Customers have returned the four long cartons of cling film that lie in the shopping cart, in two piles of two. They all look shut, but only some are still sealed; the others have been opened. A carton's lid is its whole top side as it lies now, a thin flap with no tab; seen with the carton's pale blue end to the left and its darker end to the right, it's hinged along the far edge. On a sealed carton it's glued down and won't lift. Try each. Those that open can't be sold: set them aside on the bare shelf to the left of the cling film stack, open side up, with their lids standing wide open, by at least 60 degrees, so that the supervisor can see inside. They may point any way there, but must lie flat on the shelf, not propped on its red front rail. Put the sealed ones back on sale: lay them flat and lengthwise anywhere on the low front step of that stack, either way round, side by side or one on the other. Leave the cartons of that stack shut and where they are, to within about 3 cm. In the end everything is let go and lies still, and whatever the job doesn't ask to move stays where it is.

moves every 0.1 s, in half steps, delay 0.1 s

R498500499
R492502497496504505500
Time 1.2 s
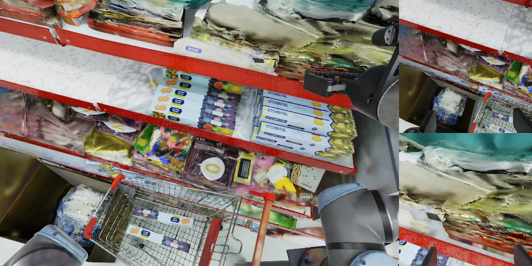C559 R566579337492555583600500510088 L378584316496589545599499512087

R482506496492508510500
R471510492488514517500
R457514489483522524500
R443520486478530530500
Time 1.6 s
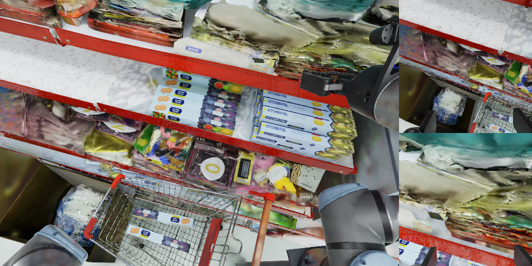C559 R565580337492557582600504507088 L378584316496589545599499512087

R430528483472536537500
R418536481468544542500
R406542479465550545500
R395550479463556548500
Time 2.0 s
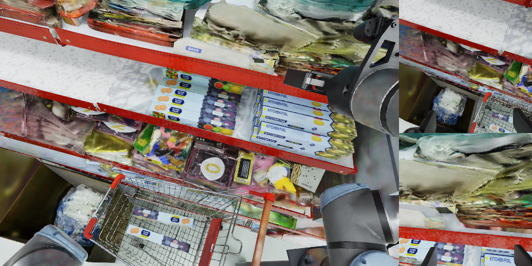C559 R557583335495564576598518492088 L378584316496589545599499512087

R385558477461564550500
R378568479460570551500
R371576481458576551500
R366586483458580551500
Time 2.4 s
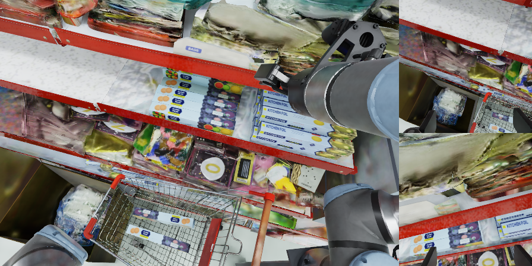C559 R544590332498575566587533464088 L378584316496589545599499512087

R362594486457584548500
R362600488458588546500
R361606490459590543500
R364610493460590541500
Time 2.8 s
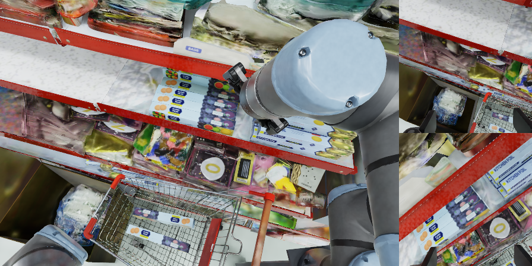C559 R527601330502586551561539431088 L378584316496589545599499512087

R370612495462590535500
R377614498465586532500
R385612501466584528500
R395606502470578525500
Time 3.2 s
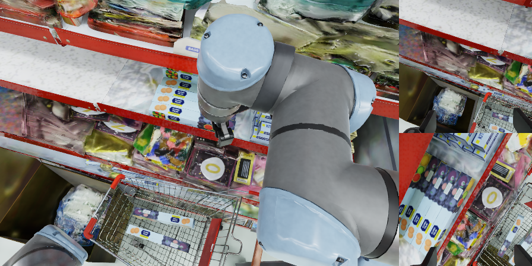C559 R512614329504594535525533409088 L378584316496589545599499512087

R407600505472572520500
R420590505475564516500
R432578505478554513500
R447564504484544509500
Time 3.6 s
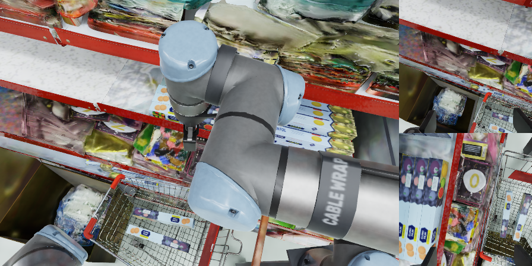C559 R500626329504597522493522403088 L378584316496589545599499512087

R461546503487532506500
R476530502492520504500
R485516501495512502500
R493508502497506501500
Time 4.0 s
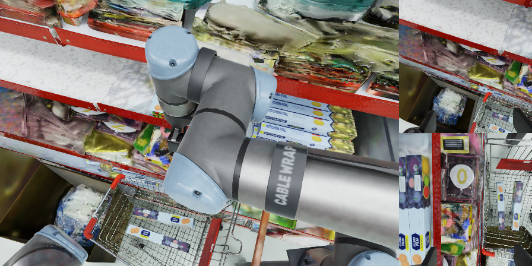C559 R495633330504599516478516404088 L378584316496589545599499512087

R495504502
hold
hold
hold
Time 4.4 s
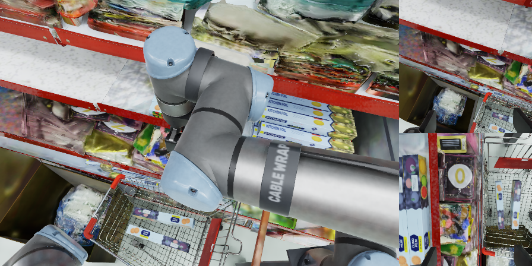C559 R494634330504599515476516404088 L378584316496589545599499512087

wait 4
R496504501
R480518503
R456542505
R426572510497498501500
R395608513
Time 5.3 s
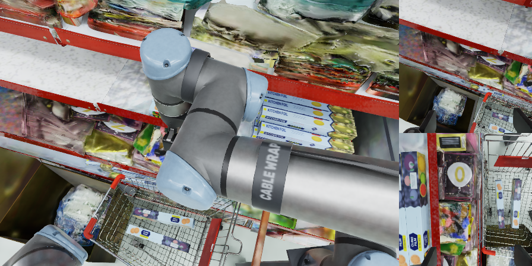C559 R492636330504599515476515404088 L378584316496589545599499512087

R369644514495496502500
R350684514495496502500
R339722510493496502500
R375682506495498502500
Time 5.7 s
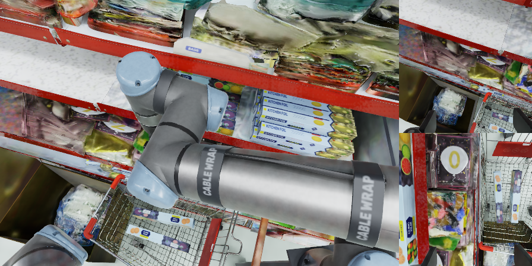C559 R477651332503599513477514404088 L378584316496589545599499512087

R375712499493498502500
R377744494493498502500
R405700491
R404742484494496500500
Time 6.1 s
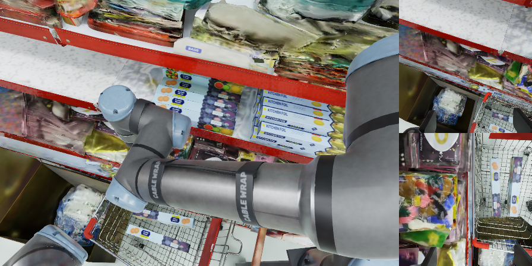C559 R461677333502599511478511403088 L378584316496589545599499512087

R413778475494496500500
R433728478
R443768469496496501500
R465700474
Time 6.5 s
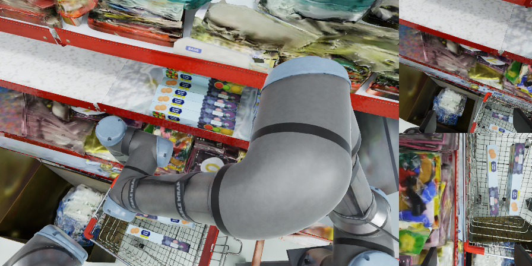C559 R451706331502600508479508403088 L378584316496589545599499512087

R472742465495498502500
R488782455493498502500
R495732460493498502500
R513764452493498502500
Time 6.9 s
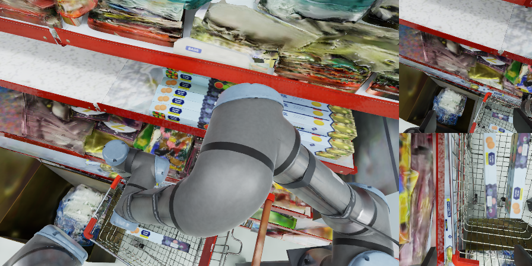C559 R446735327501600506480506402088 L378584316496589545599499512087

R534780442494496500500
R532724452
R549738446496496501500
R566740441
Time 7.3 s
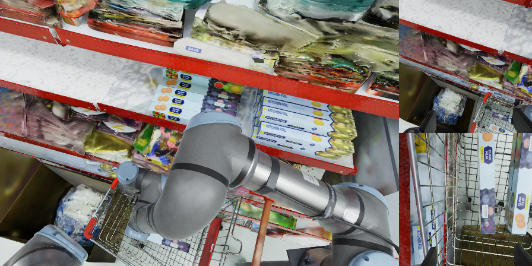C559 R449766321501600504481504402088 L378584316496589545599499512087

R558688453
R570690449496498501500
R576680449
R580672450496498501500
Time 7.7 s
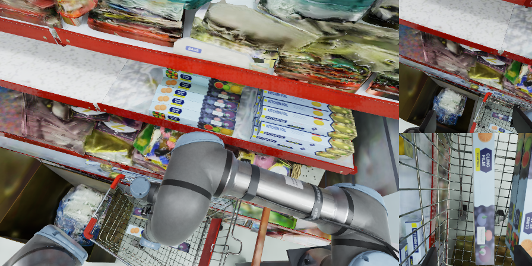C559 R456791315500600502482502402088 L378584316496589545599499512087

R576652455
R562616465
R542576477
R524544485
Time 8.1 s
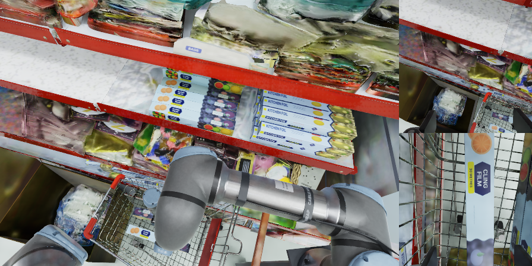C559 R464810310500600501483501402088 L378584316496589545599499512087

R513522492
R506510494
R503504497
hold
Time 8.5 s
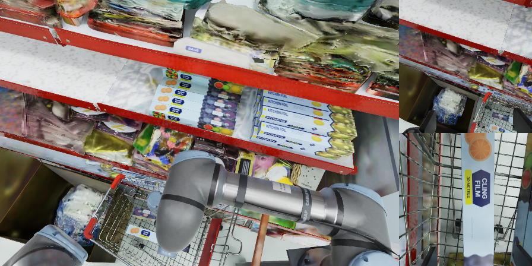C559 R467814309500600501483501401088 L378584316496589545599499512087

hold
R497496501
R497496501
R497496501
R499496502
R497496501
R497496501
hold
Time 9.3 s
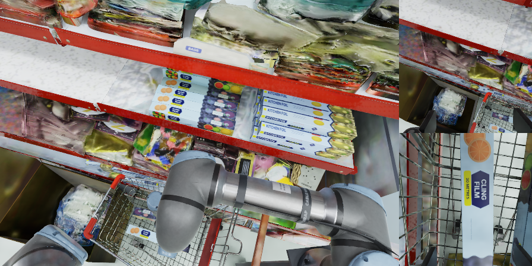C559 R467814309500600501483501401088 L378584316496589545599499512087

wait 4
R499528497
R499574491498498499500
R500600489
R502590488
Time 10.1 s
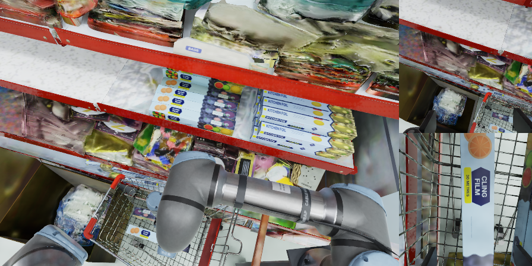C559 R466816309500600501483501401088 L378584316496589545599499512087

R503566491
R505540493
R504522495
R504512495
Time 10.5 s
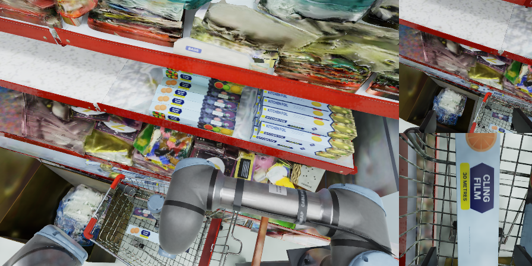C559 R466825308500600500484500401088 L378584316496589545599499512087

R503508497
R503504497
hold
hold
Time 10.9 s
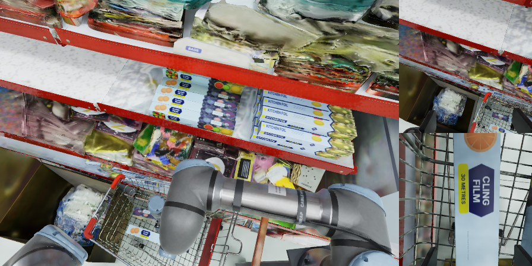C559 R466826307500600500484500401088 L378584316496589545599499512087

hold
R499496502
R499496502
R497496501
R497496503
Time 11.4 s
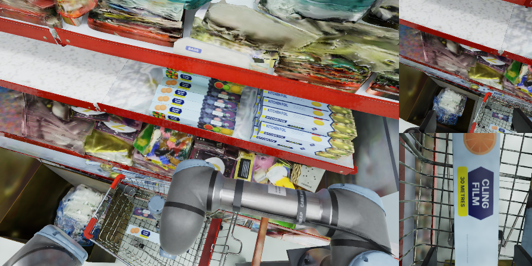C559 R467827307501600500484500401088 L378584316496589545599499512087

R495496502
R495496502
hold
hold
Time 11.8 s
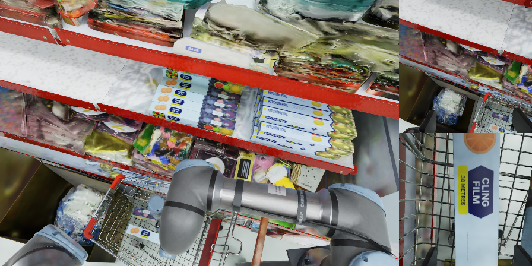C559 R467826307501600500484500401088 L378584316496589545599499512087

hold
R500502500500500500460
R501502498500500500460
R501502498500500500460
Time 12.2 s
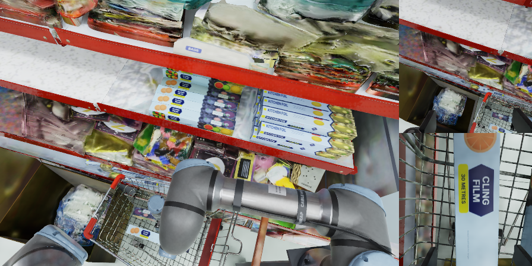C559 R466826307500600500484500401088 L378584316496589545599499512087

R503502499
R503502499500500500460
R503502499500500500460
R503502499500500500460
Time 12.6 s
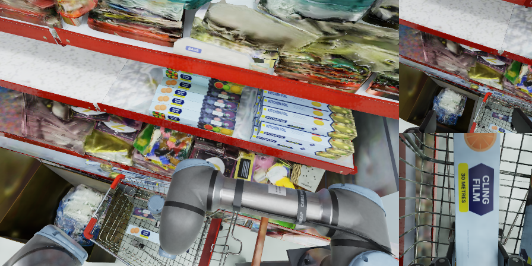C559 R466826307500600500484500401048 L378584316496589545599499512087

R503502499500500500460
R504502499500500500460
R504502499500500500460
R504488499500500500460
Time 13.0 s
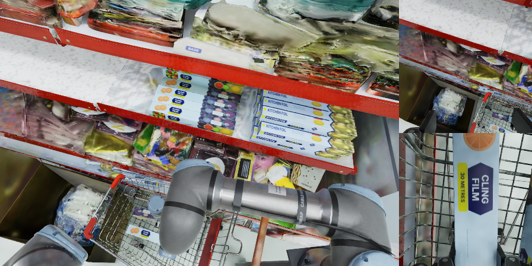C559 R466826307500600500484500401044 L378584316496589545599499512087

R503476499
R502466501
R495466502
R490472503
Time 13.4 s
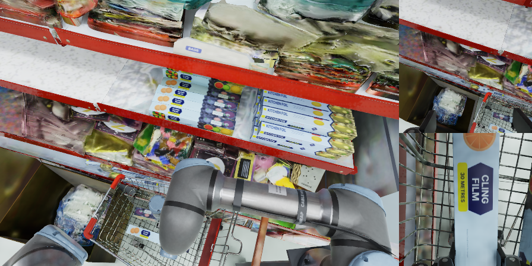C559 R468825307501600500484500401044 L378584316496589545599499512087

R490480503
R490486503
R491490501
R493496502
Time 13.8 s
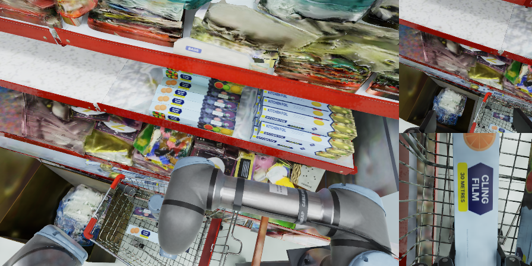C559 R467822307500600500484500401044 L378584316496589545599499512087

R496500501
hold
hold
hold
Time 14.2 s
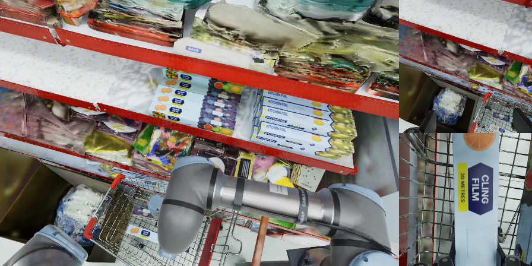C559 R466821307500600500484500401044 L378584316496589545599499512087

R503504499
R504504499
R507504498
R507504498
R504502499
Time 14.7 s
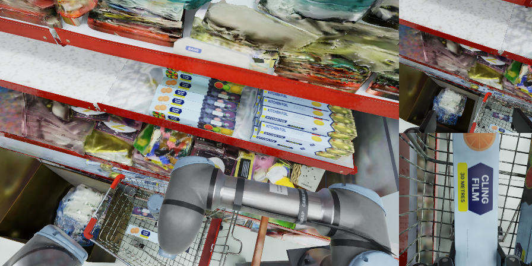C559 R466821307500600500484500401044 L378584316496589545599499512087

R499494502
R488474504502500507490
R471442511503502514490
R447398517505502527490
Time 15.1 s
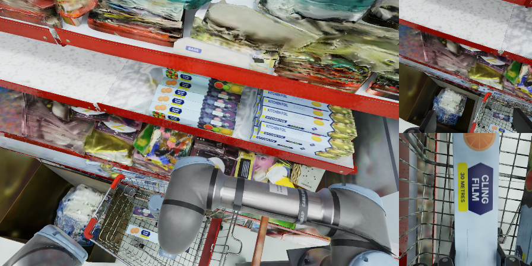C559 R467821307500600500484500401044 L378584316496589545599499512087

R425354524507504539490
R414310531510504548490
R409268533511506557490
R428308527509504546490
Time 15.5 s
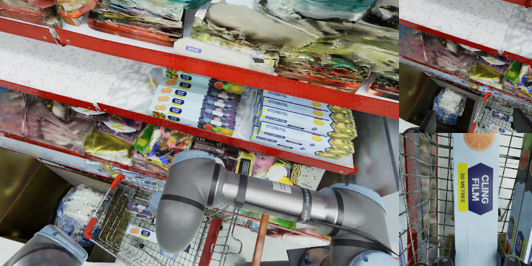C559 R460806310486599503482500402044 L378584316496589545599499512087

R435280527509504550490
R444252526512504555490
R456296520509504546490
R465260521511504553490
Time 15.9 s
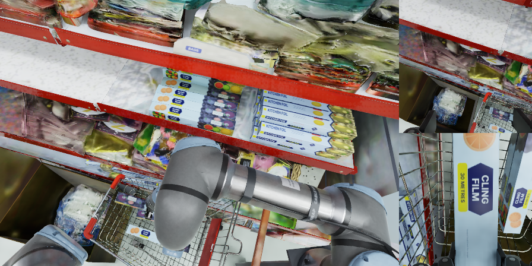C559 R452781313466594507481501402044 L378584316496589545599499512087

R476232519511504557490
R484280514511504546490
R497250514511504553490
R512234509512504555490
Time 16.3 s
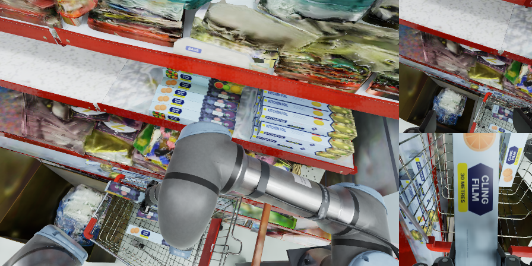C559 R448756315449585511479501402044 L378584316496589545599499512087

R512284507510504544490
R526266505510504548490
R538264501510502548490
R547258498510502548490
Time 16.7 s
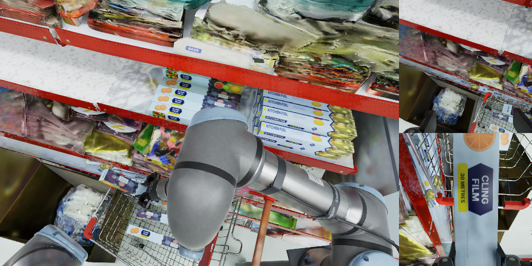C559 R450725316432571516477500403044 L378584316496589545599499512087

R555268496511502546490
R553300496508502541490
R542348496508502531490
R529398498505502521490
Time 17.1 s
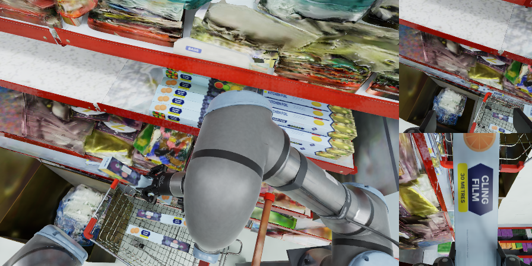C559 R455701315421558519477500403043 L378584316496589545599499512087

R518438498503500514490
R508464501502500507490
R504478501
R500486500
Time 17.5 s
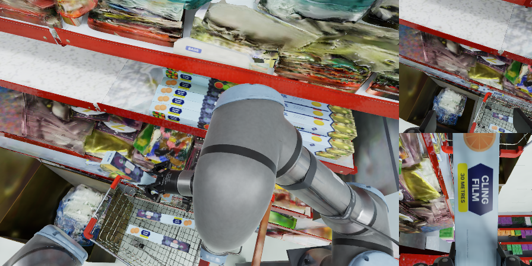C559 R459690315417551521476500403043 L378584316496589545599499512087

R500490500
R500492500
R500494500
R500498500
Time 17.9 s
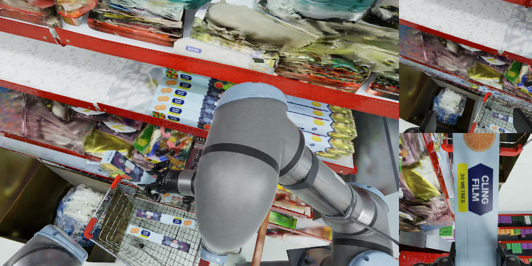C559 R459689315416550521476500403043 L378584316496589545599499512087

R498500499
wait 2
L501504503500502500500
L506512506497510501500
L514528516496522501500
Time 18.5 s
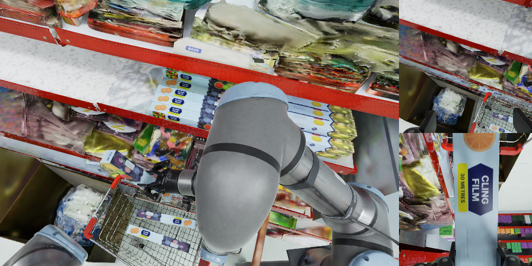C559 R459688315416550521476500403043 L378584316496589545599499512087

L525546526493538502500
L536566534491554501500
L550584544490568503500
L565602549489582502500
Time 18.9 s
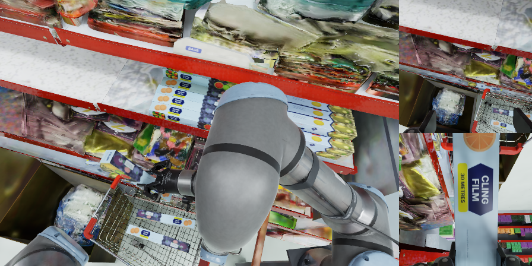C559 R459688315416550521476500403043 L379588318500590543600500501087

L582618551489594502500
L597630550491606501500
L611642546492614499500
L622648538494620498500
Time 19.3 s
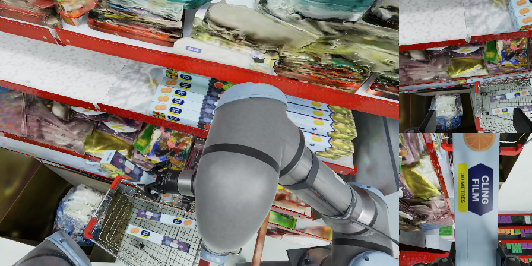C559 R459689315416550521476500403043 L389602324515592535592500461087

L635654527495622496500
L641654515498624493500
L647654504502622490500
L648650492502620488500
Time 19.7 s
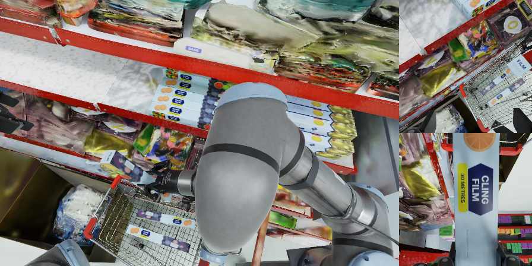C559 R459689315416550521476500403043 L404620328531593521562498421087

L645642480505614485500
L639632469505608485500
L628620463506598483500
L615606459506586483500
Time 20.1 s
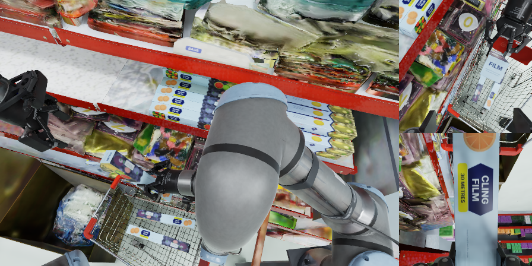C559 R459689315416550521476500403043 L422637327542591505518497402087

L600590460505574485500
L581572463505560487500
L559552472503542491500
L537534481500528494500
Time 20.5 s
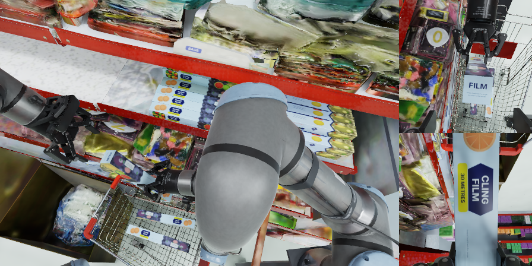C559 R459689315416550521476500403043 L434649322547588492485499401087

L521520489499516496500
L511510493499508497500
L506504496
L503502497
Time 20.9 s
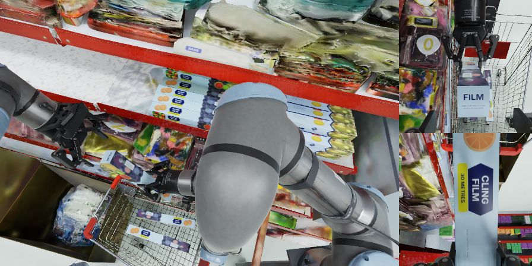C559 R459689315416550521476500403043 L437652321548587488476500403087

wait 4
L513526500
L538572495
L550594491
L544582490
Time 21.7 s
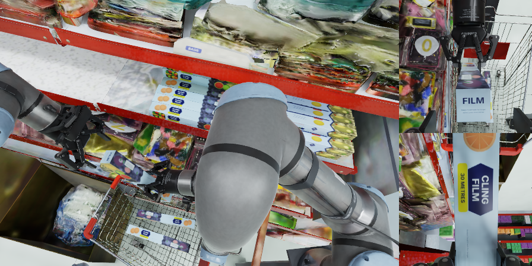C559 R459689315416550521476500403043 L439655320549586487476499403087

L531558492
L517534493
L510516497
L503506499
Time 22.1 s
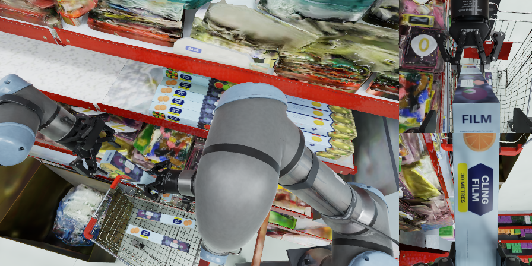C559 R459689315416550521476500403043 L444664319549586487476499403087

hold
L497496501
L497494503
L497494503
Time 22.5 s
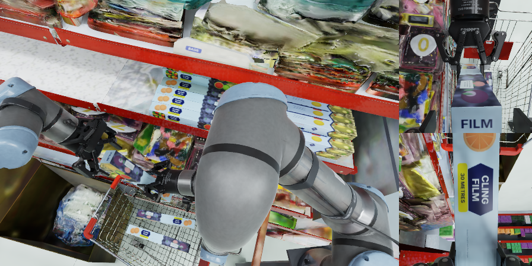C559 R459689315416550521476500403043 L444665319549587487476499403087

L497494501
L497494503
L497496501
hold
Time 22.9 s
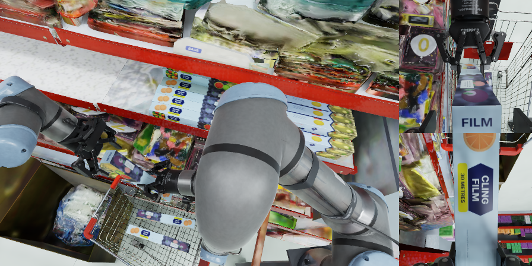C559 R459689315416550521476500403043 L444664319549586487476499403087

hold
hold
L500502500500500500460
L500502500500500500460
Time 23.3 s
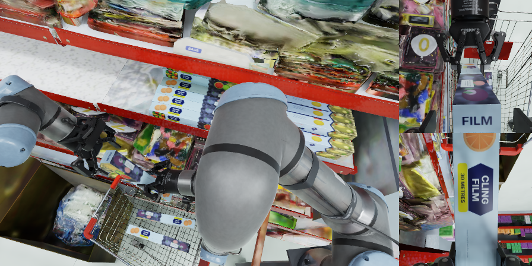C559 R459689315416550521476500403043 L444664319549587487476499403087

L500502500500500500460
hold
L501502498500500500460
L501502498500500500460
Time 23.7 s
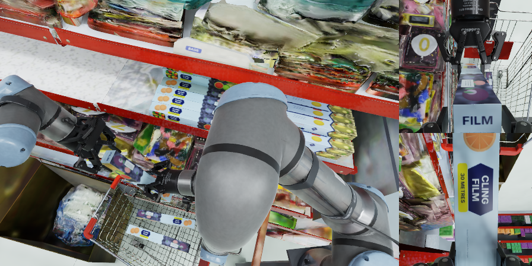C559 R459689315416550521476500403043 L444664319548587488476500403056

L501502498500500500460
L501500498500500500460
L500500500500500500460
L500500500500500500460
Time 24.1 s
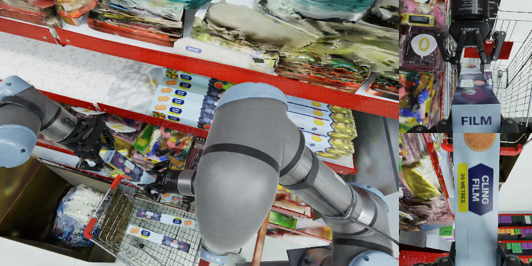C559 R459689315416550521476500403043 L444664319548587488476500403042

R500498500500500500526 L500500500500500500460
R500498500500500500526
R500498500500500500526
R500498500500500500526 L502500501
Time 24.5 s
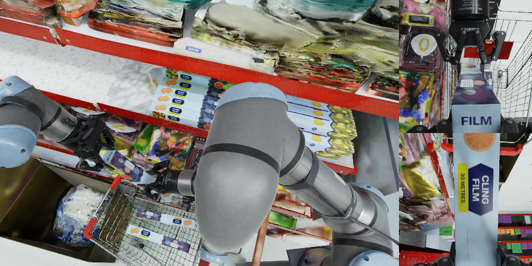C559 R459689315416550521476500403043 L444664319548587488476500403042

R499498502500500500526 L500498500
R500502500500500500512 L502498501
hold
hold
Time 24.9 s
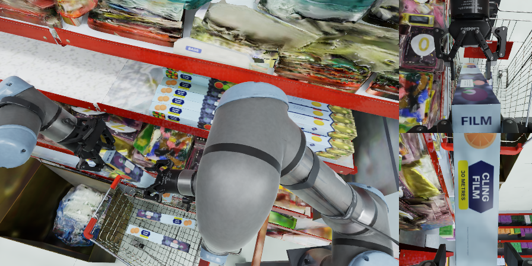C559 R459688315416550521476500403069 L444664319548587488476499403042

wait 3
R499502497504510499500
R496502494510518497500
R495502492514524497500
R495502490512524496500
R496502488510518497500
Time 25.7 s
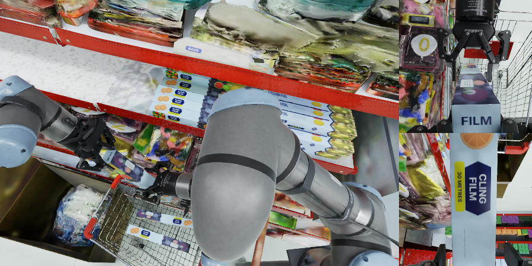C559 R458689315418550527471503405070 L444664319548587488476500403042

R496500488507512498500
R498500487504506499500
R498500489
R498500489
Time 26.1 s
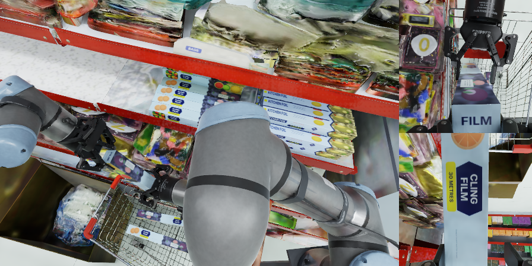C559 R457689313420550534465507407070 L444664319548587488476500403042

R499500491
R499500491
R499500491
R501498492
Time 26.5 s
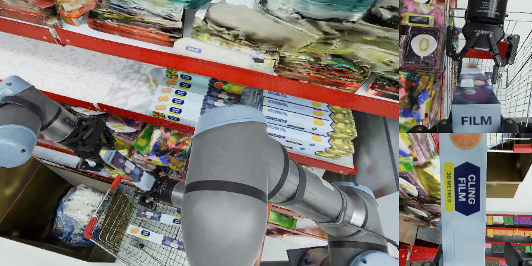C559 R457689313420549535464507407070 L444664319548587487476499403042

R503498492
R505496493
R506496496
R504496495
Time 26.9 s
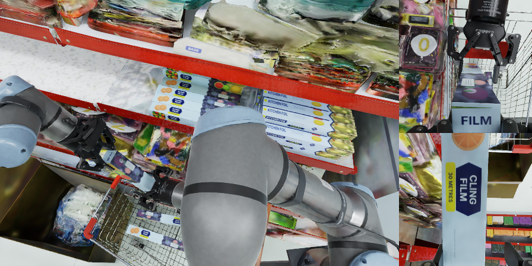C559 R458689312420549535464507407070 L444664319548587487476499403042

R506494496
R508490495
R508490495
R506492496
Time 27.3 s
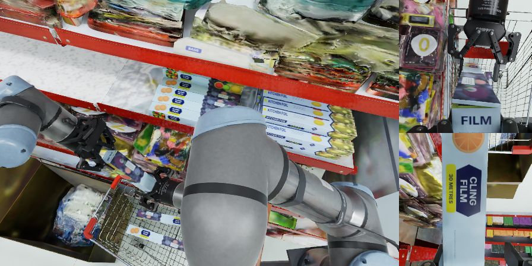C559 R458689312420550534464508407070 L444664319548587488476500403042

R503492497
R501494496
R501494498
R499494497
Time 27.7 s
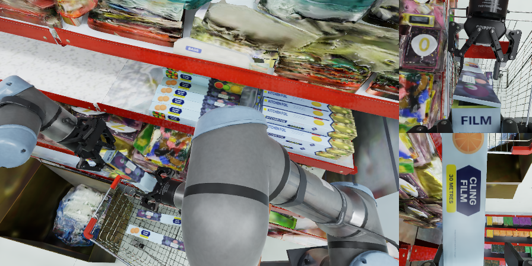C559 R459688311420550534464508407070 L444664319548587488476500403042

R499496497
R498496499
hold
hold
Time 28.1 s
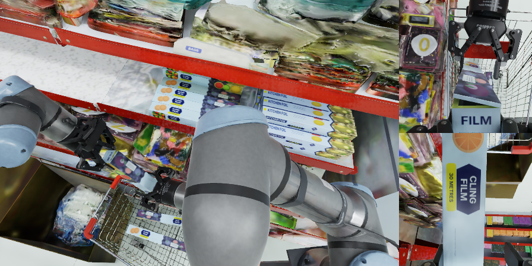C559 R459688311420550534464507407070 L444664319548587488476500403042

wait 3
R506498496
R509496493
R516490485496494501500
R521486478491486501500
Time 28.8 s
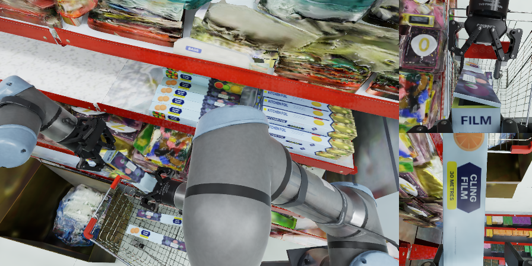C559 R459688311420550534465507407070 L444664319548587488476500403042

R524484470484476503500
R526482465481466506500
R521486471483470505500
R519486466483470505500
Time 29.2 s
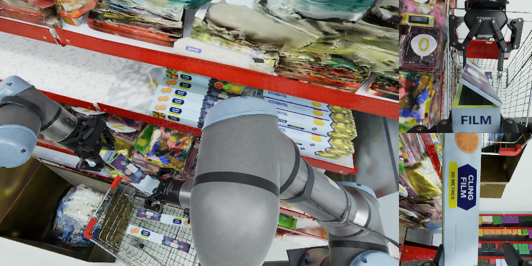C559 R462686308417550524473502404070 L444664319548587487476499403042

R517486466483472505500
R513490471486476503500
R511492470490484503500
R507494469494490500500
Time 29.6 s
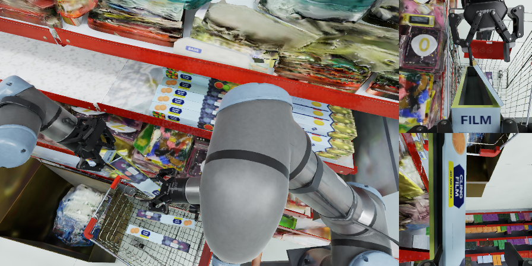C559 R463684303414550511485495401070 L444664319548587488476500403042

R505496474
R503496474
R501498475
R500500481
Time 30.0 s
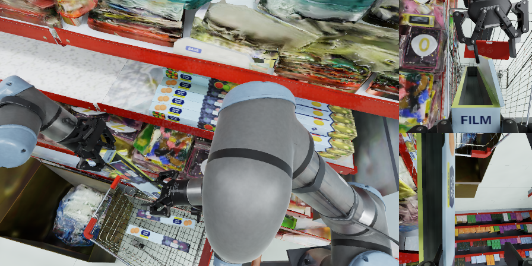C559 R464683300414550507488493401070 L444664319548587488476500403042

R507498488502502501500
R511494493
R515494499503504499500
R516494502
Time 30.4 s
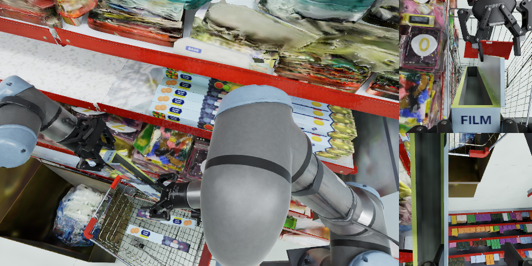C559 R464683298413550507488493401070 L444664319548587488476500403042

R518492502503506499500
R516492504503506499500
R516492504
R516494504
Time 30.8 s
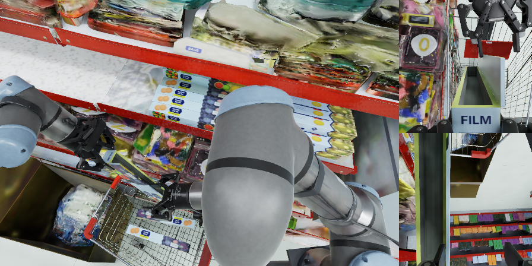C559 R466682298414550509486494401070 L444664319548587488476500403042

R514494503
R512496502502504501500
R512496502
R510496502
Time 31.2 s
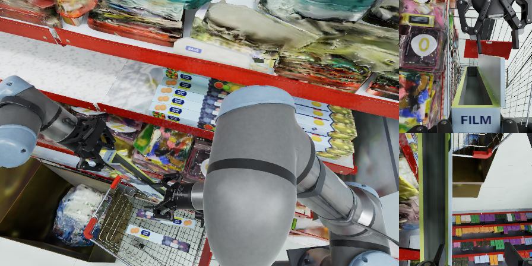C559 R467681298414550510485495401070 L444664319548587488476500403042

R510498502
R510498502501504498500
R509498503
R509498503
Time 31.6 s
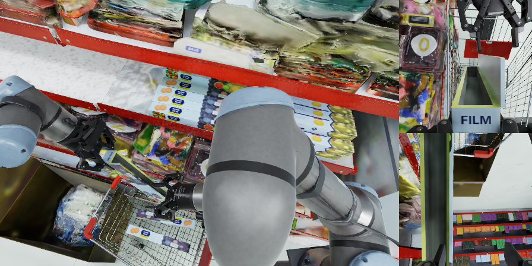C559 R468681298414550512484495401070 L444664319548587488476500403042

R509498503
R509498503503502499500
R510498502
R510498502
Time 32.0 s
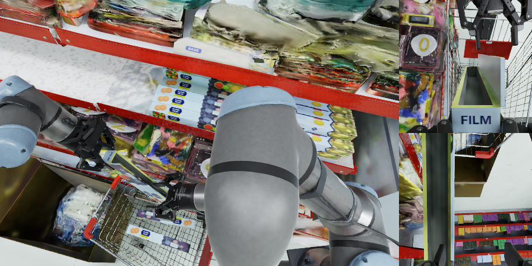C559 R469680299414550512483496402070 L444664319548587488476500403042

R510496502
R508498503
R506498502
R503500503
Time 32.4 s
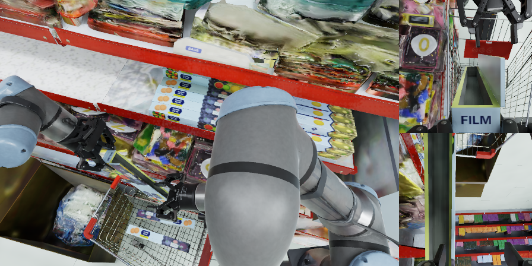C559 R470680299414550513483496402070 L444664319548587488476500403042

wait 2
L494500504
L484496515497500497490
L464492534493498491490
L442486555488496485490
L415480576485494477490
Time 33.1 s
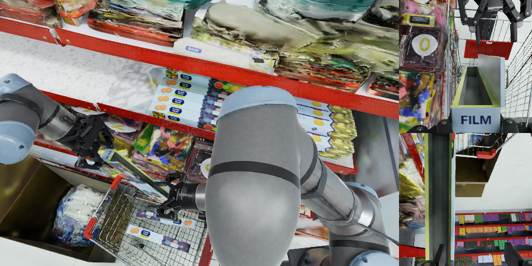C559 R470680299414550513483496402070 L443663320549586487476499403042

L387474595482492472490
L357468608481490465490
L328466616481486457490
L300464619484482451490
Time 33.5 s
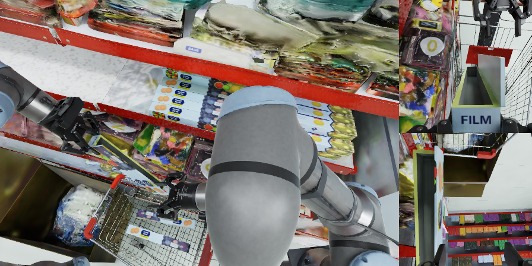C559 R470680299414550513483497402070 L430660331559579483479494402042

L273464616486478446490
L320472586490482456490
L304474578493480455490
L288476568496476452490
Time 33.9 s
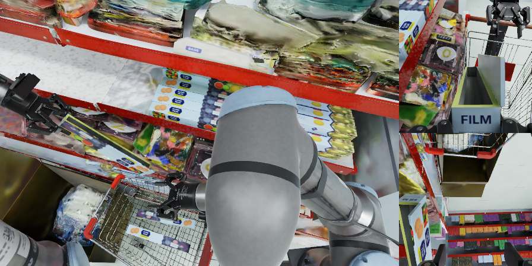C559 R470680299414550513483497402070 L406656345575564483485492402042

L259476562500470447490
L305482544500474458490
L292484533504472455490
L286486521506468455490
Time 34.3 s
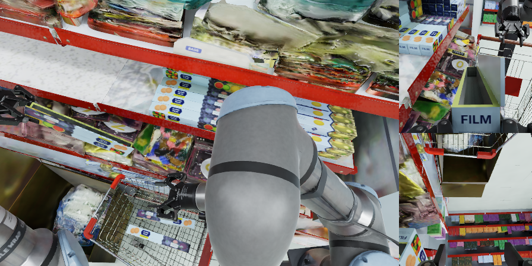C559 R470680299414550513483497402070 L381653353587548491494493400042

L271488511508466454490
L266490500512462455490
L278494490513464458490
L304496482513466464490
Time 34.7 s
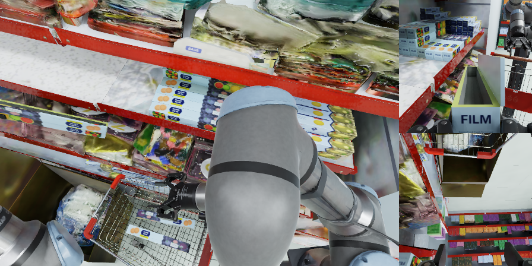C559 R470680299414550513483497402070 L355651355595531505506496400042

L339498480511472470490
L383500481508478477490
L424502487505486485490
L457502491503492492490
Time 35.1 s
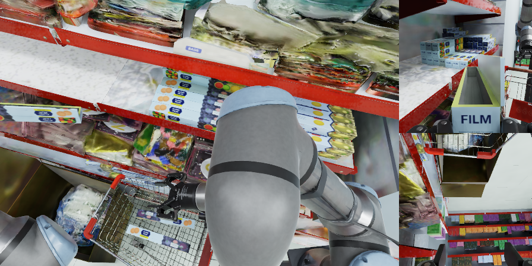C559 R470680299414550513483497402070 L334651353597518518518500402042

L478502496501496496490
L488502498
L494502498
hold
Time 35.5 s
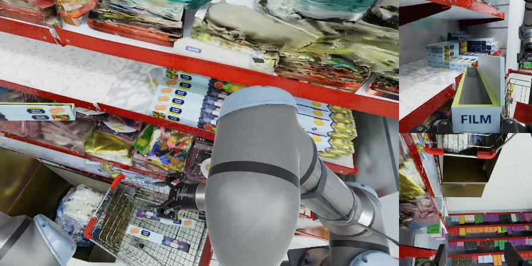C559 R470680299414550513483497402070 L330651352597516520521500402042

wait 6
L504500506
L509500522501496498490
L519498547503490497490
L529498579504482495490
L541496610507474492490
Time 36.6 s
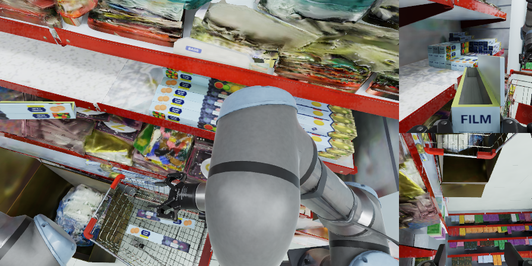C559 R470680299414550513483497402070 L330651353597515521522500402042

L550496639508466490490
L557496665510460489490
L560498686510454489490
L563500702509450488490
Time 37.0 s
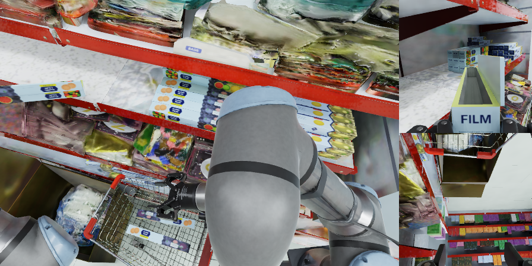C559 R470680299414550513483497402070 L336650370593510535535503406042

L562502710509444488490
L560506715509440488490
L557510714509438488490
L552514710506436489490
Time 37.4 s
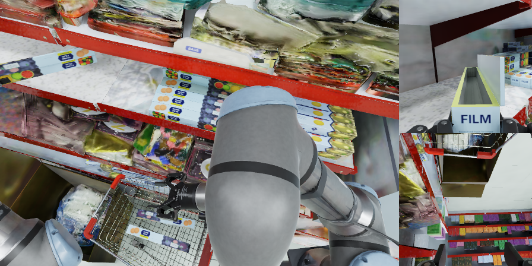C559 R470680299414550513483496402070 L344650395583504555555504417042

L547520700503436491490
L541526687501434492490
L534532670500436494490
L528534653499438496490
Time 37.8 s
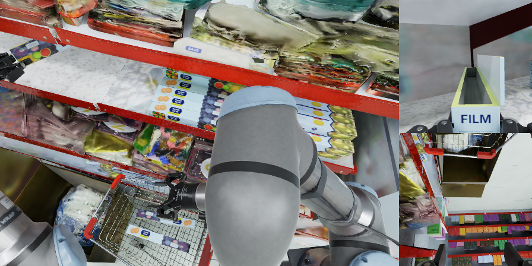C559 R470680299414550513483497402070 L349652419565500576576502435042

L522538633499440497490
L518538615497444497490
L515538595496450499490
L513536577496454499490
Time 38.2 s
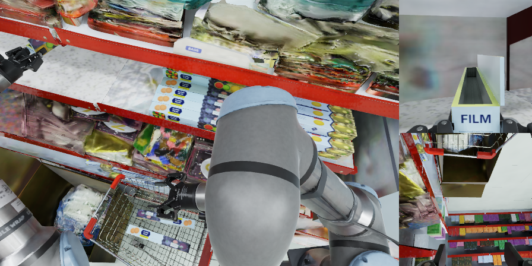C559 R470680299414550513483497402070 L352657436544499590590501456042

L510532561496462501490
L507528545496470501490
L506520530497478501490
L504514518497486501490
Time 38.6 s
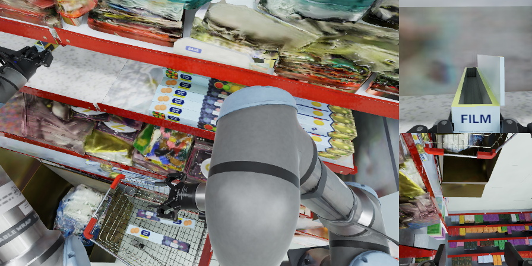C559 R470680299414550513483497402070 L353660445529501596596500471042

L503508510500492500490
L502504505
L503502503
L501502503
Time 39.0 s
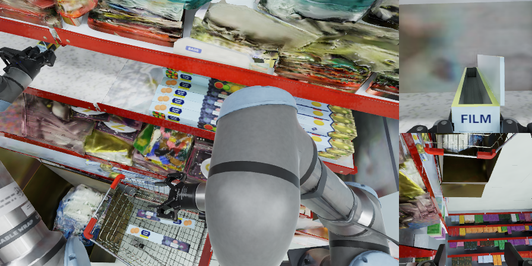C559 R470680299414550513483497402070 L353662446525502597597500475042

L501506503497500501490
L498518506491498501490
L495536509483498505490
L492554510475496506490
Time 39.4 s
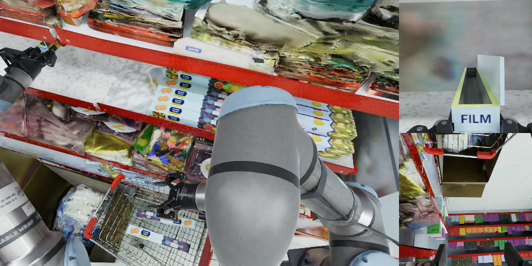C559 R470680299414550513483497402070 L354663446524503597597500476042

L492572510465498509490
L496582505460498511490
L500586500455500512490
L505582493456502510490
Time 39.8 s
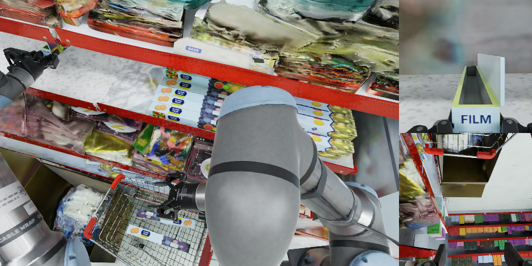C559 R470680299414550513483497402070 L353671448522516596597500478042

L507572488461504509490
L507556486468504506490
L504534489479504505490
L503520492489502502490
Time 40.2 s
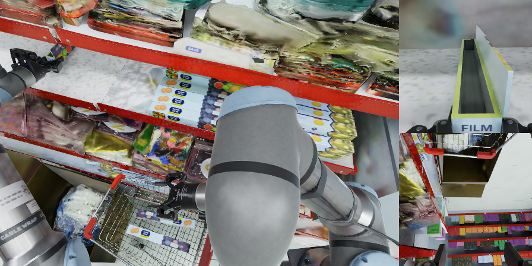C559 R470680299414550513483497402070 L353680447522532592597500477043

L501510496493502502490
L501504498
hold
L503500499500500500526
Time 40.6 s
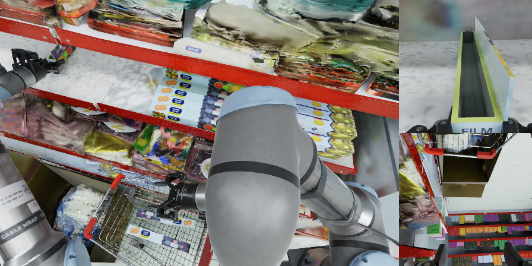C559 R470680299414550513483497402070 L354682446522536591597500476043

L503498499500500500526
L501498498500500500526
L500498500500500500526
L500496500500500500524
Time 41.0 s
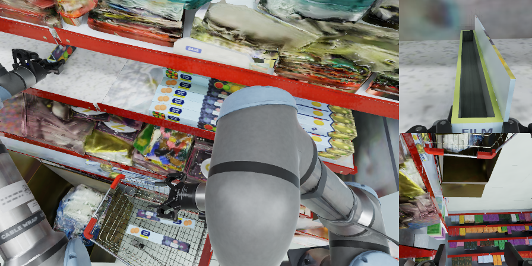C559 R470680299414550513483496402070 L354682446522536590597500476051

L500496500500500500509
L499496502
L499496502
hold
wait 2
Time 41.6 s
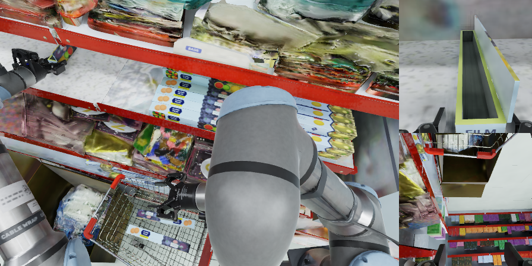C559 R470680299414550513483496402070 L354682446522536590597500476068

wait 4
L499498497503502499500
L498486493505504498500
L497468484509508493500
L494448470515512488500
L492424457519518483500
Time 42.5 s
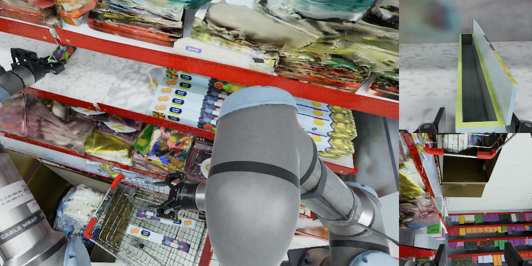C559 R470680299414550513483497402070 L354680446524534591597499474068

L493404438524524481500
L493388419527532478500
L495376396532538477500
L498370372532544477500
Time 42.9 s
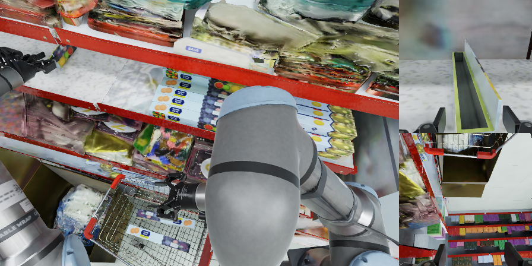C559 R470680299414550513483497402070 L353669439535523591594494465068

L500368347531548479500
L504372325530552481500
L508380303528556487500
L509394286525558490500
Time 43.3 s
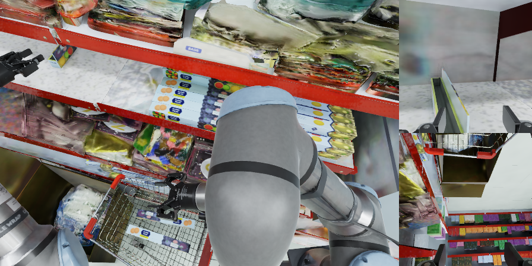C559 R470680299414550513483497402070 L353653423554507584584492447068

L514410273521560495500
L515428265515560499500
L515446265512558502500
L515462271507554505500
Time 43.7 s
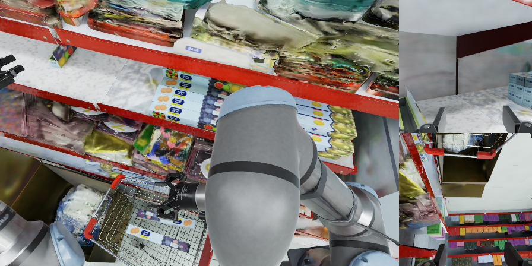C559 R470680299414550513483497402070 L355641396573498569569496427068

L512476283504550508500
L512488302501546509500
L509496329499538508500
L506502360499532508500
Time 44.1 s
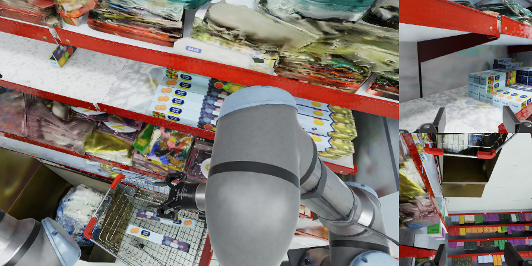C559 R470680299414550513483497402070 L356637370586498551551499414068

L505504398498522506500
L503504433499514504500
L502502460499508504500
L501502479
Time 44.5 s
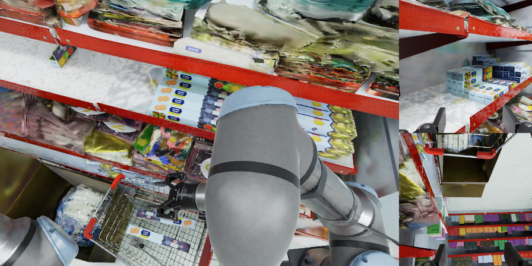C559 R470680299414550513483497402070 L357637357591501542542500409068

L500500489
L500500494
hold
L508500496499502502500
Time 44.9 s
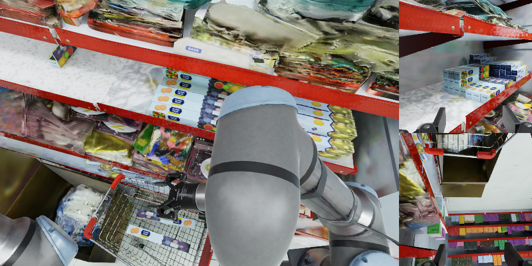C559 R470680299414550513483497402070 L357637355591502541541500409068

L536500496498510506500
L576502491496520511500
L623502483493532521500
L668508471491544531500
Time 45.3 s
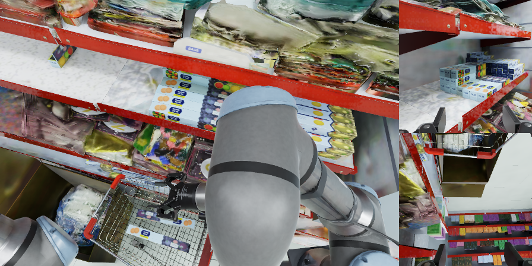C559 R470680299414550513483497402070 L361637354593504537537500407068

L704514455489554541500
L729522438488560551500
L740532423486564561500
L740540408489562571500
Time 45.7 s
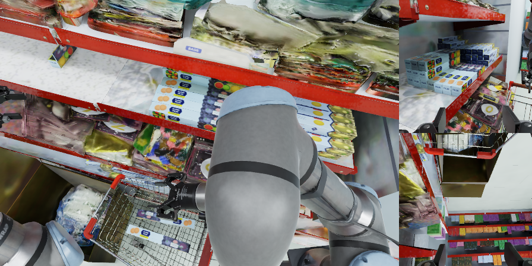C559 R470680299414550513483497402070 L384638349596520517517500401068

L730548398491560578500
L712554391496554582500
L690554392502546584500
L665552398509536582500
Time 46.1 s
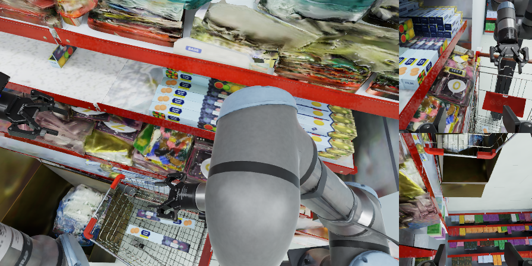C559 R470680299414550513483497402070 L412644338586549491491497400068

L640548408514528578500
L615540418517520570500
L592532433519514560500
L570524447519510547500
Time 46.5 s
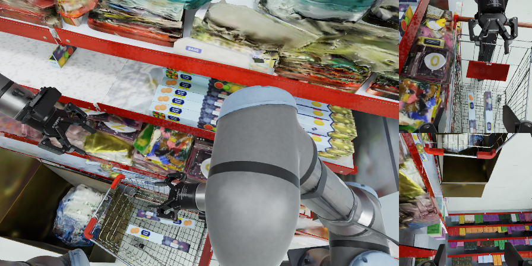C559 R470680299414550513483497402070 L430649326564575483479496402068

L550516463516506533500
L532510476511504521500
L518504485507502511500
L511502493502502505500
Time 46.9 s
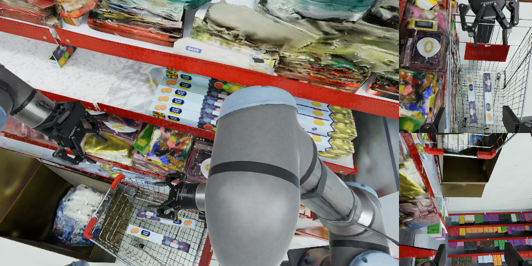C559 R470680299414550513483497402070 L437652321550586487476499403068

L505500498
hold
hold
hold
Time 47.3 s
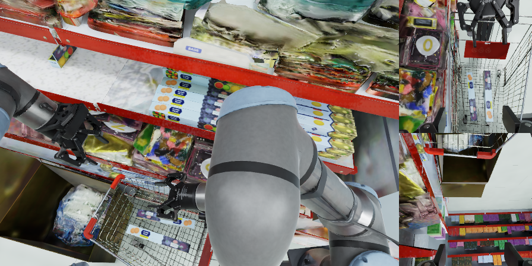C559 R470680299414550513483497402070 L437652320549586487476500403068

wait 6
R496508499499502497500
R484534498498502493500
R465576496495500485500
R445628493492500476500
R428682489488498464500
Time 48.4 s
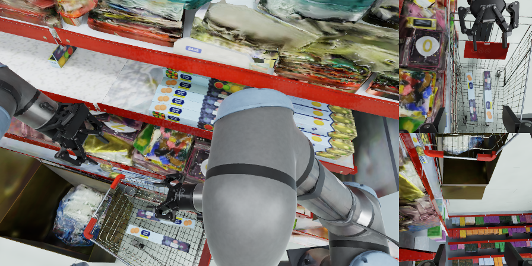C559 R469682299415551514482496402070 L438652320549586487476499403068

R417732483485498454500
R433692484486498461500
R435722479486498457500
R439750474484500450500
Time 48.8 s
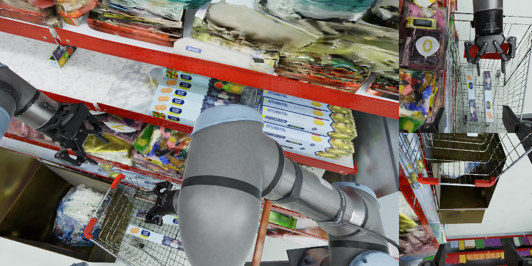C559 R459706297425565510482494402070 L438652320549586487476499403068

R455706477487500459500
R459740472486500450500
R469766468484500445500
R478716473487500455500
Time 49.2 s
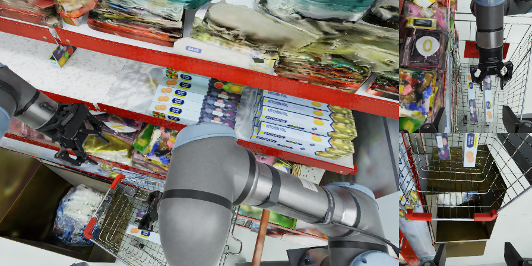C559 R453733294439579505481491402070 L438652320549586487476500403068

R489744466487502448500
R504758461486502444500
R507706469490502456500
R521722465490502452500
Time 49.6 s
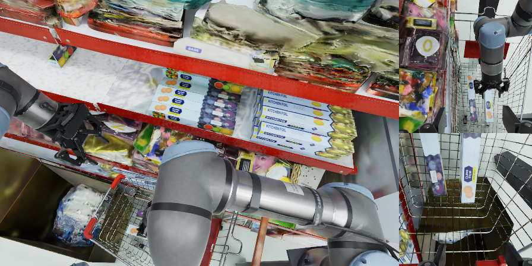C559 R450762291457590501478490403070 L438652320549586487476500403068

R534724464489502449500
R547730459490502445500
R555724460490502445500
R558700464491502450500
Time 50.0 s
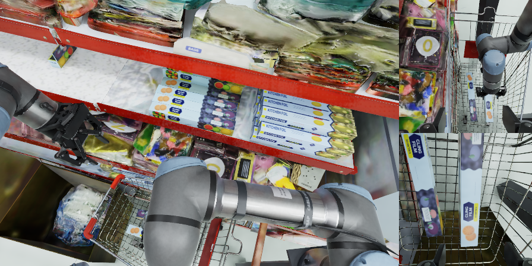C559 R453789286476597497476491403070 L438652320549586487476500403068

R556664469492502457500
R545618476494502468500
R533576484497502480500
R520544490498502487500
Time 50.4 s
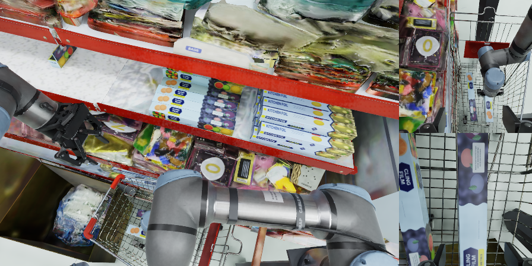C559 R459809283494600494473492404070 L438652320549586487476500403068

R513524494500500494500
R508514496
R507508498
R504506499
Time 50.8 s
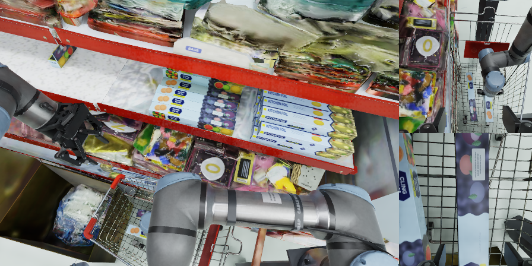C559 R461813282498600493473493404070 L438652320549586487476499403068

R504504499
hold
hold
hold
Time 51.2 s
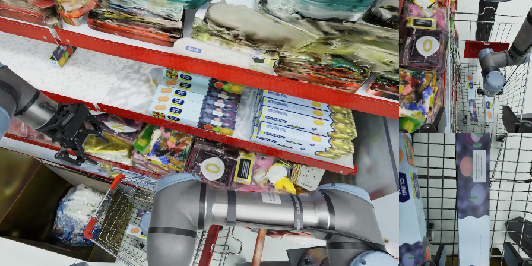C559 R462814282498600494473493404070 L438652320549586487476499403068

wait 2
R498522499
R500568494500498500500
R501592492
R501582492
R502558494
R501534496
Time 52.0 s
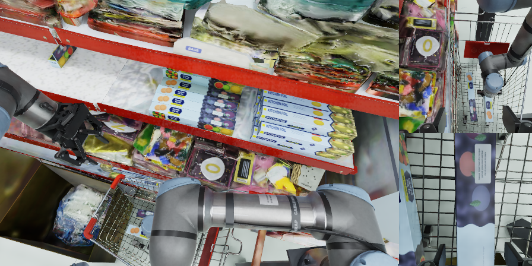C559 R462821281498600494473493404070 L438652320549586487476499403068

R501516498
R500508500
hold
hold
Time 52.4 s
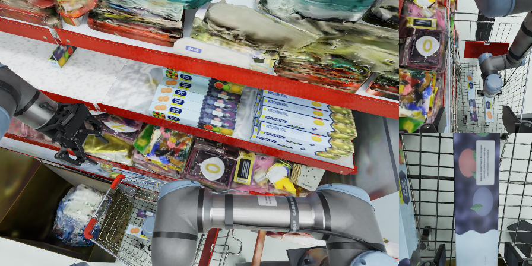C559 R462825281498600494474493404070 L438652320549586487476499403068

hold
R500500500500500500460
R500498500500500500460
R500498500500500500460
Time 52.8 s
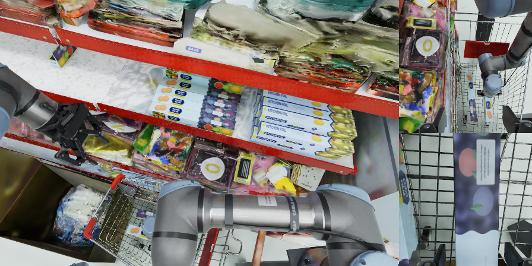C559 R462826281498600494474493404070 L438652320549586487476499403068

hold
R500498500500500500460
R500498500500500500460
R500498500500500500462
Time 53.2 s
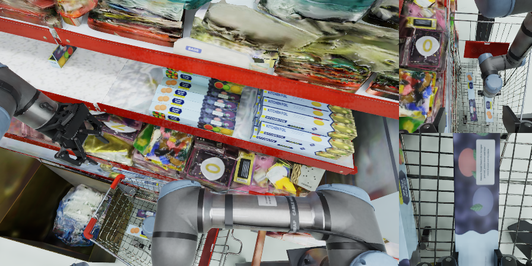C559 R462826281498600494474493404038 L438652320549586487476499403068

R500498500500500500462
R499486502500500500462
R499474502
R497464503
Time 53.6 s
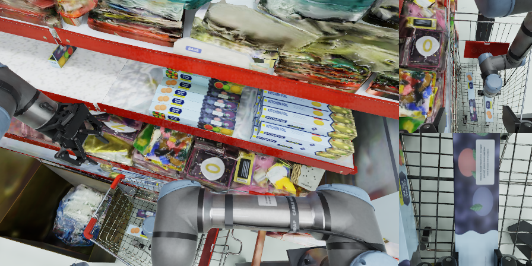C559 R462825281499600494474493404038 L438652320549586487476499403068

R495468502
R495476502
R493484502
R493490502
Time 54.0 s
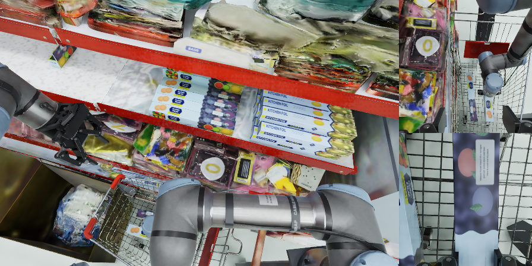C559 R463822281499600494474493404038 L438652320549586487476499403068

R494492500
R496496501
R496498501
hold
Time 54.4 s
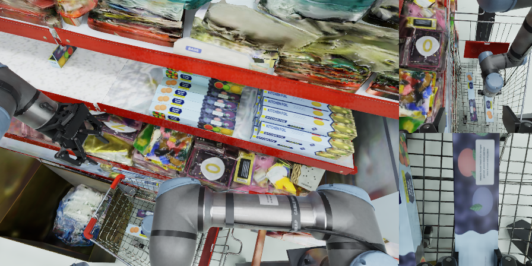C559 R462821281499600494474493404037 L438652320549586487476499403068

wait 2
R495494502499500502490
R484472509499500508490
R467438520502500518490
R449394535502500529490
R435346551507500541490
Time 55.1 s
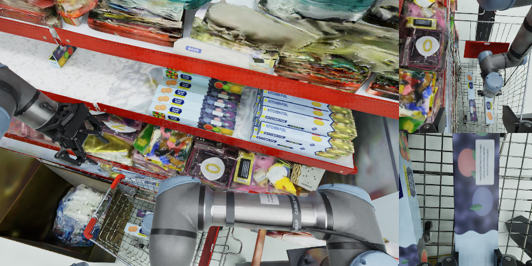C559 R460819282496600493474493404037 L438652320549586487476499403068

R425298566509500550490
R423254578512500560490
R443300564510500548490
R451270570513500553490
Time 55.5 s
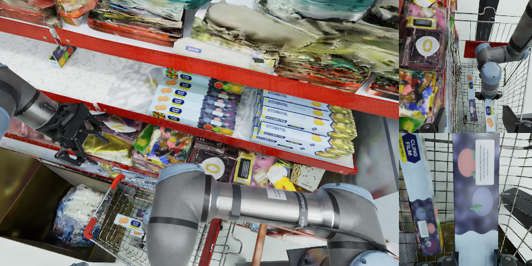C559 R451796289476597497476491403037 L438652320549586487476499403068

R464242576516500557490
R476290561513500545490
R487254570517502553490
R503228573520504556490
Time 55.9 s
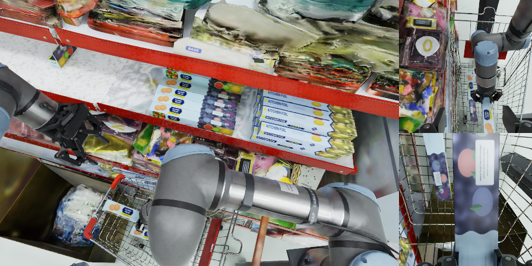C559 R445768298455589502478491403037 L438652320549586487476499403068

R509278558515504546490
R524250562518504551490
R540238561520504552490
R536292547517502542490
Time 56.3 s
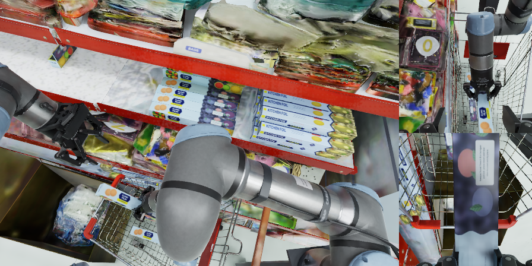C559 R445739305437577509478493403037 L438652320549586487476499403068

R551278546519504543490
R561282543519504541490
R567286539519506541490
R567308533519504537490
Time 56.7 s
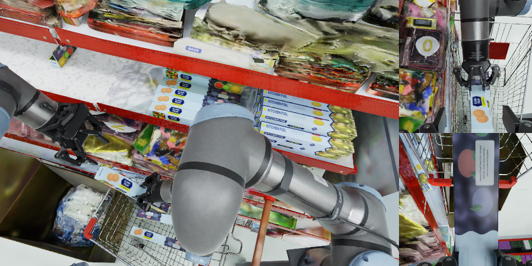C559 R451712311424563515478496403037 L438652320549586487476499403068

R555352524513504528490
R539402514510502519490
R524444509505502510490
R514472503502502505490
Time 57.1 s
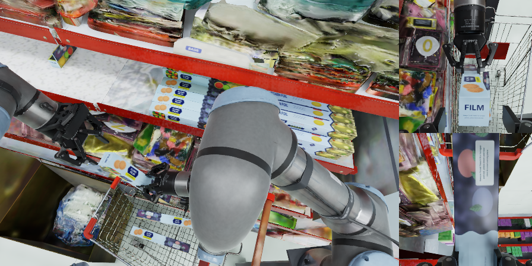C559 R457692315417552520476499403037 L438652320549586487476499403068

R508488503
R504494501
hold
hold
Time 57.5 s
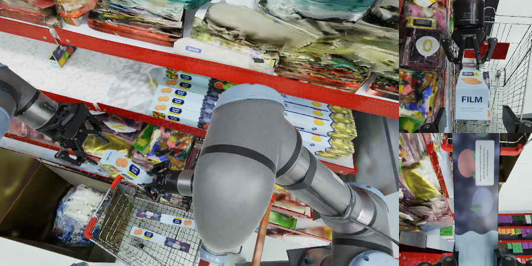C559 R458690315416550521476500403037 L438652320549586487476499403068

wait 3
L516526497
L548572492
L564596487
L558584487
L543560488
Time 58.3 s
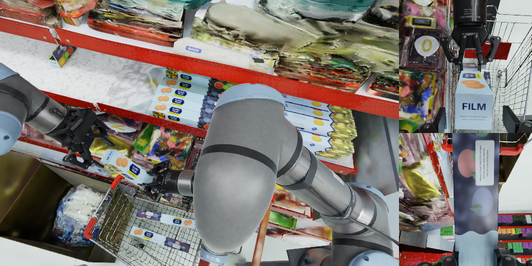C559 R459690315416550521475500403037 L440656320549586488476500403068

L524534492
L513518494
L506508496
L503504497
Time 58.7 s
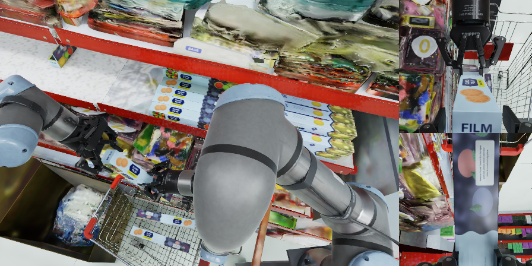C559 R459690315416550521475500403037 L445663319549586487476500403068

hold
hold
hold
L500500500500500500460
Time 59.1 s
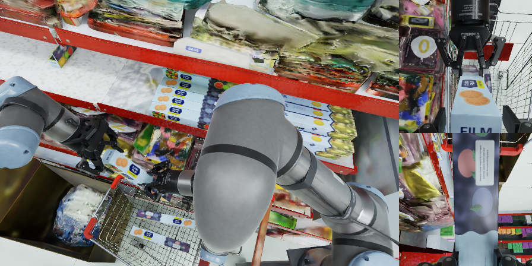C559 R459690315416550521475500403037 L446664319549586487476500403068

L499498502500500500460
L499498502500500500460
L499498502
L500498500500500500460
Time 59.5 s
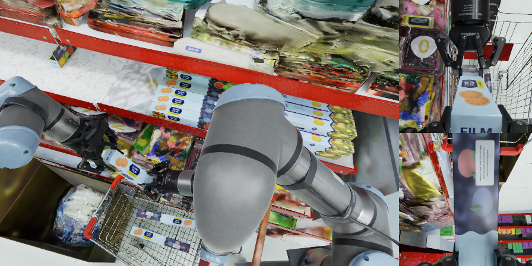C559 R459690315416550521476500403037 L446664319549586487476499403050

L498500499502500501460
L498500499500500500463
L498500499500500500463
R500500500500500500533 L498500499500500500463
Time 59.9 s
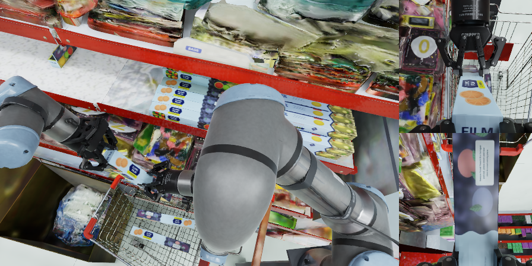C559 R459690315416550521476500403037 L446664319549586487476500403037

R500500500500500500533
R500500500500500500533
R500500500500500500533
R502500501500500500532
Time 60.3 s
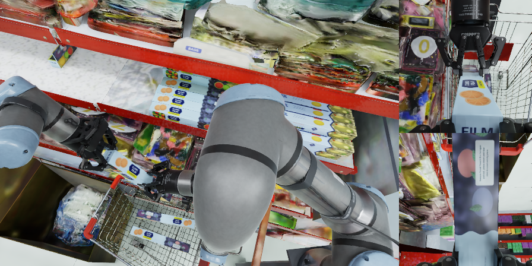C559 R459690315416550521476500403045 L445664319549586487476500403037

R500500500500500500517
hold
R500500500
R500500500
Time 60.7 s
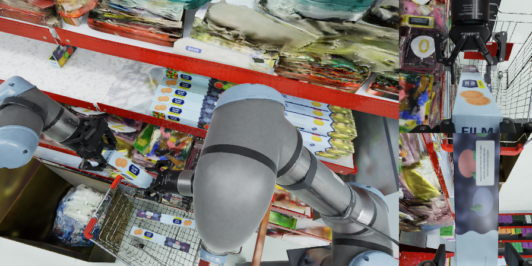C559 R459689315416550521476500403070 L445664319549586487476500403037

R501502503496490501500
R502502507490480503500
R503502510486474503500
R503500510488476504500
R503500510490482503500
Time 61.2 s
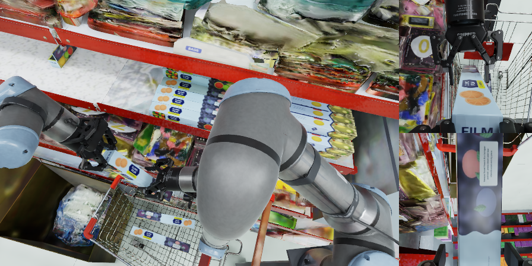C559 R459690316415550514482496402070 L445664319549586487476500403037

R502500511493490502500
R502500511497494501500
R502500511
R502500511
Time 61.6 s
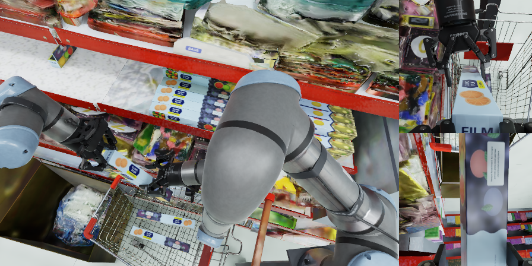C559 R459690317413549508487493401070 L445664319549586487476500403037

R501502509
R502502507
R502502507
R503500503
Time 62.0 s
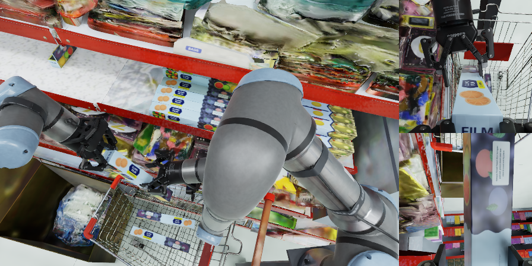C559 R459689318413549507488493401070 L446664319549586487476500403037

R503500503
R506498502
R506498500
R506498500
R509494499
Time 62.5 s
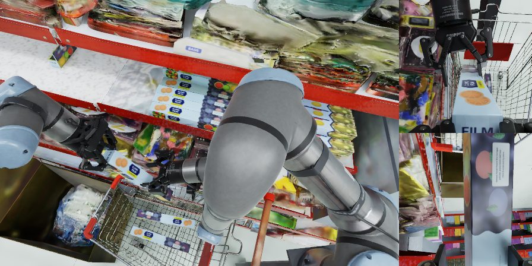C559 R460690318413549507488493401070 L446664319549586487476500403037

R511490500
R509490499
R506492500
R504494501
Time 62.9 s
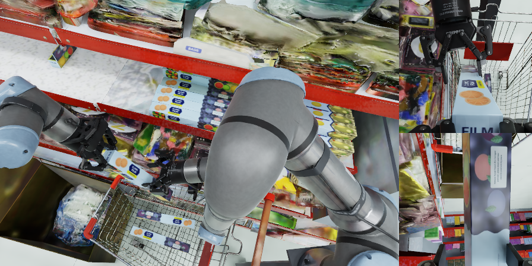C559 R461689318413550507488493401070 L445664319549586487476500403037

R502494501
R500494500
R500496500
R500496500
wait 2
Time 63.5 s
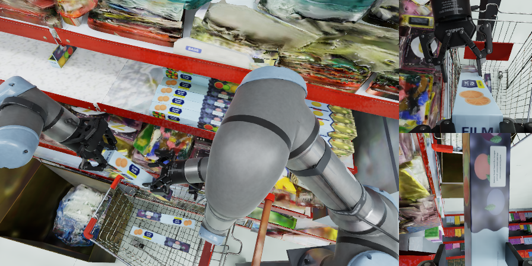C559 R462689318413549507488493401070 L445664319549586487476500403037

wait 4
R496502492
R494502487
R486506484508514496500
R479510482515528495500
R482510485515526495500
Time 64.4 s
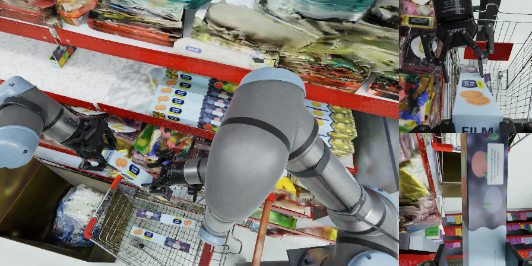C559 R461688317414549509486494401070 L445664319549586487476499403037

R487508489510522495500
R494506494505512498500
R499506496503506499500
R501504498500504500460
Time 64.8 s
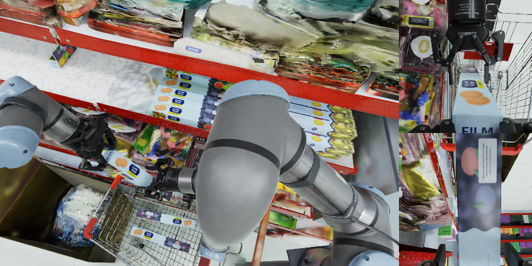C559 R459689316416550520477499403070 L445664319549586487476499403037

R501504498500502500460
R501504498500500500460
hold
R501502498500500500460
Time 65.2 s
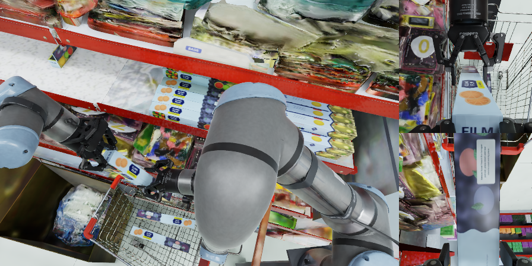C559 R459689316416550521476500403054 L445664319549586487476500403037

R500502500500500500460
R502502501501500498463
R502502501501500498463
R502502501501500498463 L500500500500500500531
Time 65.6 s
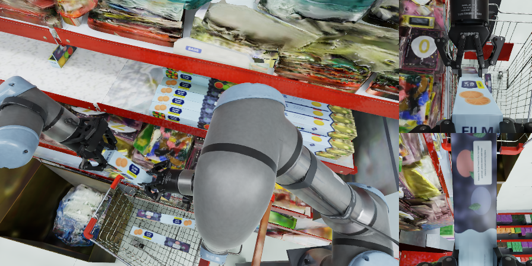C559 R459689316416550521476500403037 L446664319549586488476500403037

L500500500500500500531
L500500500500500500531
L500500500500500500531
L493490502500500500527
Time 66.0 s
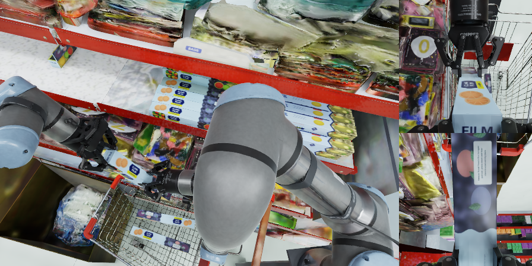C559 R459690316416550521476500403037 L446664319549586487476500403040

R497496501 L489482502500500500512
R497496501 L483474505
R497496501 L481470506
R497496501 L479470505
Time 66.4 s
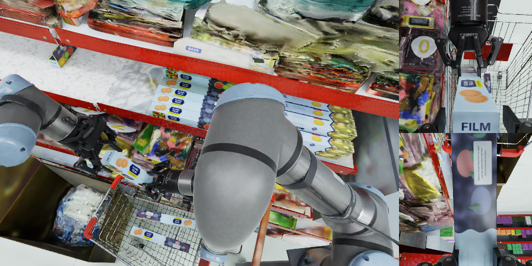C559 R459690316416551521476500403037 L445662319549586487476499403068

R497496501 L482472504
L484476503
L484478503
L486480503
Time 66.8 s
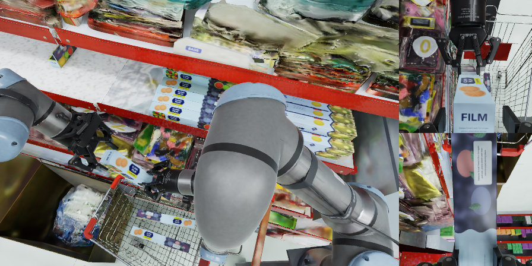C559 R459690316416550521476500403037 L442659319549586487476499403068

L486480503
L488482504
L489484502
L490484503
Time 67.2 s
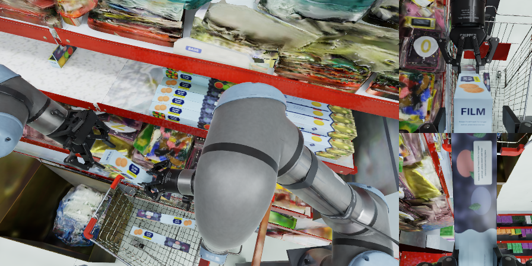C559 R459690316416550521476500403037 L441657320549586487476499403068

L490486503
L490488503
L493488502
L493490502
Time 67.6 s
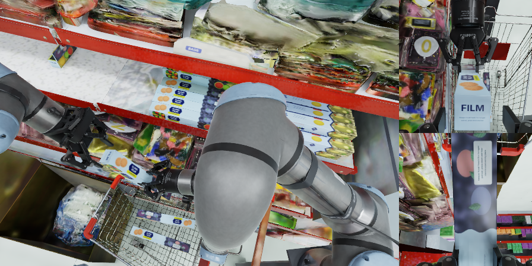C559 R459690316416550521476500403037 L440655320549586487476499403068

L493490502
L493492502
L493492502
L495492502
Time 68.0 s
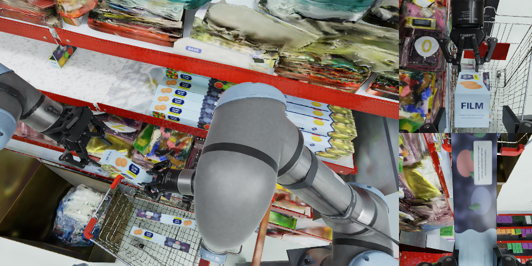C559 R459690316416550521476500403037 L439654320549586487476499403068

L495492502
L495492502
L495492502
L495492502
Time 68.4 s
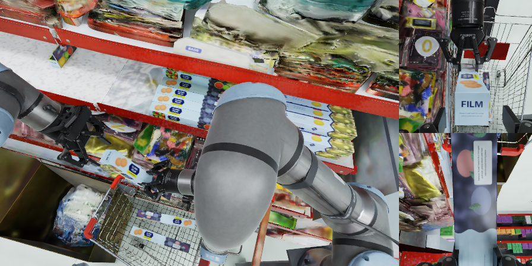C559 R459690316416550521476500403037 L439653320549586487476499403068

L493492502
L494492500
L496494501
L497494501
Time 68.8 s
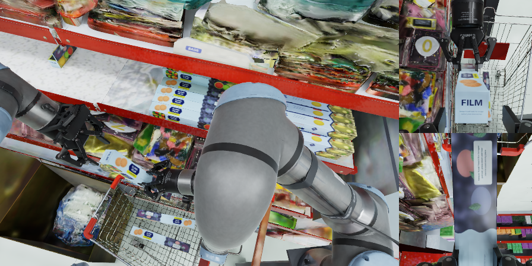C559 R459690316416550521476500403037 L438653320549586487476499403068

L497496501
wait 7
R499502502499502497490
R496504505498502495490
R493508508497504490490
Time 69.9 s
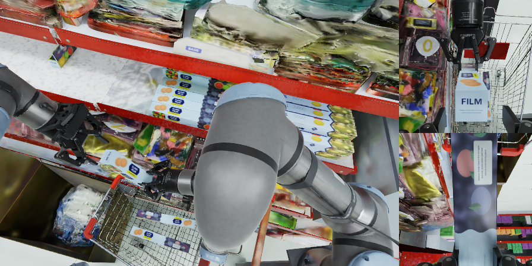C559 R459690316416551521476500403037 L437652320549586487476500403068

R489508513497506486490
R488510517496510482490
R486510521496512475490
R490512522496514471490
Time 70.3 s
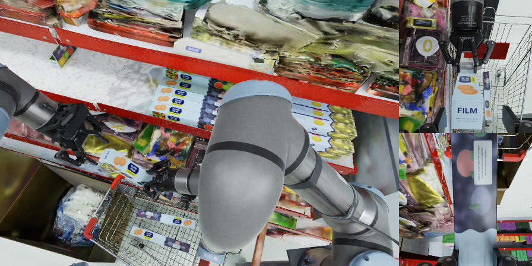C559 R458691317419555522474500403037 L437652320549586487476500403068

R491510524497514467490
R497510525496516464490
R501506526497518461490
R510502525498518459490
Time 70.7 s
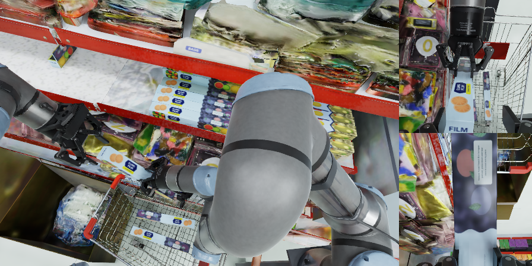C559 R457693320428565525468502405037 L437652320549586487476500403068

R516496525500518458490
R525490524502518454490
R536482524504518453490
R545474523505518451490
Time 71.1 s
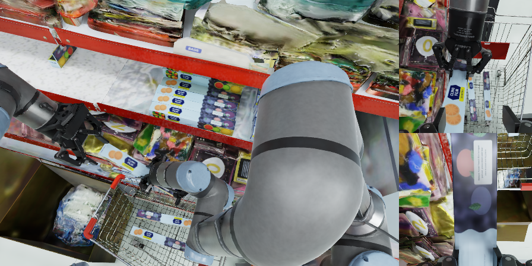C559 R459694323446578530461509408037 L437652320549586487476500403068

R555464520507518451490
R563454519508518450490
R572446518509516450490
R579438518511516451490
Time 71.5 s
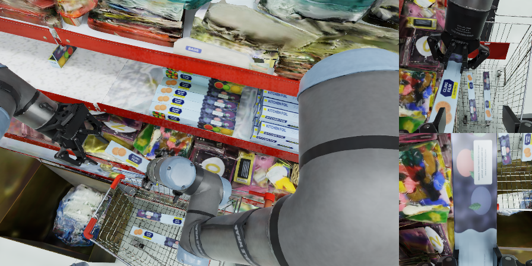C559 R466691326466587536457520412037 L437652320549586487476500403068

R583430517513514452490
R588422515515512452490
R591416514514510454490
R591412514516508457490
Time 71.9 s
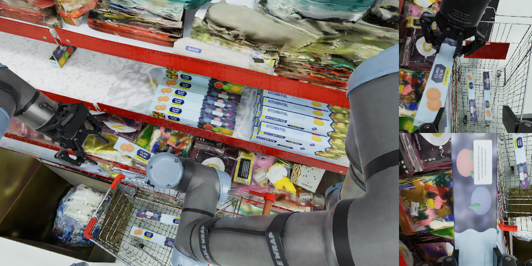C559 R476683328487590542457533416037 L437652320549586487476500403068

R591410512515506459490
R589410513516506461490
R585412512515504463490
R579416510514504467490
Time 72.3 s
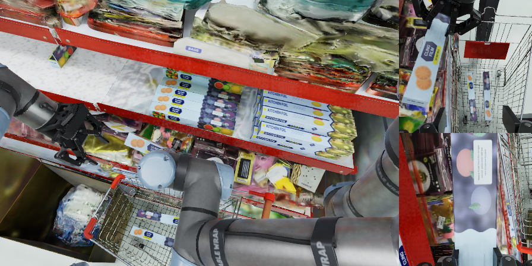C559 R487673329504588548462546419037 L437652320549586487476500403068

R571420509513502471490
R563428508511502474490
R553438506509500480490
R543450505508500484490
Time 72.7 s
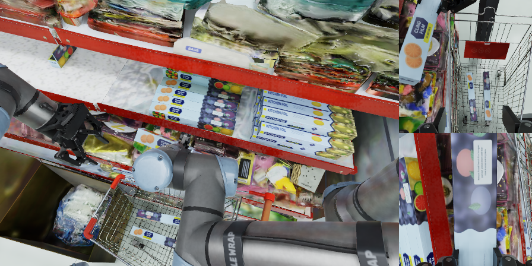C559 R496664330516584552468555423037 L437652320549586487476500403068

R530462505506500489490
R518474502505500493490
R508484501
R504490501
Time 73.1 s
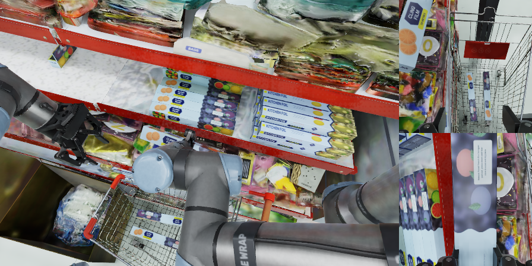C559 R500660331521581554471558424037 L437652320549586487476500403068

R500494500
R498496499
R498496499
hold
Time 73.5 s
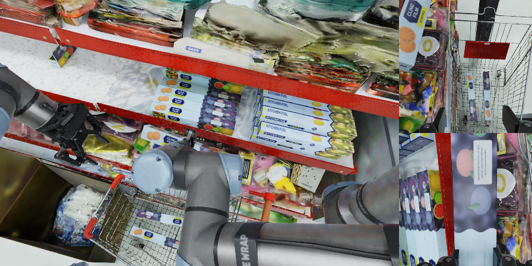C559 R501659331521581555471559425037 L437652320549586487476500403068

R497500509
R491504537497498501490
R484508579496494501490
R481514629496490501490
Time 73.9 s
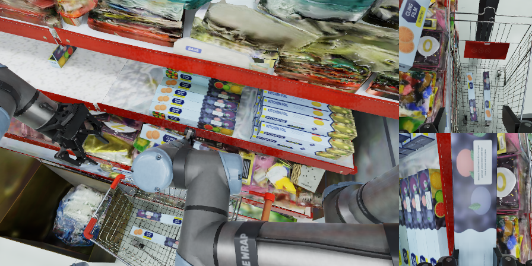C559 R500658332521581555471559424037 L437652320549586487476500403068

R484520675496488501490
R495522713497486501490
R511524734500484500490
R528524735502484501490
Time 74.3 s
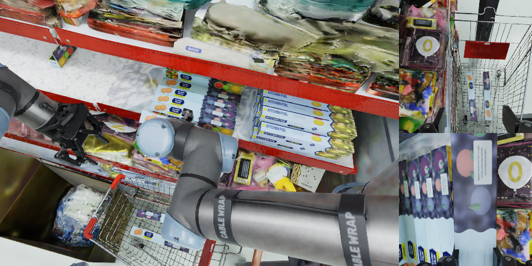C559 R498660351518582555475557422037 L437652320549586487476500403068

R539522714503486499490
R539518669503490499490
R531514613503494499490
R520510567
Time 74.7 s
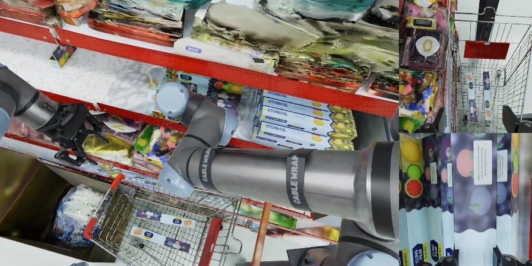C559 R501662376515581556479558421037 L437652320549586487476500403068

R512508536
R507506517
R504506508
R501504503
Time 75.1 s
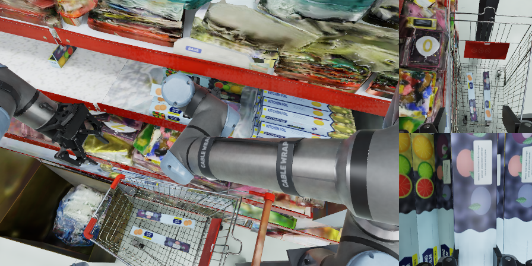C559 R503662383514581557480559422037 L437652320549586487476500403068

hold
hold
R499510497
R499516497
R499524497
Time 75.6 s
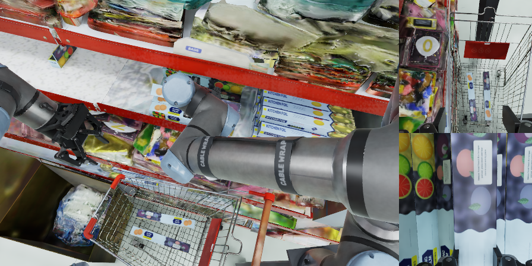C559 R503663383514581557480559421037 L437652320549586487476500403068

R501522498
R501518498
R501512498
R501506498
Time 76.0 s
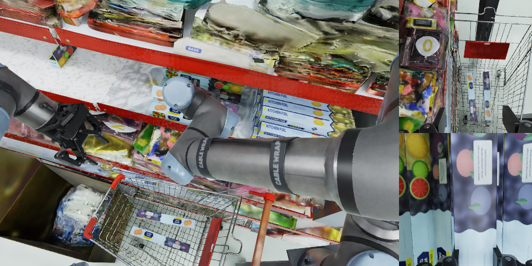C559 R503665383514581557480559422037 L437652320549586487476500403068

R501504496
R501504496501500498527
R501504496501500498527
R501504496499500497527
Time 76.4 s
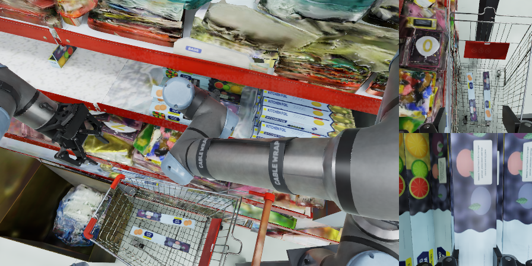C559 R503665383514581557480559422037 L437652320549586487476500403068

R501504496499500497527
R501504496498500499526
R501500496500500500512
R499490491
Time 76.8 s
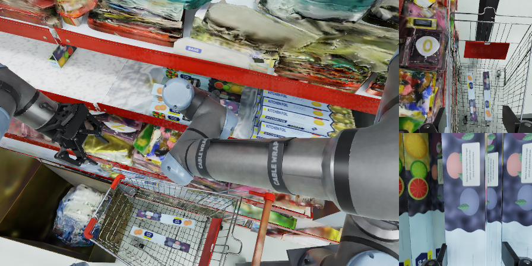C559 R503666383515581557480559422064 L437652320549586487476500403068

R497478486
R497468480
R496460477
R496458475
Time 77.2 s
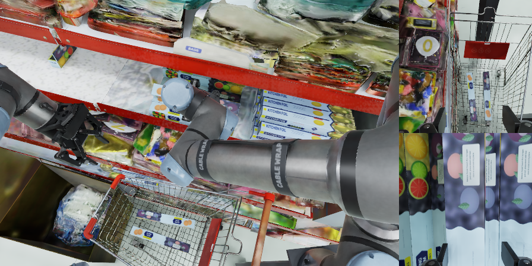C559 R503665382515581557480559422064 L437652320549586487476500403068

R497466480
R498476487
R498484493
R499490496
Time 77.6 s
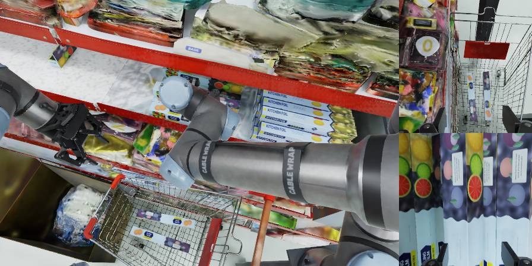C559 R502661379515581557480559422064 L437652320549586487476500403068

R501494498
R500496500
hold
hold
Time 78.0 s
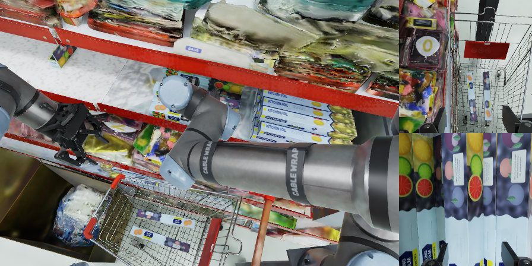C559 R502660379514581557480559422064 L437652320549586487476500403068

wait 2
R500508489497498503500
R492524457488498515500
R483544411476494530500
R473560356464492547500
R469566304450488561500
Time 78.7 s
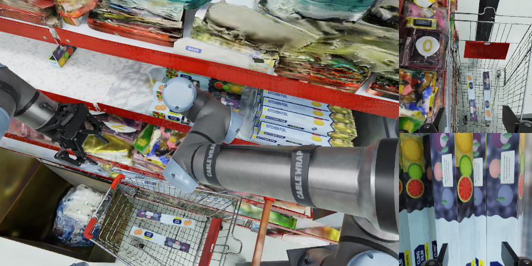C559 R502661376512583555479556420064 L437652320549586487476500403068

R466562264441484568500
R471548240437482573500
R481530295450486556500
R489514302452484551500
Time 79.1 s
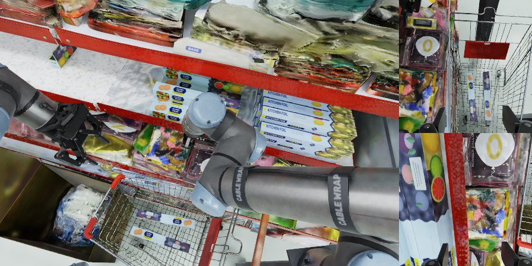C559 R498670349483593534472528408064 L437652320549586487476500403068

R496502324459484543500
R500496353466486535500
R501494396476490525500
R502496437486494516500
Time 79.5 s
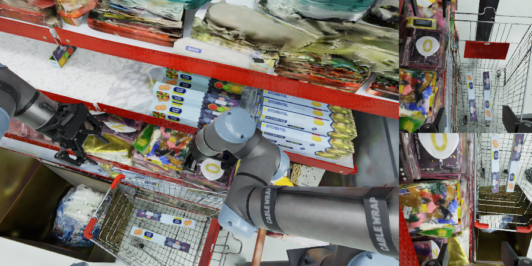C559 R497671327464592516474506404064 L437652320549586487476500403068

R500496466491498507500
R500498483
R499498491
R499500496
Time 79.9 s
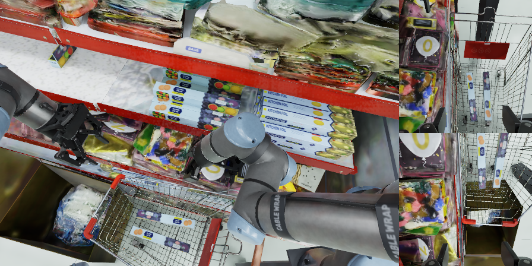C559 R497671322459591511476500403064 L437652320549586487476500403068

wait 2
R496504501
R483512505
R464528510499498496500
R439548516498498493500
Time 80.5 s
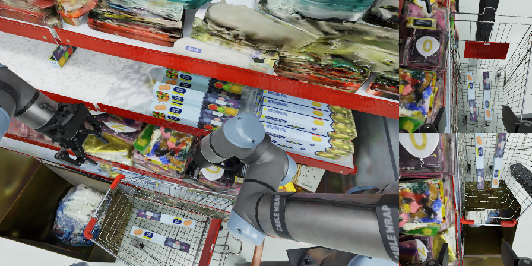C559 R496671321460591510476499403064 L437652320549586487476500403068

R416574521497498490500
R394602523496498488500
R377632523495498485500
R365664521495498483500
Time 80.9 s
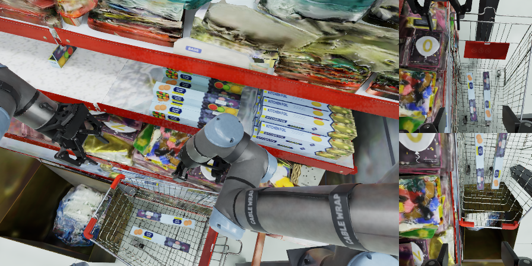C559 R487679323463593508476499403064 L437652320549586487476500403068

R358698517494496481500
R358732510495496479500
R392688505495498483500
R401712498495498483500
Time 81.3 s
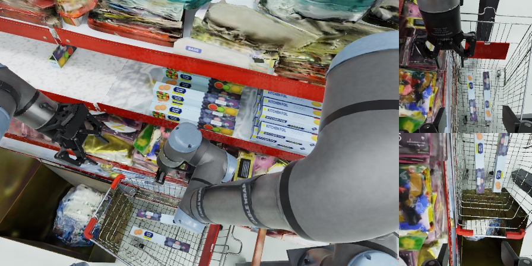C559 R473697325469595506477498403064 L437652320549586487476500403068

R410740489496498482500
R433696491497498486500
R438730482497496484500
R452760474498496482500
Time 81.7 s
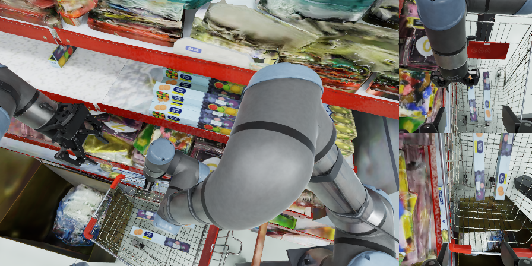C559 R461723324476597503478498402064 L437652320549586487476500403068

R466712477499496485500
R477744468498496482500
R495764460498498482500
R501714467499498485500
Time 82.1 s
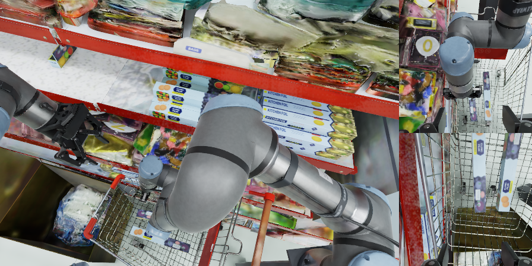C559 R455754321484599502480498402064 L437652320549586487476500403068

R517736459499498485500
R533746455499498485500
R532696465498498487500
R547708459498498487500
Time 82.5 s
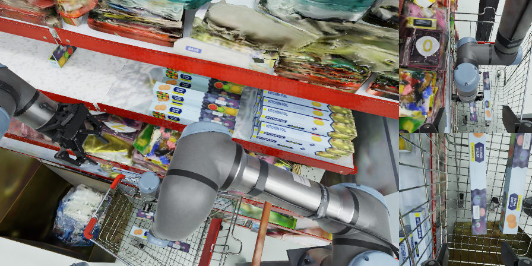C559 R456782316490600501480499402064 L437652320549586487476500403068

R557706459498498487500
R567706456498496487500
R571692458500496487500
R566664464500498489500
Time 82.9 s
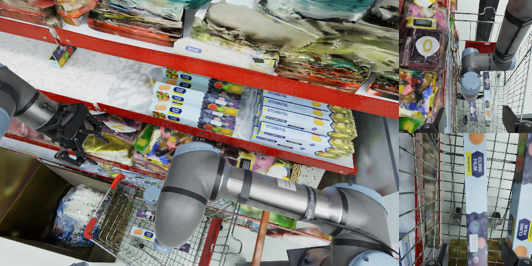C559 R462806311496600500481499402064 L437652320549586487476500403068

R553622472501498492500
R536580483
R522548491
R512526496
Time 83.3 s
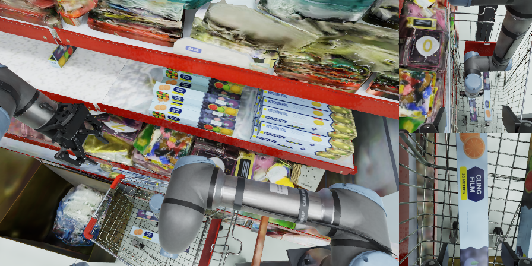C559 R468821307500600499482499402064 L437652320549586487476500403068

R507514498
R504506499
hold
hold
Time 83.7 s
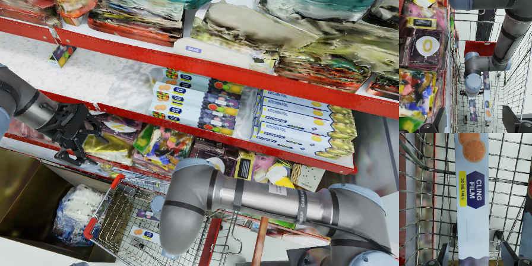C559 R470825307500600500482500402064 L437652320549586487476500403068

R497496501
R497496501
R497496501
R497496501
R497496501
R497496501
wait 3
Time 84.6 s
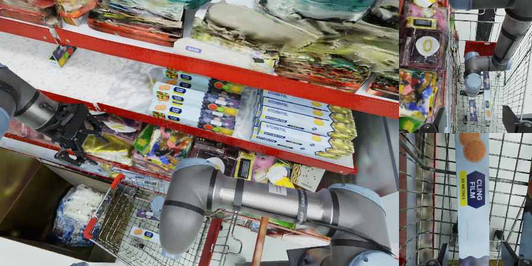C559 R469824307500600500482500402064 L437652320549586487476500403068

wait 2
R498526499
R498572499500498500500
R500596500
R504588499
R505564498
R505538498
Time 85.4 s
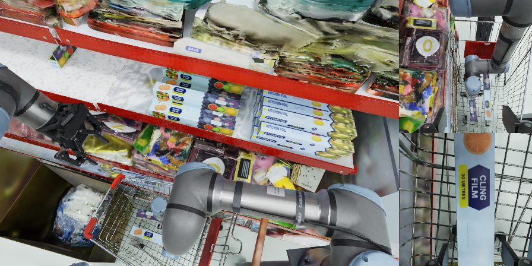C559 R469833307500600500483500401064 L437652320549586487476500403068

R505520498
R505512498
R505508498
R504506499
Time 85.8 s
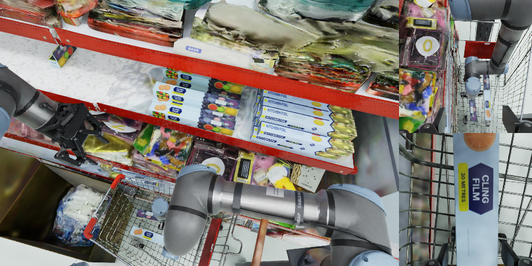C559 R469836307500600500483500401064 L437652320549586487476500403068

R503502499
hold
hold
R500498500500498500460
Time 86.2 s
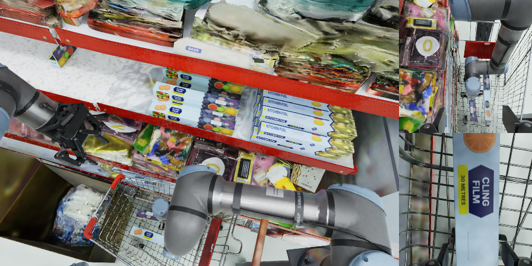C559 R469837307500600500483500401064 L437652320549586487476500403068

R500498500500498500460
R500498500500498500460
hold
R497498501500500500460
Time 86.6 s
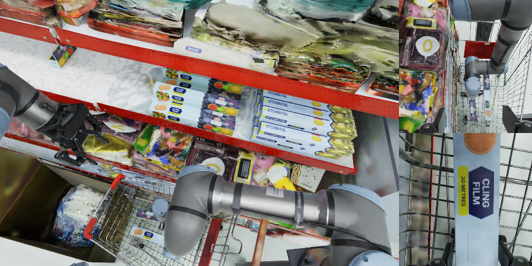C559 R470837307500600500484500401048 L437652320549586487476500403068

R497498501500500500460
R497498501500500500463
R497498501500500500463
R496486501500500500463
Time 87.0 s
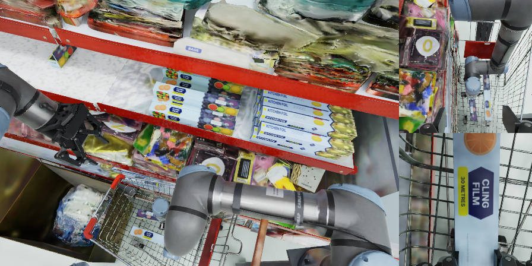C559 R470837307501600500484500401037 L437652320549586487476500403068

R497474501
R497464501
R500470500
R500478500
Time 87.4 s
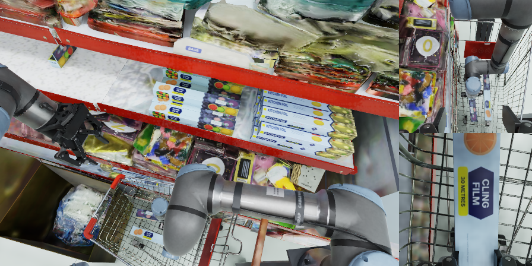C559 R469834307501600500484500401037 L437652320549586487476500403068

R500488500
R500494500
hold
hold
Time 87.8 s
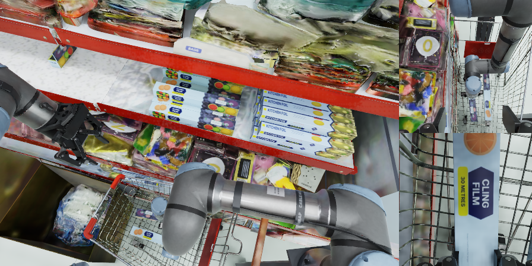C559 R469832307501600500484500401037 L437652320549586487476500403068

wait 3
R496494501501502503490
R483474505502502507490
R464440510503502516490
R443398518506502525490
R425350526508504537490
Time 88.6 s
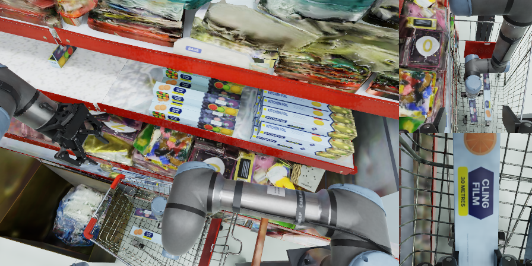C559 R468830307499600500484500401037 L437652320549586487476500403068

R413304530509504546490
R407258534512506555490
R427302527509504546490
R433272527509504550490
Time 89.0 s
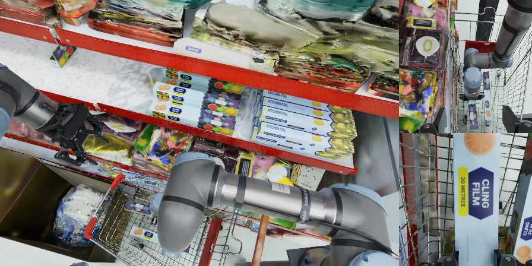C559 R457808311480598504482501402037 L437652320549586487476500403068

R442242526510504555490
R456288520510504544490
R465250521509504550490
R479220518512504555490
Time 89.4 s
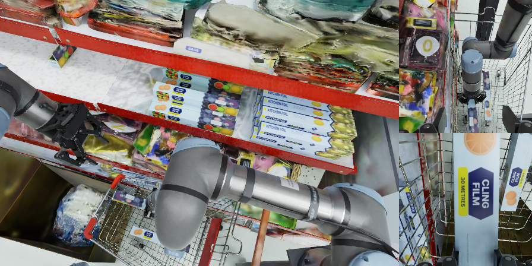C559 R450780314460591509480501402037 L437652320549586487476500403068

R486272514509504546490
R500242511511504551490
R516224508511504553490
R518278504510502544490
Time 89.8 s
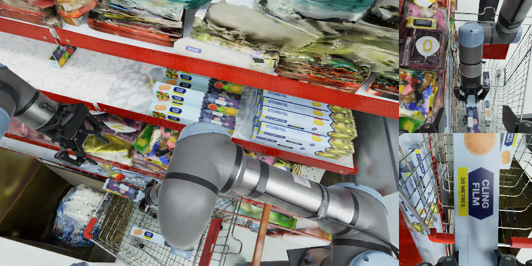C559 R447750316442581513478501402037 L437652320549586487476500403068

R531260503509502546490
R543256499511502546490
R555250496510502548490
R562262495509504546490
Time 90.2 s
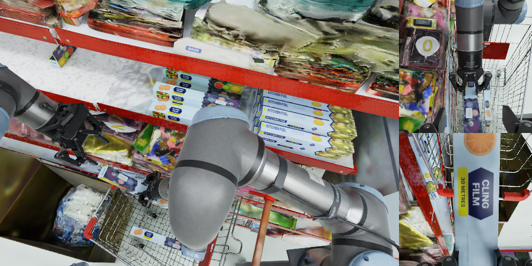C559 R450720316428567517477500403037 L437652320549586487476500403068

R560296492509502539490
R550348492506502530490
R534400495504502518490
R520442497502500511490
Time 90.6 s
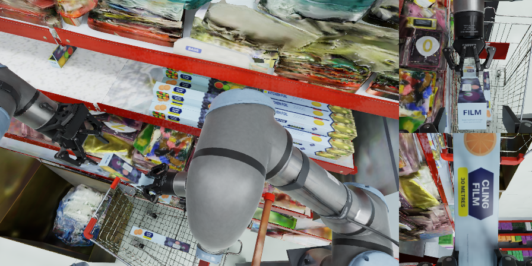C559 R457695315418553520476500403037 L437652320549586487476500403068

R511470500
R504486499
R503494499
hold
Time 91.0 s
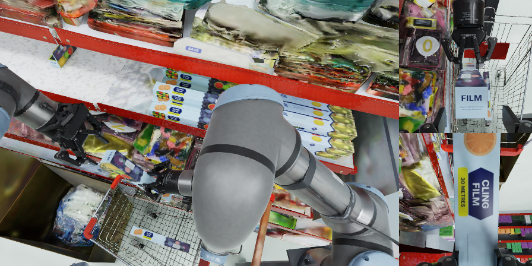C559 R459690315416550521476500403037 L437652320549586487476500403068

hold
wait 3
L518526498
L550572492
L567596486
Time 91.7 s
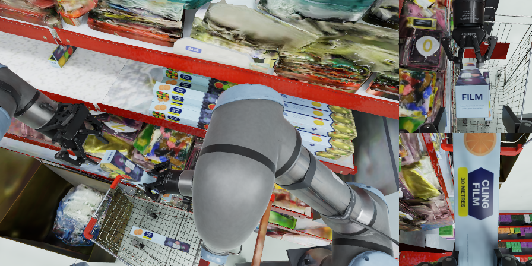C559 R459690315416550521476500403037 L438653320549586487476500403068

L558584487
L543560488
L524534492
L512518496
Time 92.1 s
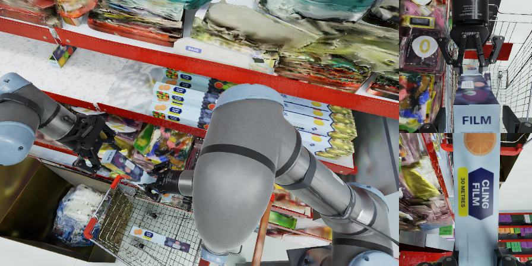C559 R459690315416550521476500403037 L445662319549586487476500403068

L507508498
L504504499
hold
hold
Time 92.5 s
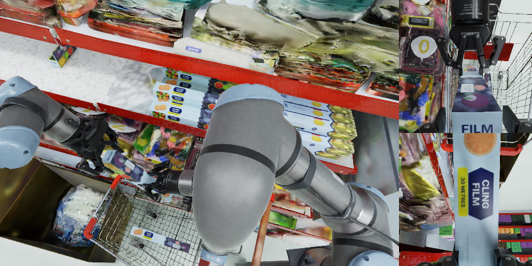C559 R459690315416550521476500403037 L446664319549586487476500403068

hold
L498498499500500500460
L498498499500500500460
L498498499500500500460
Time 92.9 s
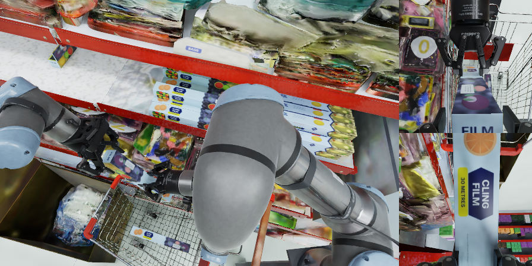C559 R459690315416550521476500403037 L446664319549586487476500403068

hold
L497498501502500501460
L497498501502500501460
L500500500502500501463
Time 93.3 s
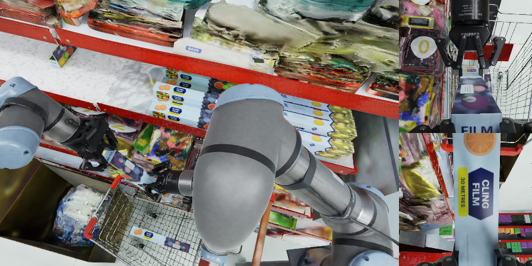C559 R459690315416550521476500403037 L446664319549586487476500403037

L500500500500500500463
R500500500501500498533 L499500502500500500463
R500500500501500498533
R500500500501500498533
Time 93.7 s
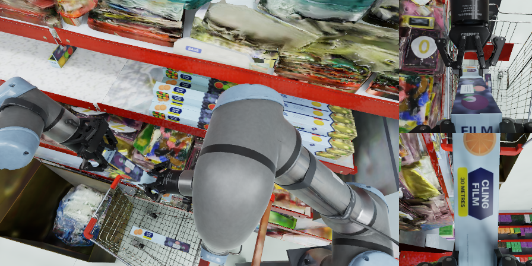C559 R459690315416550521476500403037 L446664318549586488476500403037

R500500500500500500533
R500500500500500500532
R500496500499500502517
hold
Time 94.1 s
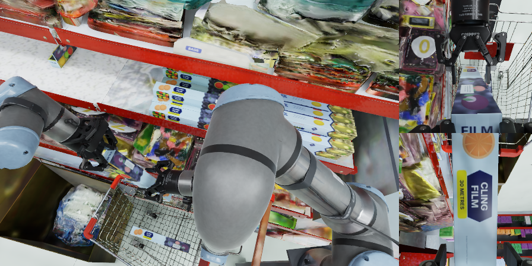C559 R459690315416551521476500403069 L446664319549586488476500403037

hold
hold
hold
hold
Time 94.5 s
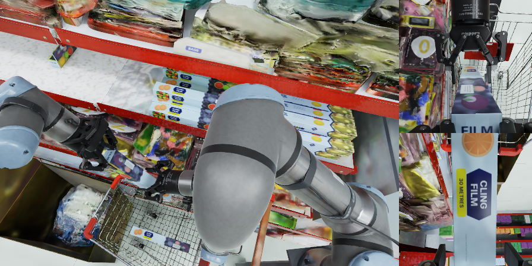C559 R459690315416550521476500403070 L446664319549586488476500403037

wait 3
R497504497505512498500
R496504494512520496500
R492504493515528495500
R493504489514524497500
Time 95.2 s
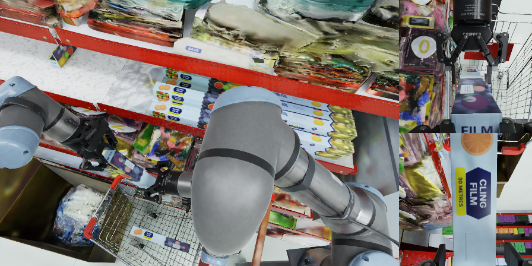C559 R459689315417550525473502404070 L446664319549586488476500403037

R496504488510516497500
R497504486505510498500
R498504487
R498504489
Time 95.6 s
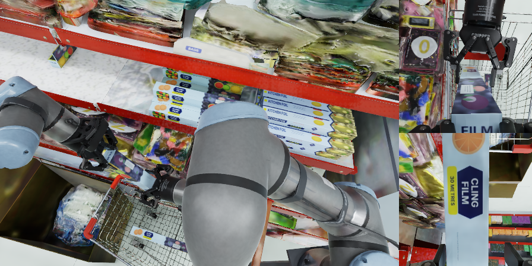C559 R458689314420549534465506407070 L446664319549586488476500403037

R499504491
R498504493
R498504493
R500502494
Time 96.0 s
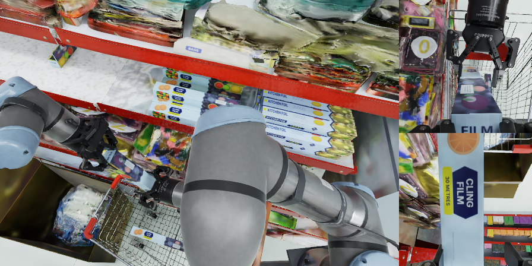C559 R458690313420550534464507407070 L446664319549586488476500403037

R502502494
R504500495
R506498496
R506498496
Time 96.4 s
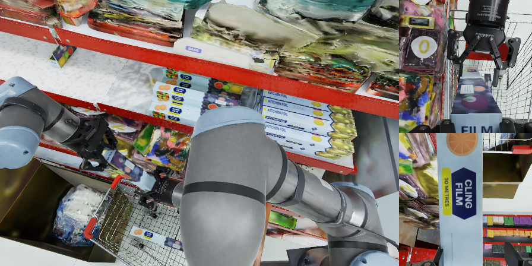C559 R458690312420550534464507407070 L446664319549586488476500403037

R508494496
R510492495
R508494496
R506496496
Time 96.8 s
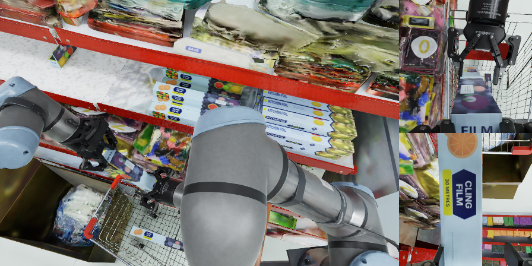C559 R459689312421550534464507407070 L446664319549586488476500403037

R503498497
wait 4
R500500506
R499502515
R494506521493486502500
R488510528485472505500
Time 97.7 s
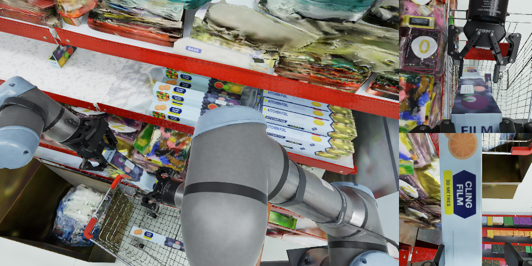C559 R460689312420550534464507407070 L446664319549586488476500403037

R490510522486472503500
R492508516488478504500
R497506509493486502500
R498504506496494501500
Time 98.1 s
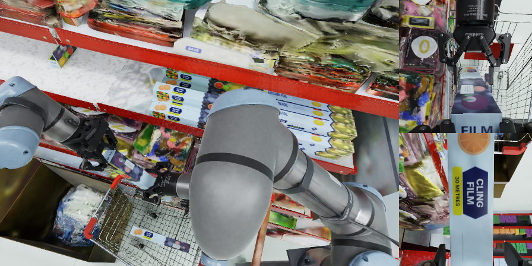C559 R458690314416550523474501404070 L446664319549586488476500403037

R501504504498496499460
R501504503500498500460
R501504503500500500460
hold
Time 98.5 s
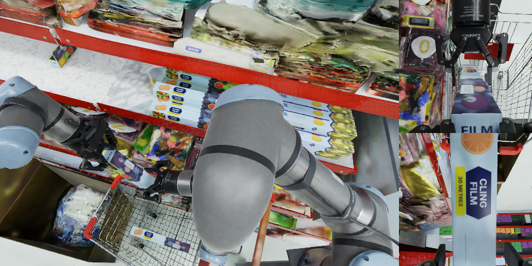C559 R458690315416550521476500403066 L446664319549586488476500403037

R500502500500500500460
R500500500500500500460
R499500497500500500463
R501500498500500500463
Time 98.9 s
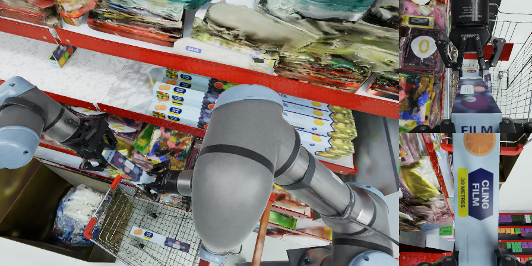C559 R458690315416550521476500403037 L446664319549586488476500403037

R501500498500500500463 L500500500500500500531
L500500500500500500531
L500500500500500500531
L500500500500500500531
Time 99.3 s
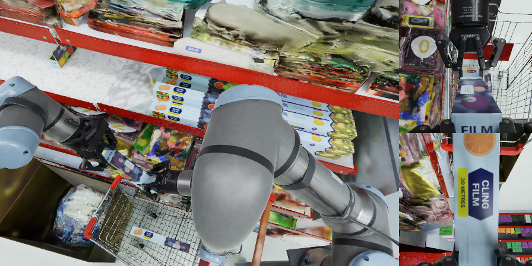C559 R458690315416550521476500403037 L446664319549586488476500403039

L494490500500500500528
L487482502500500500512
L482476502
L477472504
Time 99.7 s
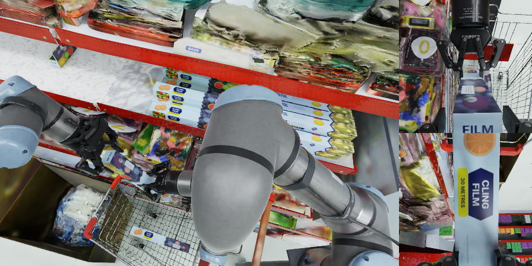C559 R458690315416550521476500403037 L446663319549586488476500403068

L477472504
L479472505
L482476504
L484478503
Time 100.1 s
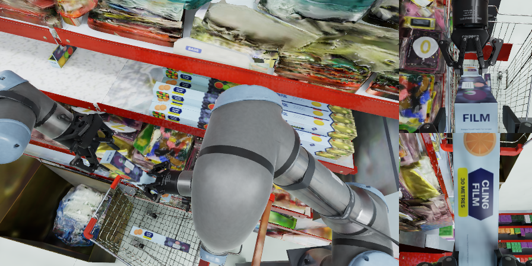C559 R458690315416550521476500403037 L443660319549586488476500403068

L484480503
L485482501
L487482502
L487484502
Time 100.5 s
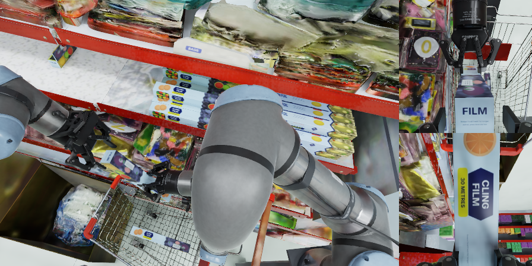C559 R458690315416550521476500403037 L442657320549586488476500403068

L489486502
L489488502
L489488502
L489490500
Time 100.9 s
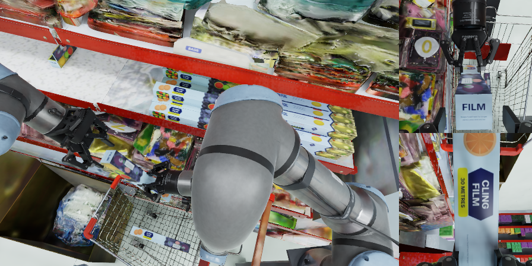C559 R458690315416550521476500403037 L440655320549586488476500403068

L491490501
L491490501
L493492502
L493492502
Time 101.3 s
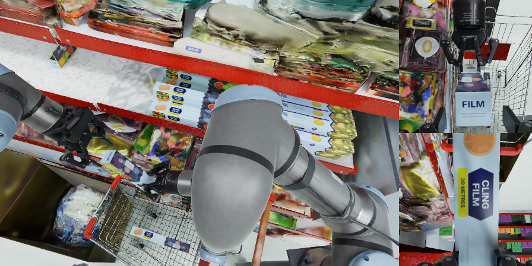C559 R458690315416550521476500403037 L439654320549586488476500403068

L493492502
L493492502
L493492502
L494494500
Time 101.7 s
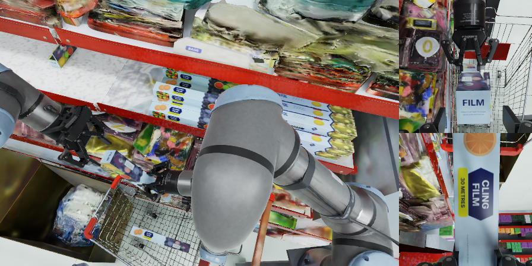C559 R458690315416550521476500403037 L439653320549586488476500403068

L492494499
L492494499
L491492501
L494494500
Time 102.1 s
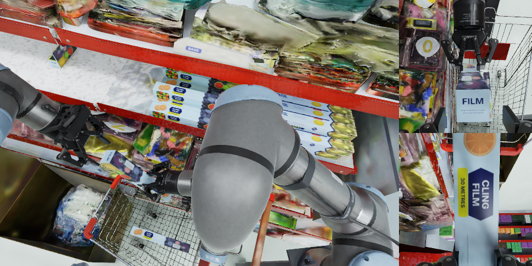C559 R458690315416550521476500403037 L438653320549586488476500403068

L496496501
L496498501
hold
hold
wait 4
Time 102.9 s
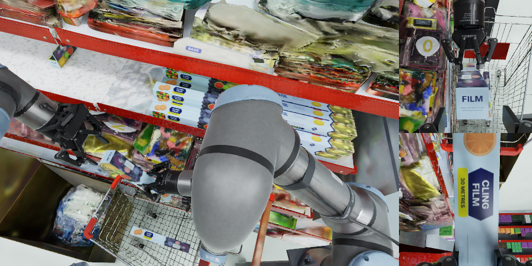C559 R458690315416550521476500403037 L438652320549586488476500403068

hold
R499500502
R496502505499502497490
R494506511498504493490
R491510518500506489490
R489514524499508485490
R487516531499510480490
R486520538497512478490
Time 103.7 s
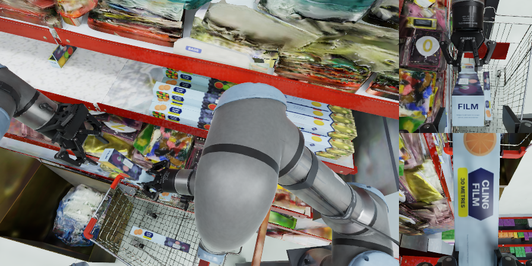C559 R457691317418553522474500403037 L437652320549586488476500403068

R486520544497514473490
R489520549496516469490
R494518553495516466490
R497516556497518463490
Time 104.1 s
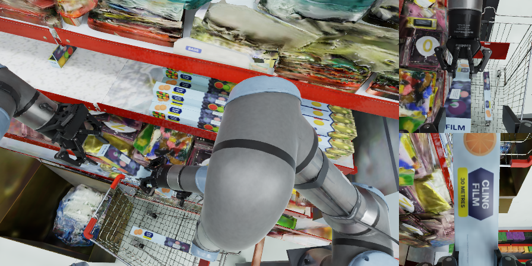C559 R456694322426562526469502405037 L437652320549586488476500403068

R504512559497518461490
R511506559499520457490
R519500560499520455490
R528492559500520453490
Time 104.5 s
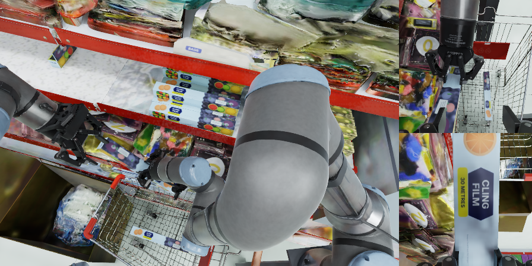C559 R456696329439574530463507408037 L437652320549586488476500403068

R536482558500520453490
R545472557501520451490
R554462556501520451490
R562454552503520450490
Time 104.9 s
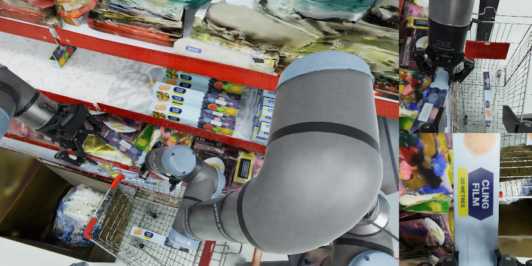C559 R459694336458584534457515411037 L437652320549586488476500403068

R572444549503518450490
R577436545503516450490
R585426541505516451490
R588420538504514453490
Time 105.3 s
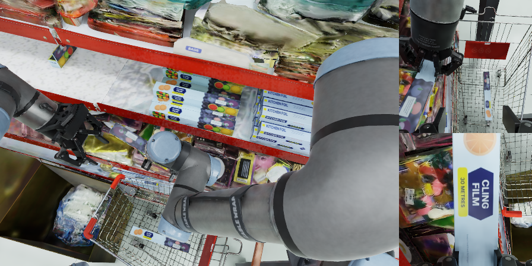C559 R466689341476590537455524414037 L437652320549586488476500403068

R592414533504512453490
R594410530506512455490
R595408526505510457490
R594408523506508460490
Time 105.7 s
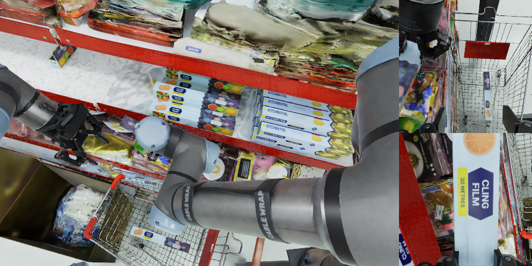C559 R478678346499592540456536418037 L437652320549586488476500403068

R589410519505508463490
R583414517504506465490
R578420513505506470490
R568428512503504474490
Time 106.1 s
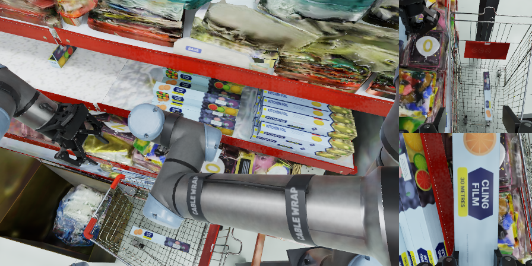C559 R489667348515590542460544420037 L437652320549586488476500403068

R559438508504504478490
R547450506502502484490
R535464504502502488490
R522476504501502492490
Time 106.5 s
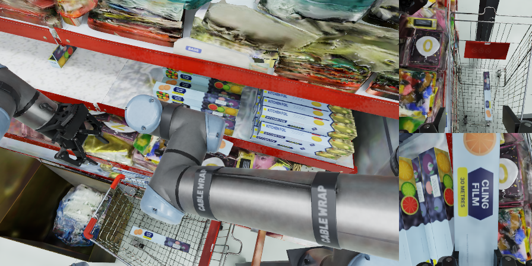C559 R496660349524587543463549421037 L437652320549586488476500403068

R512486502
R506492502
R504496501
hold
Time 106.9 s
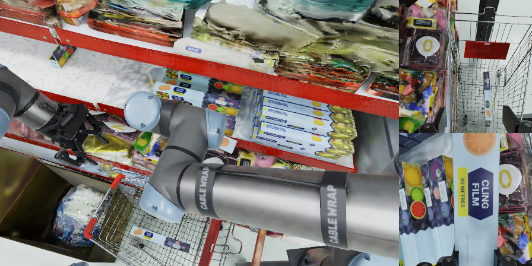C559 R498658350527586543464550421037 L437652320549586488476500403068

R500502511499496502490
R500512534497490503490
R501524568495480507490
R506536600495472509490
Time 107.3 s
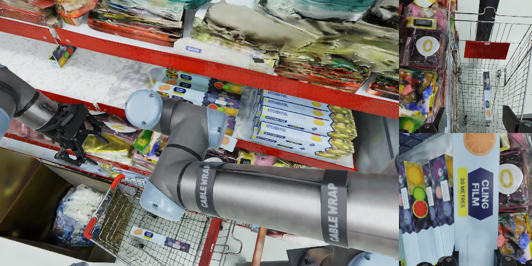C559 R498657351526587543465550421037 L437652320549586488476500403068

R513542622496466511490
R518540626498464510490
R521532607501470509490
R516522574501478504490
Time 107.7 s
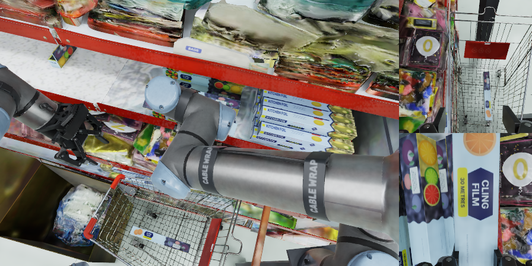C559 R499661365517588544473547416037 L437652320549586488476500403068

R512516545501486503490
R507510522499492502490
R503508510
R503508503
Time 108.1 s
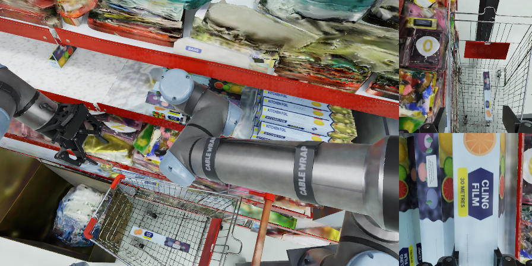C559 R501663372512588546478547414037 L437652320549586488476500403068

R502508501
R501506498
R501504498
hold
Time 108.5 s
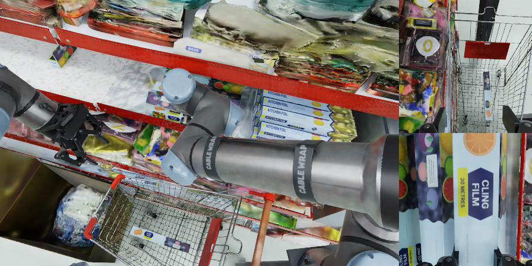C559 R501663372511588545479547414037 L437652320549586488476500403068

hold
R500508500
R500516500
R498522499
R500522500
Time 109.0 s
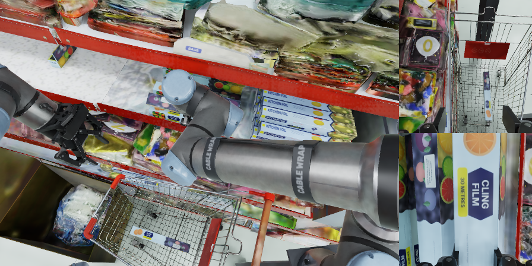C559 R501664372511589545479546414037 L437652320549586488476500403068

R500516500
R500510500
R498504499
hold
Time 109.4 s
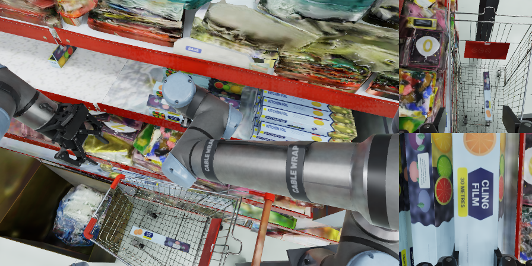C559 R501667372511589545479546414037 L437652320549586488476500403068

R498500499500500500527
R500498500500500500527
R499498502500500500527
R499498502500500500527
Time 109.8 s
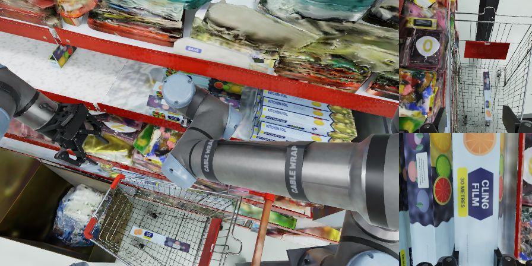C559 R501667372511589545479546414037 L437652320549586488476500403068

R499498502500500500526
R499498502500500500512
R499488496
R497478490
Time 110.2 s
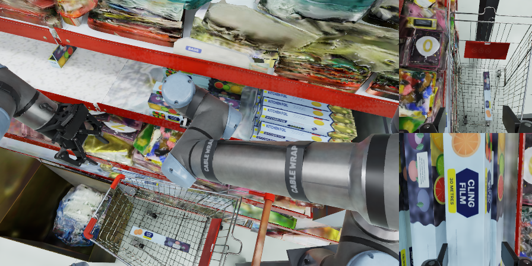C559 R501667372511589545479546414064 L437652320549586488476500403068

R497466484
R494458481
R494454481
R495462483
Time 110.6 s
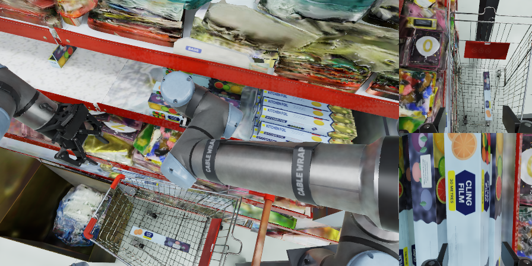C559 R501664370511589545479546414064 L437652320549586488476500403068

R498474489
R498484493
R499490497
R499494497
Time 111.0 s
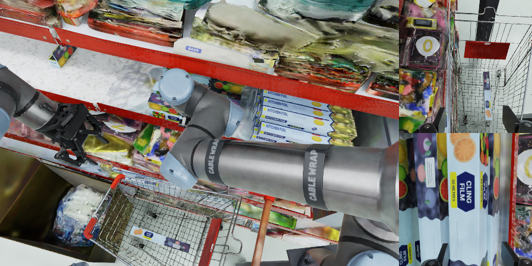C559 R500661369511589545479546414064 L437652320549586488476500403068

R498494499
R498496499
hold
hold
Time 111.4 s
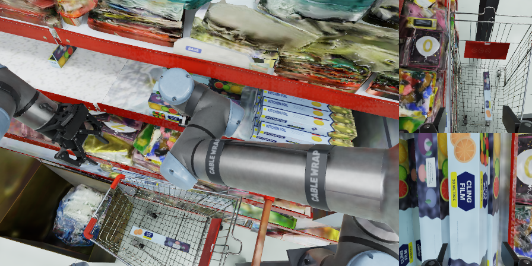C559 R500660369511589545479546414064 L437652320549586488476500403068

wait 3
R498504487499500504500
R495514449492500516500
R490526392481498534500
R489536330471494551500
R492536276460490564500
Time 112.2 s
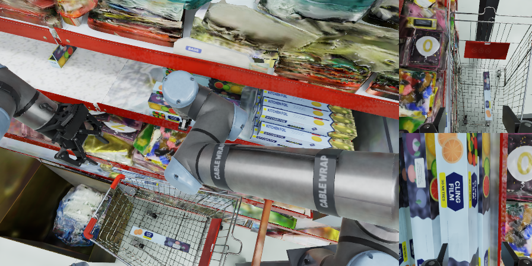C559 R499661363505590542476542413064 L437652320549586488476500403068

R500530241453486572500
R503520291460488558500
R514510292461486556500
R521502312463486548500
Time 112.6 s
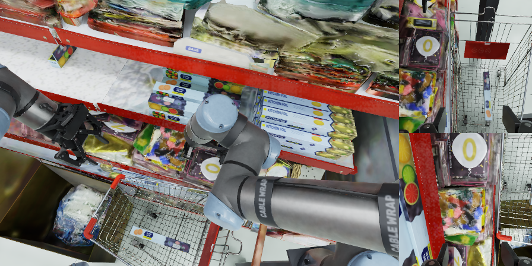C559 R498665336479594526472520406064 L437652320549586488476500403068

R521498342469486540500
R517496387478490526500
R513498430486494516500
R507500462493496508500
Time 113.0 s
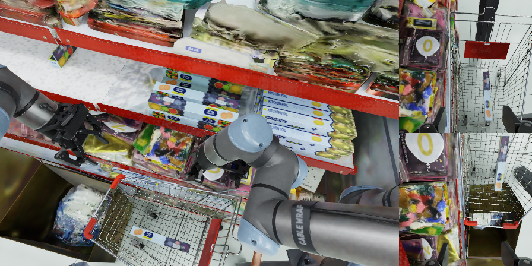C559 R500665317462591513475503403064 L437652320549586488476500403068

R505500481
R503502491
R502502494
hold
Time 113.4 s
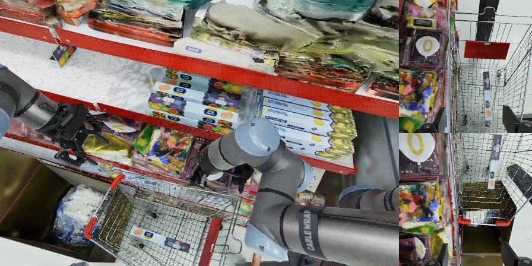C559 R501664314459591510476500403064 L437652320549586488476500403068

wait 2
R497502503
R484508503
R466518505497500497500
R442532507496500494500
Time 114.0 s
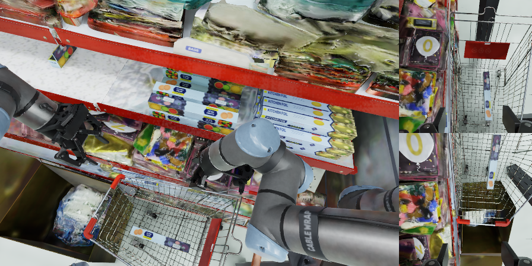C559 R501665314459591510476500403064 L437652320549586488476500403068

R417550506495500492500
R394570504493500491500
R374592501491500488500
R358618500491500488500
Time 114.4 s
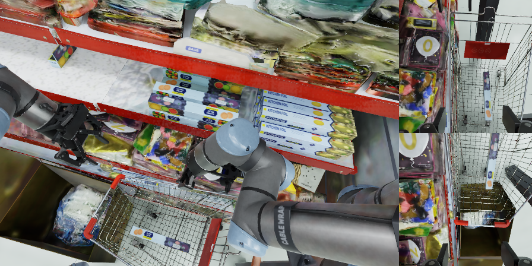C559 R492670314462592508476498403064 L437652320549586488476500403068

R345646493490500486500
R339676486491500484500
R339706476489500483500
R378668479492500487500
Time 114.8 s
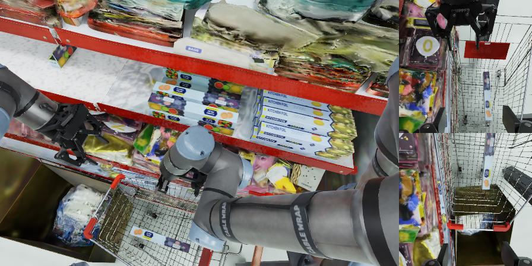C559 R474686314467594504476496403064 L437652320549586488476500403068

R383690470493500485500
R390716462491500484500
R392754450492500482500
R419710458493500485500
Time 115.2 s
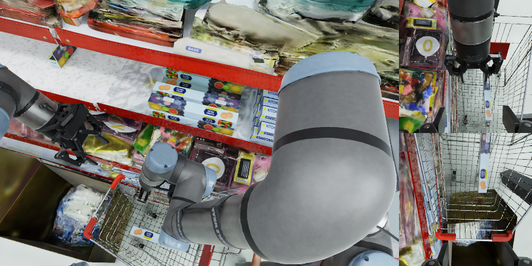C559 R459709310473596501476494403064 L437652320549586488476500403068

R431734450493502485500
R447756440493502483500
R462706452494502487500
R476734442495500485500
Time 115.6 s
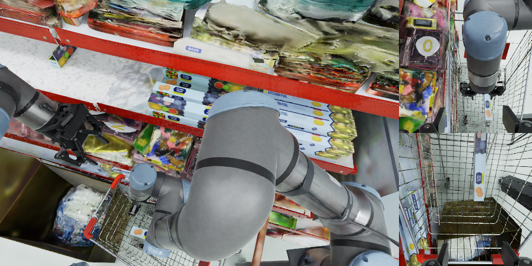C559 R449737304479598498475492404064 L437652320549586488476500403068

R493754436495500483500
R499704449496500488500
R515726442497500486500
R531738439497500486500
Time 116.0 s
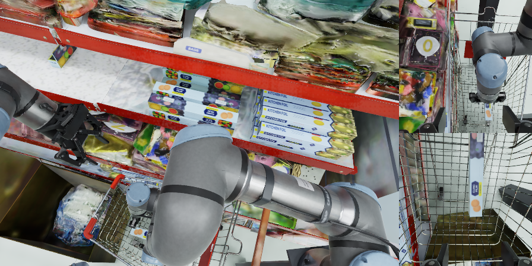C559 R447762298485599496474492404064 L437652320549586488476500403068

R548756432497500484500
R542704447498500487500
R555700448498502487500
R563688450498502489500
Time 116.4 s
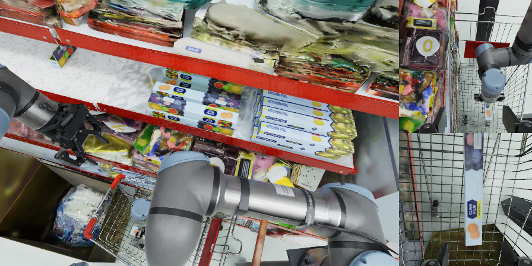C559 R451792290491599494474492404064 L437652320549586488476500403068

R570684453498502489500
R571670456498500489500
R567644462499500491500
R553606472500500494500
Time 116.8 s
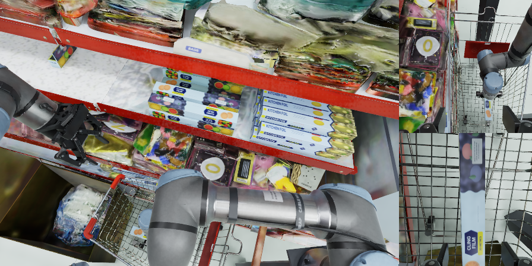C559 R458811285495600493473492404064 L437652320549586488476500403068

R536570483
R522540491
R512522496
R507512498
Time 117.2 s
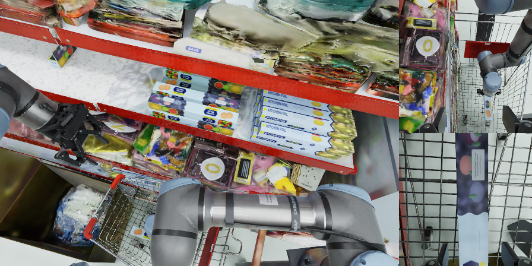C559 R463823281498600493473493404064 L437652320549586488476500403068

R504508499
R502506501
R502504501
hold
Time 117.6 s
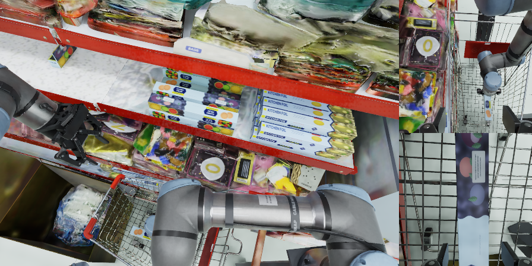C559 R464824281498600493473493404064 L437652320549586488476500403068

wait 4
R498524499
R498570495498498499500
R500594494
R500582494
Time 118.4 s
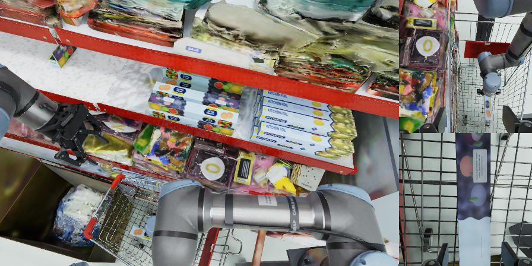C559 R464828281498600493473493404064 L437652320549586488476500403068

R502558494
R501534496
R501516498
R501508498
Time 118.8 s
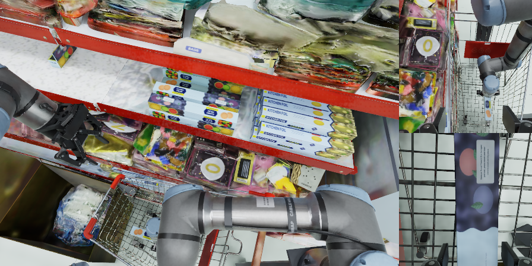C559 R464836280498600493473493404064 L437652320549586488476500403068

hold
hold
hold
R500500500500498500460
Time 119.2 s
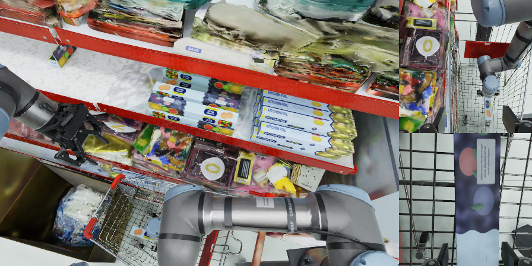C559 R464837280498600493473493404064 L437652320549586488476500403068

R500498500500498500460
R500498500502500501460
hold
R500498500502500501460
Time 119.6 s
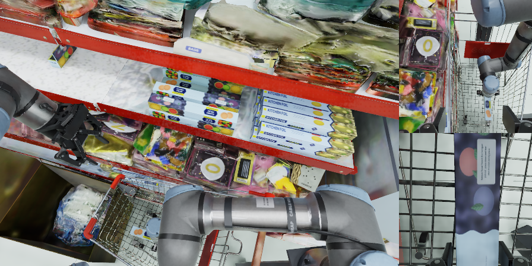C559 R464837280498600493474493404050 L437652320549586488476500403068

R499498502500500500460
R497498501500500500460
R497498501500500500460
R497486501
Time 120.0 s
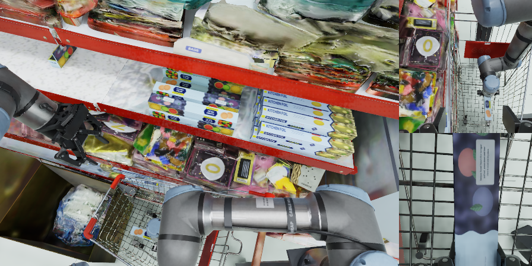C559 R464837280498600493474493404044 L437652320549586488476500403068

R497474503
R499464504
R497470503
R497478503
R497486501
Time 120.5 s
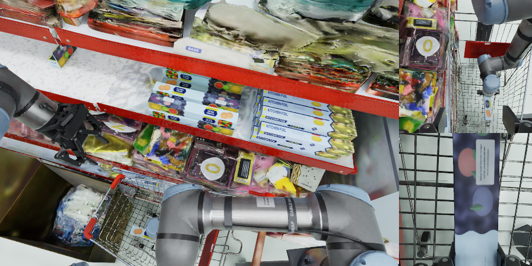C559 R464833280499600493474493404044 L437652320549586488476500403068

R497492501
R497496501
hold
hold
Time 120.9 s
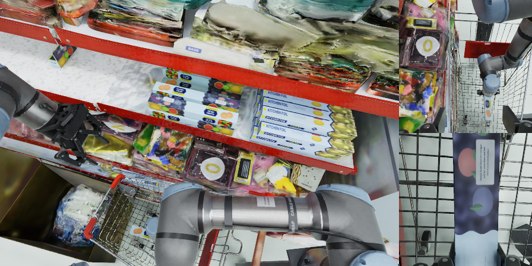C559 R464832281498600493474493404044 L437652320549586488476500403068

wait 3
R496492501
R482470508502500507490
R461432520502500518490
R438384535504500529490
R420332552507500541490
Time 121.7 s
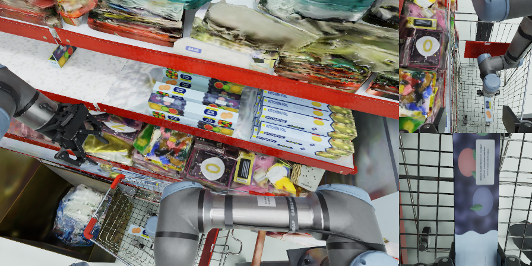C559 R462829282495600494474493404044 L437652320549586488476500403068

R408280567509500550490
R428316557508500541490
R429280566510500548490
R439244576513500553490
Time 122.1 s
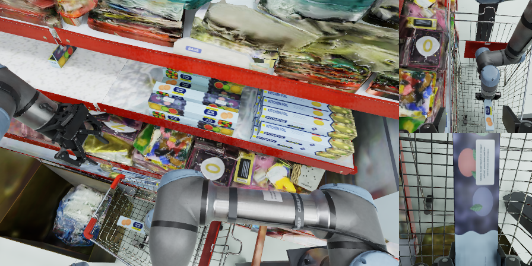C559 R452807288477597496476491403044 L437652320549586488476500403068

R454288562512502545490
R461246571513502552490
R477210577518502557490
R486262563515502546490
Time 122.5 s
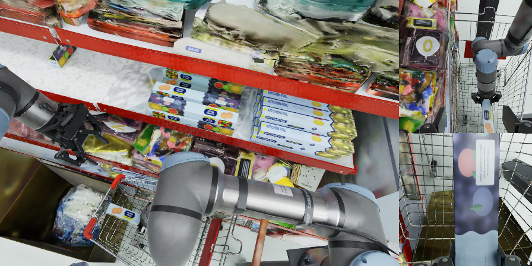C559 R446783295460592500477491403044 L437652320549586488476500403068

R503226569517502553490
R509298550514502539490
R525262556516504544490
R542236555518504549490
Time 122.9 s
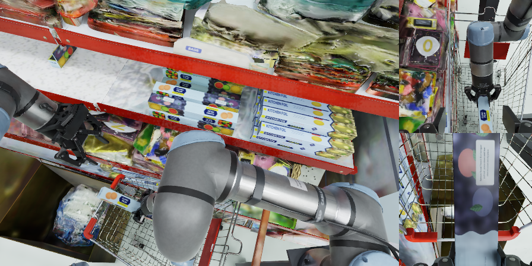C559 R444748304440580507478492403044 L437652320549586488476500403068

R539284546515504540490
R554266545519504543490
R565268543519504541490
R573270539519506541490
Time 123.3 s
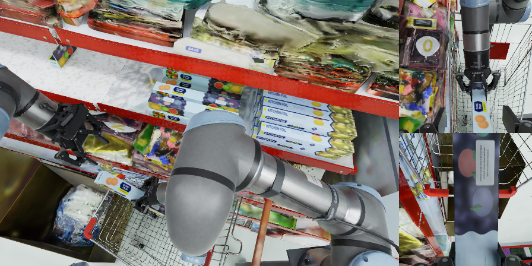C559 R448720310427567513478495403044 L437652320549586488476500403068

R573294533519506537490
R560340524515504529490
R542396513510504519490
R527438508507502511490
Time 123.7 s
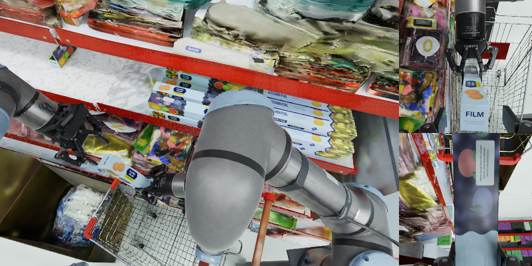C559 R456695314418553519476499403044 L437652320549586488476500403068

R516468504
R508486503
R504494501
hold
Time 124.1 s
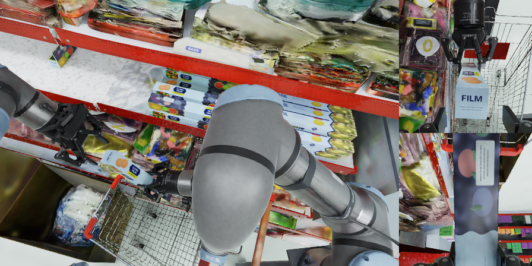C559 R458690315416550521476500403044 L437652320549586488476500403068

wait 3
L513524498
L538570495
L553592489
L548582490
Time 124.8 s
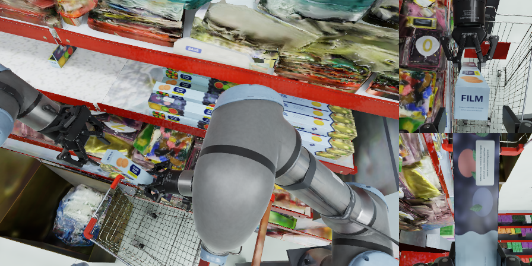C559 R459690315416550521476500403044 L438653320549586488476500403068

L535558491
L522532493
L510516495
L505508498
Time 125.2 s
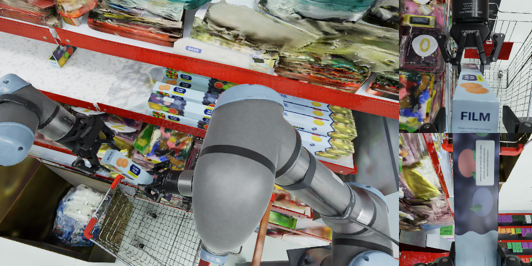C559 R459690315416550521476500403044 L444663319549586488476500403068

L503504499
hold
hold
L500500500500500500460
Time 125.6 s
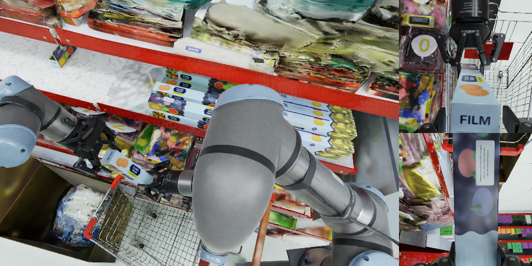C559 R459690315416550521476500403044 L444664319549586488476500403068

L500498500500500500460
L500498500500500500460
hold
L500498500500500500460
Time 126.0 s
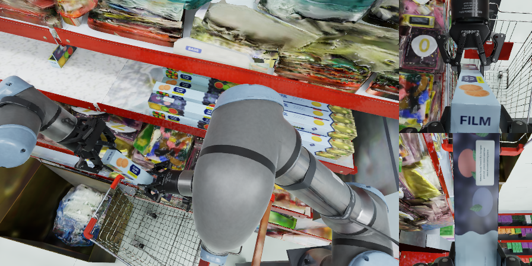C559 R459690315416550521476500403044 L444664319549586488476500403050

L500498500499500502460
L500498500499500502460
L500498500499500502460
R502500501500500500526
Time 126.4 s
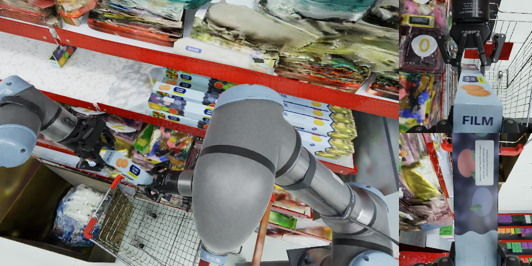C559 R459690315416550521476500403044 L444664319549586488476500403043

R502500501500500500526
R502500501500500500526
R502500501498500499526
R502500501498500499526
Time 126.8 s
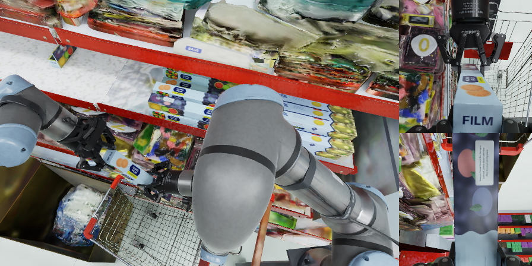C559 R459690315416550521476500403051 L444663319548587487476499403043

R500500500498500499512
hold
hold
hold
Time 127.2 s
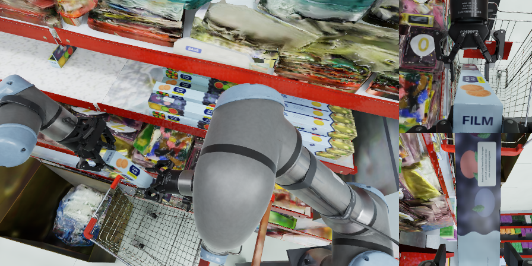C559 R459690315416550521476500403069 L444663319548587487476499403043

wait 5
R501502503493486502500
R500502506488474504500
R500502506486472503500
R501502509489478502500
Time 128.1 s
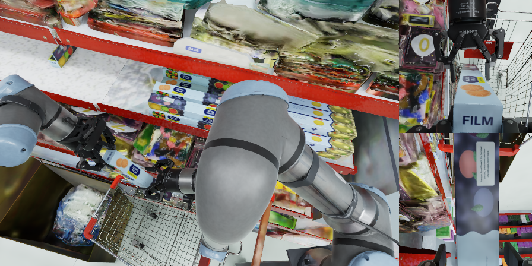C559 R459690315415550516480497402070 L444663319548587488476500403043

R503502510493486502500
R502502511496492501500
R502500511
R502500511
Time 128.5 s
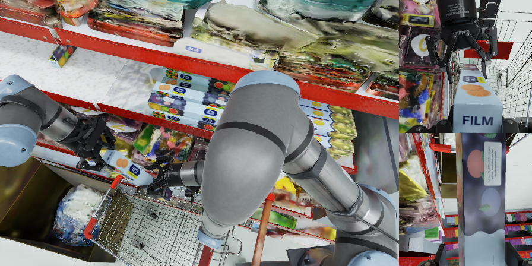C559 R459690316414550508487493401070 L444663319548587487476499403043

R501500509
R502500507
R500500506
R502498505
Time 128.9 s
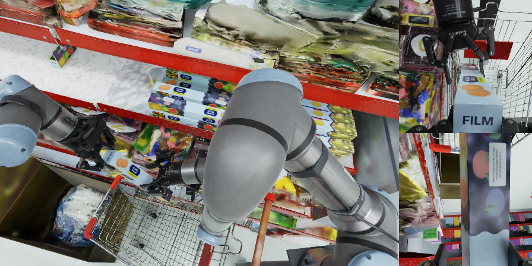C559 R459690317414550506488493401070 L444663319548587487476499403043

R502498505
R505496504
R506496502
R506496502
R508494501
R511492500
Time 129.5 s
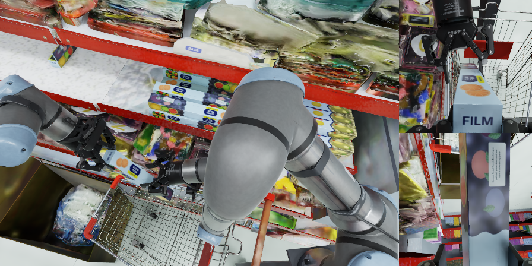C559 R460690318414550506488493401070 L444663319548587487476499403043

R511492500
R508494501
R504496501
hold
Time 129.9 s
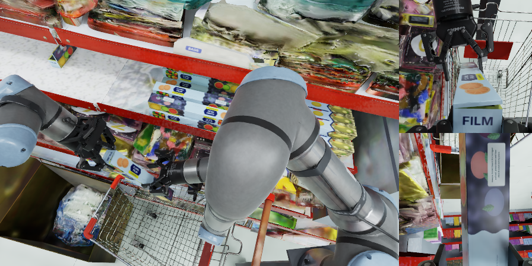C559 R461689317414550506488493401070 L444663319548587487476499403043

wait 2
R509494503
R518490504
R527486508504508499500
R532482512509514499500
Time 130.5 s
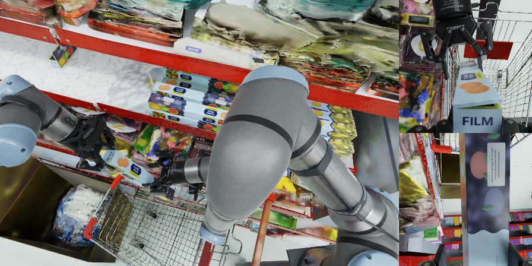C559 R462688318414550507488493401070 L444663319548587487476499403043

R536482517514526497500
R539482521518534496500
R532486518517532495500
R532486522517532495500
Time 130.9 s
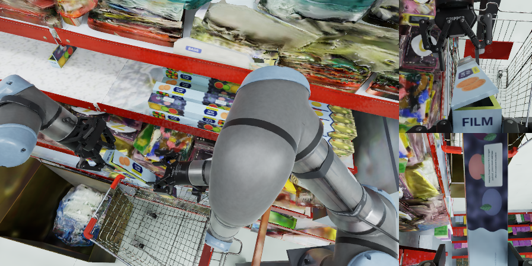C559 R466686319415550517480498402070 L444663319548587488476499403043

R531486526517530495500
R524488521514524497500
R521492525510516497500
R518494526506510500500
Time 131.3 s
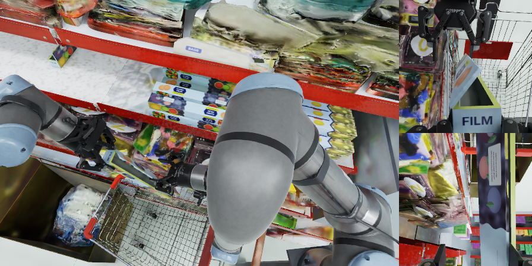C559 R470684322419550530468505406070 L444663319548587487476499403043

R513496522
R513498522
R511500523
R507500517
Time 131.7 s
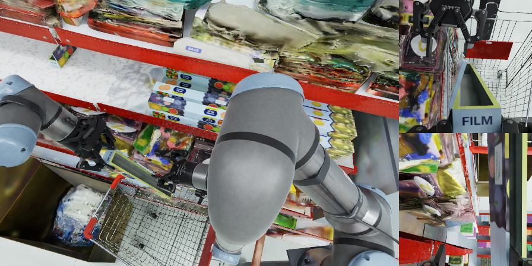C559 R472684325420549534464507407070 L444663319548587487476499403043

R508498507498498499500
R509498499
R512494491498496499500
R512494490
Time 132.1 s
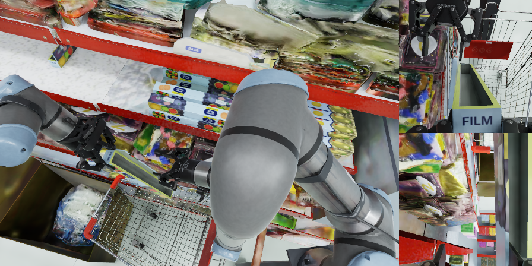C559 R473683327420549534465507407070 L444663319548587487476499403043

R513494488498496499500
R513492488498496499500
R510494489498496499500
R510494489497496501500
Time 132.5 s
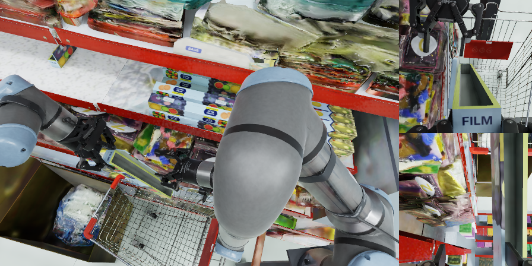C559 R474682326419550533466506406070 L444663319548587487476499403042

R508496490
R507496492497496501500
R507496492
R507496492
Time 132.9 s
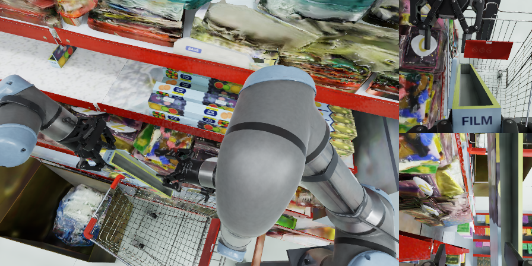C559 R475682325419550531467505406070 L444663319548587487476499403042

R506496494
R505496493498498499500
R505496493
R505498493
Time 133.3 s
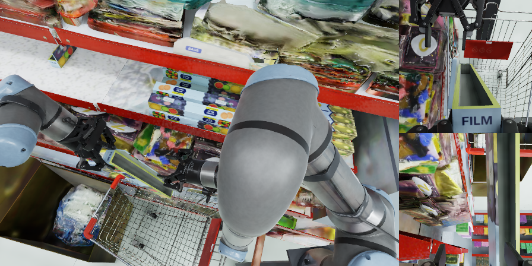C559 R476681324418549530468505405070 L444663319548587487476499403042

R505498493498496499500
R505498493
R506498494
R506498494
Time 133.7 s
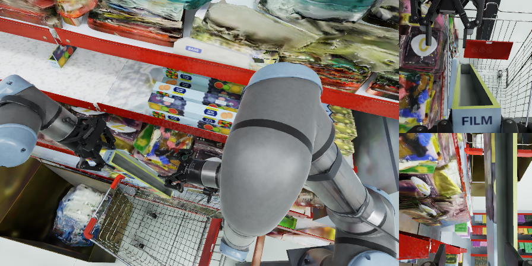C559 R477680323418550529469504405070 L444663319548587487476499403042

R506500494
R504500495
R501500496
hold
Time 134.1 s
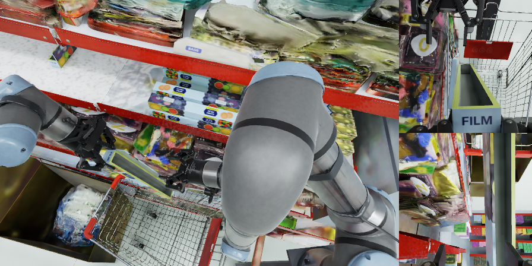C559 R477680323418550528469504405070 L444663319548587487476499403042

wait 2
L497500503
L486496514498498495490
L468492531493496491490
L447484553489494483490
L421476571485492477490
L396470588481488470490
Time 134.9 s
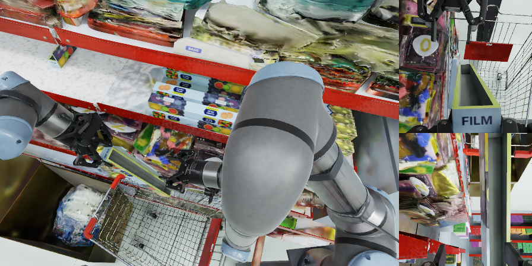C559 R477680323418550528470504405070 L441663322551585486477498403042

L370464602479484463490
L343460611480480456490
L317456617482476451490
L292454616484470445490
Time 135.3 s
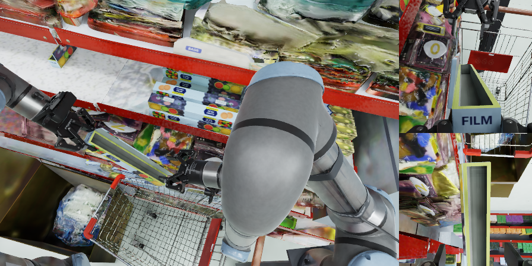C559 R477680323418550528470504405070 L429659332562577482481493402042

L269452610487466442490
L318464581491472454490
L304464572494470453490
L290466562498466453490
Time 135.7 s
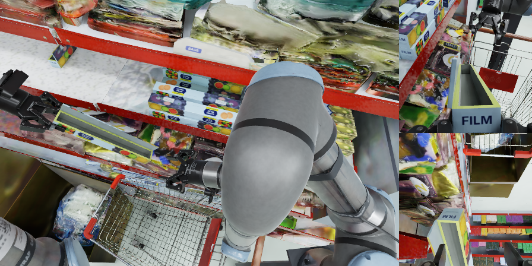C559 R477680323418550528470504405070 L402653346581558487492489401042

L265466555499462449490
L247468547502456448490
L302476530504466459490
L303480520505464462490
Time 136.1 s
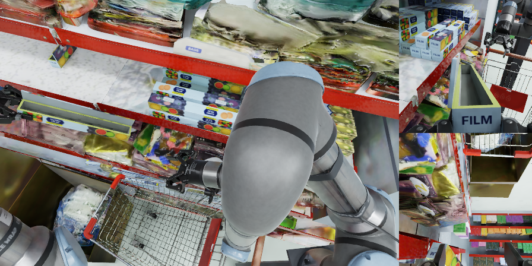C559 R477680323418550528470504405070 L376649353592540499504488401042

L309482510507464464490
L310484501507464464490
L319488496507464469490
L346490491508470473490
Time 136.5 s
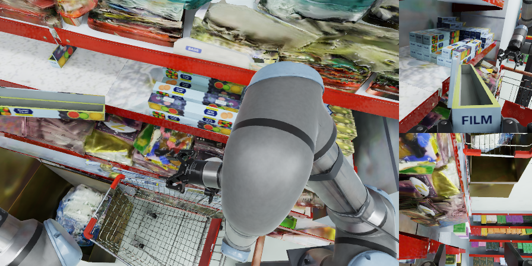C559 R477680323418550528470504405070 L353647355596525514517489402042

L382494491505476481490
L424496494505484487490
L455498496503492492490
L475500497
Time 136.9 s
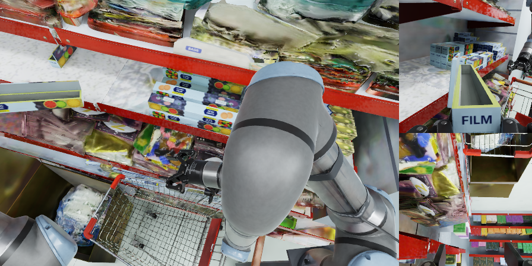C559 R477680323418550528470504405070 L338646354596516525526489404042

L488500498
L494500500
hold
hold
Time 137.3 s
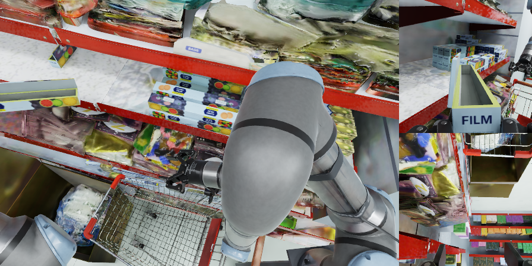C559 R477680323418550528470504405070 L336646354596514526527489404042

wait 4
L503500503500498500490
L510500519501494498490
L520500544503490497490
L534500572506484496490
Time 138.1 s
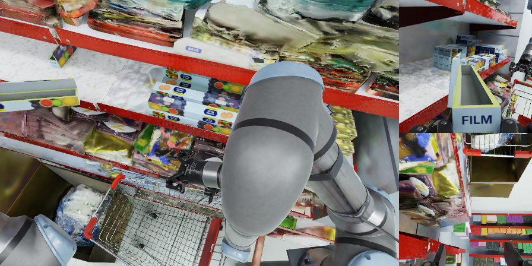C559 R477680323418550528470504405070 L336646355595514527528489405042

L548498602508478495490
L559498630511472493490
L568498652513466492490
L576498672513460492490
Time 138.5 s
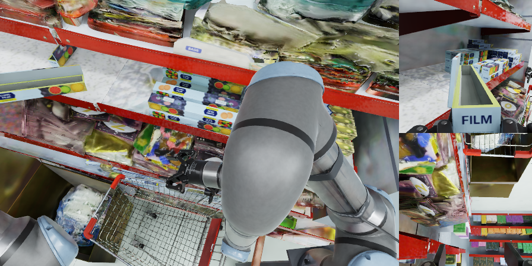C559 R477680323418550528470504405070 L341646366593511535536491407042

L581502687514456490490
L585504694513450492490
L587508700513448492490
L586516697512444491490
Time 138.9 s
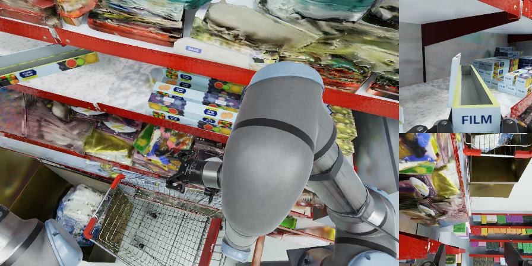C559 R477680323418550528470504405070 L350646388586505552552495415042

L584520692509442493490
L581528682506440494490
L577534670505440498490
L571540656503440499490
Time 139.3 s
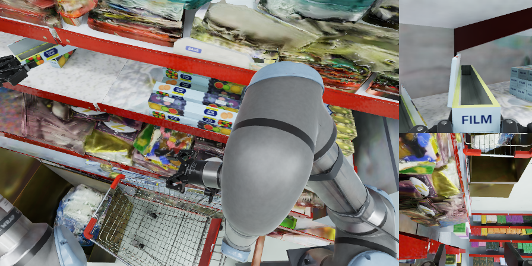C559 R477680323418550528470504405070 L360648411571500571571496429042

L565542636502442501490
L559546619499444502490
L553548600499448504490
L547548583498450506490
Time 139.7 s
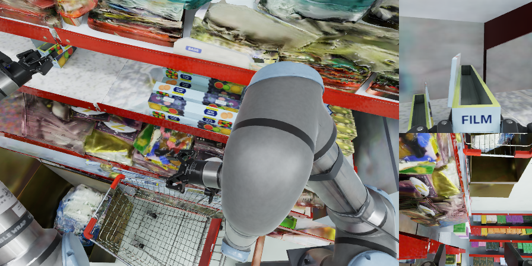C559 R477680323418550528470504405070 L368653429551499586586497449042

L541548568495456507490
L534544553495460507490
L529540538495466507490
L524534528496474505490
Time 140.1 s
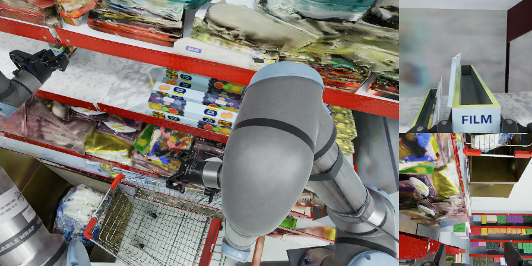C559 R477680323418550528470504405070 L373659438534501594594499466042

L517526517497480503490
L511516510497488501490
L509510505499492502490
L506504502
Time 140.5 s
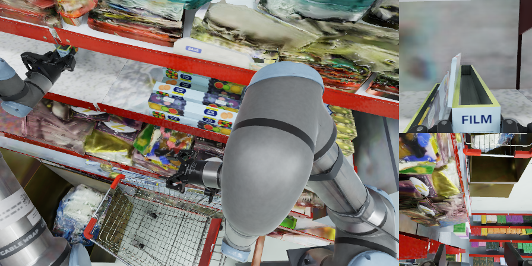C559 R477680323418550528470504405070 L375662441525504597597500475042

L504502501
hold
hold
L501504503497500501490
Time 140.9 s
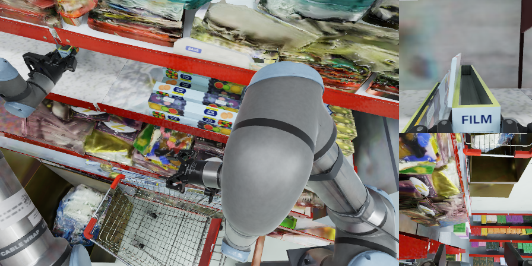C559 R477680323418550528470504405070 L375663441524504597597500476042

L499520504491500501490
L495540507482500504490
L495564509470498506490
L495582507463498508490
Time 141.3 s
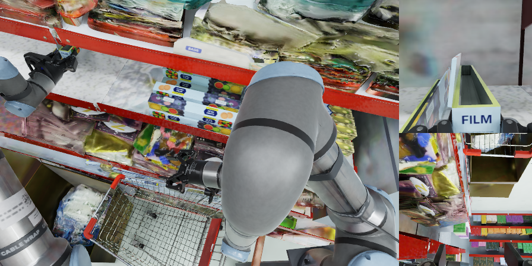C559 R477680323418550528470504405070 L375665441523507597597500477042

L497592501456500510490
L501592496456502510490
L503584491458502510490
L504570489466502507490
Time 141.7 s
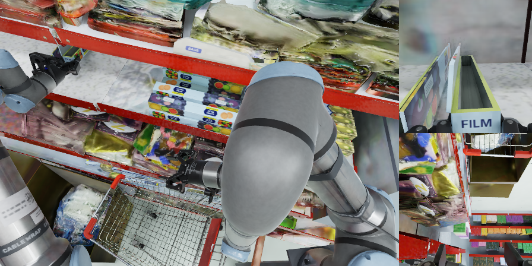C559 R477680323418550528470504405070 L375674442522524595597500477043

L505544491477502504490
L502526494486502503490
L501514496491502501490
L501508498
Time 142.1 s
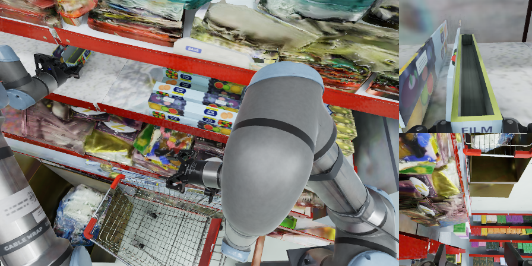C559 R477680323418550528470504405070 L375681441522535591597500476043

L501506498
hold
L500502500500500500526
L501500498501500498526
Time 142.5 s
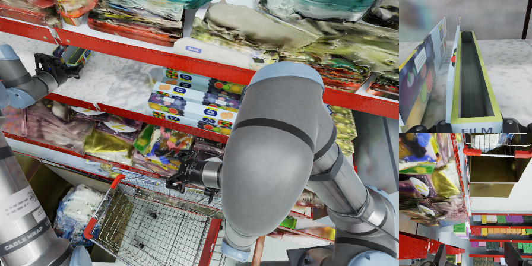C559 R477680323418550528470504405070 L375681441522536590597500476043

L500500500501500498526
L500500500501500498526
L500500500500500500524
L498500499500500500509
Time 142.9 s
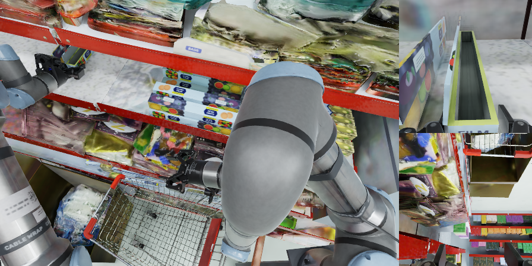C559 R477680323418550528470504405070 L376682441523536590597500476059

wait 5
L492490482
L468466435497500501500
L445434370495500502500
L430400305
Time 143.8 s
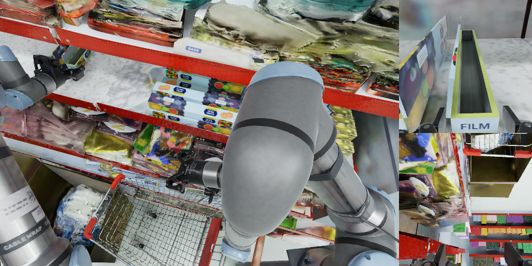C559 R477680323418550528470504405070 L374681438523537590597500476068

L433384261
L453406302
L471414309497500501500
L487434348
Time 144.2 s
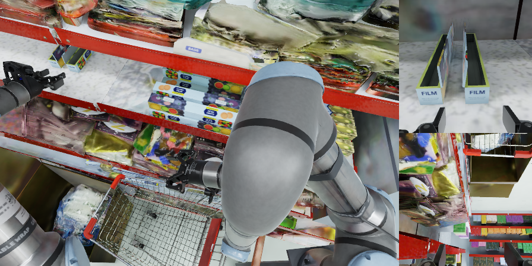C559 R477680323418550528470504405070 L366669414522539590597500476068

L494454394
L499470434
L500482464
L500490483
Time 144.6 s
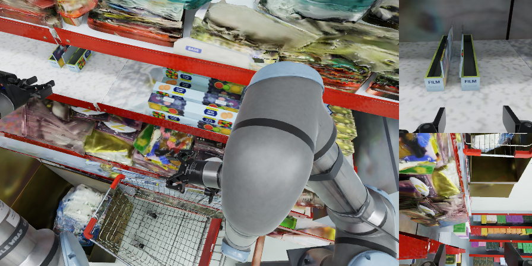C559 R477680323418550528470504405070 L365663399522539589597500476068

L501494492
L501496498
hold
hold
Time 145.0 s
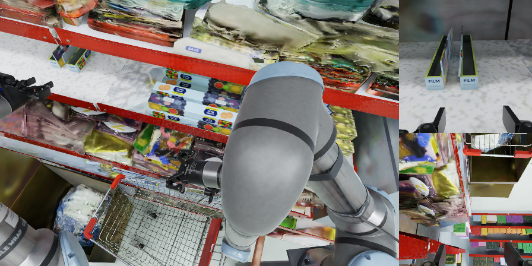C559 R477680323418550528470504405070 L365662397522539589597500476068

hold
hold
hold
hold
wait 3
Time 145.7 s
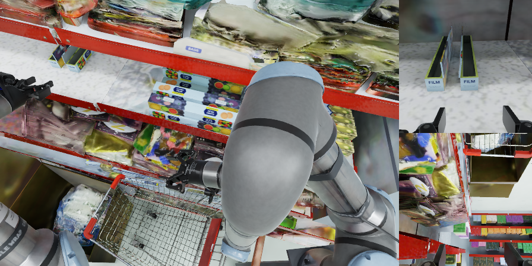C559 R477680323418550528470504405070 L365662398522539589597500476068

hold
hold
hold
hold
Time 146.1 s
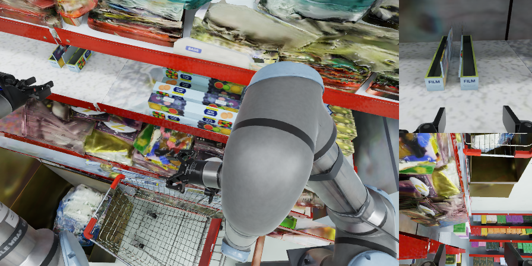C559 R477680323418550528470504405070 L365662398522539589597500476068

hold
hold
hold
hold
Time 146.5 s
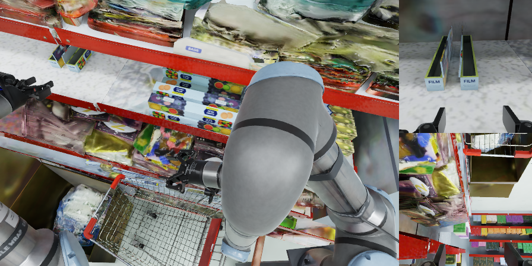C559 R477680323418550528470504405070 L365662398522539589597500476068

done
